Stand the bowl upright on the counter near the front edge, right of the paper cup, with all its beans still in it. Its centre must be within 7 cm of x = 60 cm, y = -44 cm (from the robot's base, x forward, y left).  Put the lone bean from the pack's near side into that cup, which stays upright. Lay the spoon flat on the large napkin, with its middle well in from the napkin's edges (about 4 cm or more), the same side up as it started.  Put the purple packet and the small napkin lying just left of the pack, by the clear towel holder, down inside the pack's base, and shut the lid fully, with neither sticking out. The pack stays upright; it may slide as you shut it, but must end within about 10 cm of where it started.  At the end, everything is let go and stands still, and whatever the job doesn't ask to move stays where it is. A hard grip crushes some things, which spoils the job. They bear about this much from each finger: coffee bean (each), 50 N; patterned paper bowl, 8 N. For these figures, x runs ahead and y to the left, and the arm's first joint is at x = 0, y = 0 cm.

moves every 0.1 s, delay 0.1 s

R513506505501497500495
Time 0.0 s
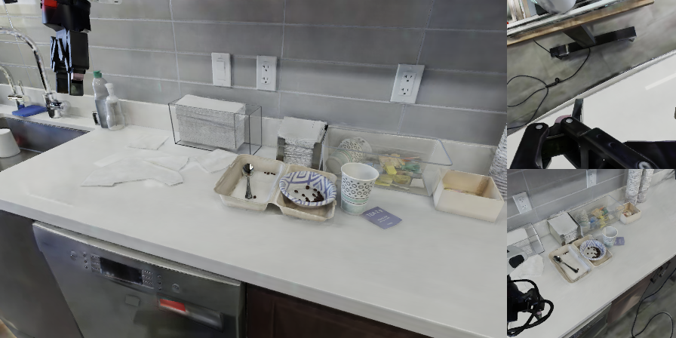C529 R414545387492596472431515570088e385476293

R525513510503493500495
R538519515504490500500
R534517512503492501500
R537519513503491501489
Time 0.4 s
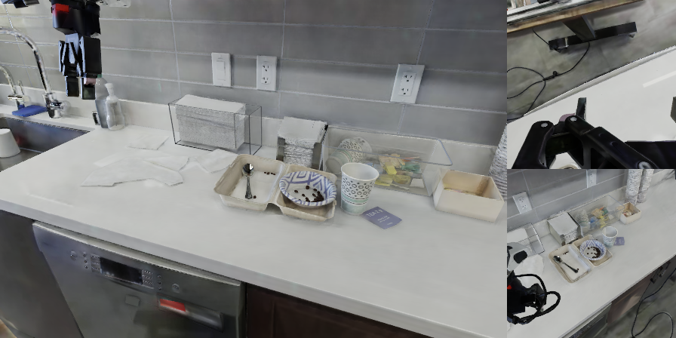C529 R419547390493596473427513567082e387475295

R539520514503490500489
R544521516504488500491
R535516512503491500500
R536517513504490500500
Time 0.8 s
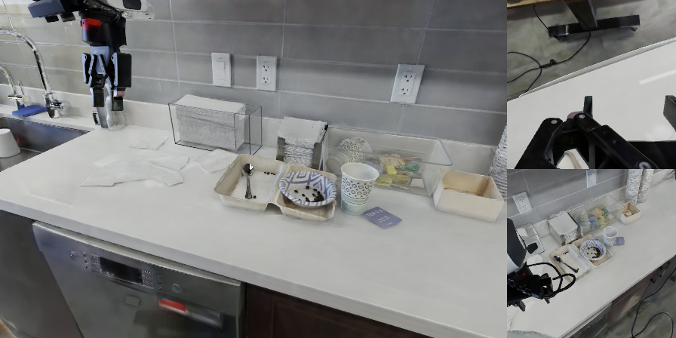C529 R429553394494597475421511561071e390475299

R538517514504489499500
R543518517505488499500
R534515513504491499500
R536516513503491500490
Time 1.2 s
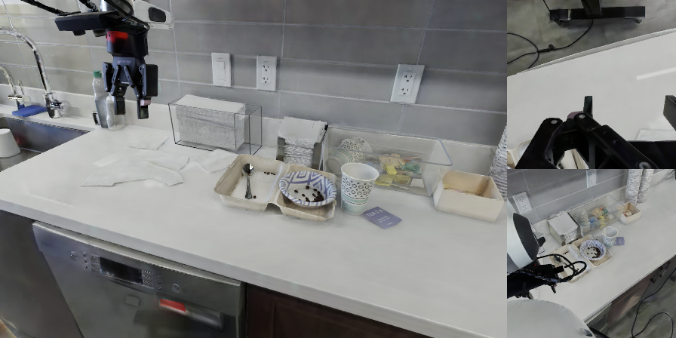C529 R438558398496598479416508553071e394475303

R539516515504489500490
R544518517504488500492
R537514514503491500500
R538515515503490500500
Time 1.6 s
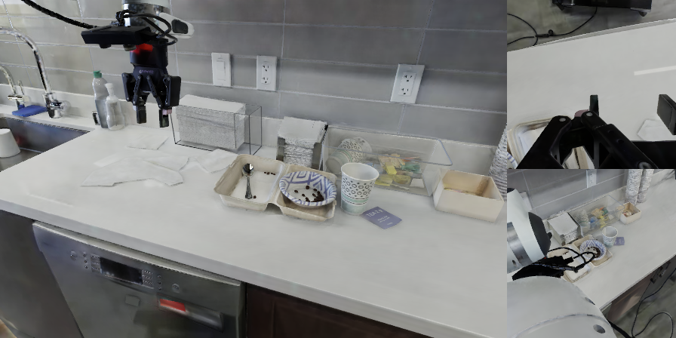C529 R448563402497598482411506546061e397475308

R540516517504489499500
R545518519504488499500
R536514514503491499500
R538515515503490500489
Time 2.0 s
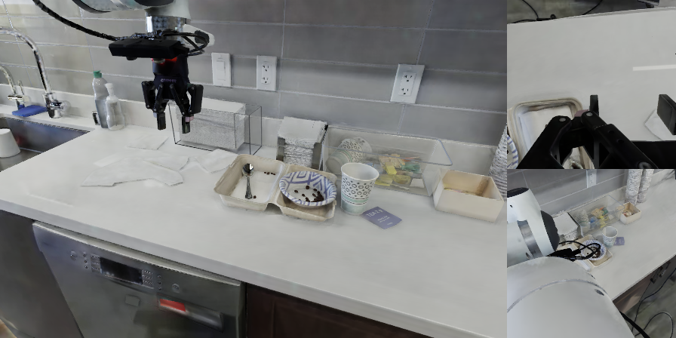C529 R457568406498599485407504538061e402475313

R540516517504489499489
R545518519504488499491
R537514514503491499500
R539516515503490500500
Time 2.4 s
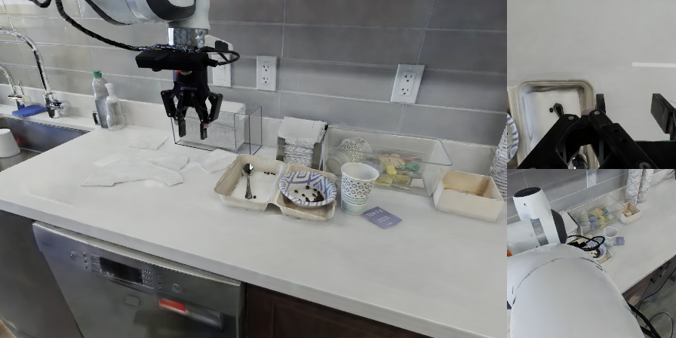C529 R467573410499599489404502529050e407477318

R541516516503489499500
R545518519504488499500
R537515515503491499500
R538516516503491500490
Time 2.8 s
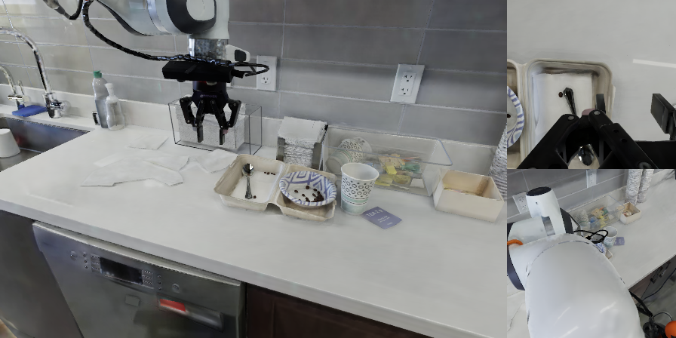C529 R477577414499600492402501520050e412479323

R540517517504489500490
R543518519505489500492
R536515516504491500500
R532515515504492501500
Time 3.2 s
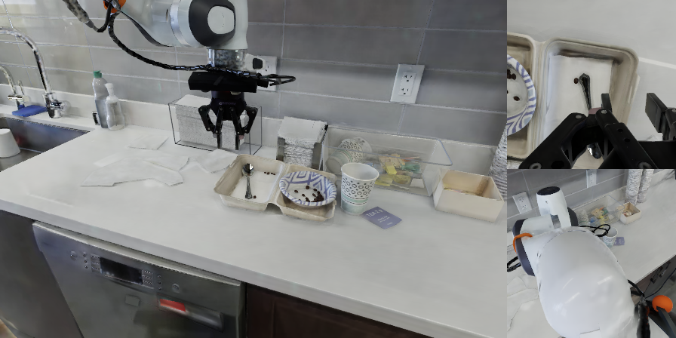C529 R487582417500600494401501511040e417482328

R527512515504493501500
R524510514504493501500
R522508513504494501500
R519507511503495501500
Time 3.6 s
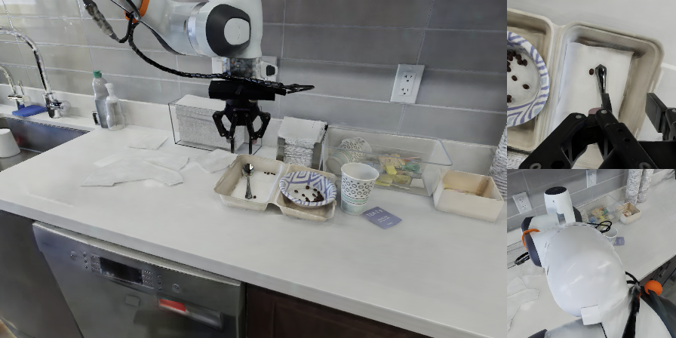C529 R494586420500600496400501504040e422485332

R517506510503496501500
R515506509503496500500
R513505509503497500500
R513505508503497500500
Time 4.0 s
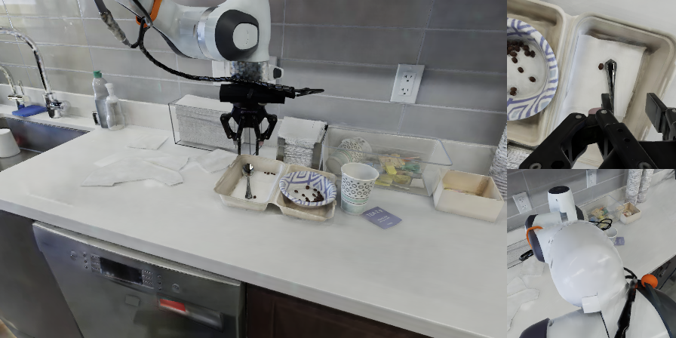C529 R498588422500600497400500501040e425487334

R513505507503497501500
R511504506503497501500
R509503505503498501500
R506502504
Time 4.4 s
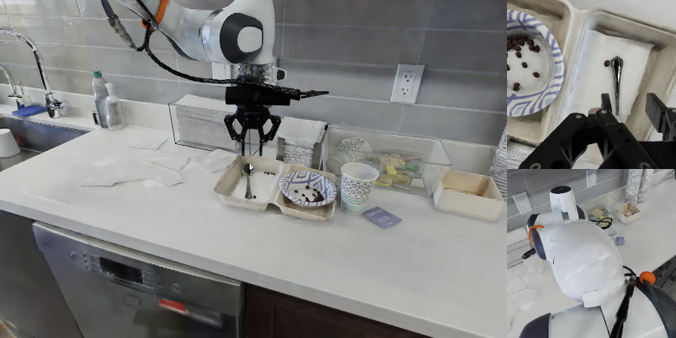C529 R500589423500600498400500499040e426488335

R504501504
R504501504
R504501504
R503501503
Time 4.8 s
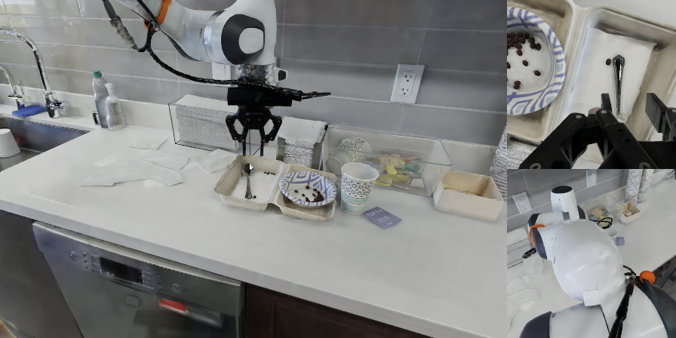C529 R500589424500600499400500498040e427488336

R503501501
hold
hold
hold
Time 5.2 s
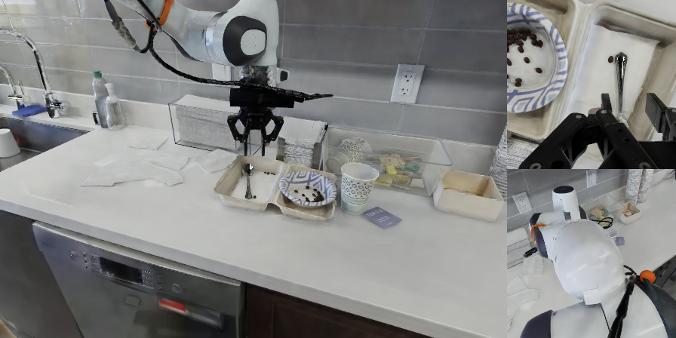C529 R501589424500600500400500498040e427488336

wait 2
R496511510500500500492
R493522519500499500492
R490530526499499500493
R489538530
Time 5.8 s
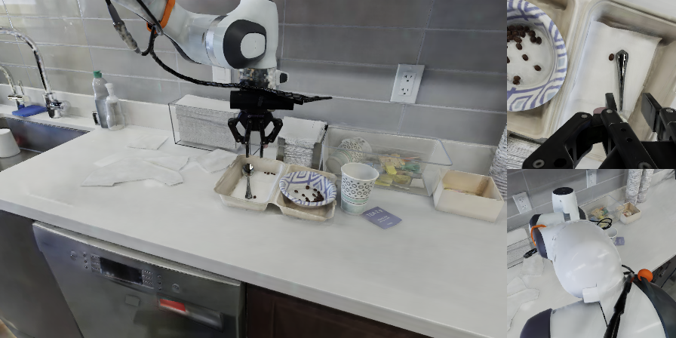C529 R501592426500600501400500497032e428489337

R489541531
R492537526
R496537518
R499534511
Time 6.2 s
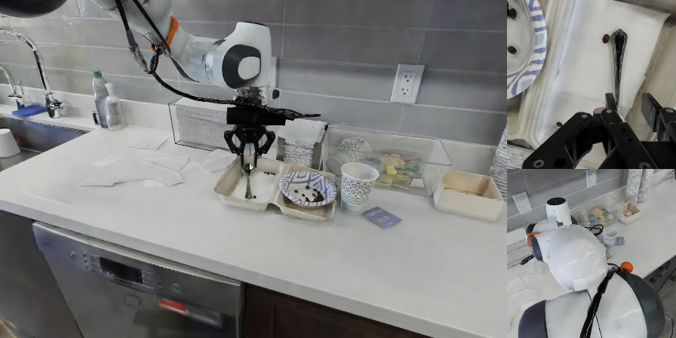C529 R497604434498600500400498495032e431494343

R500530505
R500520503
R500517502
R500514501
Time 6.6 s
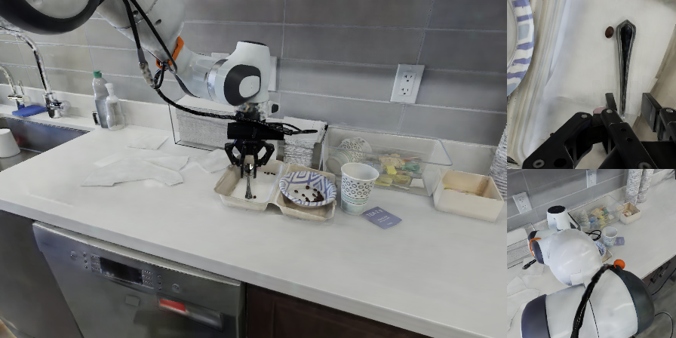C529 R497613435498600500400498495032e433498347

R499513501
R499513500
R499512500
R499511500
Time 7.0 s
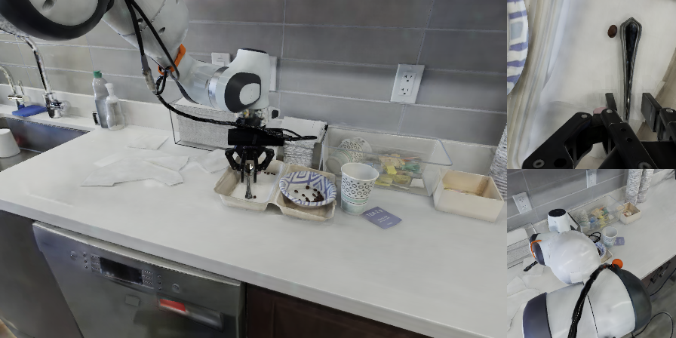C529 R497617436498600501400498495032e434500348

R498510499
R498510499
R498508499
R498505499
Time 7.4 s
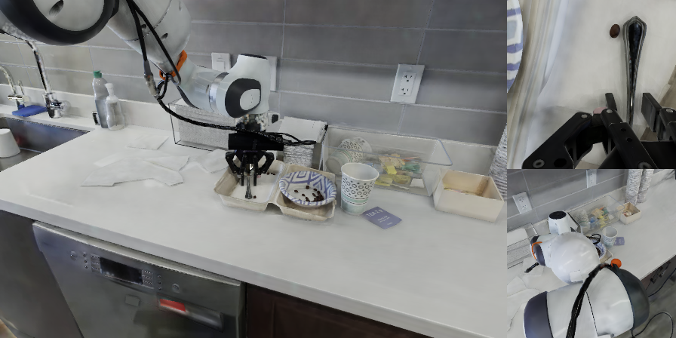C529 R498619436498600501400498495032e435501349

R498505499
R498505499499501498468
R498505499499501498468
R498505498499501498471
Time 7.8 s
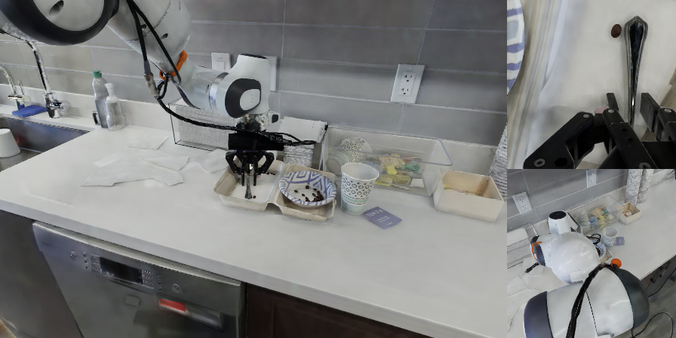C529 R498619436498600501400499495024e435501349

R496506497498501499480
R495506497498500499489
R495506497499500500493
R496506497499500500493
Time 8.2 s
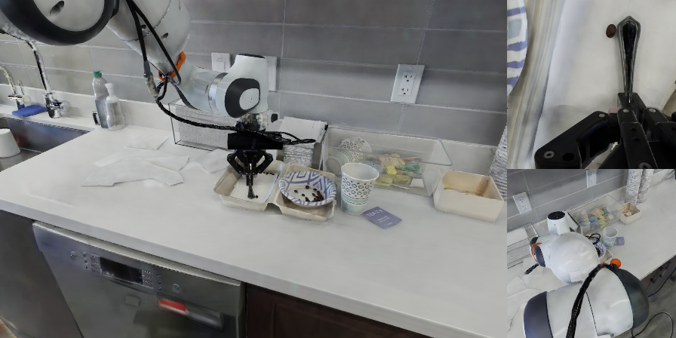C529 R498619436500600500400500496007e435501349

R496505497499500500493
R496505497
R496505497
R496505497
R496505497
R496505497
R496505497
R496505497
R496505497
R496505497
R496505497
R496505497
R496505497
R496482497
R496458497
R486439500499502501493
R477422501499504501493
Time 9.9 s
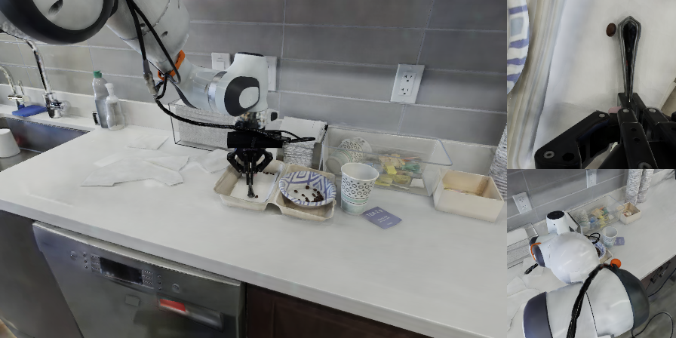C529 R498617437501600501400501496007e434500348

R463435503499507501493
R453454503499510501493
R447476503498512501493
R456489498498509502493
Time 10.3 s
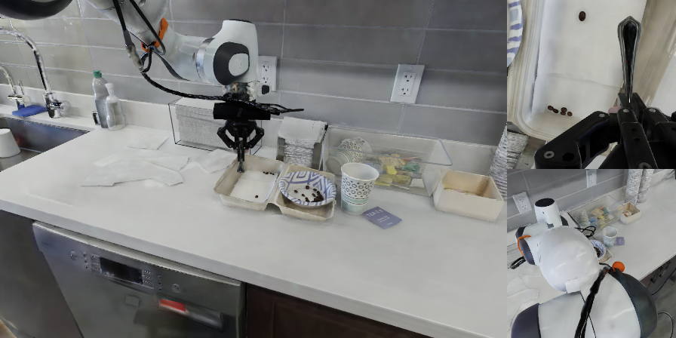C529 R490601441501600502400501503007e428494345

R457494497498509502493
R458493498499510501493
R455491500499512500493
R462489500500509500493
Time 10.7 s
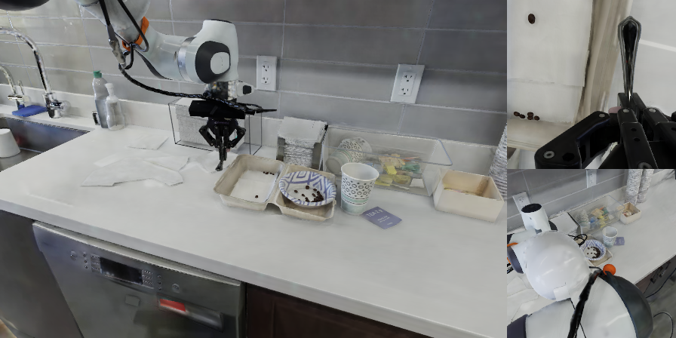C529 R477602443500600500401500513007e424492345

R461488502500509499493
R460489502501510499493
R456490503501511499493
R465490501501509499493
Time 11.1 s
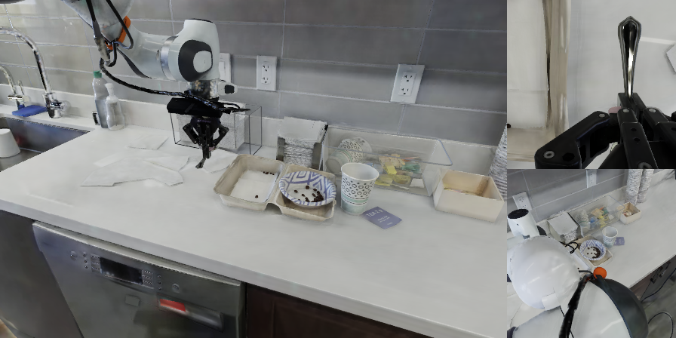C529 R465602446499600499403499522007e420491345

R463490501500509499493
R463490502500510499493
R458490504500511499493
R466490502501509499493
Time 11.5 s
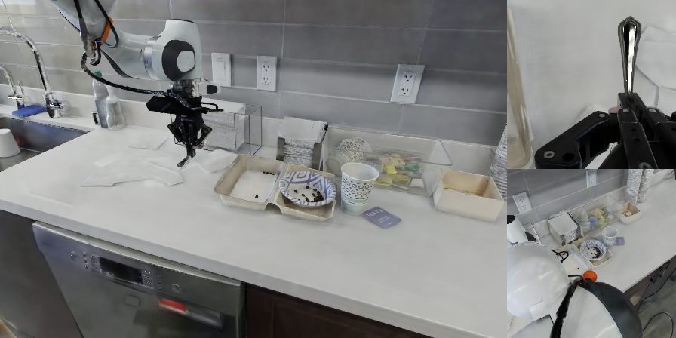C529 R453602448499600499405499532007e417490345

R464490503501509498493
R464491502501510498493
R459491504500511498493
R467490502500508499493
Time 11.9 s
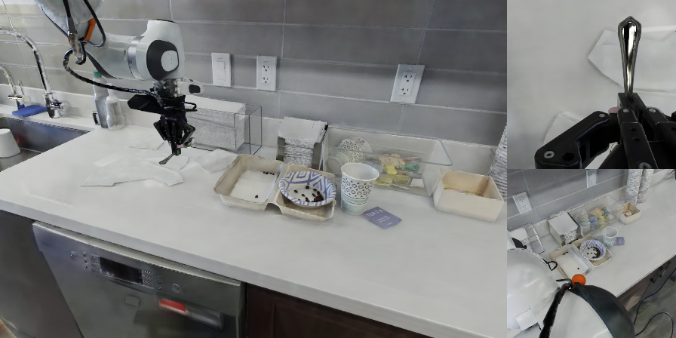C529 R442603451499600499409499541007e413489346

R465490503501509499493
R465490503501510499493
R460491504501511499493
R467491502500509499493
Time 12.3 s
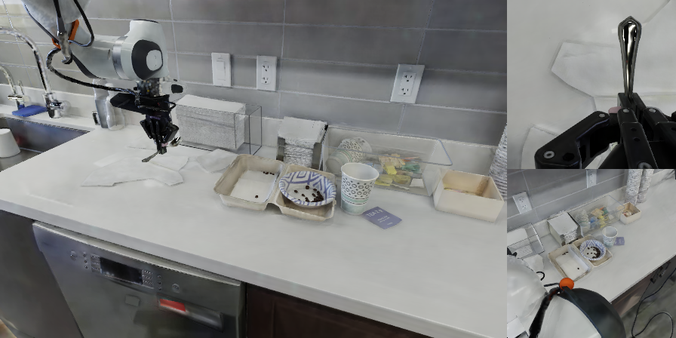C529 R430603454499600499413499550007e410489346

R466492503500509498493
R465494504500510498493
R461496506500512499493
R469496505500509499493
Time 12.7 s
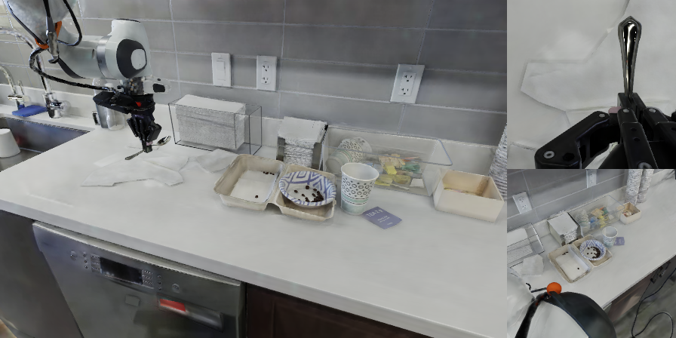C529 R418603456499600499419500558007e407489347

R473508505500508499493
R479517505500506499493
R482523506500506499493
R487519504500504499493
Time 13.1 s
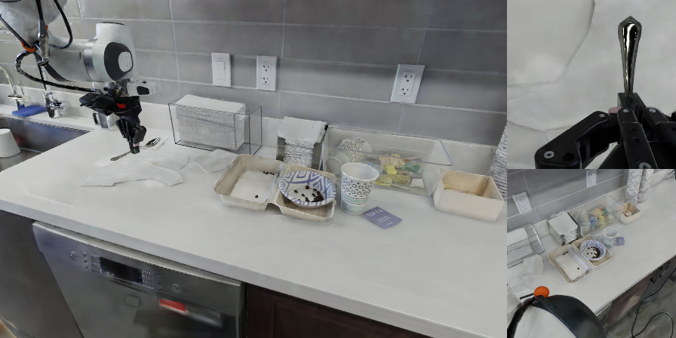C529 R409606458500600499423500564007e405490349

R492517503
R498513502
R501511501
R502509500
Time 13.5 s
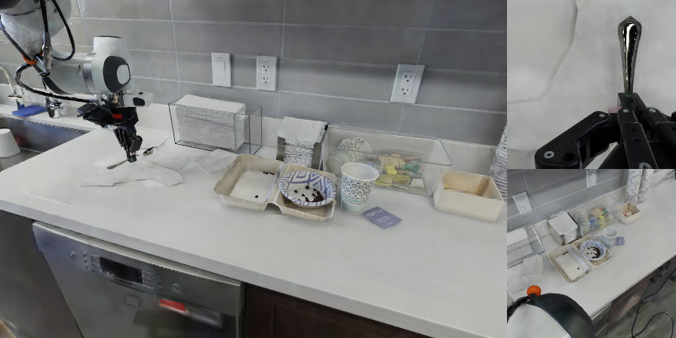C529 R406614459500600499425500566007e405493353

R502507500
R502505500
R502504500
R502504499
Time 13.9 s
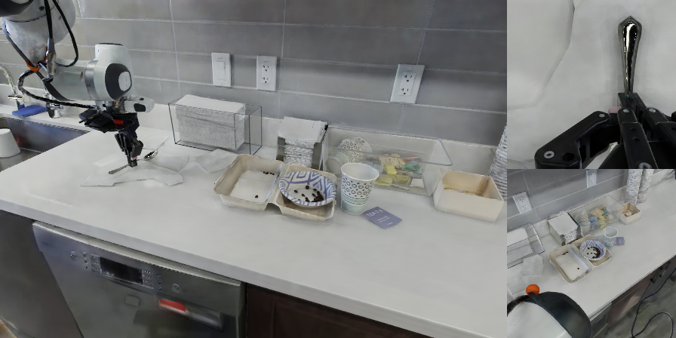C529 R405618459499600499425500566007e405494354

R502504499
R502502499
R502499499
R502497499
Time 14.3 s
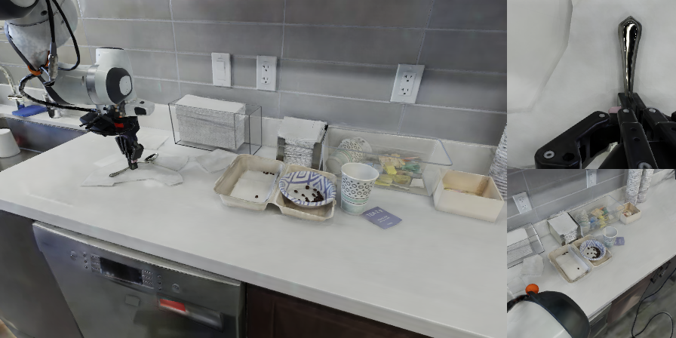C529 R405620459499600499425500566007e405495355

R502497499500500499519
R502497499500500499519
R502497499500500499518
R502497499500500499510
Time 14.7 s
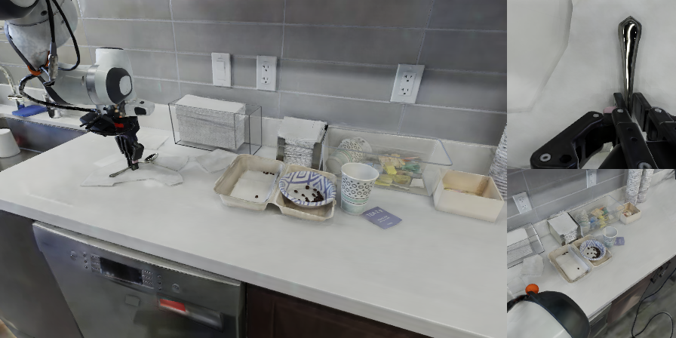C529 R405620459500600499425500566020e405495355

R502497499
R502497499
R502497499
R501497499
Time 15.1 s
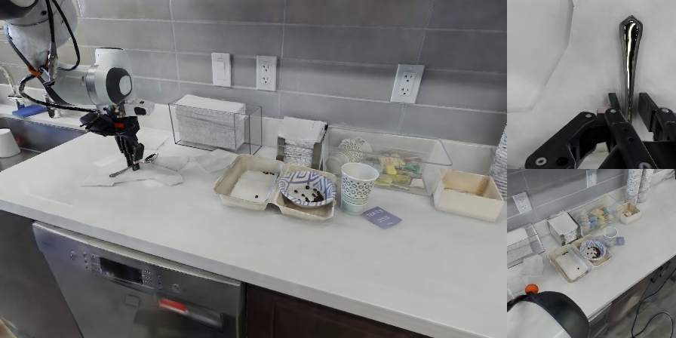C529 R406620459500600499425501566026e405495355

R501497499
R500497499
R500498498
R500499498
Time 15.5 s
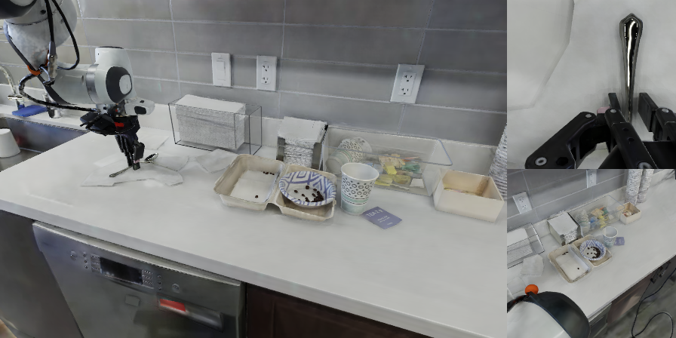C529 R406619459501600500425501566026e405495355

R500500498
R500501498
R500501498
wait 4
R500476499
R501452499
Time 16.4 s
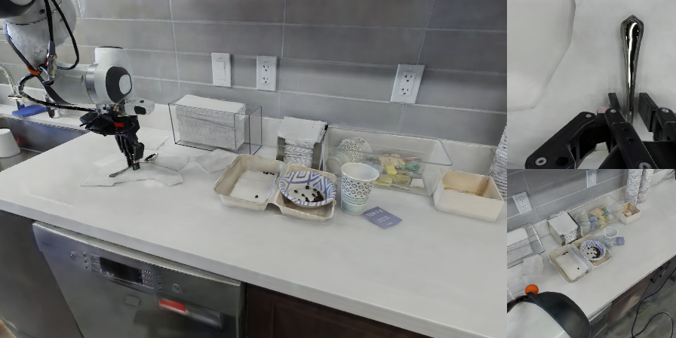C529 R406619459501600500425501566026e405494354

R513447494500499501500
R524450489500497501500
R533462485499495502500
R539479481499494503500
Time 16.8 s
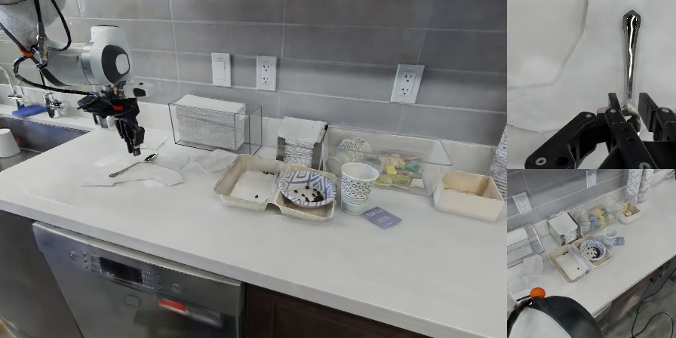C529 R410605458503600501425502566026e404490349

R541490479499493503500
R541496478499493503500
R529498483499494504500
R528497484499494504500
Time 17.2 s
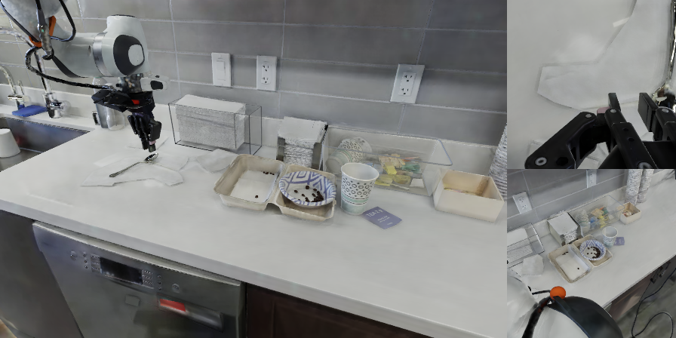C529 R424601453503600500422503562026e407487344

R530496485500493504500
R535495483500492503500
R528496486500493503500
R529496486500494503500
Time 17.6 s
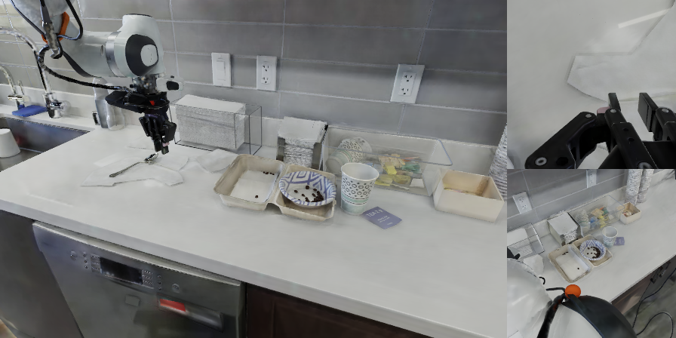C529 R435600448503600500418503558026e409486341

R530496485500493503500
R535496484500492504500
R528496487500494504500
R530497486500494504500
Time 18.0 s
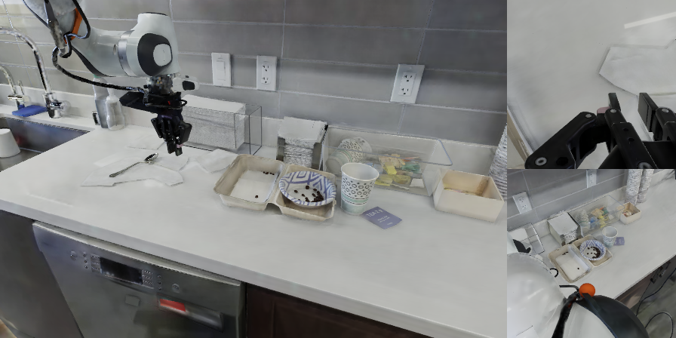C529 R446599444503600499415503553026e411485339

R531497486500493503500
R535498484500492503500
R528498487500494503500
R530499487500494504500
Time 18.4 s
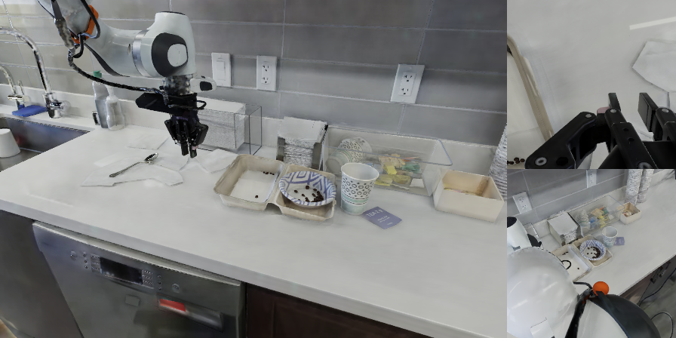C529 R457598439503600499413503549026e414485338

R531500487501493504500
R536500486501492504500
R529500490501493503500
R532501490501494503500
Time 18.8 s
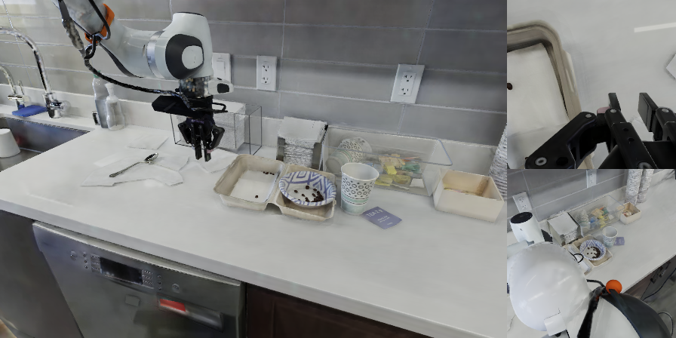C529 R468598434503600499410503544026e416485336

R533502492501493503500
R539502491501492503500
R532503495501494503500
R535504496501494503500
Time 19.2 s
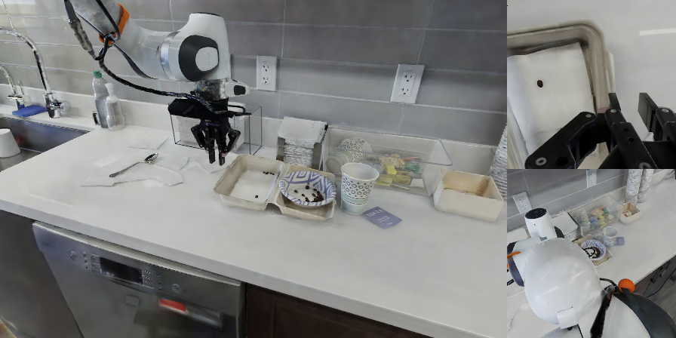C529 R478598428503600499408503540026e418485335

R537506496501493503500
R540507496501492504500
R535507498501493504500
R532507500501494504500
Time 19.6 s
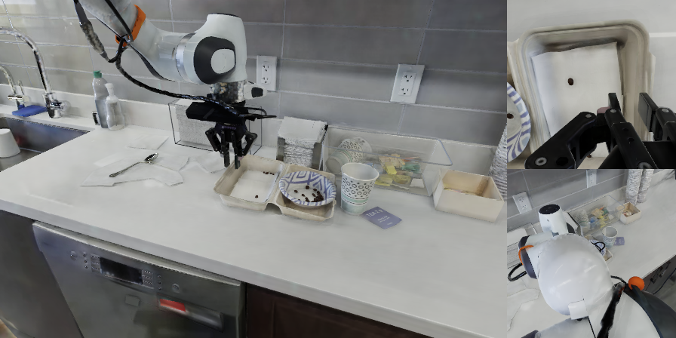C529 R488598424503600499406503535026e421485335

R528506502501495503500
R524506503501495503500
R521505503501495503500
R518505504501496504500
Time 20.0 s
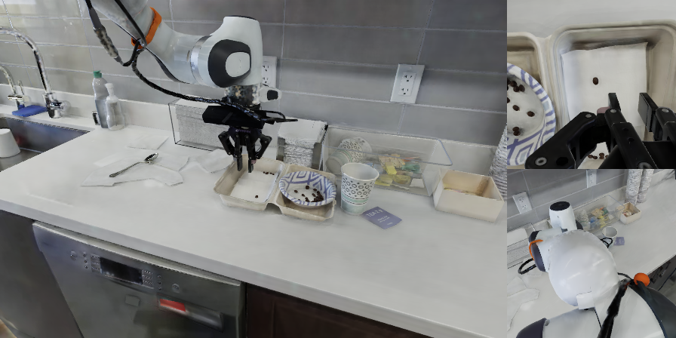C529 R496599421503600499405503532026e424487335

R516505505501496504500
R514505506501497504500
R513505506501497503500
R513505506501497503500
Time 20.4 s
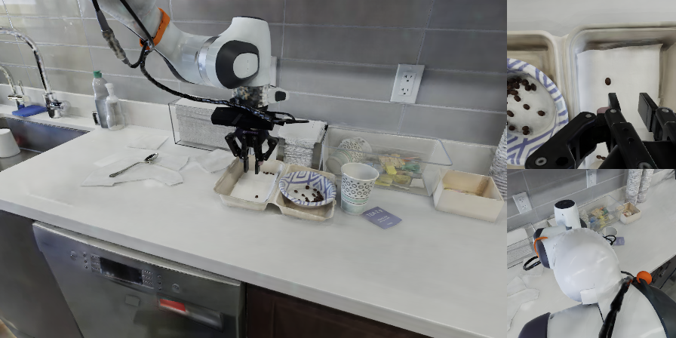C529 R500599420503600499405503530026e426488336

R513505505501497503500
R511505506501497503500
R508505507501497503500
R506505508501498504500
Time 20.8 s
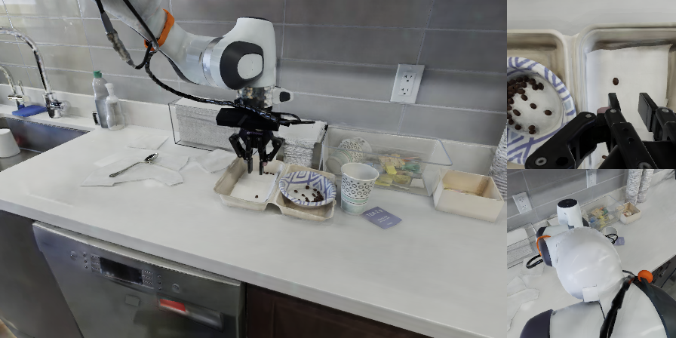C529 R503599419503600499404503529026e427488336

R504504508501498504500
R504504508501498503500
R504504508501498503500
R503504507501499503500
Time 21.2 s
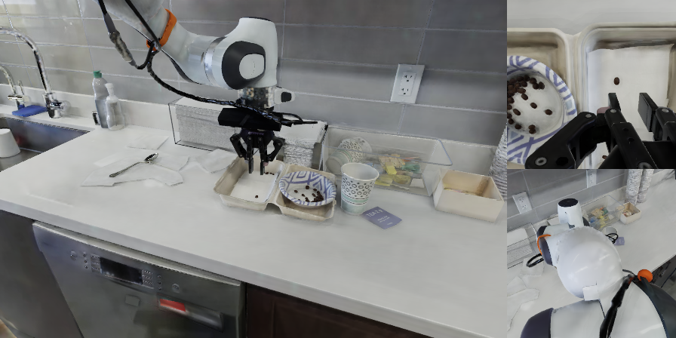C529 R503599419502600499404502528026e428489336

R502504506
R501502504
R500501503
R498499501
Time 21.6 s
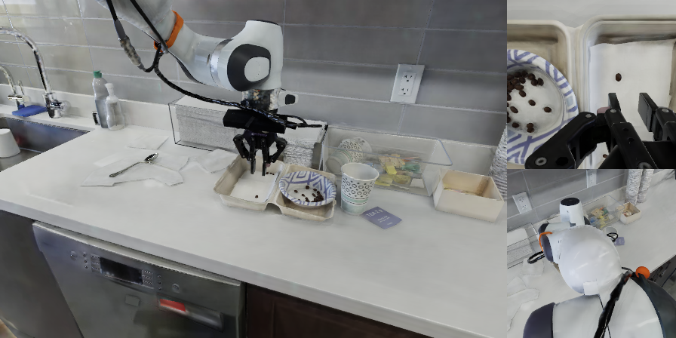C529 R504601421500600499404500527026e430490338

R498498500
R498498499
R499499498
R499499498
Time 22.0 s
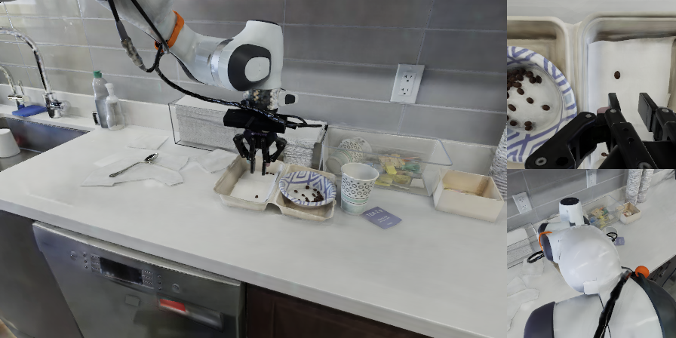C529 R504601421500600500404500527026e430491338

R499499498
R499499498
R498499498
R498499498
R498499498
R498499498
R498499498
R498499498
R499500498
R499500499
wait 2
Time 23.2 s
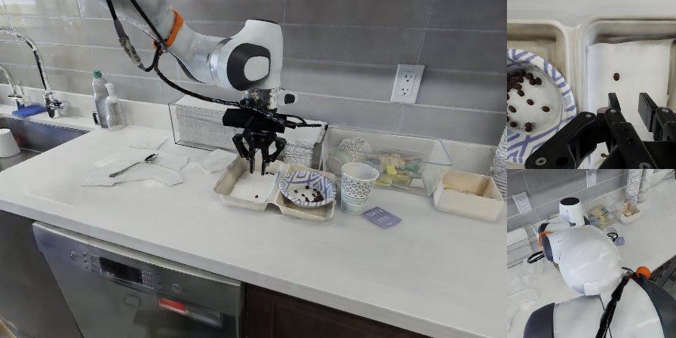C529 R504600421499600500404500527026e429490338

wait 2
R500515498500499499500
R499528496
R500534496
R502536498
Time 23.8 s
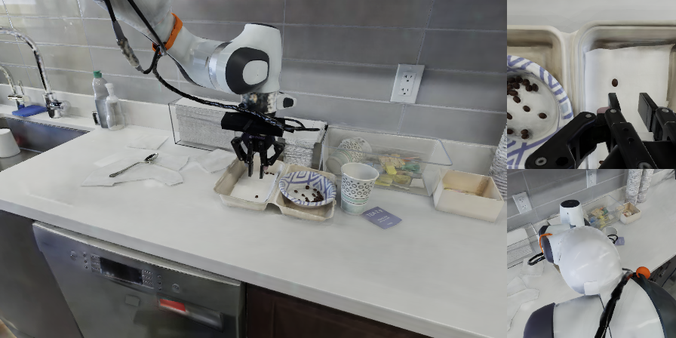C529 R502603419499600499404499527026e430490338

R505534501
R507530503
R508522504501498498500
R509519505501498498500
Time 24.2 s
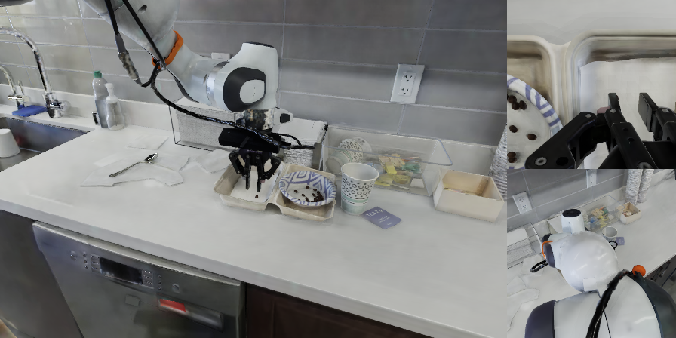C529 R501612418498600498404499527026e431492339

R509516505502498498500
R509516505502498498500
R509516505501498498500
R508517505501498498500
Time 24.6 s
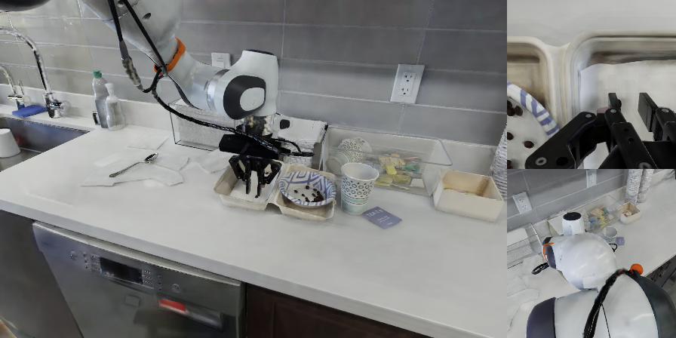C529 R501615418498600499404499527026e432493340

R508517505501498498500
R508516506501498498500
R508513505501498498500
R508510505501498498500
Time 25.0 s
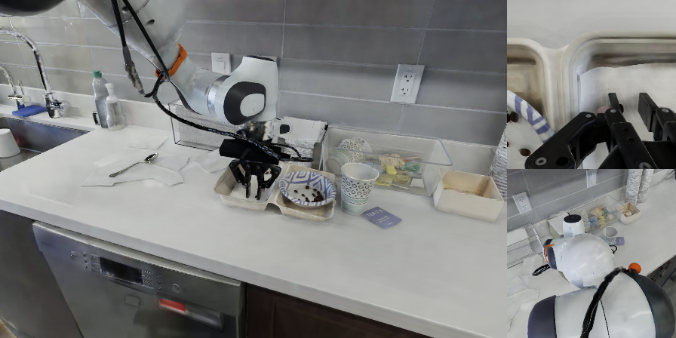C529 R501618418498600498404499527026e433494341

R508508505502498498474
R508506506502498498474
R508506505501498498477
R506506504501498498486
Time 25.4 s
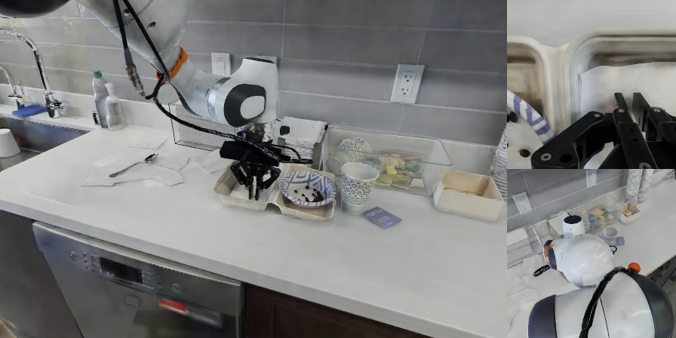C529 R502619418499600499404499527010e433494341

R505505503500498499494
R504505502500498499494
R503505501500499500494
R503505501
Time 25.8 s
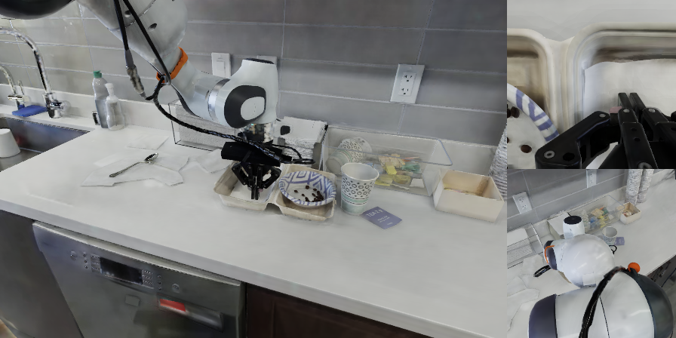C529 R502619419500600500403500525006e433494341

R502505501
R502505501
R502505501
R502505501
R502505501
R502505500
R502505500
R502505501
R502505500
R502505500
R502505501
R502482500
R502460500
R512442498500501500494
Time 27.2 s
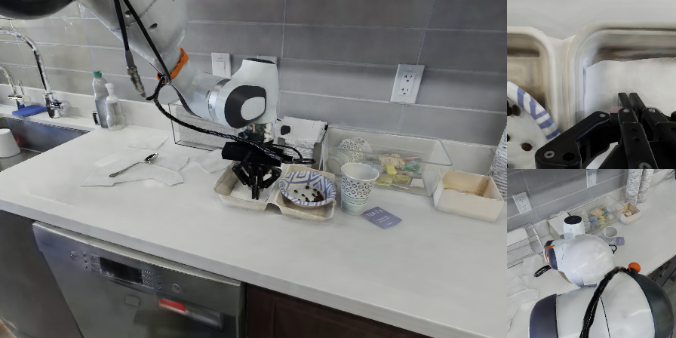C529 R503618419500600501403500525006e433494341

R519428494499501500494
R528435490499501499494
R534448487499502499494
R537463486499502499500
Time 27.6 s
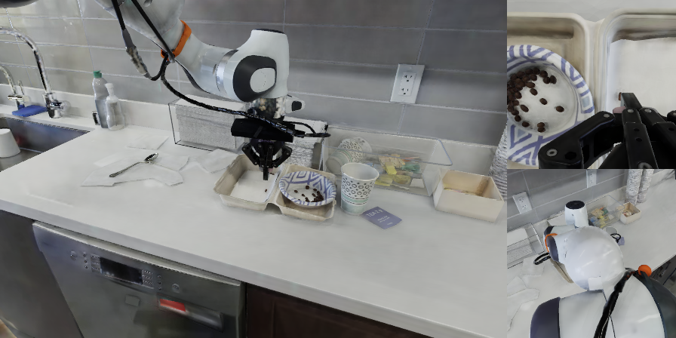C529 R511602420503600503403502526000e432492338

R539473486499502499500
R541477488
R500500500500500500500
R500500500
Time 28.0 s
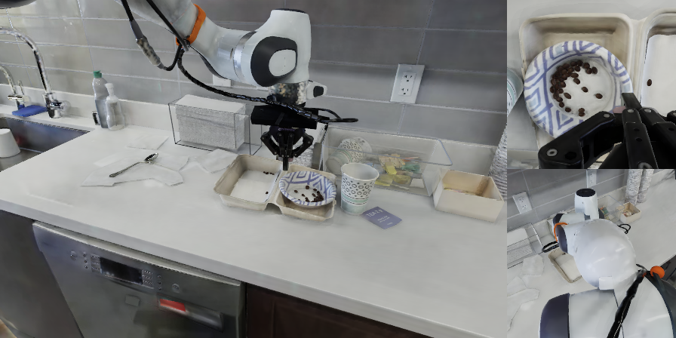C529 R522595416506600504404504528000e434492336

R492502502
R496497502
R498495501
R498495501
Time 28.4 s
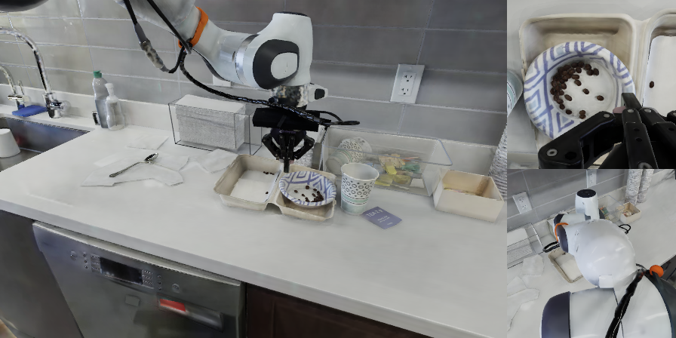C529 R522596416505600504404504527000e435493336

R498495501
R495495503500492499514
R493496504500484499513
R491497506499478500517
R489498506499474500508
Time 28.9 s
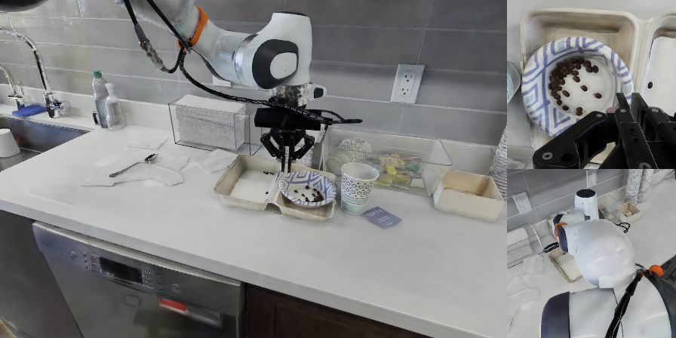C529 R521596417505600504402504518012e435493337

R489499505499473500506
R489500504498472500500
R490501502498472500500
R490501502498472500500
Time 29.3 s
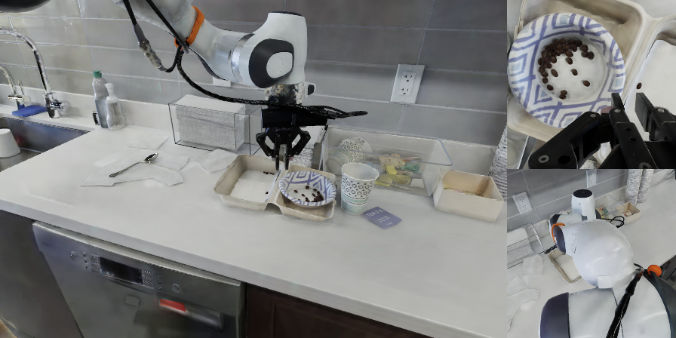C529 R519596420504600505401505491019e435493337

R490502501497472501500
R490503501497472501500
R490503501497472501500
R489503501497472501500
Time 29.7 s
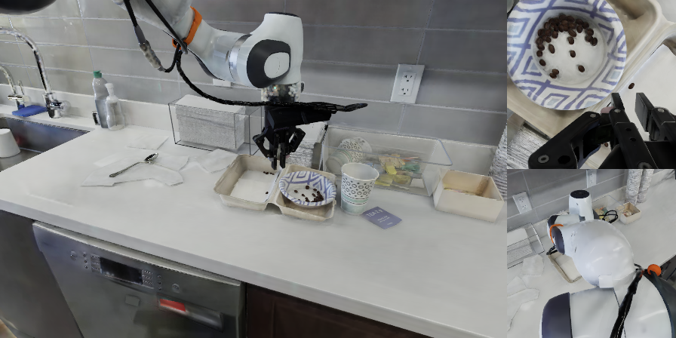C529 R517597422504600505407505463019e435493337

R489502501497472501506
R489502501496472501506
R489502500496472501505
R490502500496472501500
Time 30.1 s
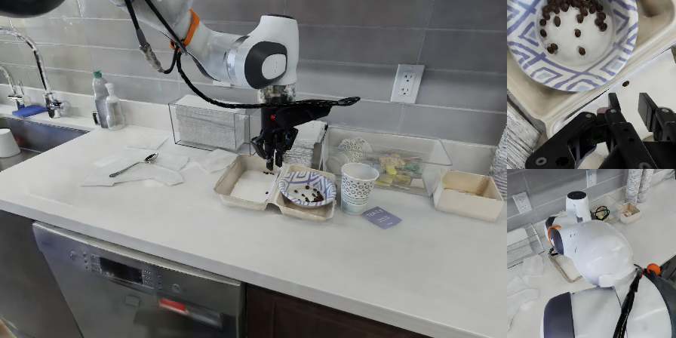C529 R514598424503600505421505438026e436493337

R490501500496472501500
R490501500496472502500
R490501501496472502500
R491501501496472502500
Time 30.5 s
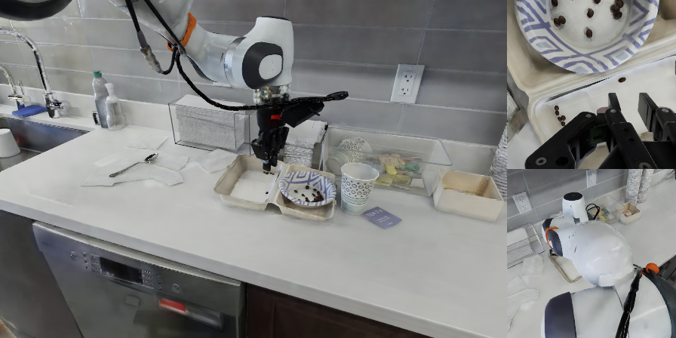C529 R511599425502600504442504418026e436493337

R494500500497480501500
R494500501497480501500
R494500501497479501500
R495499500497483502500
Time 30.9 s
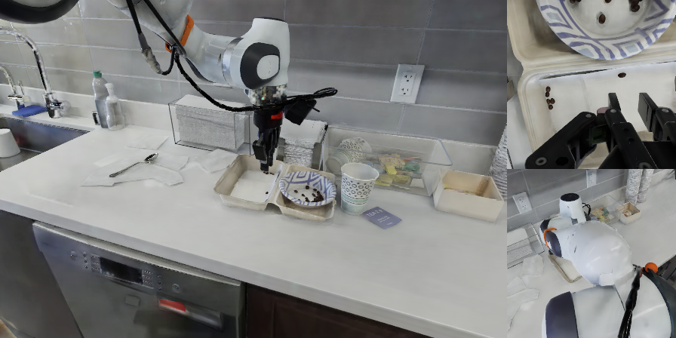C529 R509600426502600503463503407026e436494337

R497499499497490502500
R499498497498495502500
R500498497498498501500
R499498496
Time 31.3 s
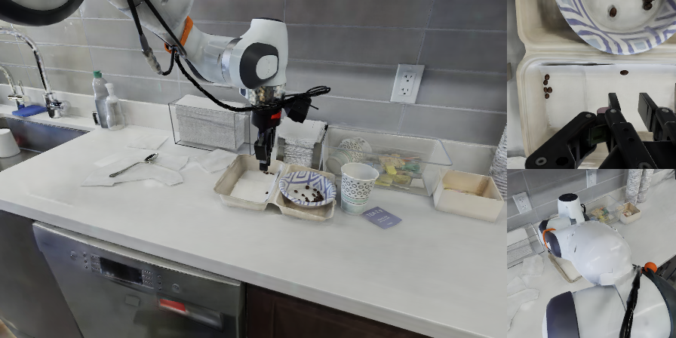C529 R508600427501600502474502404026e437494337

R499498497
R499498498
R499499499
hold
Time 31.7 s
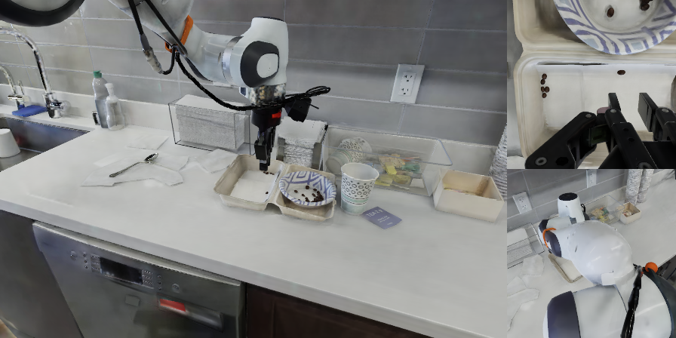C529 R508599426501600501474501403026e437494337

hold
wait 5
R502514497
R503528495
R504535494
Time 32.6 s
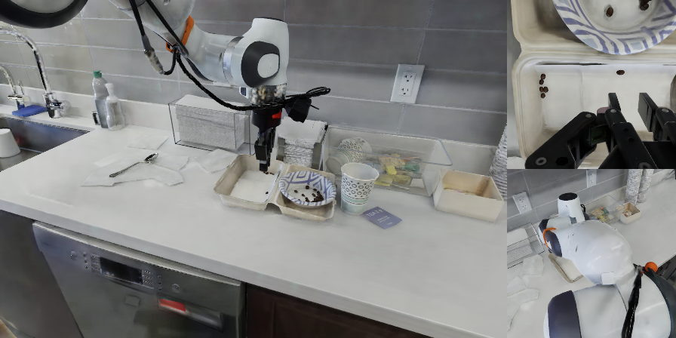C529 R508600426500600500474500403026e438495337

R504539496
R504536498
R503530499
R502520500
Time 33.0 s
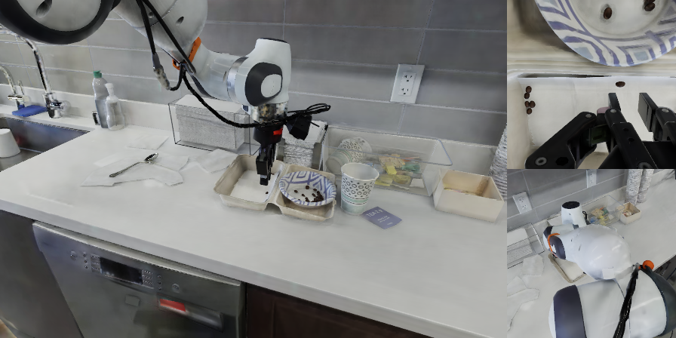C529 R509611425499600499475498403026e441498339

R502515499
R502512499
R502512499
R502513499
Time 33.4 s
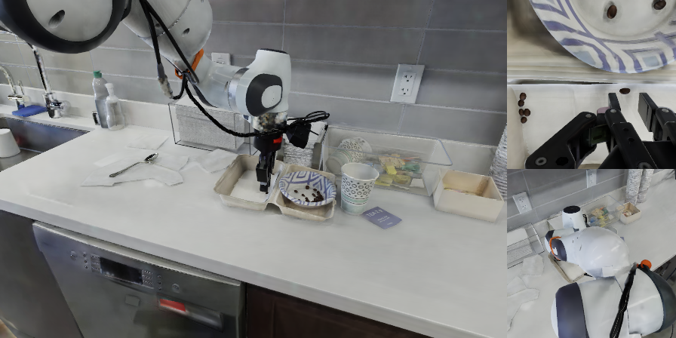C529 R509615425498600499475499403026e442500340

R502513499
R502513498
R502513498
R502510498
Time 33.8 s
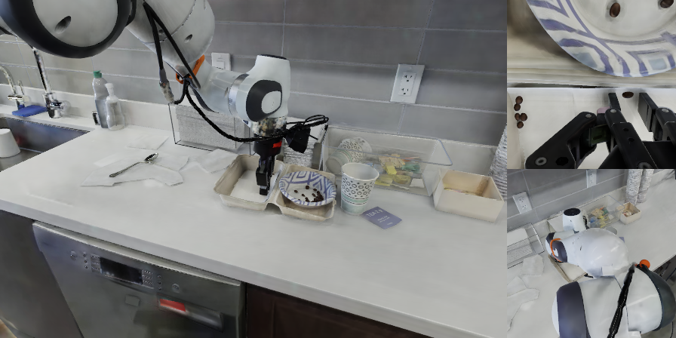C529 R509618425498600499475499403026e443501340

R503507498
R503505498
R503505498501501498474
R502505498501501498474
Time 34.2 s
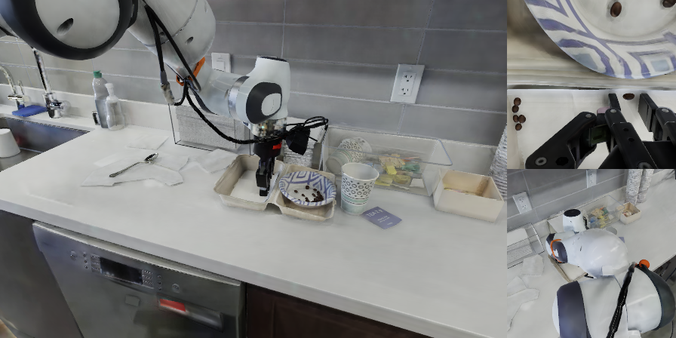C529 R509619425498600499475499403025e443501341

R502505498501501498476
R501506497500501499486
R500506496500501499491
R499505496500501499491
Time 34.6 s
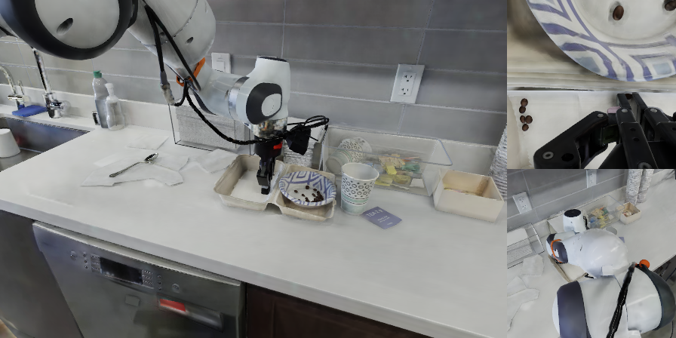C529 R509619425499600500475500403009e443501340

R499505496500501499491
R499505496
R499505496
R499505496
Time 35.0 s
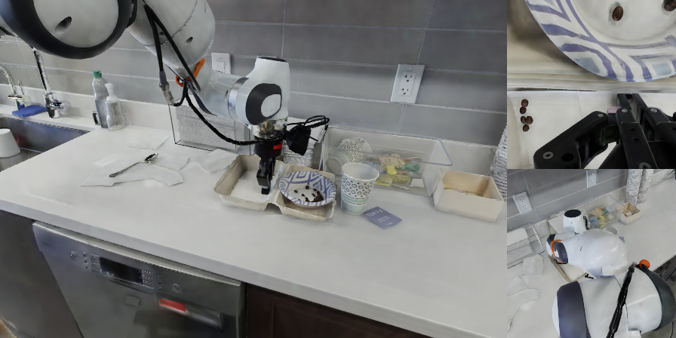C529 R510619425500600501475501403009e443501340

R499505496
R499505496
R499505496
R499505496
R499505496
R499505496
R499505496
R499505496
R499505496
R499483496
R499460496
R506444494500503500491
R511431492500506500491
R520436489501514501491
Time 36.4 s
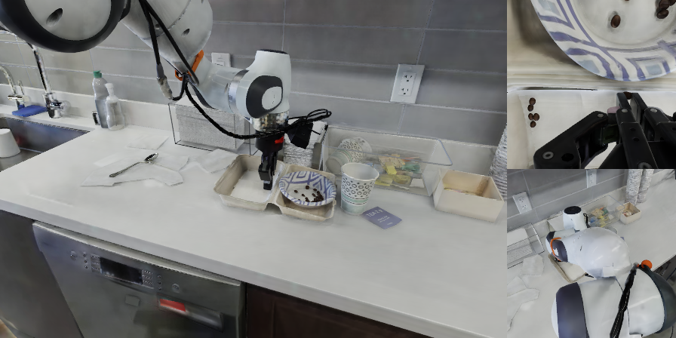C529 R512613425502600501473501404009e442499339

R525448488502520501491
R531461487502524502491
R534470488503525502491
R522479493502518503491
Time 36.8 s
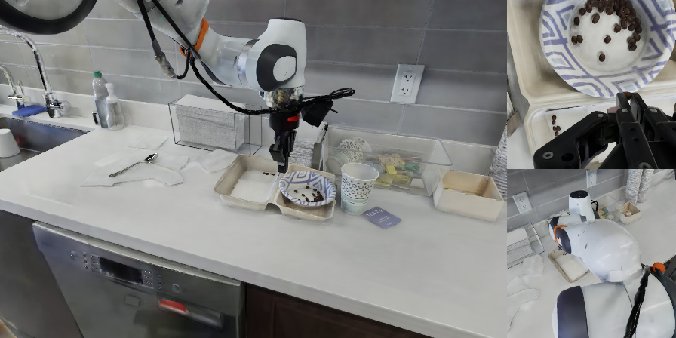C529 R521598421505600502456504410009e440496336

R524480496503518503491
R526480497503520503491
R520484500503516503491
R525482498503518503491
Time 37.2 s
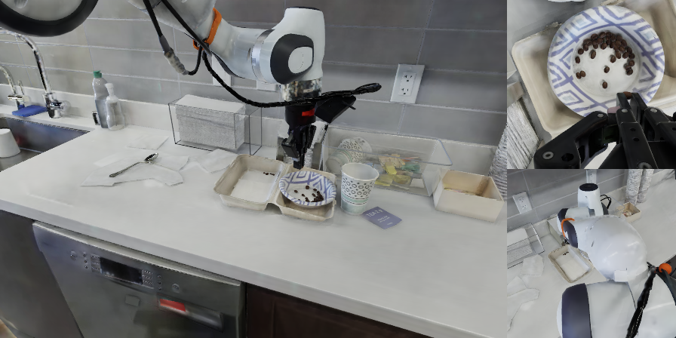C529 R531593417507600504440507420009e442497335

R528480497504520503491
R522483500503516503491
R526481498504518503491
R529480498504520503491
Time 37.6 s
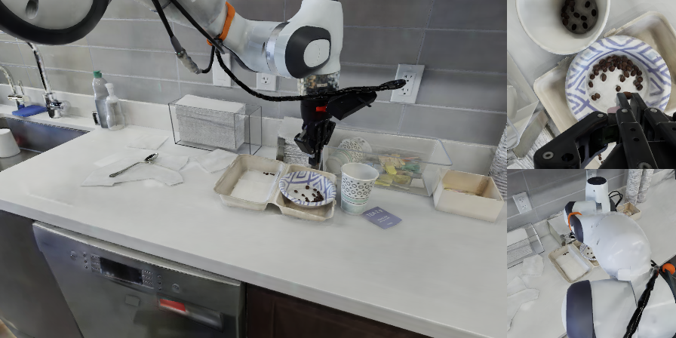C529 R539589415509599505427510432009e444499335

R535480496504523502491
R539480495505525502491
R541486493505524502491
R542492493505523502491
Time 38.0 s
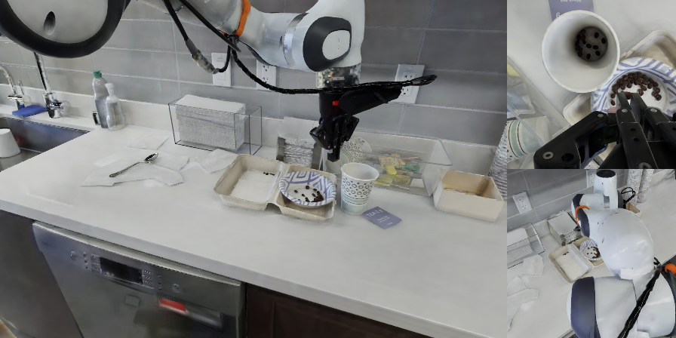C529 R551585411512599506414513451009e448502336

R536496495504518503491
R530507499503515503491
R526516502503512503491
R517524506503508503491
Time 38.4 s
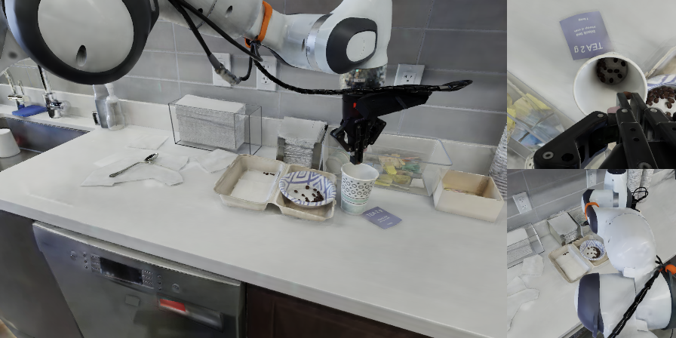C529 R562585407514599506406515469009e453508337

R510526508503505503491
R505523510503502503491
R504513511503501502491
R503508511503501501491
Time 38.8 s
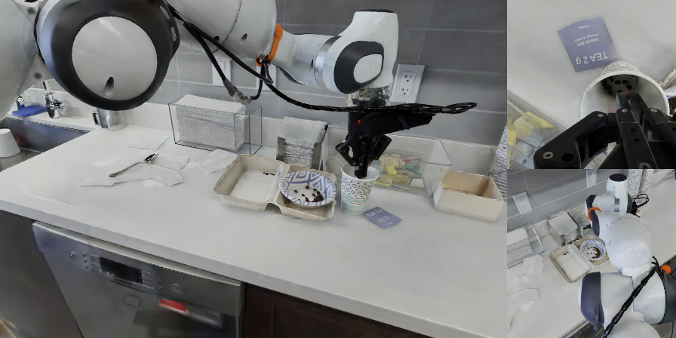C529 R566594407513599505405514473009e457514338

R503506510503501501491
R502505510503500501491
R502506510503500501491
R502506510503500501491
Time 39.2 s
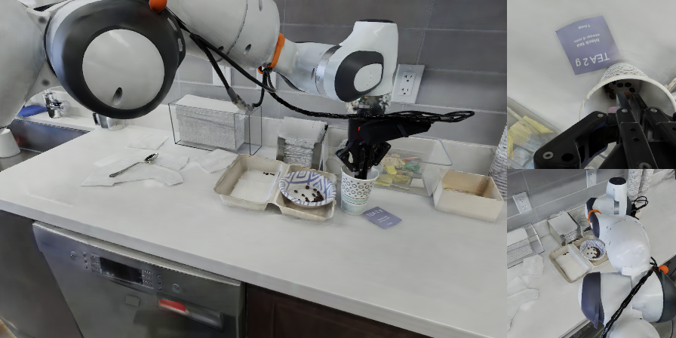C529 R566598407512599505404513474009e458516339

R502506510
R501505509
R501503509
R501500509
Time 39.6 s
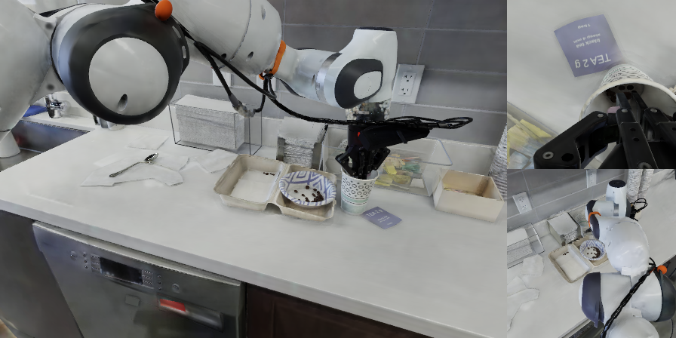C529 R567601408512599505404513474009e459518339

R500498509
R500498509503500501514
R500498509503500501506
R500498509503500501506
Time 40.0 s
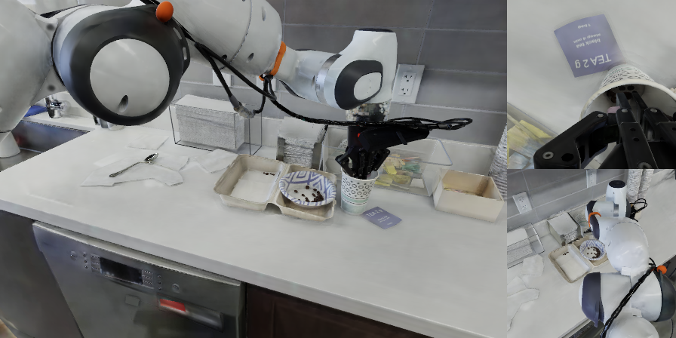C529 R567601408512599505404513474013e459518339

R500498508
R500498507
R500498505
R500498503
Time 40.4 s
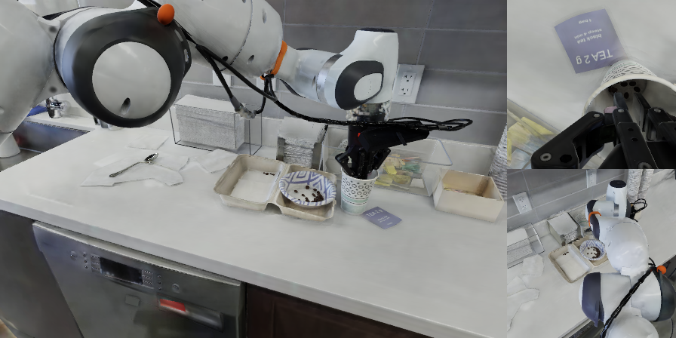C529 R567601409512599507404513475014e459519340

R499499502
hold
R498499499
R498499499
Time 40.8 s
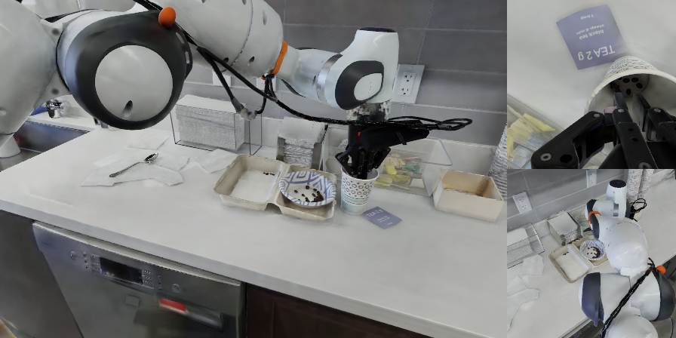C529 R567601410512599508404514475014e459519340

R498499498
R498500498
R498500498
R498500498
R498500498
R498500498
R499499499
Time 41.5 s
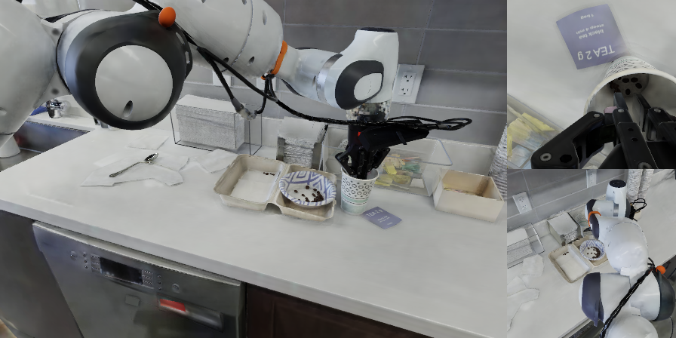C529 R567601410512599508404514474014e459519340

hold
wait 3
R497475497500500500505
R494451496500500500505
R496443487504504500500
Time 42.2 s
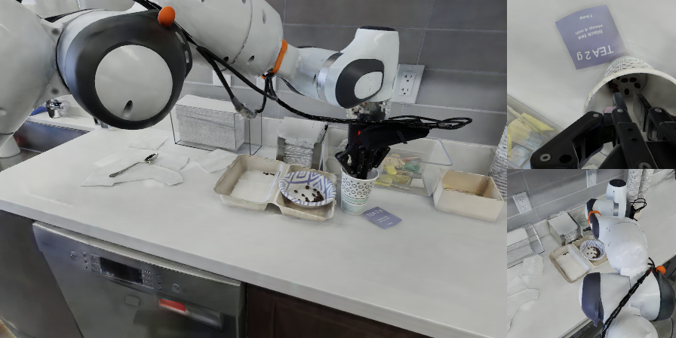C529 R567599410511599508404513474017e459518339

R498445479508508500500
R504466467513513501500
R507487458516517502500
R510502456519519502500
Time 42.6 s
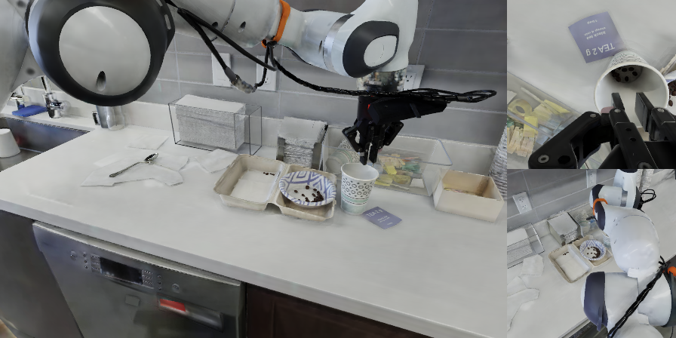C529 R569583405512598515403515482019e457511335

R511508457521520501500
R509508459521520501500
R508506461521519500500
R506506465520519500500
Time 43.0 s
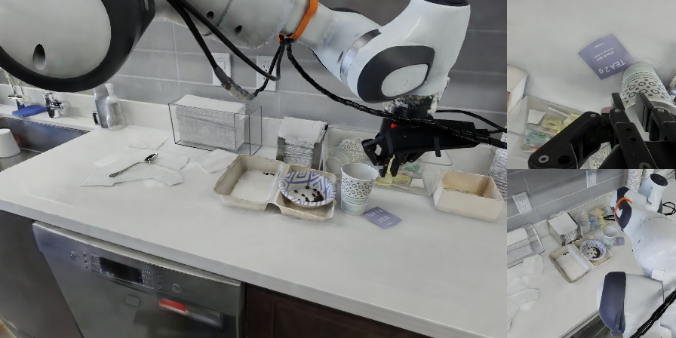C529 R575584392514594533401513505019e456505325

R505507469520519500500
R503519482519519500500
R501528494517517500500
R498530501513514499500
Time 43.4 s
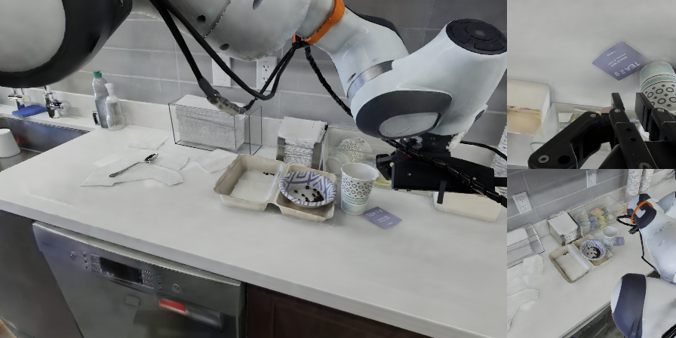C529 R579587383519585549404507526019e456502318

R498529506510512499500
R500525507508510499500
R501521507507508498500
R502518505506507498500
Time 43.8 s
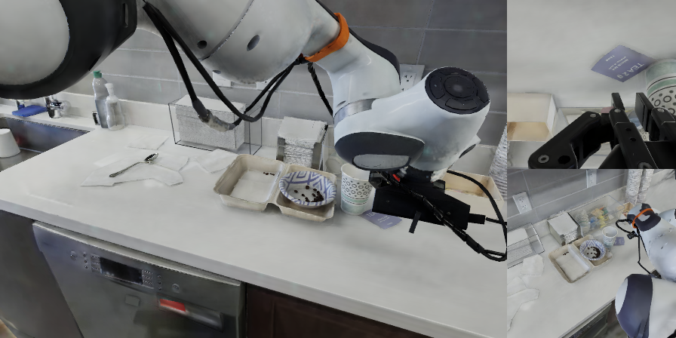C529 R578595385524579556407502537019e457503316

R503515503504506498500
R503513501503505498500
R503512501503505498500
R503512502503505498500
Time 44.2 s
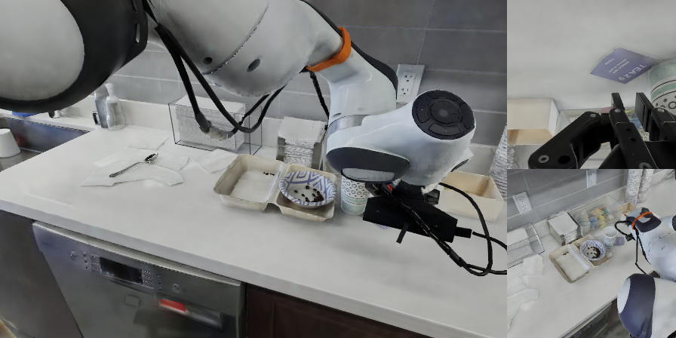C529 R579599387527577558409500542019e459504316

R503512501503504498500
R503511501502504498500
R503508499501503498500
R502505499500502498500
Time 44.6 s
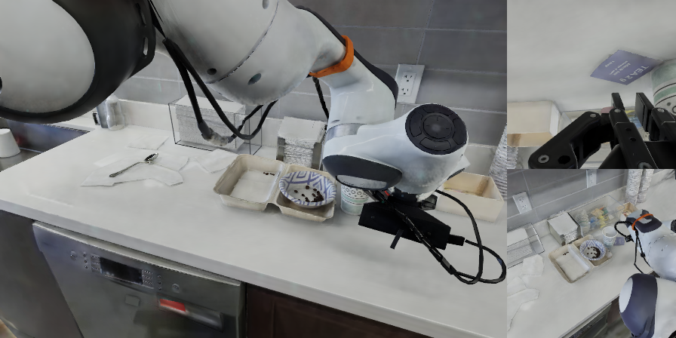C529 R579602387528575560410498544019e460506315

R502503498
R502502498
R502502498
R501503499
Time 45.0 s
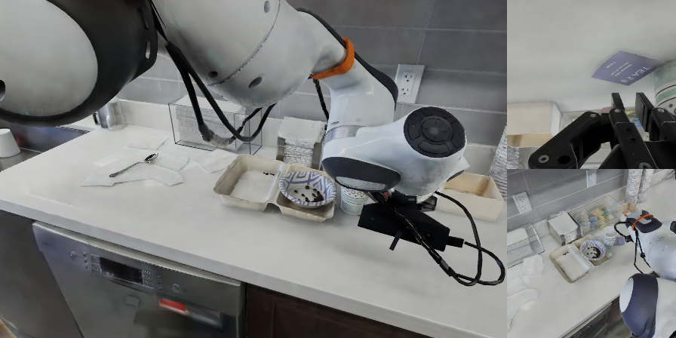C529 R579602387529575560410499545019e460506315

R500503499
R500502499
hold
hold
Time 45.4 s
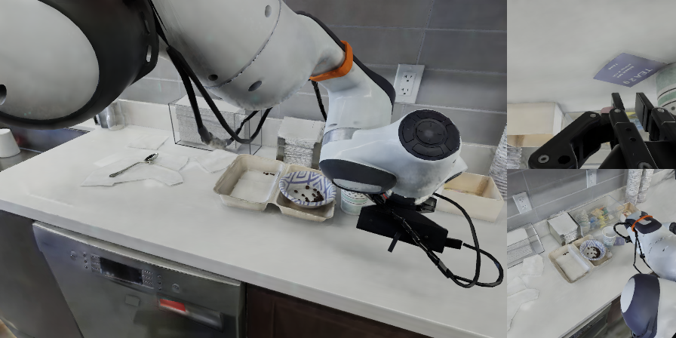C529 R579603387530574560411500545019e460506315

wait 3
R502511509
R505523518
R508534527
R509531525
R512535525
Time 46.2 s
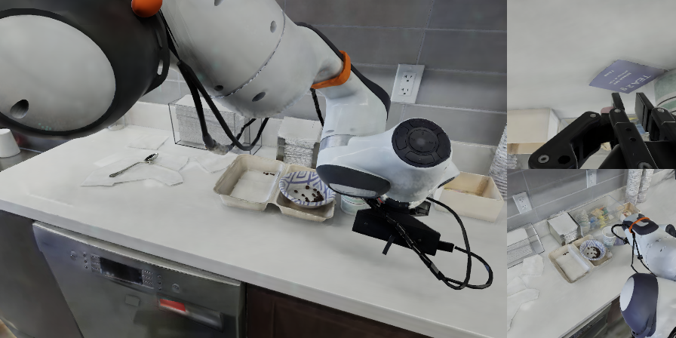C529 R579608391530575560411499545019e462509316

R514536523
R514529518
R513519513
R511509508
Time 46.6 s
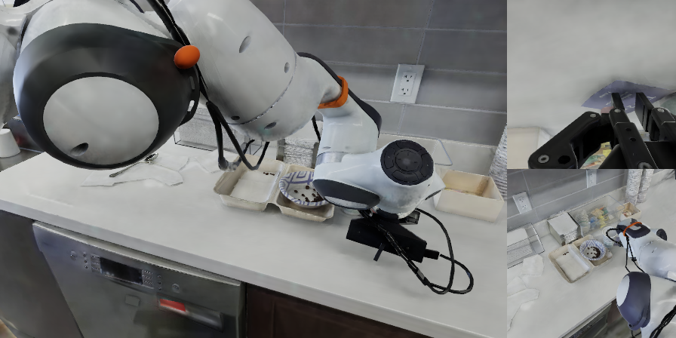C529 R580617396530574560411499546019e466516319

R508505505
R506505503
R506505495
R506505487
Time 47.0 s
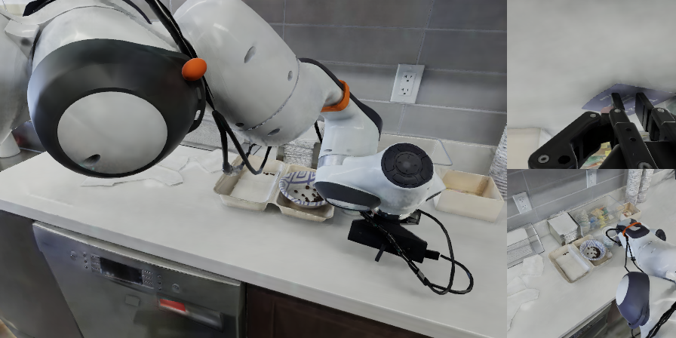C529 R581618397530574560411499546019e467518320

R506505480
R505505474
R503505471
R500505471
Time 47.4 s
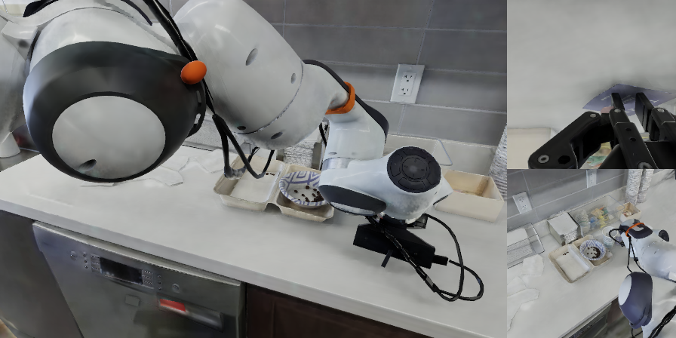C529 R584618392532574559411501546019e467518318

R497505480
R493505488
R489490495500501502511
R487476498501504502511
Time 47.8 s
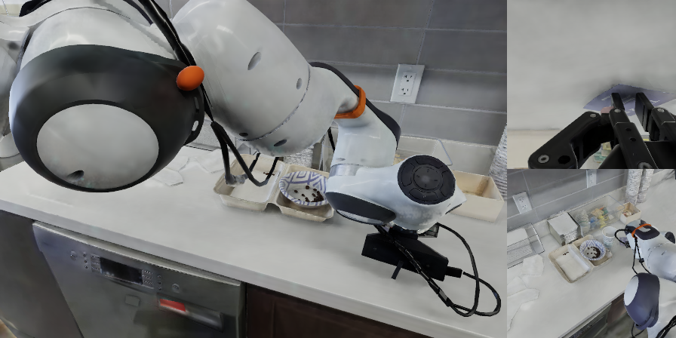C529 R586618387533574559412502547020e468517315

R484474497501511502537
R482474496502519501529
R478480496502523501540
R475486496502525502540
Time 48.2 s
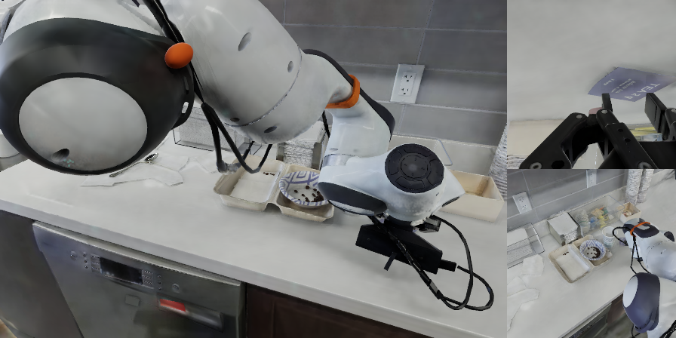C529 R585613386540572557417502556043e465514316

R478491496501519502539
R483493496501512503530
R488494495501506503522
R492494493501504502513
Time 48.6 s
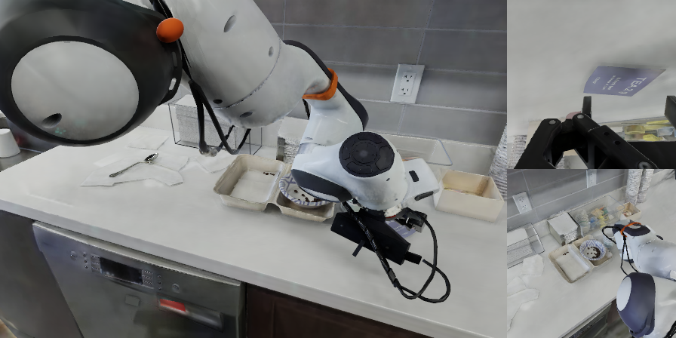C529 R581611387549571550427502569078e462510318

R494494493501503502500
R494495494501502502500
R494495496
R495496498
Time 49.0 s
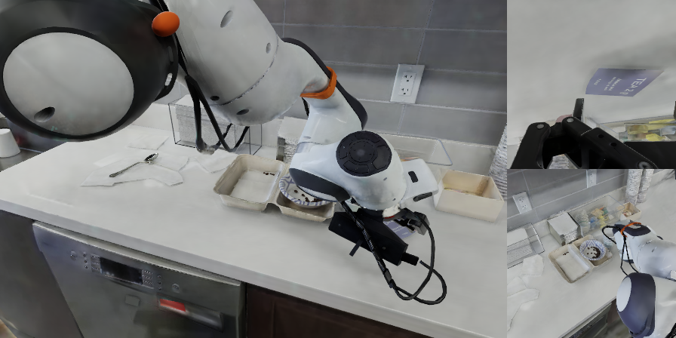C529 R581611386550572549429501570086e462509318

R496498500
R498500501
hold
hold
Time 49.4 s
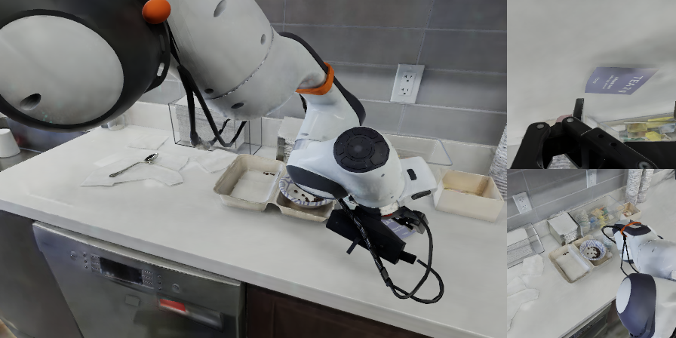C529 R579609385550572549430500571086e460507317

hold
hold
hold
R502500501
R502500501
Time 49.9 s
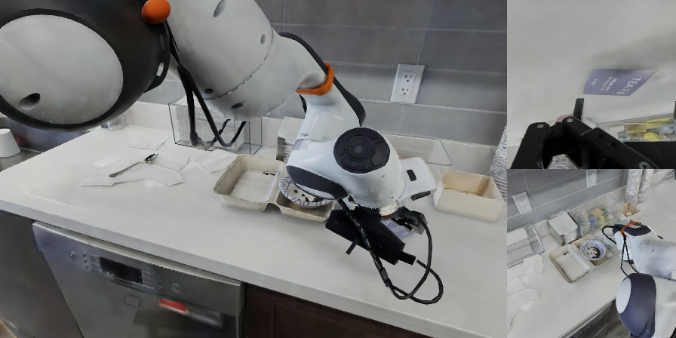C529 R579610385549572549429500571086e460507317

R502499501
R502499501
R509508508
R515515514
R519521518
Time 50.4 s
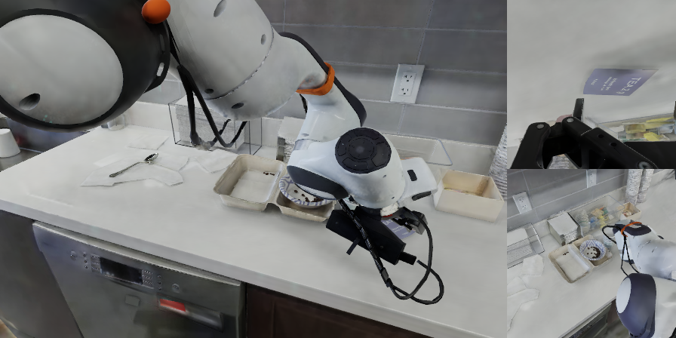C529 R579610386548572550429499571086e461508318

R519524519
R516526515
R513524510
R511521506
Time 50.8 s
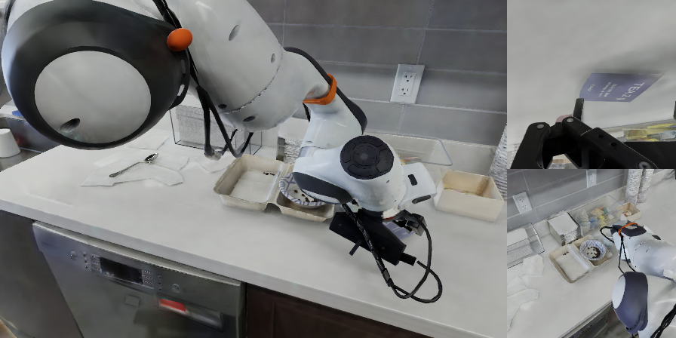C529 R582615390548572550429498570086e463513321

R510518503
R509516503
R508515503
R507514503498500498500
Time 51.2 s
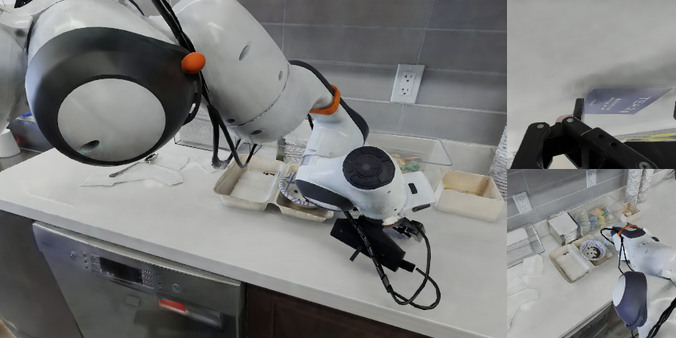C529 R583619390547572550429497570086e465516321

R507514504498500497500
R506511504498500497500
R506509503498500497500
R505510502498500497500
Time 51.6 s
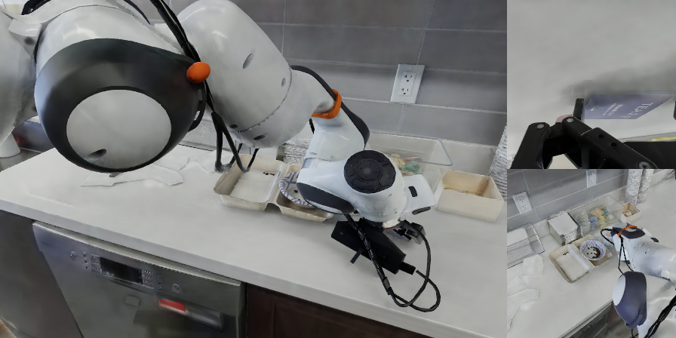C529 R584621391547572550429497570086e466518322

R504510502498500498500
R504509502498500498460
R504510502498500498460
R503510502499501498460
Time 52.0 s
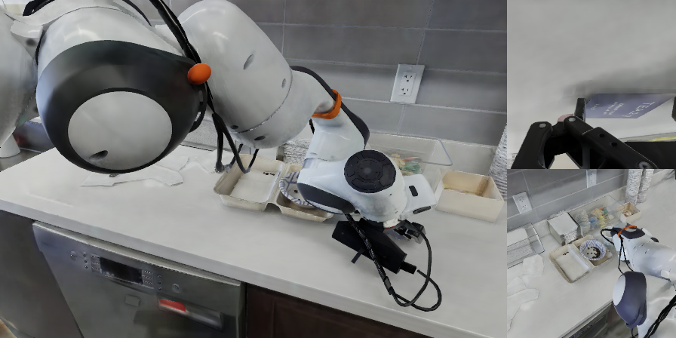C529 R585620391548572550429498570079e466518322

R500512502499501499460
R498513503500500500460
R497513501500499501460
R497513500499499501460
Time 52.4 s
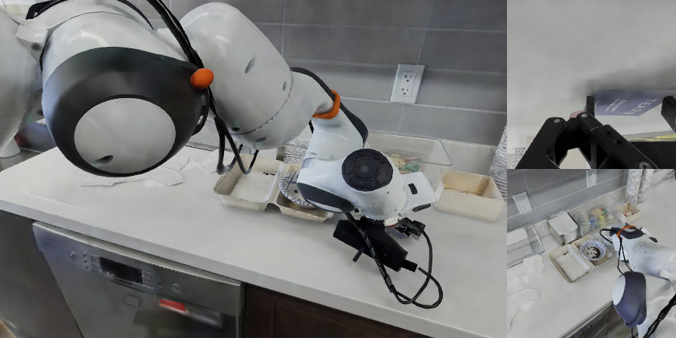C529 R586620391550571549429500571068e467518322

R497513500
R497513500
R497513500
R497513499
R497513499
R497513499
R497513499
R497513499
R497513499
R497513499
R497513499
R497513499
R494497483
R491481467
R473469463499497502490
R455458463498493502490
R440456477498490503490
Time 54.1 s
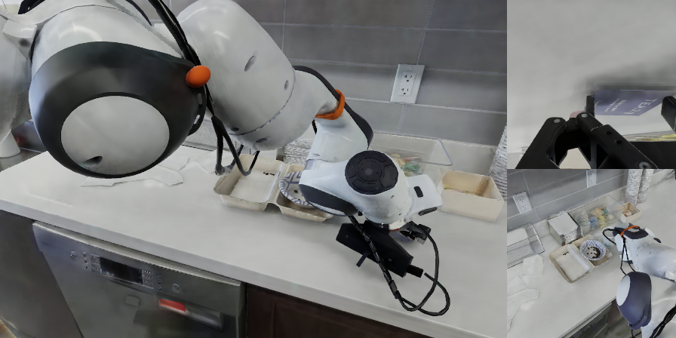C529 R586618386550571549430501571068e466516319

R431459490498489503490
R427466497497489503490
R440477498497492503490
R442481499497492503490
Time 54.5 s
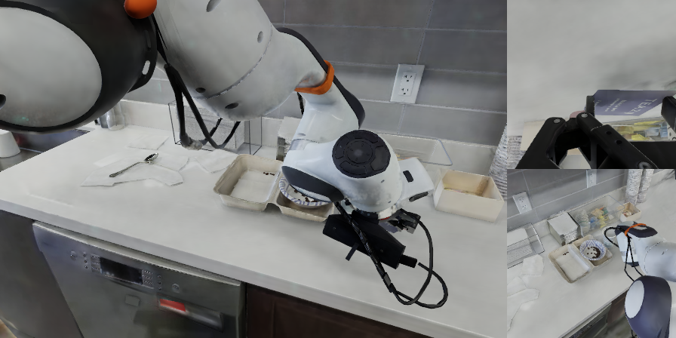C529 R573609384545572552424501565068e459504312

R443482500498491503490
R441480502498490503490
R452481499498493502490
R452481502498493502490
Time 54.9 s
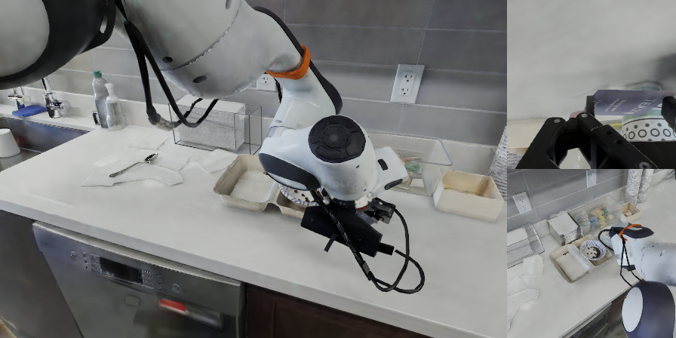C529 R561606387540574553419501559068e453497312

R450481507498493502490
R446482512498492502490
R456484507499493502490
R456485510499494502490
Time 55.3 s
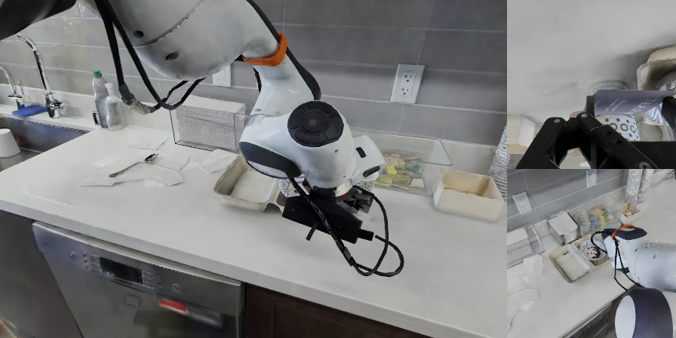C529 R550604392536576555416501554068e447493312

R457487514498494501490
R454488520498493501490
R462488515498494501490
R462488517498495501490
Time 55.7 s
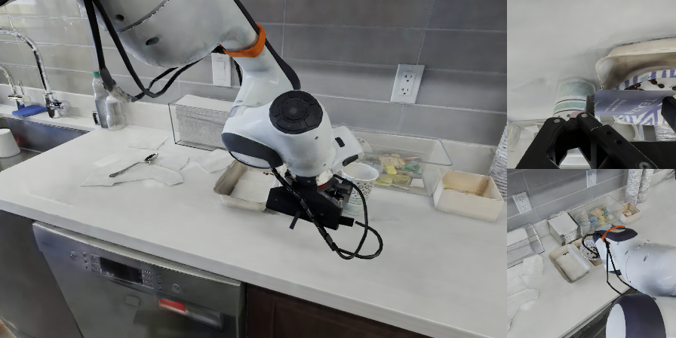C529 R541603398532577556412501548068e443490314

R462488518498495502490
R458489522498495502490
R465490516498496502490
R464490517498496502490
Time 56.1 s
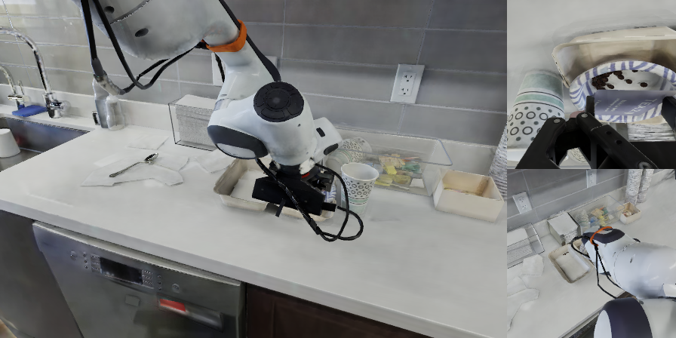C529 R532602406528577557410501543068e440488317

R464490517498496501490
R460490521498495501490
R467490514498496501490
R467490515497496501490
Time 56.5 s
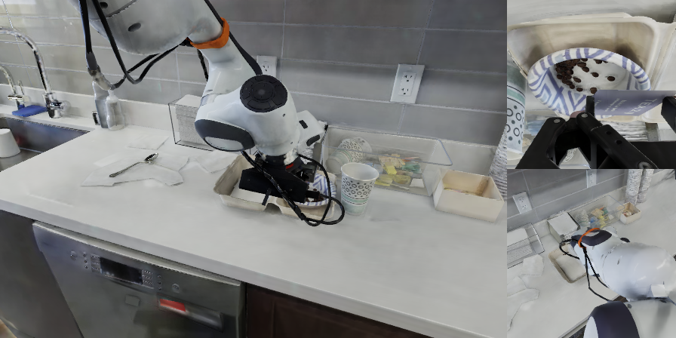C529 R523601415524578558407500537068e438488319

R466490516497496501490
R462490521497496501490
R469491513497497501490
R469494514497497501490
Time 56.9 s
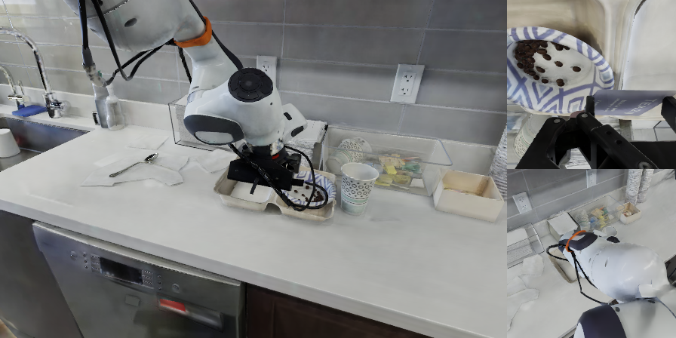C529 R514601423519579559405499532068e436487322

R470496514496496500490
R467499517496495500490
R472510513497497500490
R479519507
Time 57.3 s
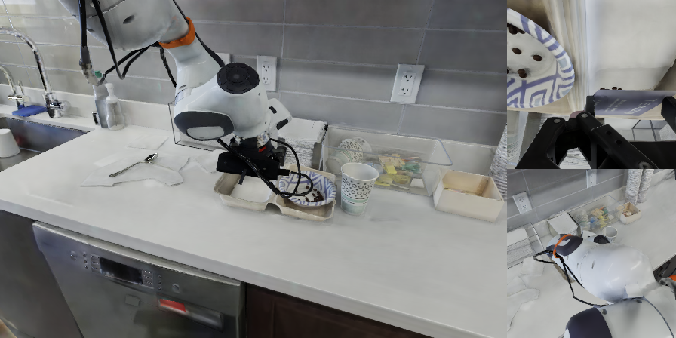C529 R505601431515580558403499526068e435487325

R489525500
R496520496
R499518496
R500513496
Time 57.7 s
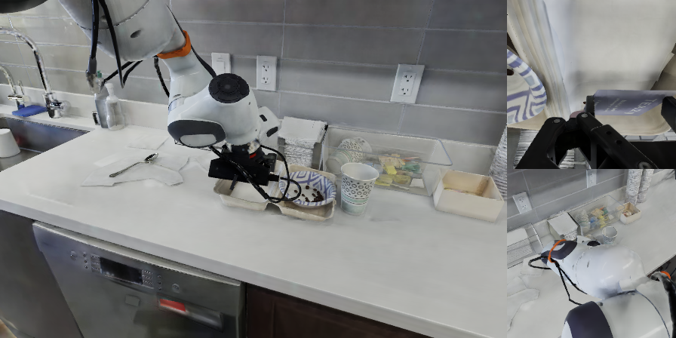C529 R501608433514581557403499526068e437490327

R501510497
R501508497
R502506497
R503505497
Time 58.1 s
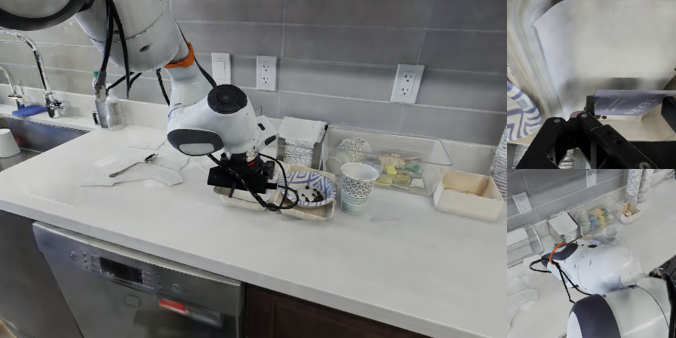C529 R500613433514581556403499526068e440492328

R504504497
R504504498
R503502498
R503499498
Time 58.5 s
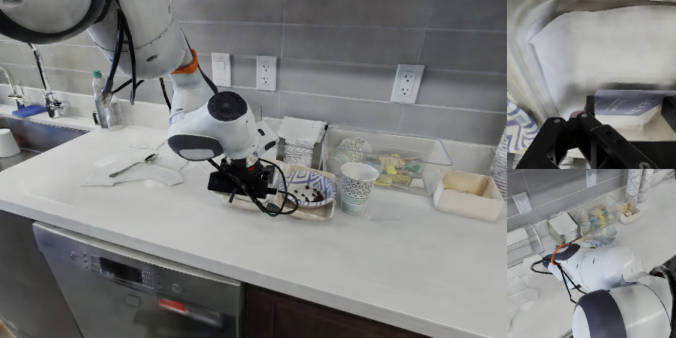C529 R500616433514581556403499526068e443494328

R503496498
R503495497500500499514
R502495497500500499509
R502495496500500499509
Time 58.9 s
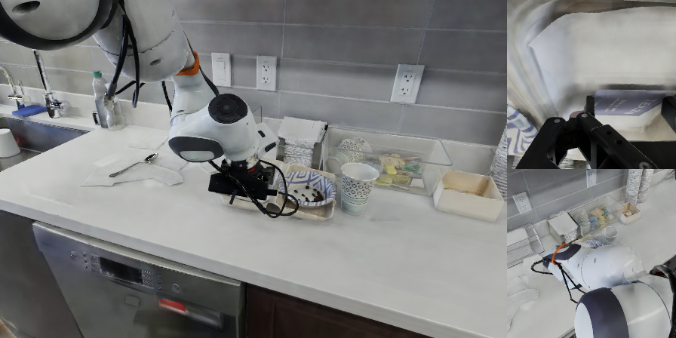C529 R500617433514581557403499525070e444495328

R501495496
R500495497
R499496498
R498496499
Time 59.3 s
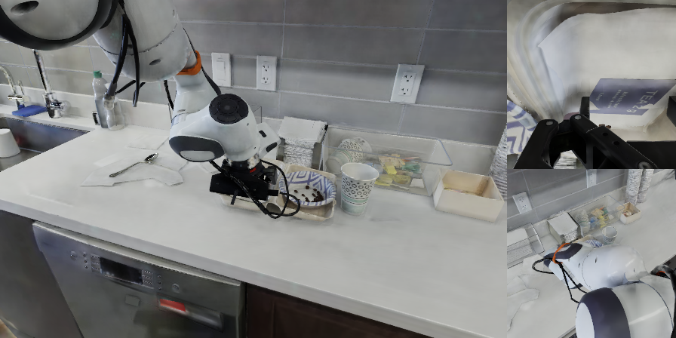C529 R501617432515581557403500526077e444495328

R498498499
R498499498
R497501498
R497501498
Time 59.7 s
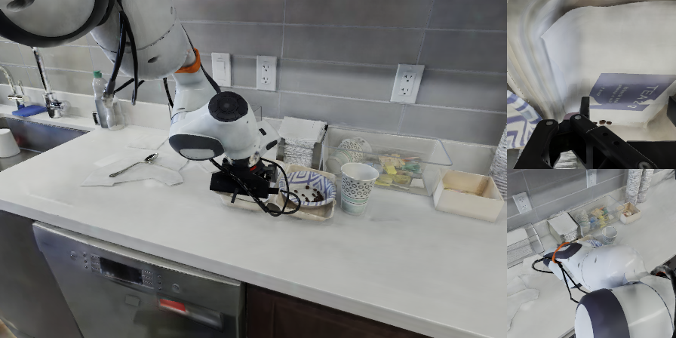C529 R502615433516581557403500526077e443494328

R497501498
R498501499
hold
hold
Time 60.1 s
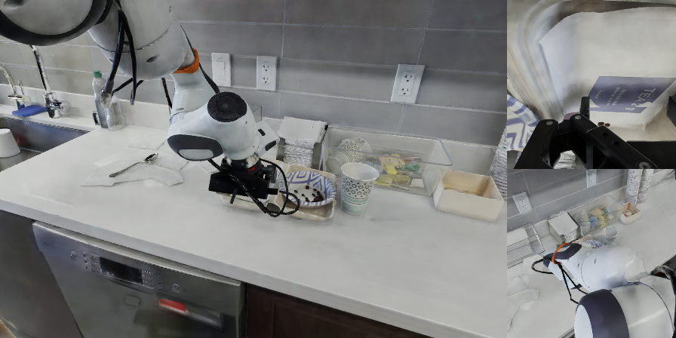C529 R501616432515581557403501525077e443494328

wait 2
R500477500
R500454500
R495443505498503502500
R489439509495505503500
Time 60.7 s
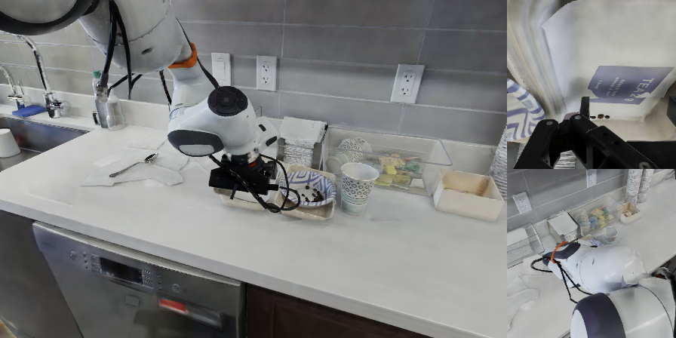C529 R501611433515581557403500526077e439491328

R480456514491509505491
R479476511491508505491
R476494513489511507493
R476507516486514509500
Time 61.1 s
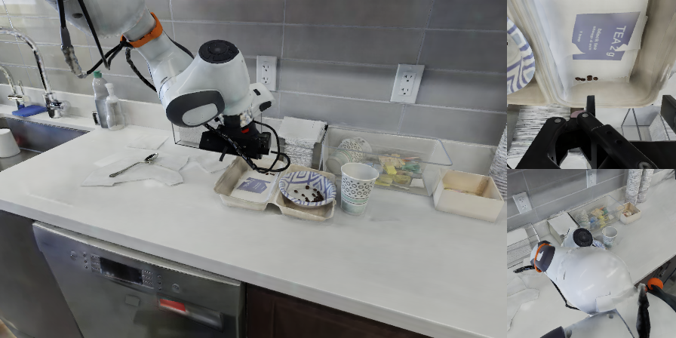C529 R496595438516584552405498533067e425484329

R475511521483517510500
R474509528483518510500
R475508533483518510500
R478509535483518510493
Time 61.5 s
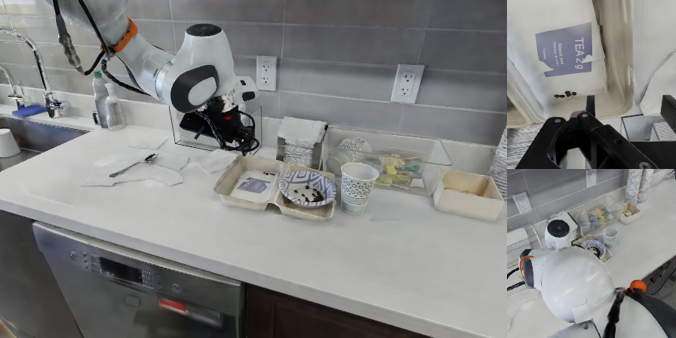C529 R486595443513592536412494548067e420484333

R481512536482518510493
R485515535483517508494
R489517533484515507500
R493517530486512505500
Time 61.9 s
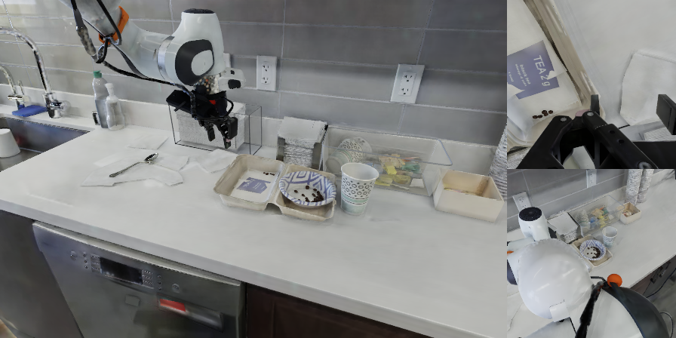C529 R475594451507598520423492563060e419487339

R501517522489508503500
R504516519490507501500
R505516515491506501500
R503515514492506501500
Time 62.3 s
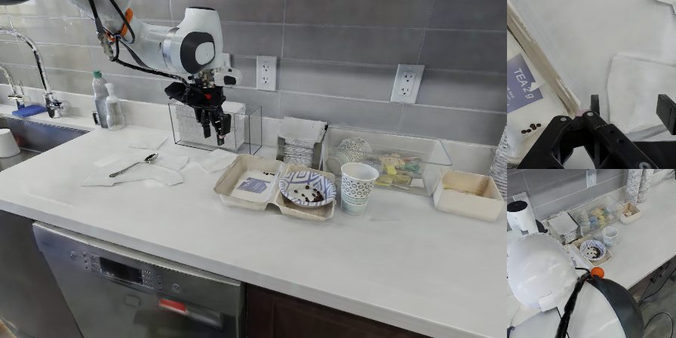C529 R471595456502599511430494571060e420492346

R502515514492505500500
R502515513493504500500
R502515512493504500500
R503515511493504500500
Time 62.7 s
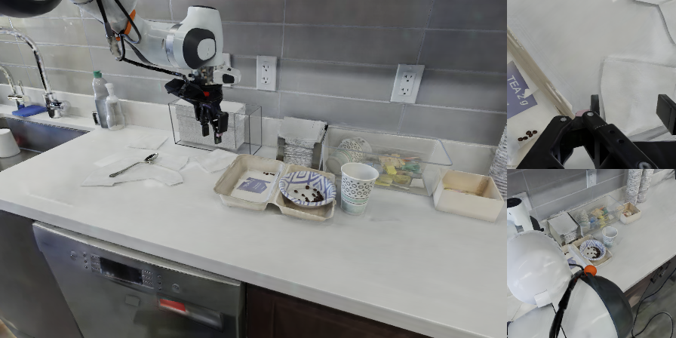C529 R469595459500600506434495575060e421495350

R504515510493503500500
R506515508494502499500
R507515506495501499500
R508515504496501498500
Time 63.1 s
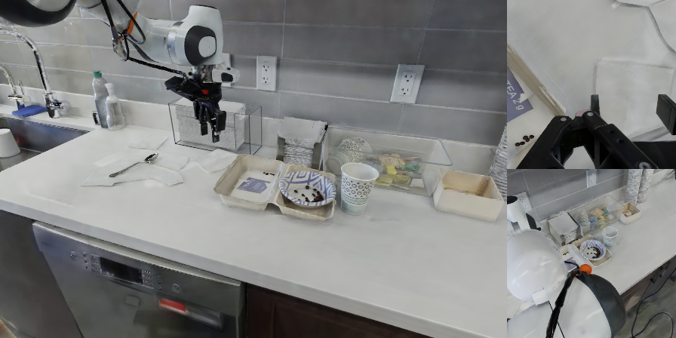C529 R467595461498600503436497577060e422497353

R508514503497500498500
R508514502497500498500
R508514502497500498500
R507513502497500498500
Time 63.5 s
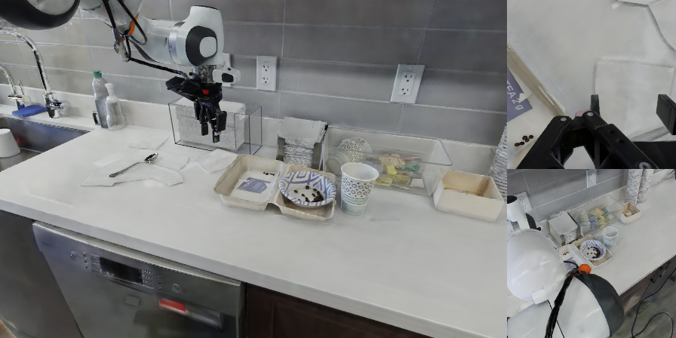C529 R468596461498600502436497577060e422498354

R505510503
R503505502
hold
R500497499
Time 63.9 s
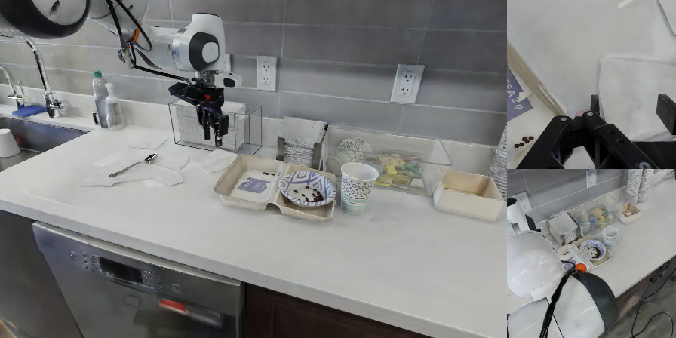C529 R469599462500600500436500577060e423501356

R500496498
R499497498
R499499498
R499499497
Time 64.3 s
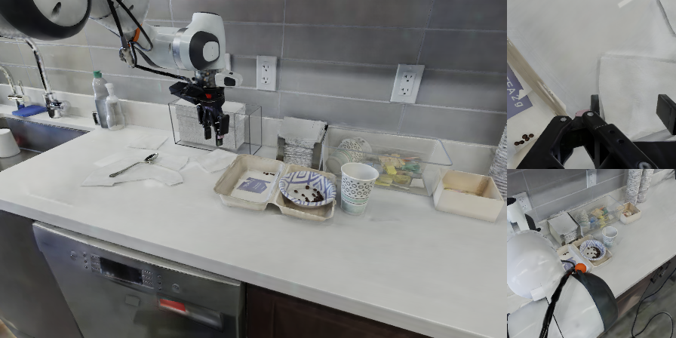C529 R470599463500600500436500577060e423501356

R499499497
R499499497
R499499497
R499499497
R499499497
R499500497
R499500498
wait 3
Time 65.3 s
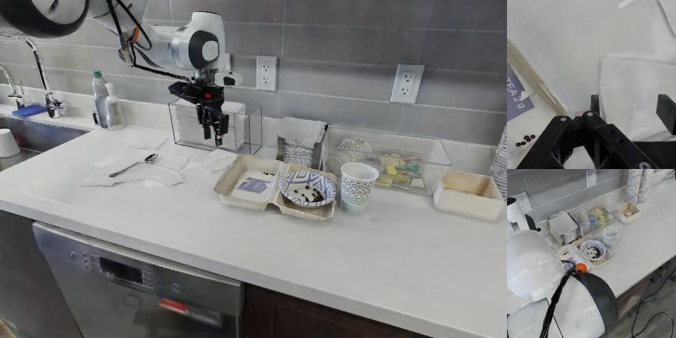C529 R469598462500600500436500577060e423500356

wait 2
R506513506500498500500
R512526511500495500500
R516536515500493500500
R517544517501493500500
R516544519502495499500
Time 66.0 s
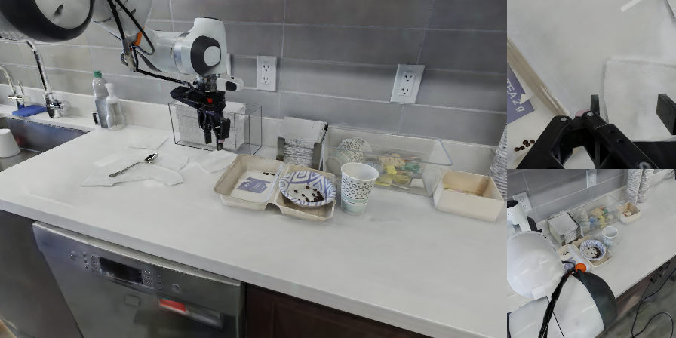C529 R471603461499600498434501575060e424502357

R513540519502496499500
R510529517502496499500
R508523516503497499500
R507518515503497499500
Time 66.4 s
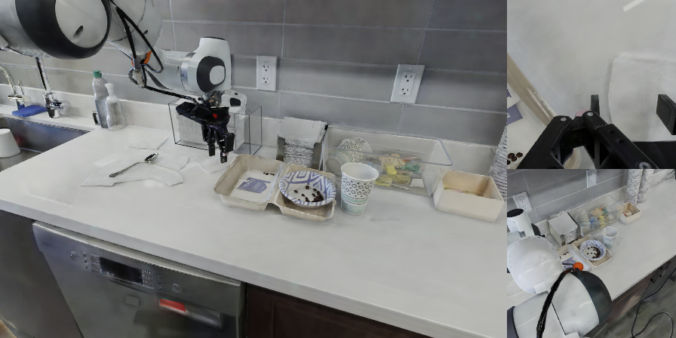C529 R473614462499600497433501574060e426507361

R507517514503497499500
R506517512502497500500
R506517512502497500500
R506517512502497500500
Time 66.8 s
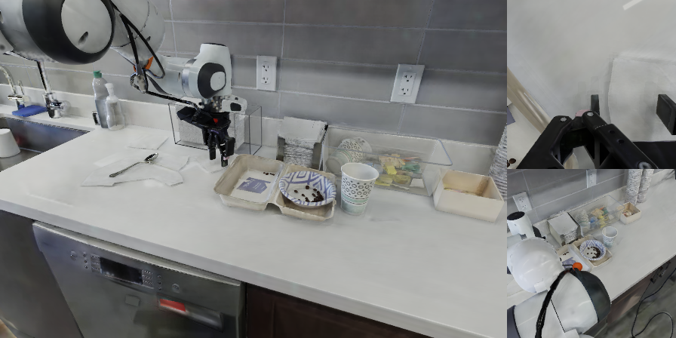C529 R473617463499600498433501574060e426509362

R506516513502498499500
R506516513503498499500
R506513513503498499500
R506510512502498499500
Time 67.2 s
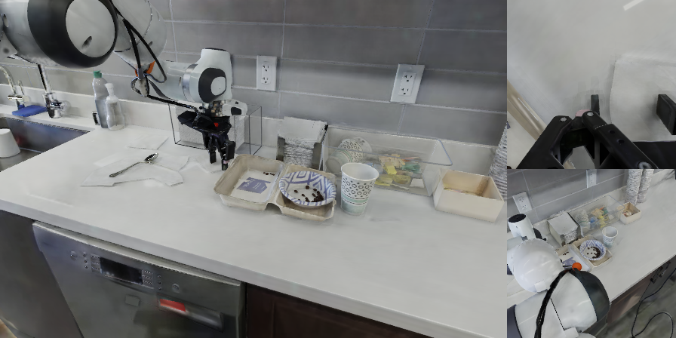C529 R473620463499600498433501574060e427510363

R505507511502498500460
R505506511502498500460
R505506511502498500460
R504507509502498500460
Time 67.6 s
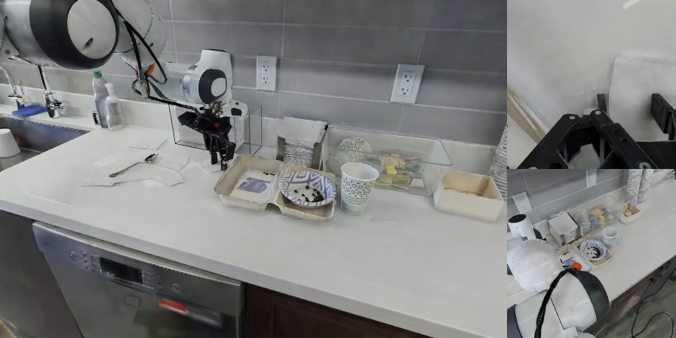C529 R473620464500600498432501574044e427511363

R504508508501498500460
R503509506501499500470
R501509506501499500479
R498510506501499500488
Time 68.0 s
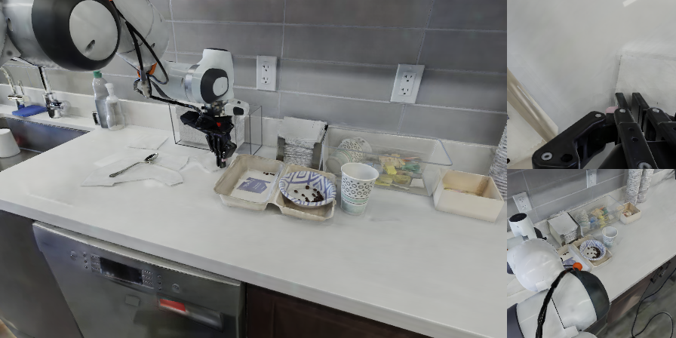C529 R475620464500600499432501573010e427511363

R497509506501499500491
R497509506501499500491
R497509506501499500491
R497509506
R497509506
R497509506
R497509506
R497509506
R497509506
R497509506
R497509506
R497509506
R497509506
R497509506
R497509506
R496486504
R495462502
R493439500
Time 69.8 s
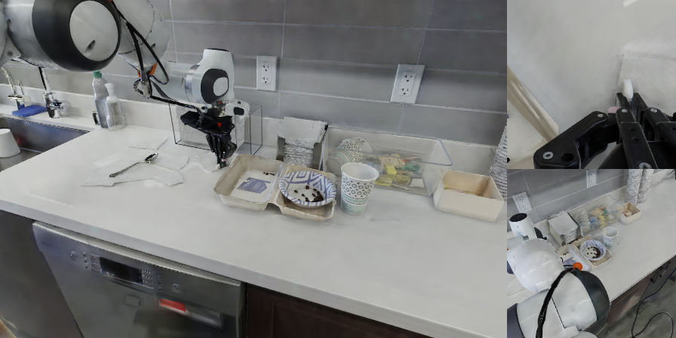C529 R475620465500600500431500573009e427511363

R491419496
R492409488
R494430486
R496434480
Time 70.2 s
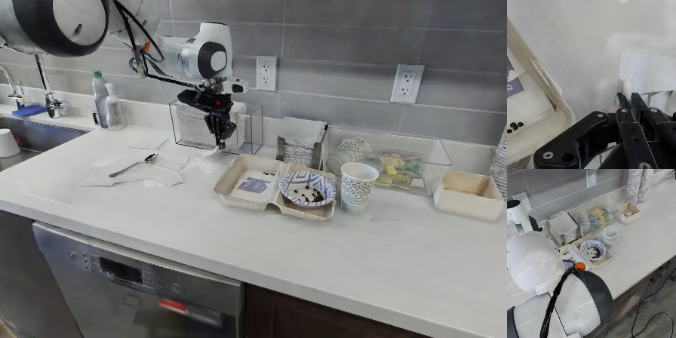C529 R475601466501600502431500572009e426505359

R502451471498493502491
R508460464498486502491
R507473467498486502491
R509481461498485502491
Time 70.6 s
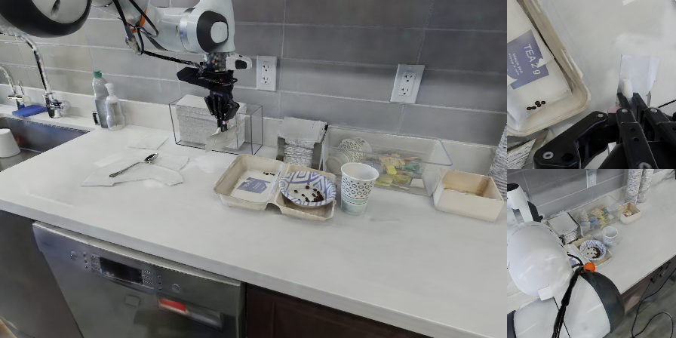C529 R478587461501600502426500568009e425499354

R509486457498483502491
R507489457498483502491
R510488454498482501491
R511486453499480501491
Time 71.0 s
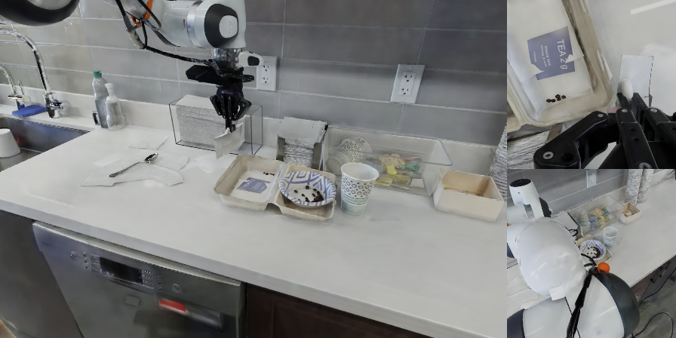C529 R485584452501600500416500555009e426496349

R509487457500482501491
R511487455500480501491
R512489455500479500491
R508490462501482500491
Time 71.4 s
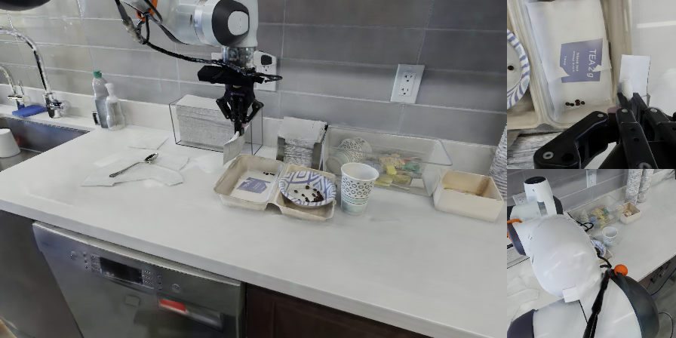C529 R492582441500600499408500538009e426492343

R507504469501486500491
R505518474502490500491
R505531481502493500491
R507539486501496500491
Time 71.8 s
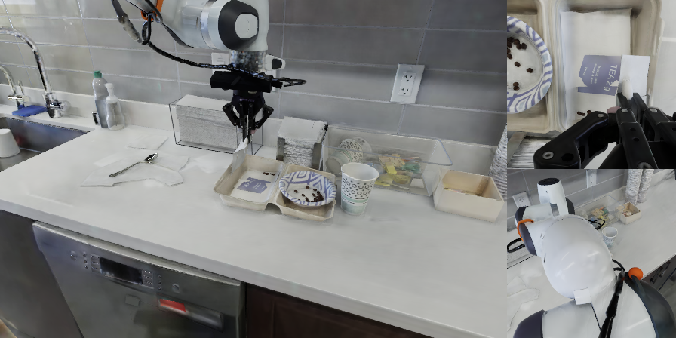C529 R497585432500600499403500525009e427490339

R504528492
R509528495
R514528495
R518530494
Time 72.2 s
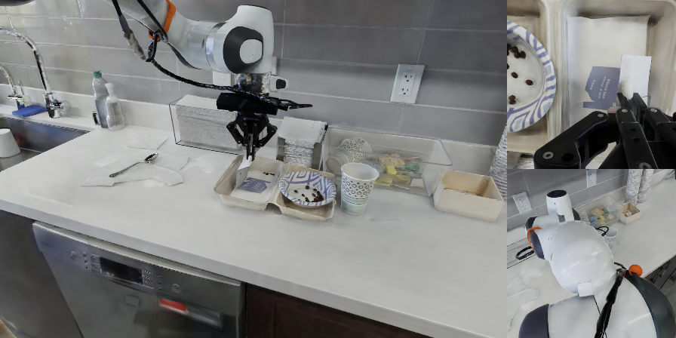C529 R499595429499600498403500523009e430492340

R519529494
R517526495
R511516497
R509511499
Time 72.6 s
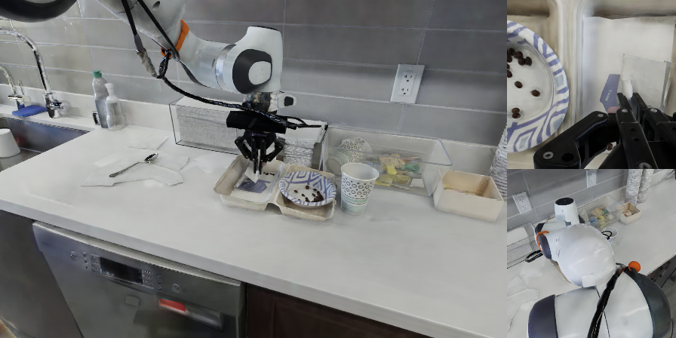C529 R504605427499600499403499523009e433495342

R509507500
R509505500
R510505499
R510505500
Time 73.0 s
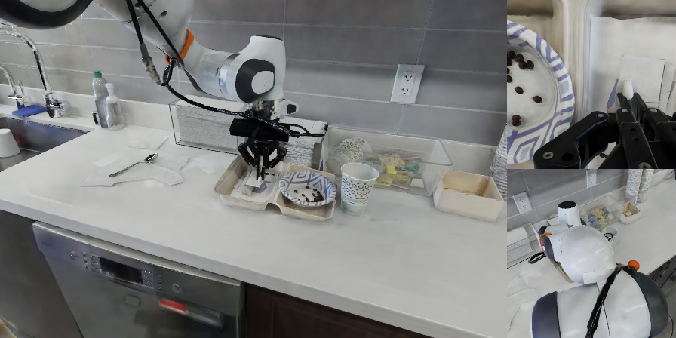C529 R506609427499600499403499523009e435497343

R509505500
R509505501
R509505501
R508502501
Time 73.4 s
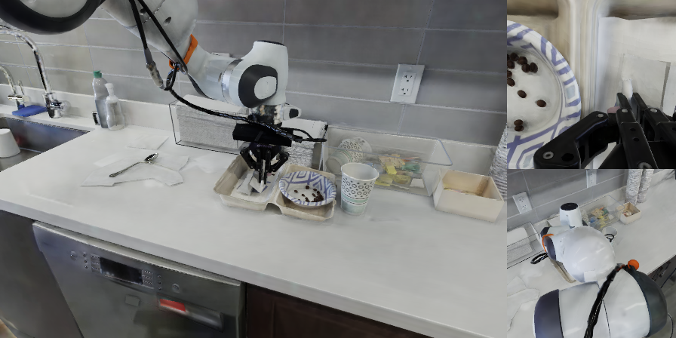C529 R508611426499600499403499523009e436498343

R506500501
R505498501501500499516
R503498501501500499516
R503498501501500499516
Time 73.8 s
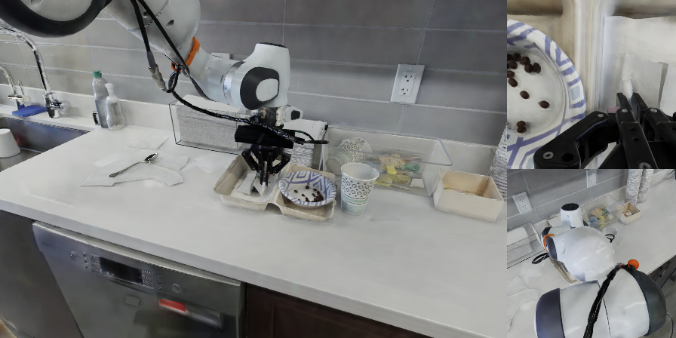C529 R509612426499600499403499523013e437498344

R503498502501500499508
R502498501
R501498501
R500498500
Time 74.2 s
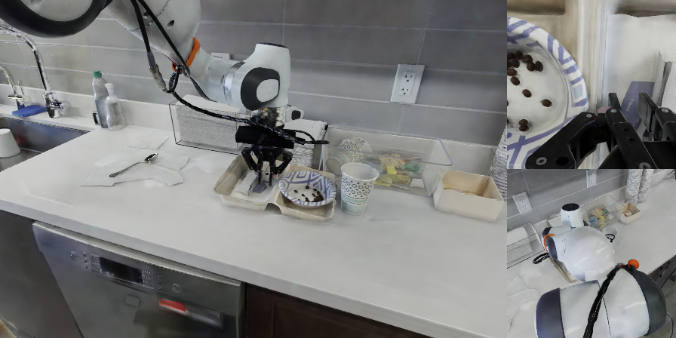C529 R509612426500600500403500523025e437498344

hold
R499498500
R499498501
R498499501
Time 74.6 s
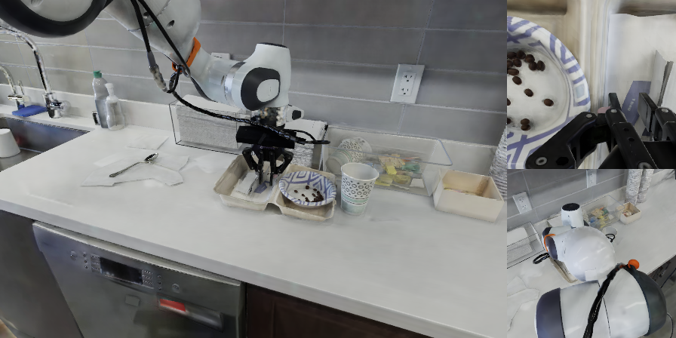C529 R510612426500600500403500523025e437498344

R498499500
hold
hold
hold
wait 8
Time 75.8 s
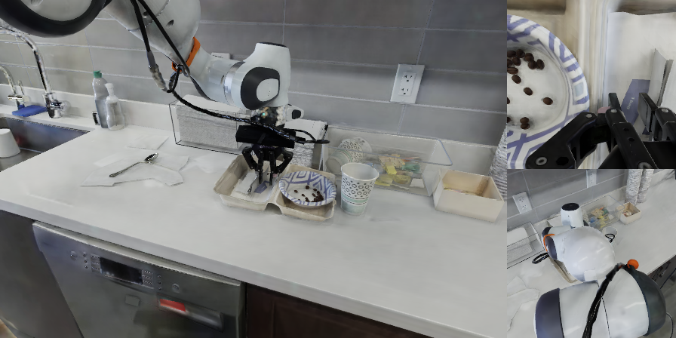C529 R510612427500600500403500523025e437498344

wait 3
R499487499501492497500
R500475500502485494500
R504467499503479491500
R509465497503476489500
R518476493503475488492
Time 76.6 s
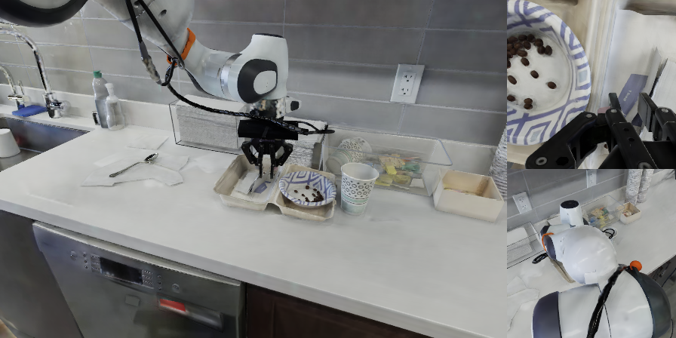C529 R510606427504600503401503510025e435495341

R526487490503474488492
R535498487503474488488
R540504486503474489494
R542505488503474489487
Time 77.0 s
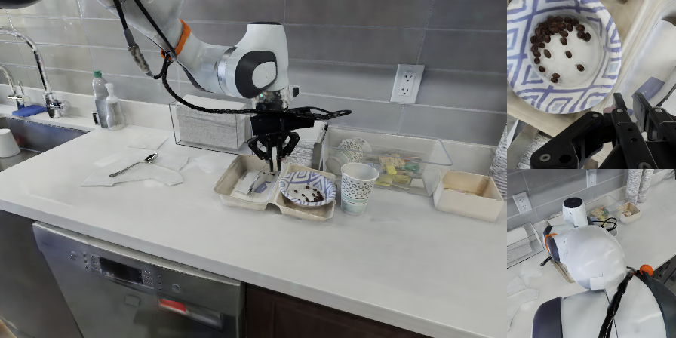C529 R517600424513599509402514485013e433492337

R542505490503474489491
R541508494503475489494
R539512497503475489500
R531527502502482492500
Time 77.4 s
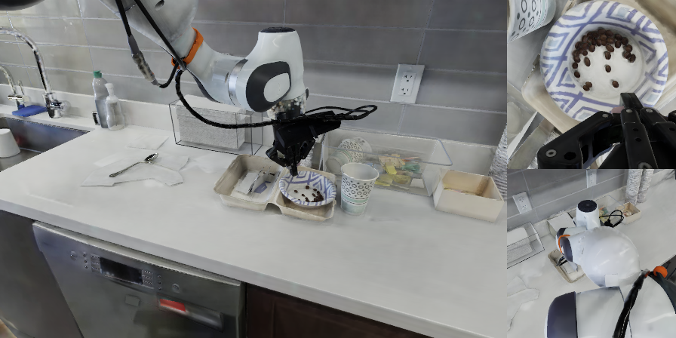C529 R528601419520597516411524462002e436492335

R524540506502489495500
R517543510501494497497
R516538521501496498497
R517529531501498498497
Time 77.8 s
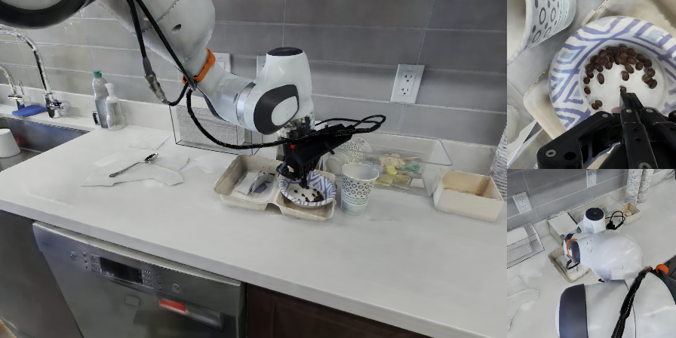C529 R534609418522596519416528453001e441496335

R520516542
R522509549
R522506552
R522506550500501500514
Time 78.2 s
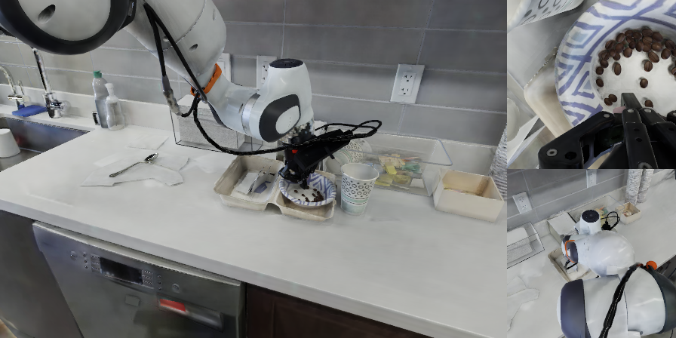C529 R536614427523595521418530451000e445502340

R519507536
R517508523
R514508512499502500492
R511508507499502500489
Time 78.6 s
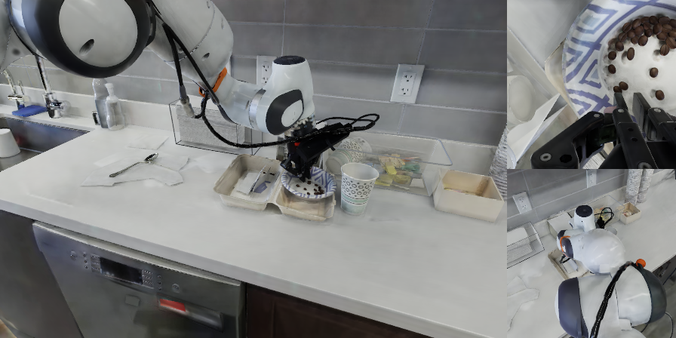C529 R539613436523595522418531451013e447507344

R507490497501496496491
R504472489502491492500
R500460481505486489500
R493454473507482487500
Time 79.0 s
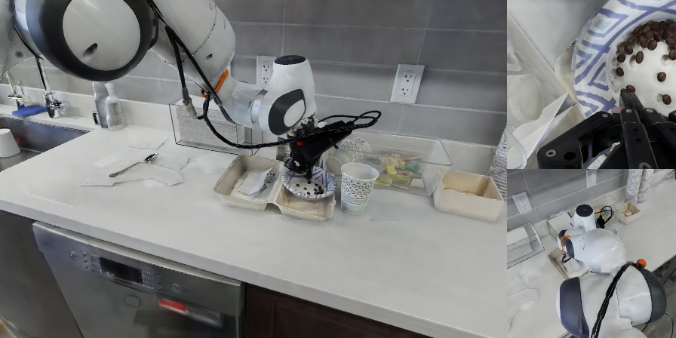C529 R541611436525594523422534448003e447507343

R485464464509481487514
R478476460510480487510
R474488458510481488518
R473494458511481488509
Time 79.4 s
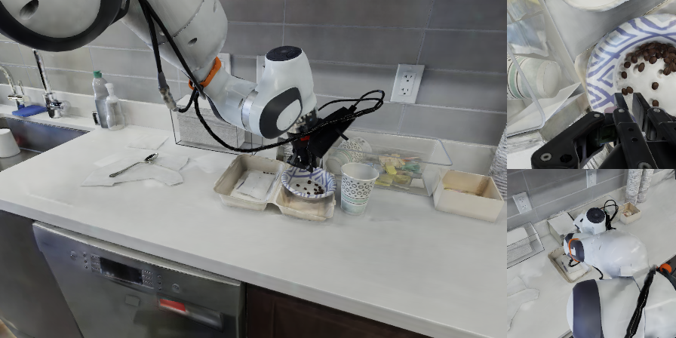C529 R540602429531588537437548439014e446498332

R474495459511481488521
R477494461511482488513
R484492470508487490512
R488495477507492492500
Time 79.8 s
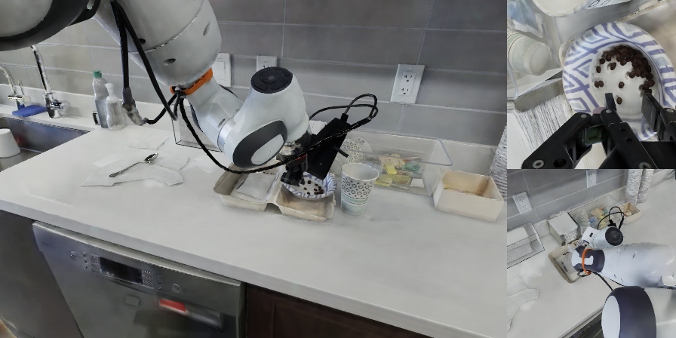C529 R533602418531580551454560434034e447494317

R491497486506496493500
R492498492506497495500
R494498493506498495500
R497496494505498496500
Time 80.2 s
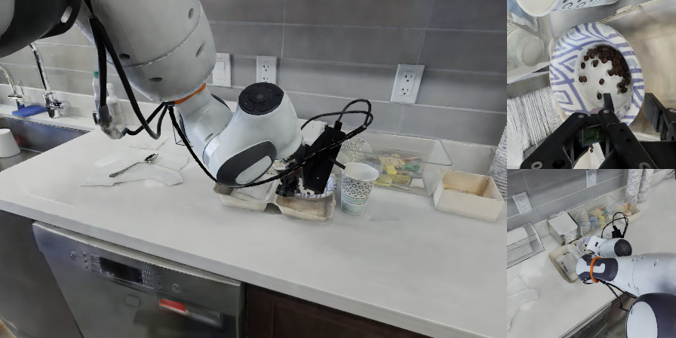C529 R530603411531577556460564434036e449493308

R500495494505499496500
R501494495505499496500
R502494495505499496500
R502494496505499496500
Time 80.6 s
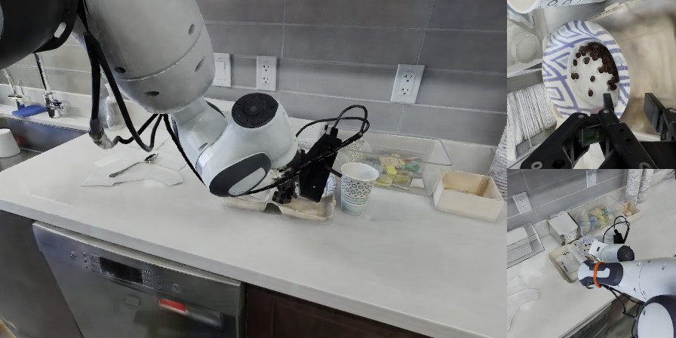C529 R528605409532575557462566435036e450494304

R503492498504499496500
R504491500504500496500
R505489502503500497500
R506488503503500497500
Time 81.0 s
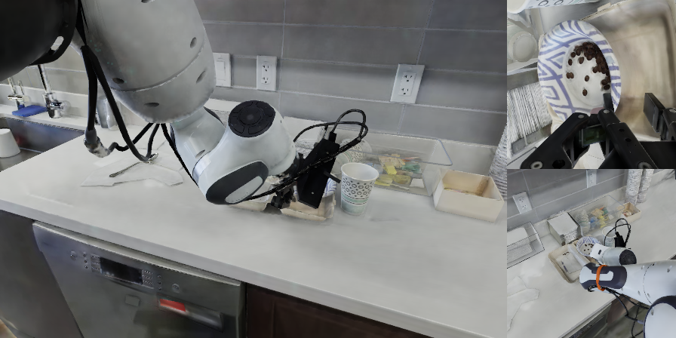C529 R527606407532575559463567435036e451495302

R506488503503500497500
R507488503503500497500
R506490502503500497500
R504494501
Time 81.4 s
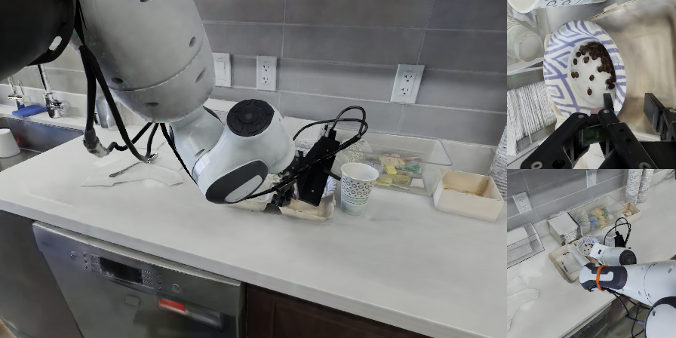C529 R527604408533573560464568436036e451495302

R502498501
hold
hold
hold
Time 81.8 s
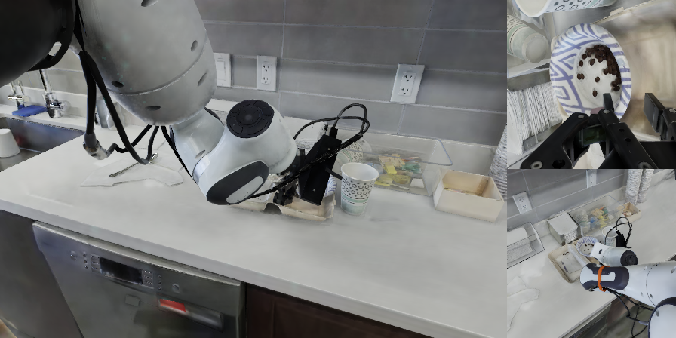C529 R528603408534572561465570438036e452495301

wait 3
R503506504
R505513508
R507520512
R509525515
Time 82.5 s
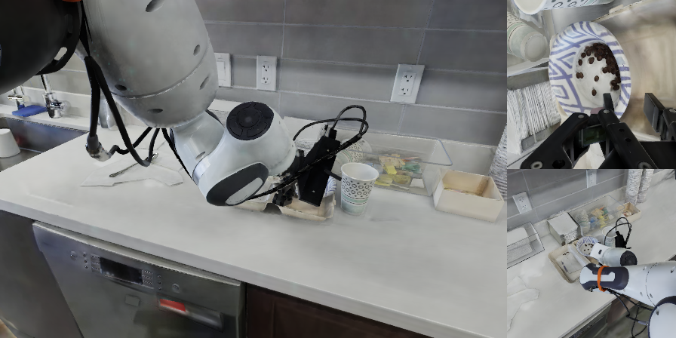C529 R528605408534572561465570438036e453496301

R513526520
R516524522
R517520522
R515514516
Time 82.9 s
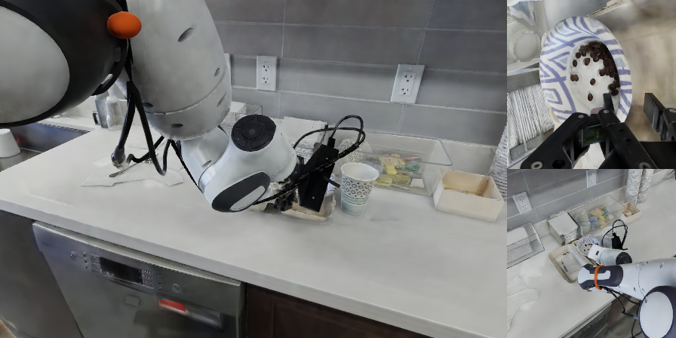C529 R529611413533572561465570437036e457501306

R513512513
R511511510
R509510507
R508510508
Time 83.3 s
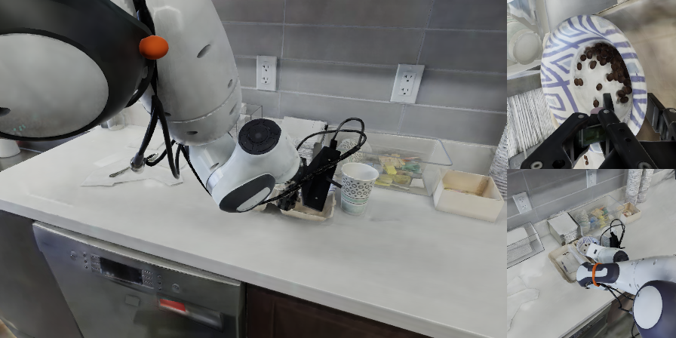C529 R532613417533571562466570438036e459504309

R507511508
R507512508
R507512507498501501492
R507512506499501501492
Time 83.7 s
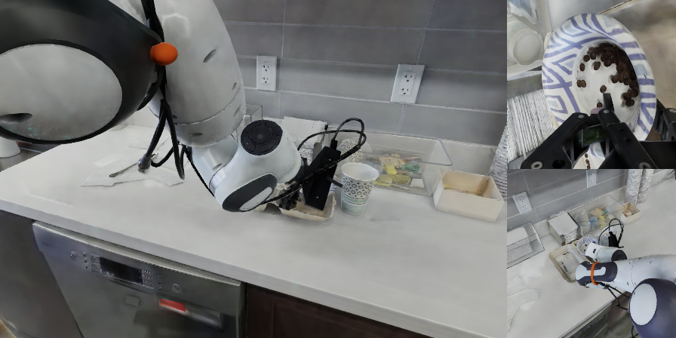C529 R533614419534571562466570438035e460505311

R505512502499502501481
R503512499499502501487
R502512498498501501489
R502511498
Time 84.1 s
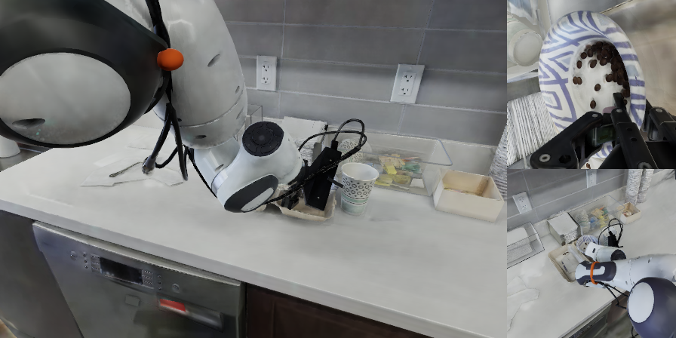C529 R533615420534571562466571438016e461506312

R501511499
R501511499
R501511499
R501511499
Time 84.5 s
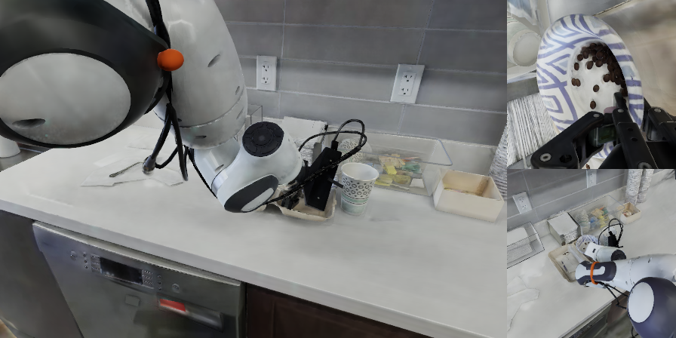C529 R534615420534571562466571438015e461506312

R501510499
R500508499
R499508499
R499507498
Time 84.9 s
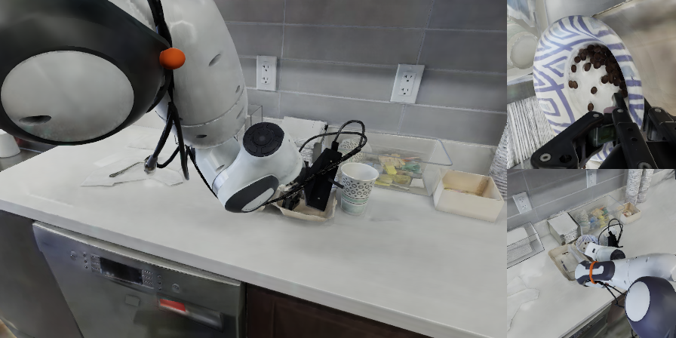C529 R534616420534571561466570437015e461507313

R499507498
R499504499501501501500
R499500499502501500500
R499496500504501499500
R499493501505500498500
R496481500505500499500
R493469499504500500500
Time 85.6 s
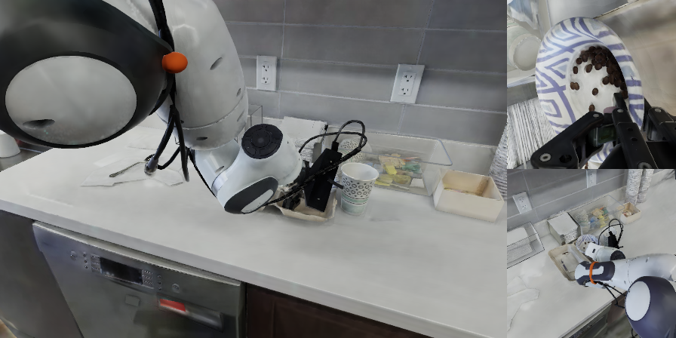C529 R535616420536570562466572439015e461507313

R491456499503499499500
R490448498
R489456497
R489469494
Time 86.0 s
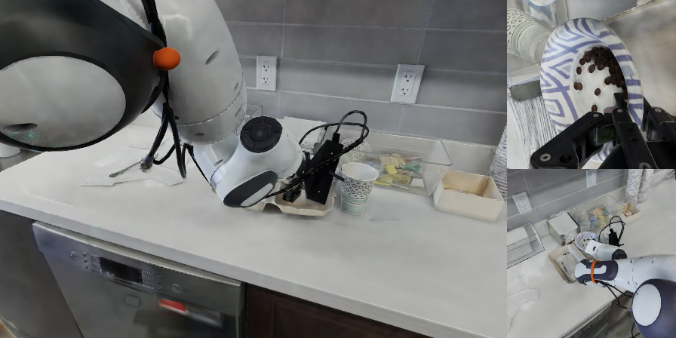C529 R535608422536567565467575442015e460505310

R489482493
R490489493
R491491494
R493491494
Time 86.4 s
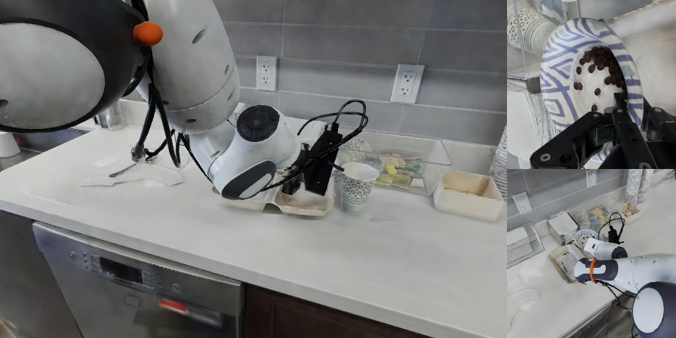C529 R534604422537566565468575442015e458502309

R494491494
R496492495
R497495497
R498498500
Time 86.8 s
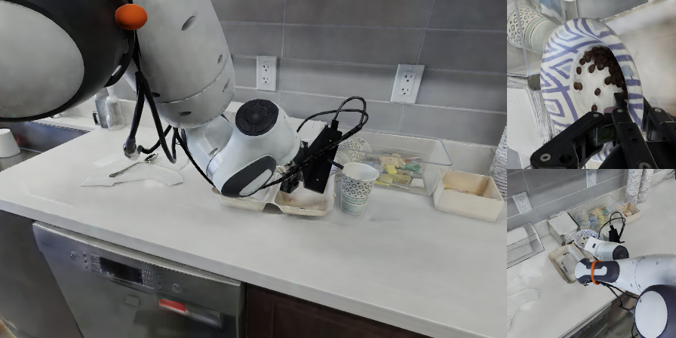C529 R532602420536568565467574441015e456500308

hold
R501501502
R502501502
R502501502
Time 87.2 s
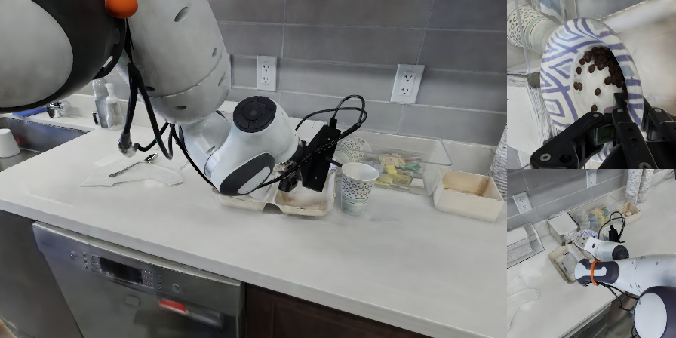C529 R531601420536568564467573441015e455499308

R502501502
R502501502
R502501502
R502501502
R502501502
R502501502
R502501502
R503500502
R502500502
R502499502
hold
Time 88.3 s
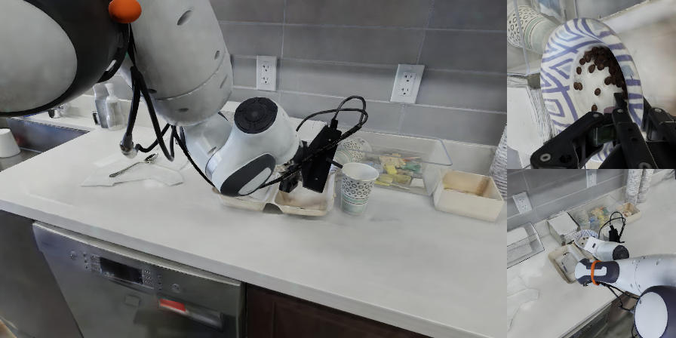C529 R532602420535568564467573441015e455499308

hold
hold
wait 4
R491500487499504499500
R482499475497507497500
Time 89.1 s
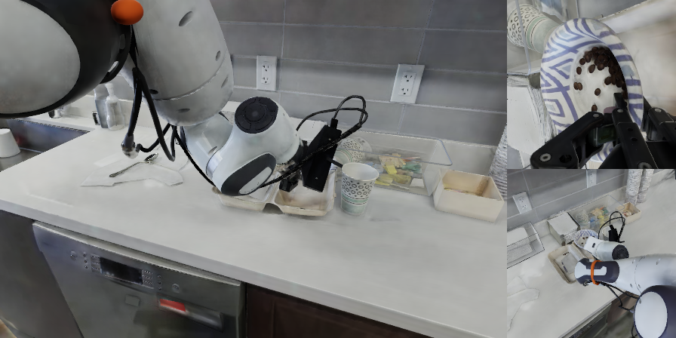C529 R532601420536568565467574441015e455499308

R479499473497507497500
R472496464496510497500
R469493458495512497500
R473492460495511498500
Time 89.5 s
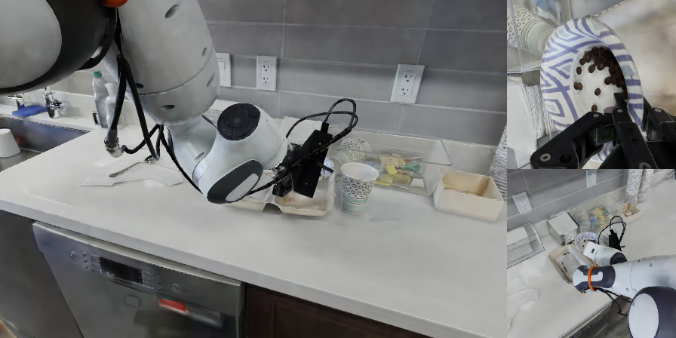C529 R528602416541567563467575442015e452496310

R474492454495513497500
R477492449495514497500
R481494454495513497500
R489495451496513498500
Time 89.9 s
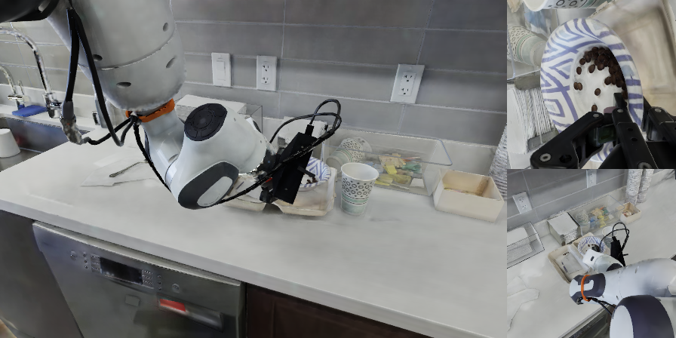C529 R523602406549567556464574443015e443490313

R498496449498513499500
R503497450499512500500
R511500449499512501500
R516501450499512501500
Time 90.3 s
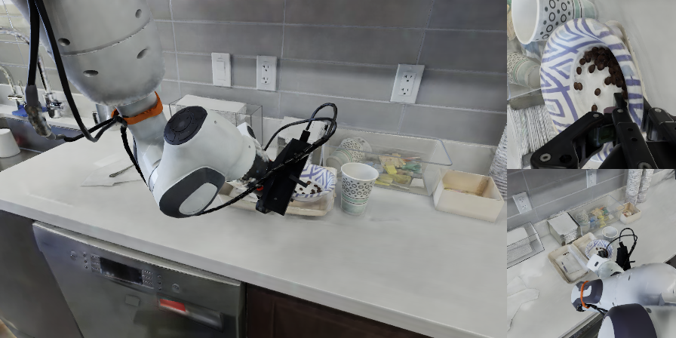C529 R524601394555567549460573445015e438487313

R517501455500511501500
R520501457500511501500
R523502459500511501500
R523503463500510501500
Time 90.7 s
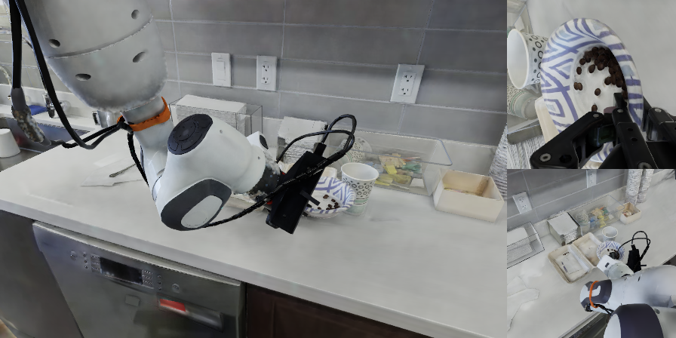C529 R531602382560568543455573448015e438486311

R528504466501510501500
R532507469501510502500
R532509474501509503500
R536513477501509504500
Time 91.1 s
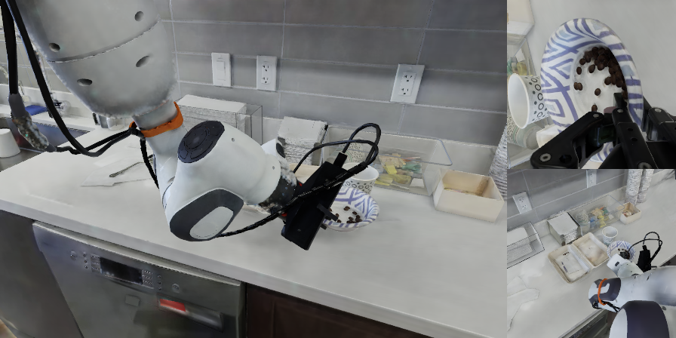C529 R539602372564567538452573452015e440487310

R539515480500509504500
R537516483500508504500
R538517485499507504500
R536518486499506504500
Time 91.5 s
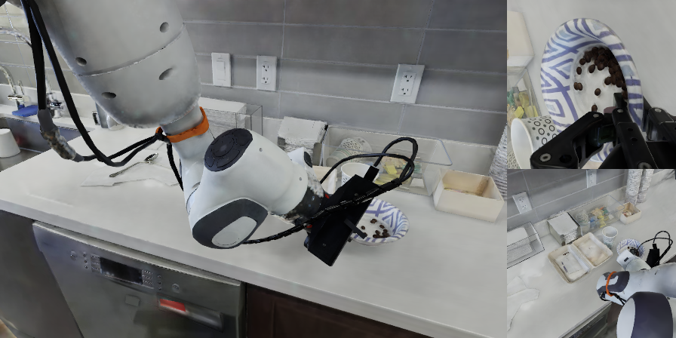C529 R551604365566568533447573456015e445490310

R534517487499506504500
R527516490499505504500
R520519493499504504500
R513520496499503505500
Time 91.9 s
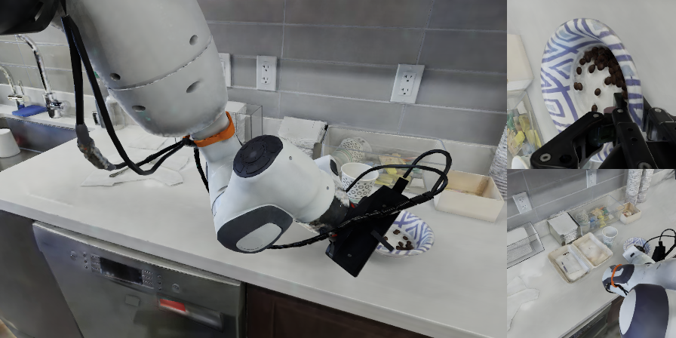C529 R560607361567569529444572459015e449494311

R509521496499502505500
R506520497499502505500
R504518497499501504500
R501518498499501504500
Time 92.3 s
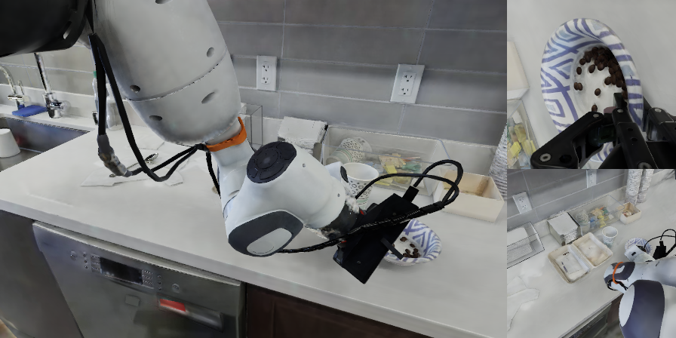C529 R564610361566570527442571460015e452497312

R499518498498501504500
R498518498498501504500
R498517498499501504500
R498514499499500504500
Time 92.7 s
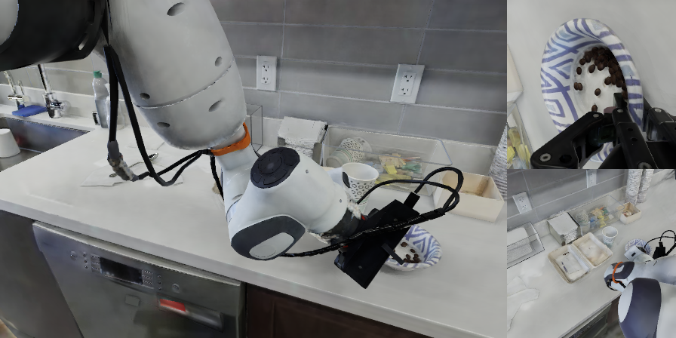C529 R564613361566571526441570459015e453498313

R498511498499501504500
R498509497499501504512
R497508498499501503512
R497508498499500503511
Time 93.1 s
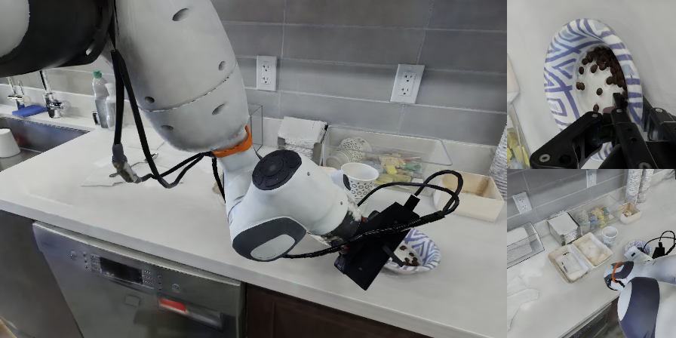C529 R565615361565571526441570459021e454499314

R496508498499500503500
R496507498500500503500
R498505498
R499503499
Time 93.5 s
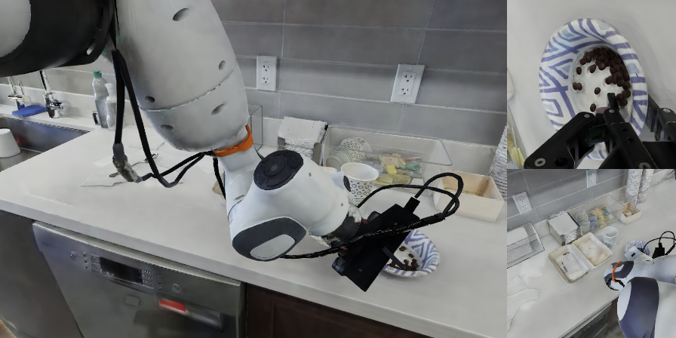C529 R564616360564572525439568459028e454499314

hold
hold
hold
hold
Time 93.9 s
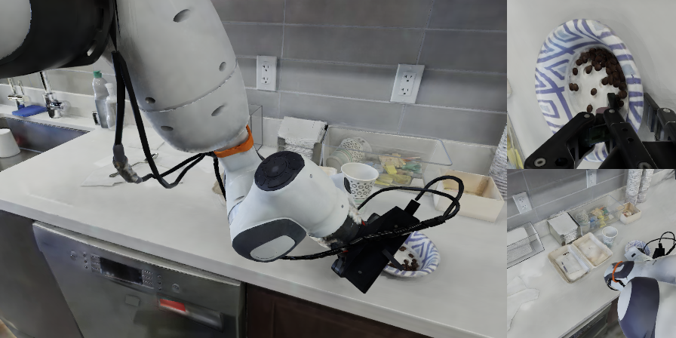C529 R564617360563573525439568459028e454499314

hold
hold
hold
hold
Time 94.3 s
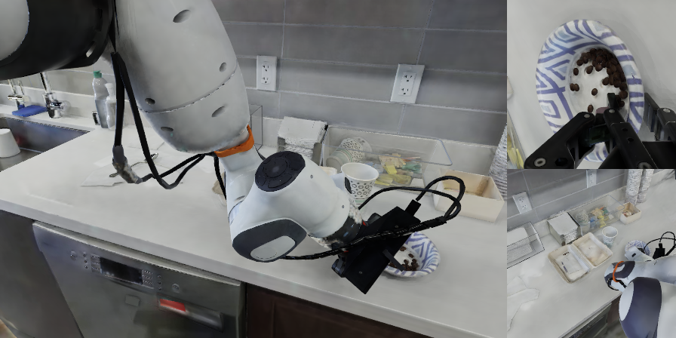C529 R564616360563573526439568459028e454499313

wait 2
R488493494501500501500
R477486488503500502500
R467466486504500508500
R460446484504501513500
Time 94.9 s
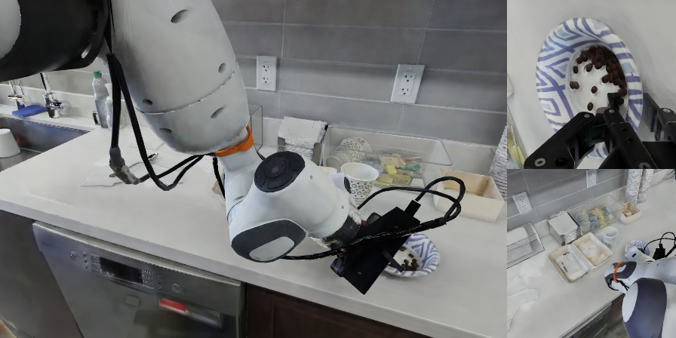C529 R563616360562573528438568460028e453498311

R464448491504505519500
R468457497503510522500
R473474507502513523500
R479487518503515524500
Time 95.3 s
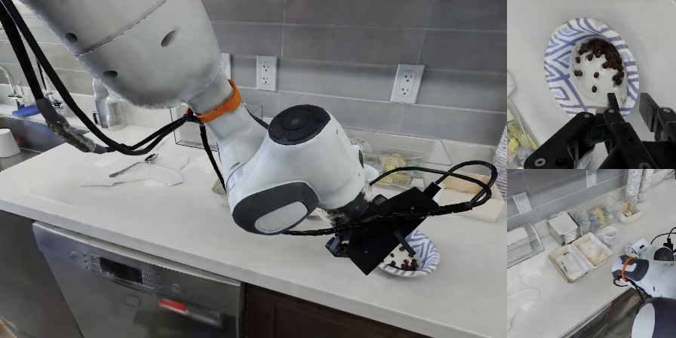C529 R556603358549582530426557465028e443488304

R487494523504516524500
R494496524505517523500
R498497524505518523500
R501499525505518523500
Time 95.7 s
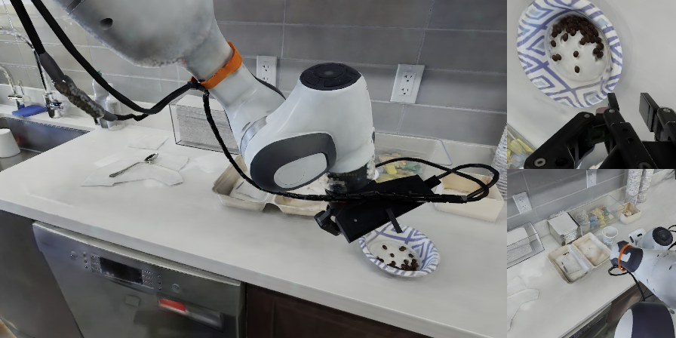C529 R551601365531591527410538477028e439486308

R502501527505518523500
R504503528505517524500
R505504529505517524500
R506504530505517524500
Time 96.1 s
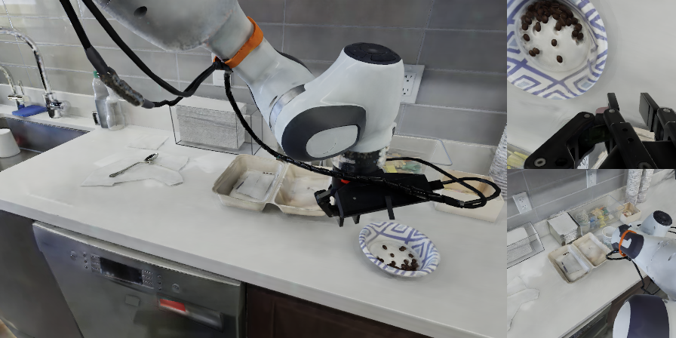C529 R549600372513595527401515492028e443489310

R507504530505518524500
R506505531505518524500
R507505523503513517500
R507505521503512515500
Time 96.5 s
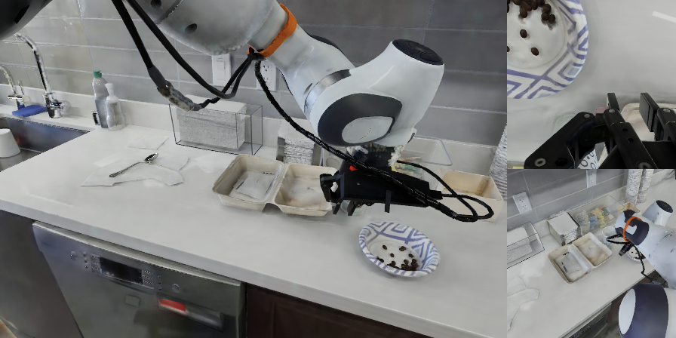C529 R548600380494595532401491506028e450495311

R506505519502512514500
R505503519502512515500
R505503514500509511500
R506503513500508509500
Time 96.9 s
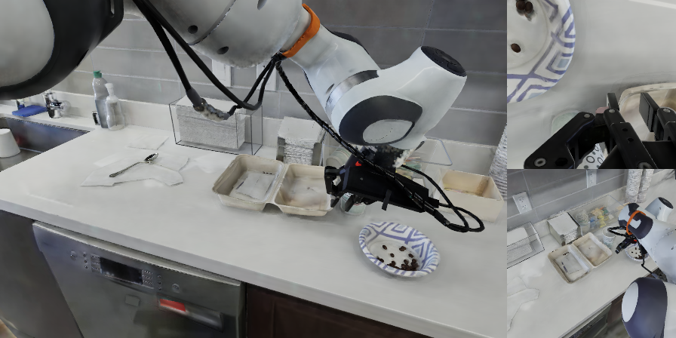C529 R548600385483592536404477514028e456501313

R505504512500508509500
R504504512500508509500
R503504512500509509500
R503505512500509509500
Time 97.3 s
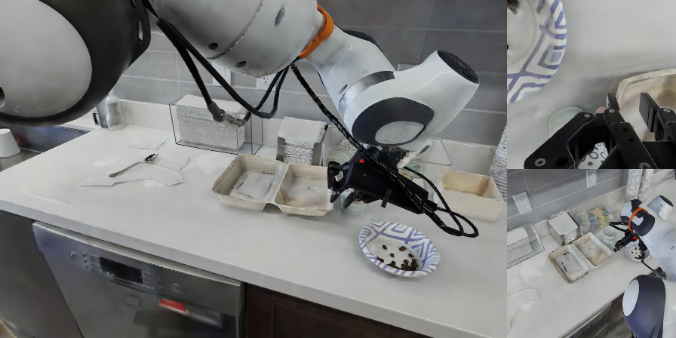C529 R548600388477590538407469518028e460505313

R503505510499508508500
R503505507498506506500
R504504505498504504500
R503504503498503502500
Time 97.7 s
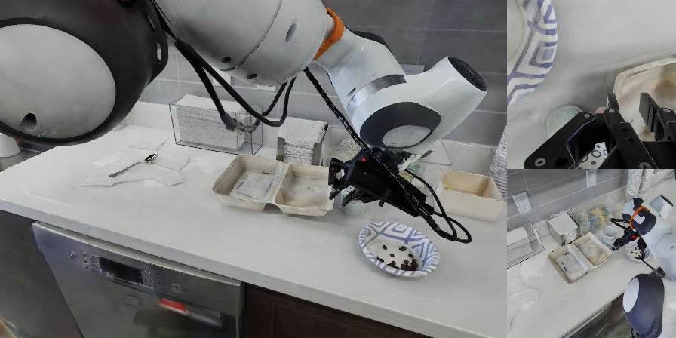C529 R548600391473587540410462522028e462508314

R503504502498503501500
R502504502497503501500
R501504502497503501500
R501504502498503501500
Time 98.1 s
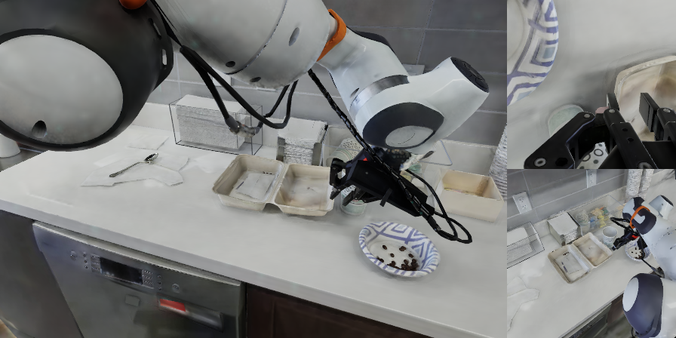C529 R549600391473587540410462522028e463509315

R501503501
R501502499
R501501498
hold
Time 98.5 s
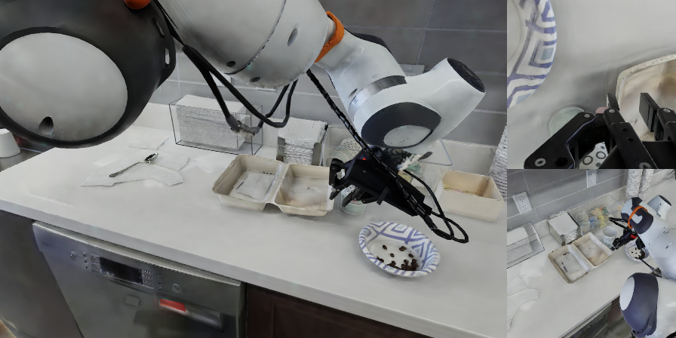C529 R549601392473588540411461525028e463510316

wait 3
R499508506
R499514511
R499519514
R500521516500499499500
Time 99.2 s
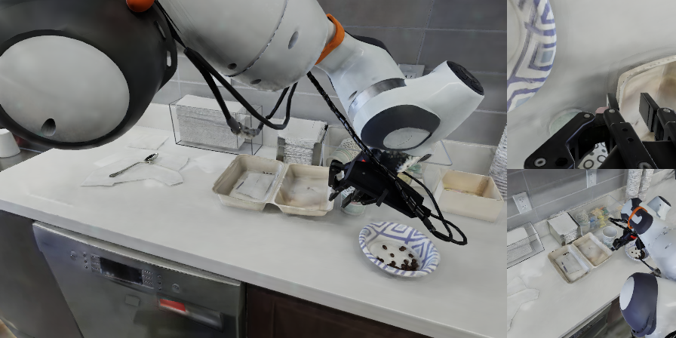C529 R548603392472588539412460525028e463510316

R503515512
R504513509
R505511506
R504510505
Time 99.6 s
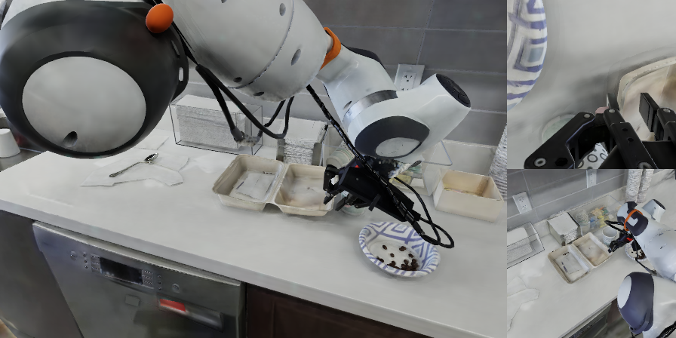C529 R547607395470587539412459524028e464513318

R504511505
R503511506
R502512506
R502511505
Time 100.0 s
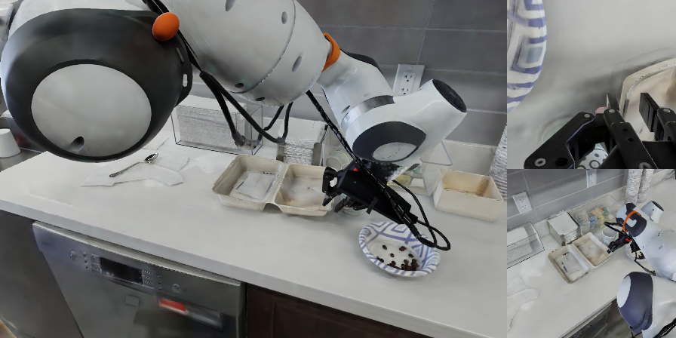C529 R547609397471587540412459524028e465514318

R503508503
R503506502
R504504501499501497472
R504503500499501497472
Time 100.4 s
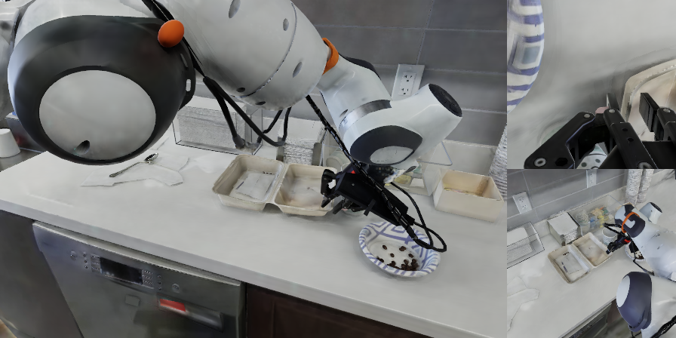C529 R547611398471587540412459524027e465514319

R503503500499501497474
R501503500499500498483
R500503499499500499493
R499503498499500499494
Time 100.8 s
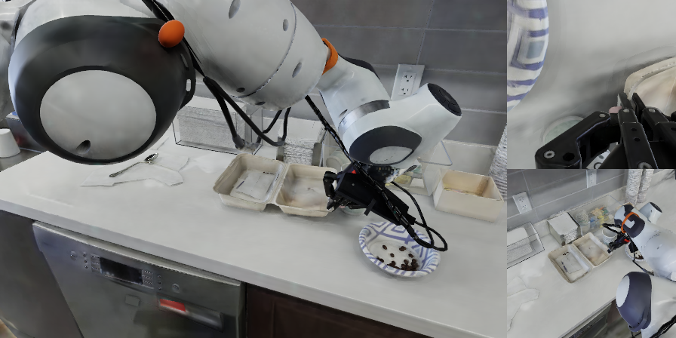C529 R548611398472587540411461524006e465514319

R499503498499500499494
R498502498499500499494
R498501498
R497500498
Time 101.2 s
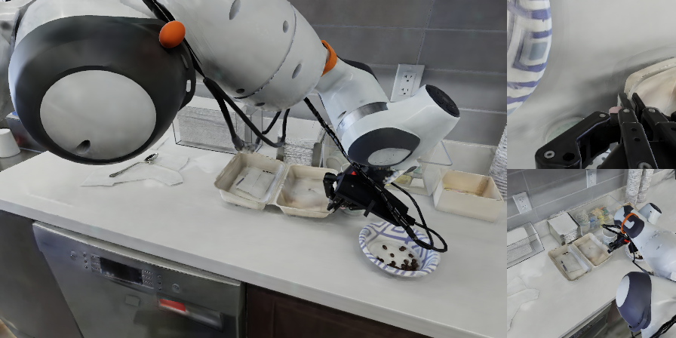C529 R548612398473588540411462525006e465514319

R498498498
R498497499
R498497499
R499497499
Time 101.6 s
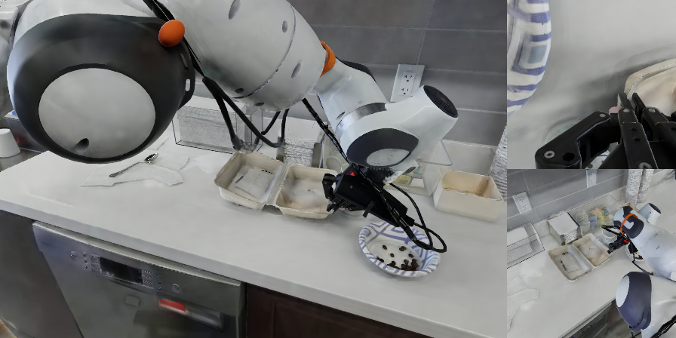C529 R548612398473588539411462525006e465514319

R499498499
hold
hold
hold
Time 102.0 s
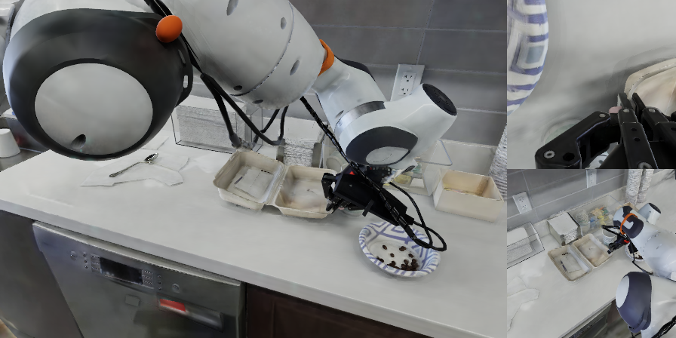C529 R547612398474588539411462525006e464513319

hold
R500483500498500493494
R499466501496500486494
R495457501494500479494
R489453502493499476494
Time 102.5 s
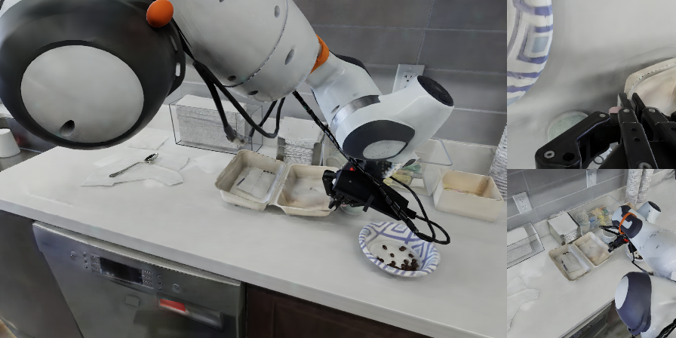C529 R549608398480590538408469525006e461509319

R483458501492500475494
R480464498491500475494
R479469496491501475494
R479471496491501474494
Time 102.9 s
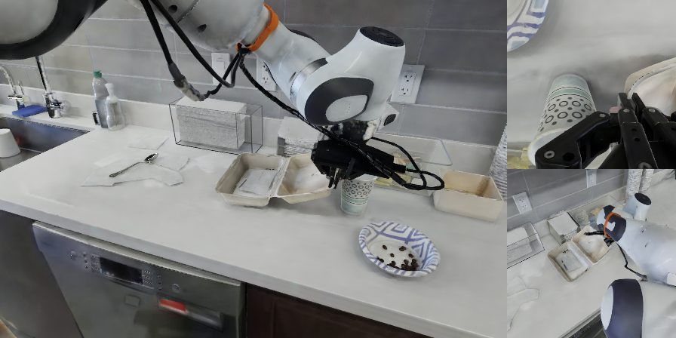C529 R547595400504595532404495526006e448495320

R478472497492501474494
R477472498492500475494
R475473500493500475494
R474474501493500475494
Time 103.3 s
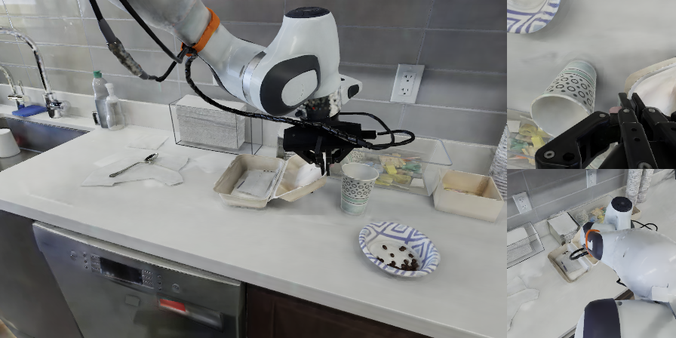C529 R542588401529593524406523525006e435486320

R473476502493501475494
R473477504494501475494
R473478505495501476494
R474479506495500476494
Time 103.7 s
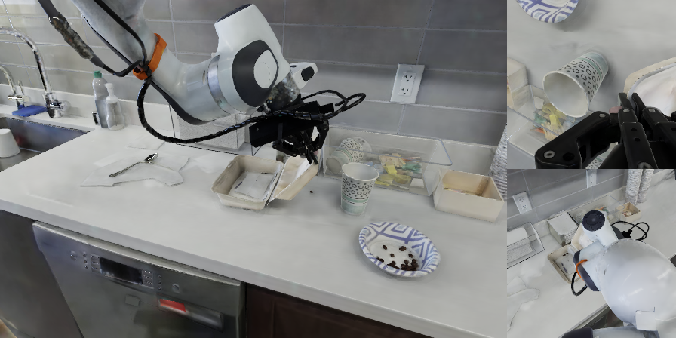C529 R534581402553583516416550522006e423481320

R475480507495500476494
R477481507494501475494
R479481506493502474494
R479481507493503473494
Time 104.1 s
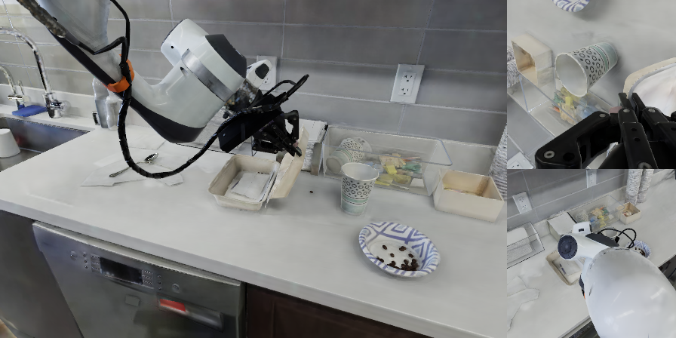C529 R525578404571569514430569517006e416478318

R479483508493503473494
R478484508493502472494
R478486509493502472494
R478487509493502472494
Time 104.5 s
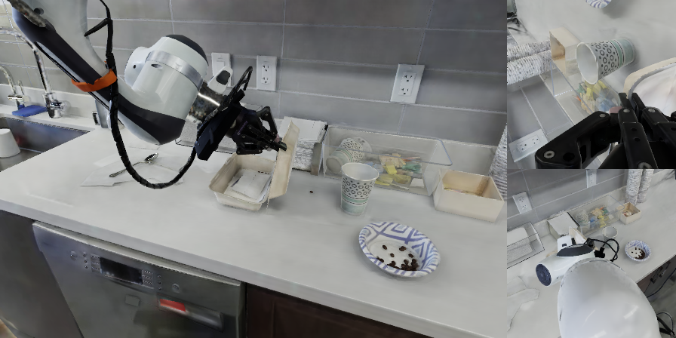C529 R517576405587549509450586512006e411477318

R477489511493502472494
R476491513493501472494
R476496516494501472494
R476500518494500472494
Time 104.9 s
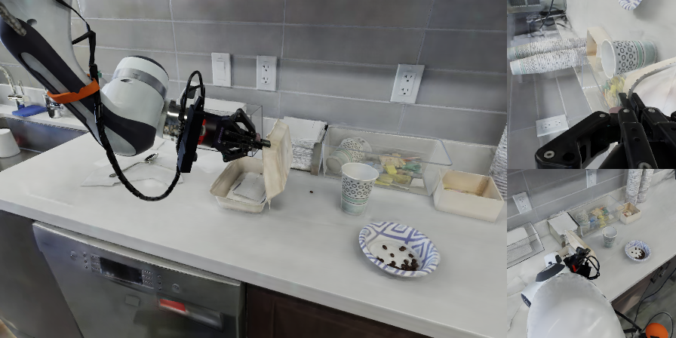C529 R508574406597525506475597505006e409478322

R477503519494500473494
R480505520495500475494
R485504519497500480494
R492502517499500487494
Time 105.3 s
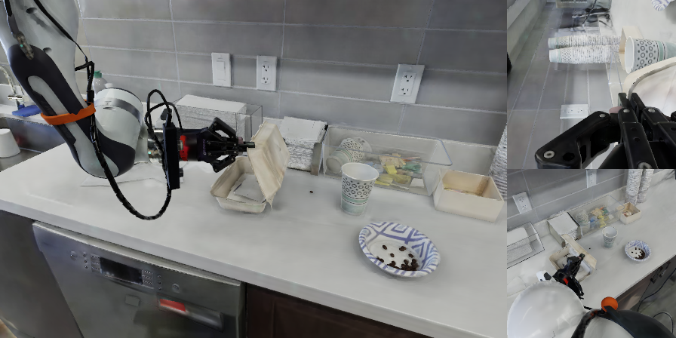C529 R500576407600501505499600498006e411481331

R498498515500501492494
R502494514501501495534
R504492514501501497534
R503493514501501497533
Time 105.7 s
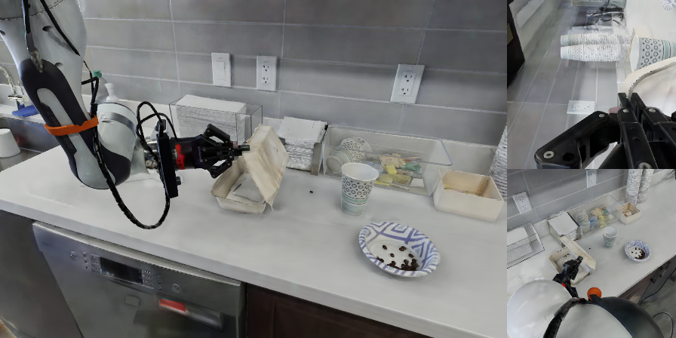C529 R498578408600494506506600496011e413484336

R503493514501501497524
R502496512501501498515
R501499509500501499506
R501501505
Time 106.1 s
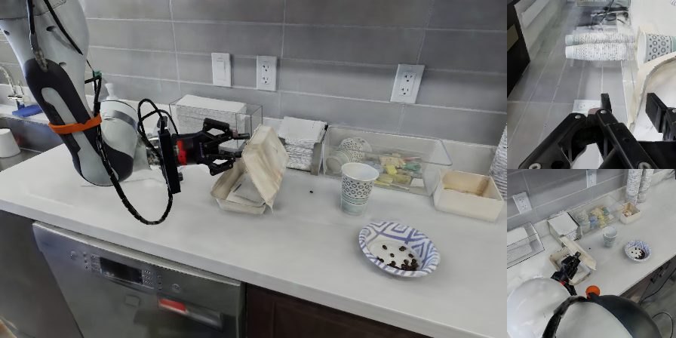C529 R499575410600492505508600498040e414484337

R501501502
hold
hold
R499499498
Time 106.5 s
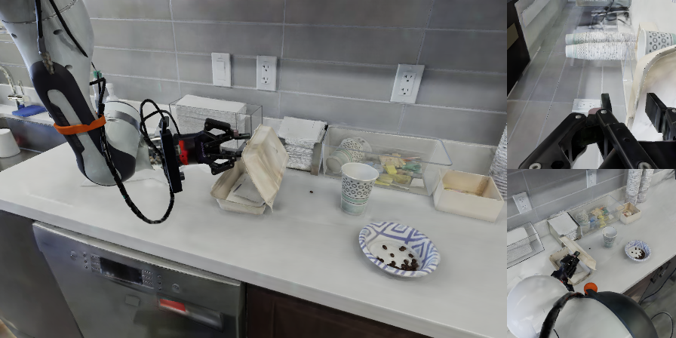C529 R499576412600492505508600498040e415485339

R499499498
R499499498
R500500502502500508515
R501500506504500515515
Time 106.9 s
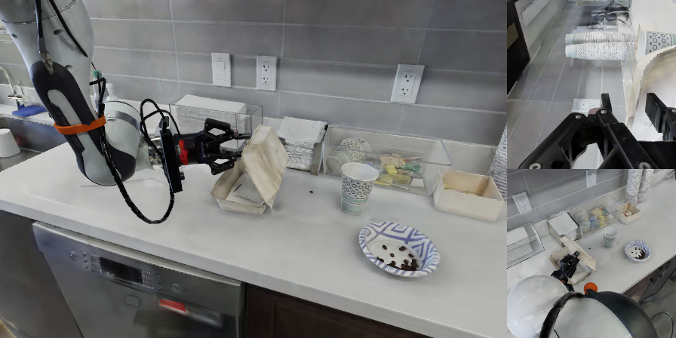C529 R499576412600492505508600497041e414485338

R502500508506500520527
R504497508507500522519
R504496506506500520514
R504498505506500519524
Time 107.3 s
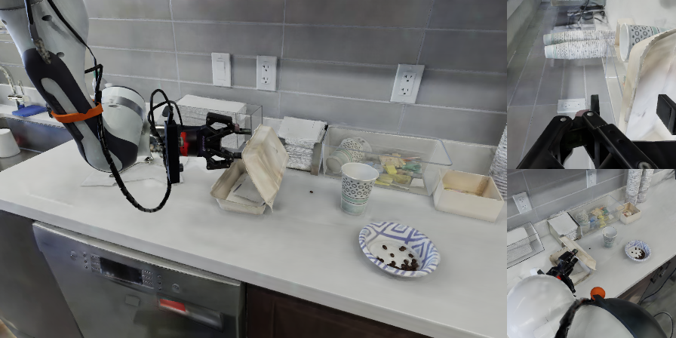C529 R499577415600507504493600502064e413483334

R503500505505499519515
R502502506505499519514
R502501503504500514506
R502500500503500509500
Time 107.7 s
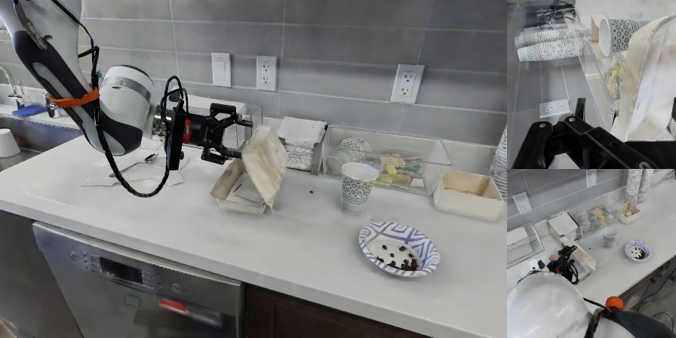C529 R500577417597523505476597506084e411480329

R501501498502500506500
R501503498501500504500
R501503497501500504500
R501503497501500504500
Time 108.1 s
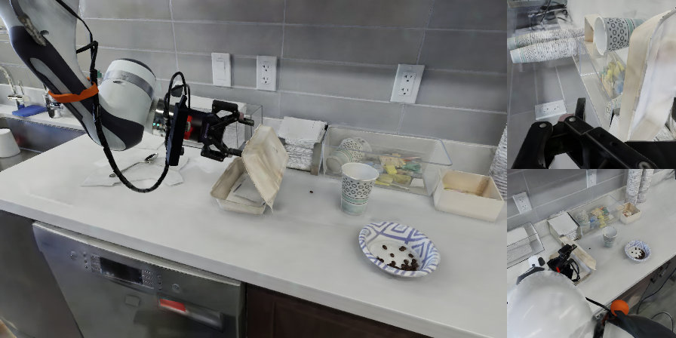C529 R500576418596527506473596507084e410480328

R502501497501500503500
R501499498
R501499498
hold
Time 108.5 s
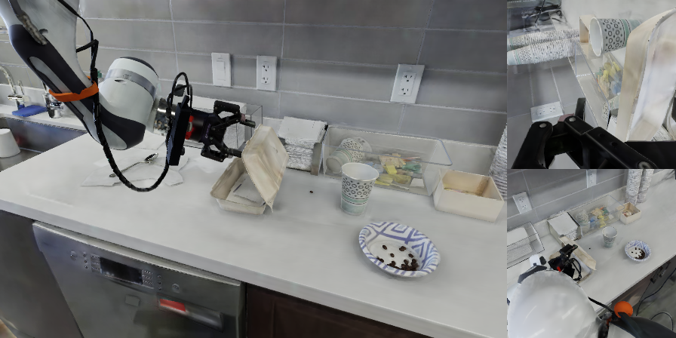C529 R500577418595529506470595508084e410480327

hold
hold
hold
hold
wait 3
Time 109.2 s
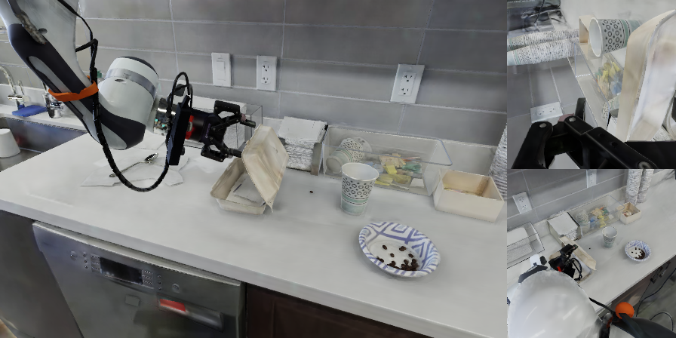C529 R500577417595530506470595508084e410480327

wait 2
R506509502502499507500
R512519504504499514500
R518527505506499520500
R523529507506499523500
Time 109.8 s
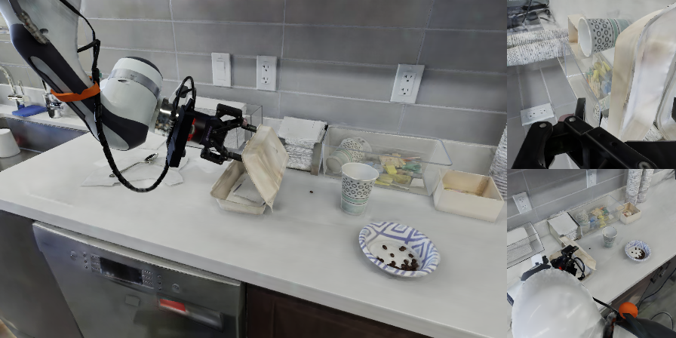C529 R501581417592537507462592510084e411480327

R519529510506500524500
R514530514506500524500
R499528520506500524500
R487527525506500524500
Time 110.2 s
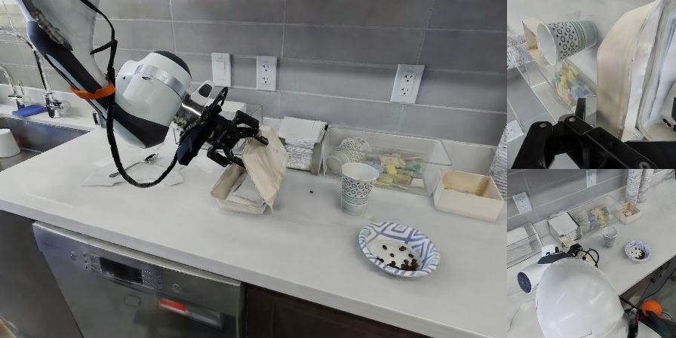C529 R505588418581558511441579515084e414480325

R480522526506499524500
R478517525506499524500
R479515522506499524500
R479514519506500524500
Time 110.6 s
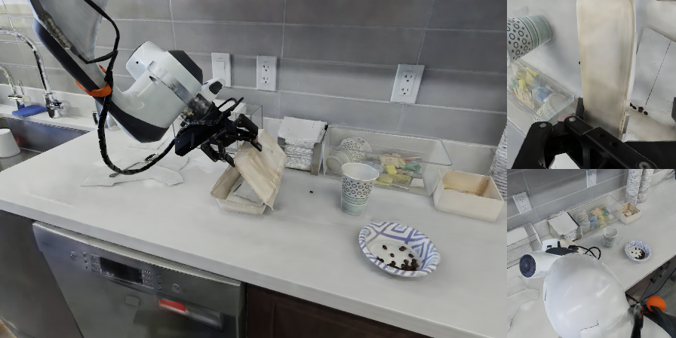C529 R498592424563576516423560520084e416480326

R480517516506500523500
R480520512505500522500
R483521508503499518500
R486523505502499514500
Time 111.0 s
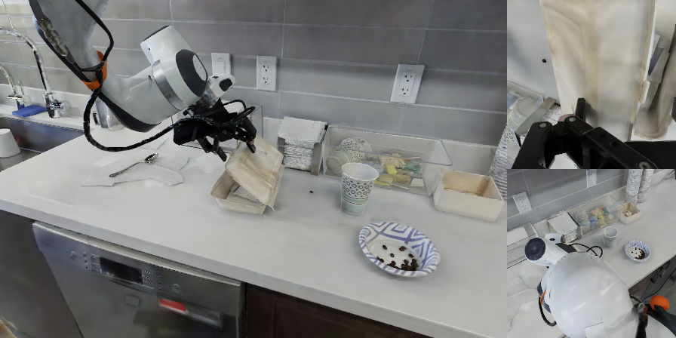C529 R492594428545587521412540524084e417481325

R489523503501499510500
R490523502500499508500
R491522502500499507500
R491521502500499507500
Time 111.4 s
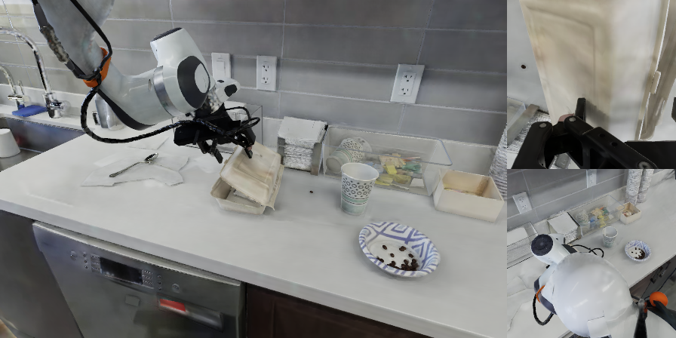C529 R490597429537590524408531524084e419481326

R491521502500499507500
R492520502500500506500
R493517502500500505500
R494514501499500504500
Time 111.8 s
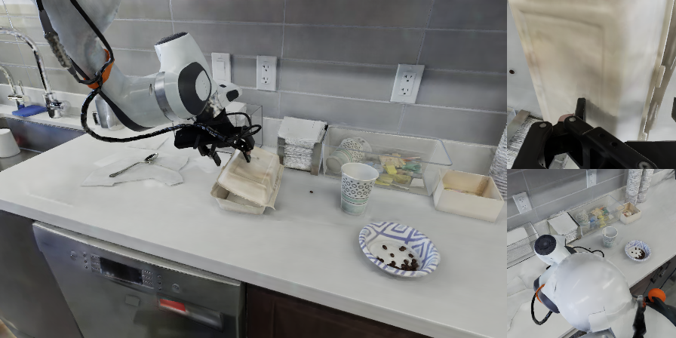C529 R489600429533591524407527525084e420482327

R495512501499499503500
R495511501499499503500
R495511501
R496510501
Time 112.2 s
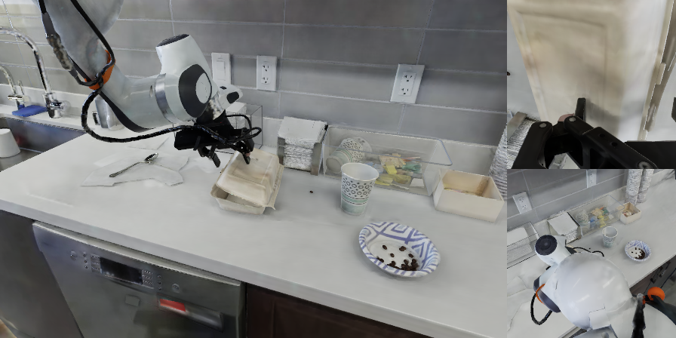C529 R488601430532592525406526524084e421482327

R498507500
R499504500
R499504500
R499505500
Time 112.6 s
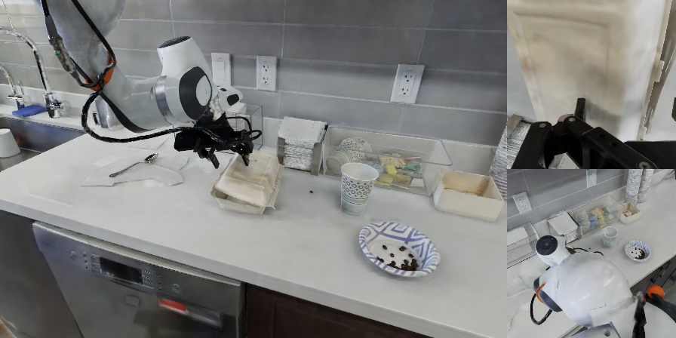C529 R487602430530592525406525524084e421482327

R499484499
R498464498
R493450485
R489439470
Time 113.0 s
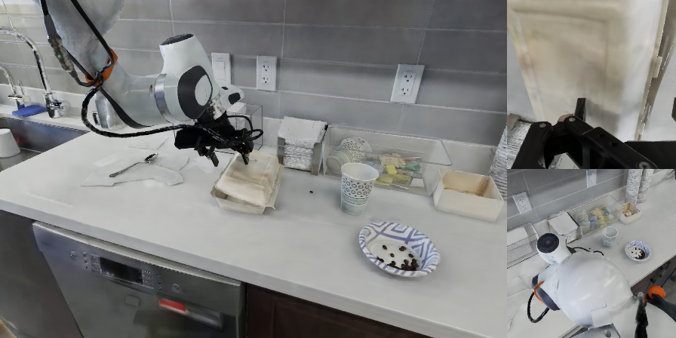C529 R487600431528593526405522524084e420482326

R483436455498501497500
R477439443497501496500
R480455451497501496500
R485470462497501496500
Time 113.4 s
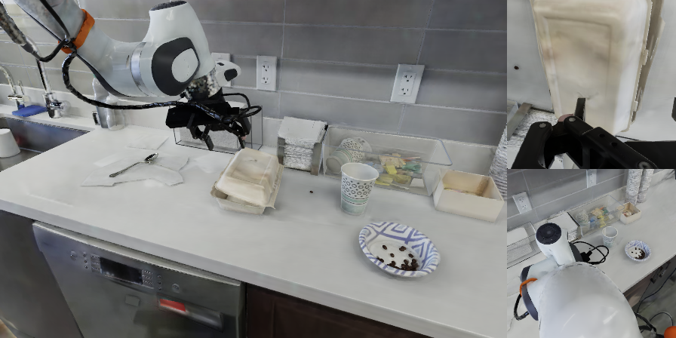C529 R484585424527593526405521524084e408477319

R491483475498501497500
R495491484
R497493489
R499492492
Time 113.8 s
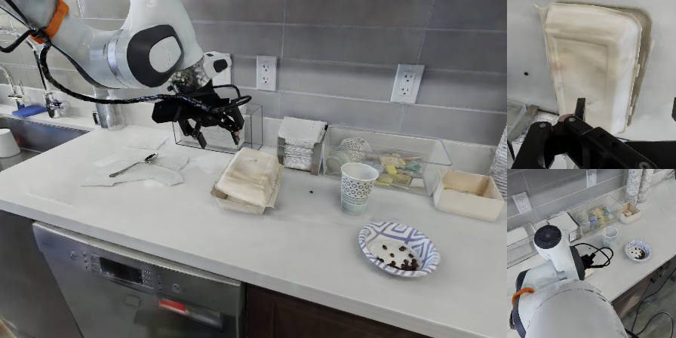C529 R481582418529592525406523523084e400475314

R499490493
R499491494
R498494497
R497498499
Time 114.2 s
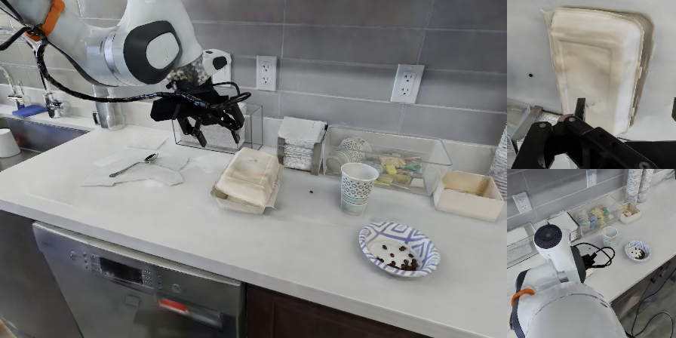C529 R482580416530592524406525524084e398475313

R498501501
R499502501
R501502501
R501502502
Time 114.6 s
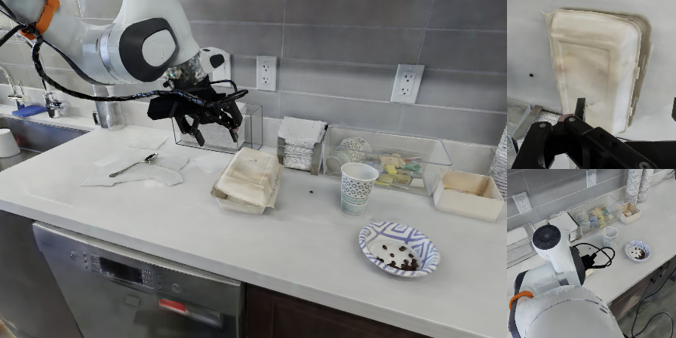C529 R481579415530592524406525524084e397475312

R501501502
R501501502
R501501502
R501501502
R501501502
R501501502
R501501502
R501500502
R501499503
R501499503
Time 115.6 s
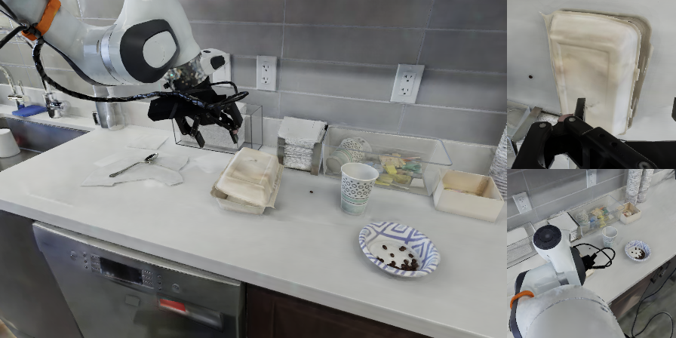C529 R481580415530592524406524524084e398475312

R501499502
hold
hold
hold
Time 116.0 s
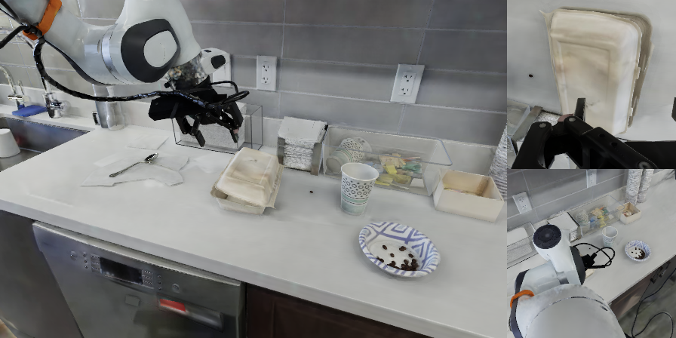C529 R481579416530592524406524524084e398475312

hold
hold
hold
hold
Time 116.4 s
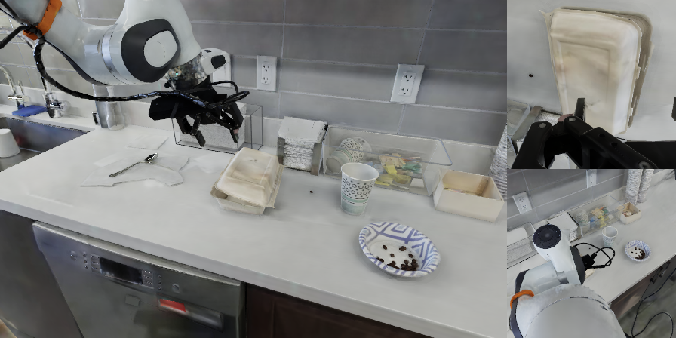C529 R481579416530592524406524524084e398475312

done
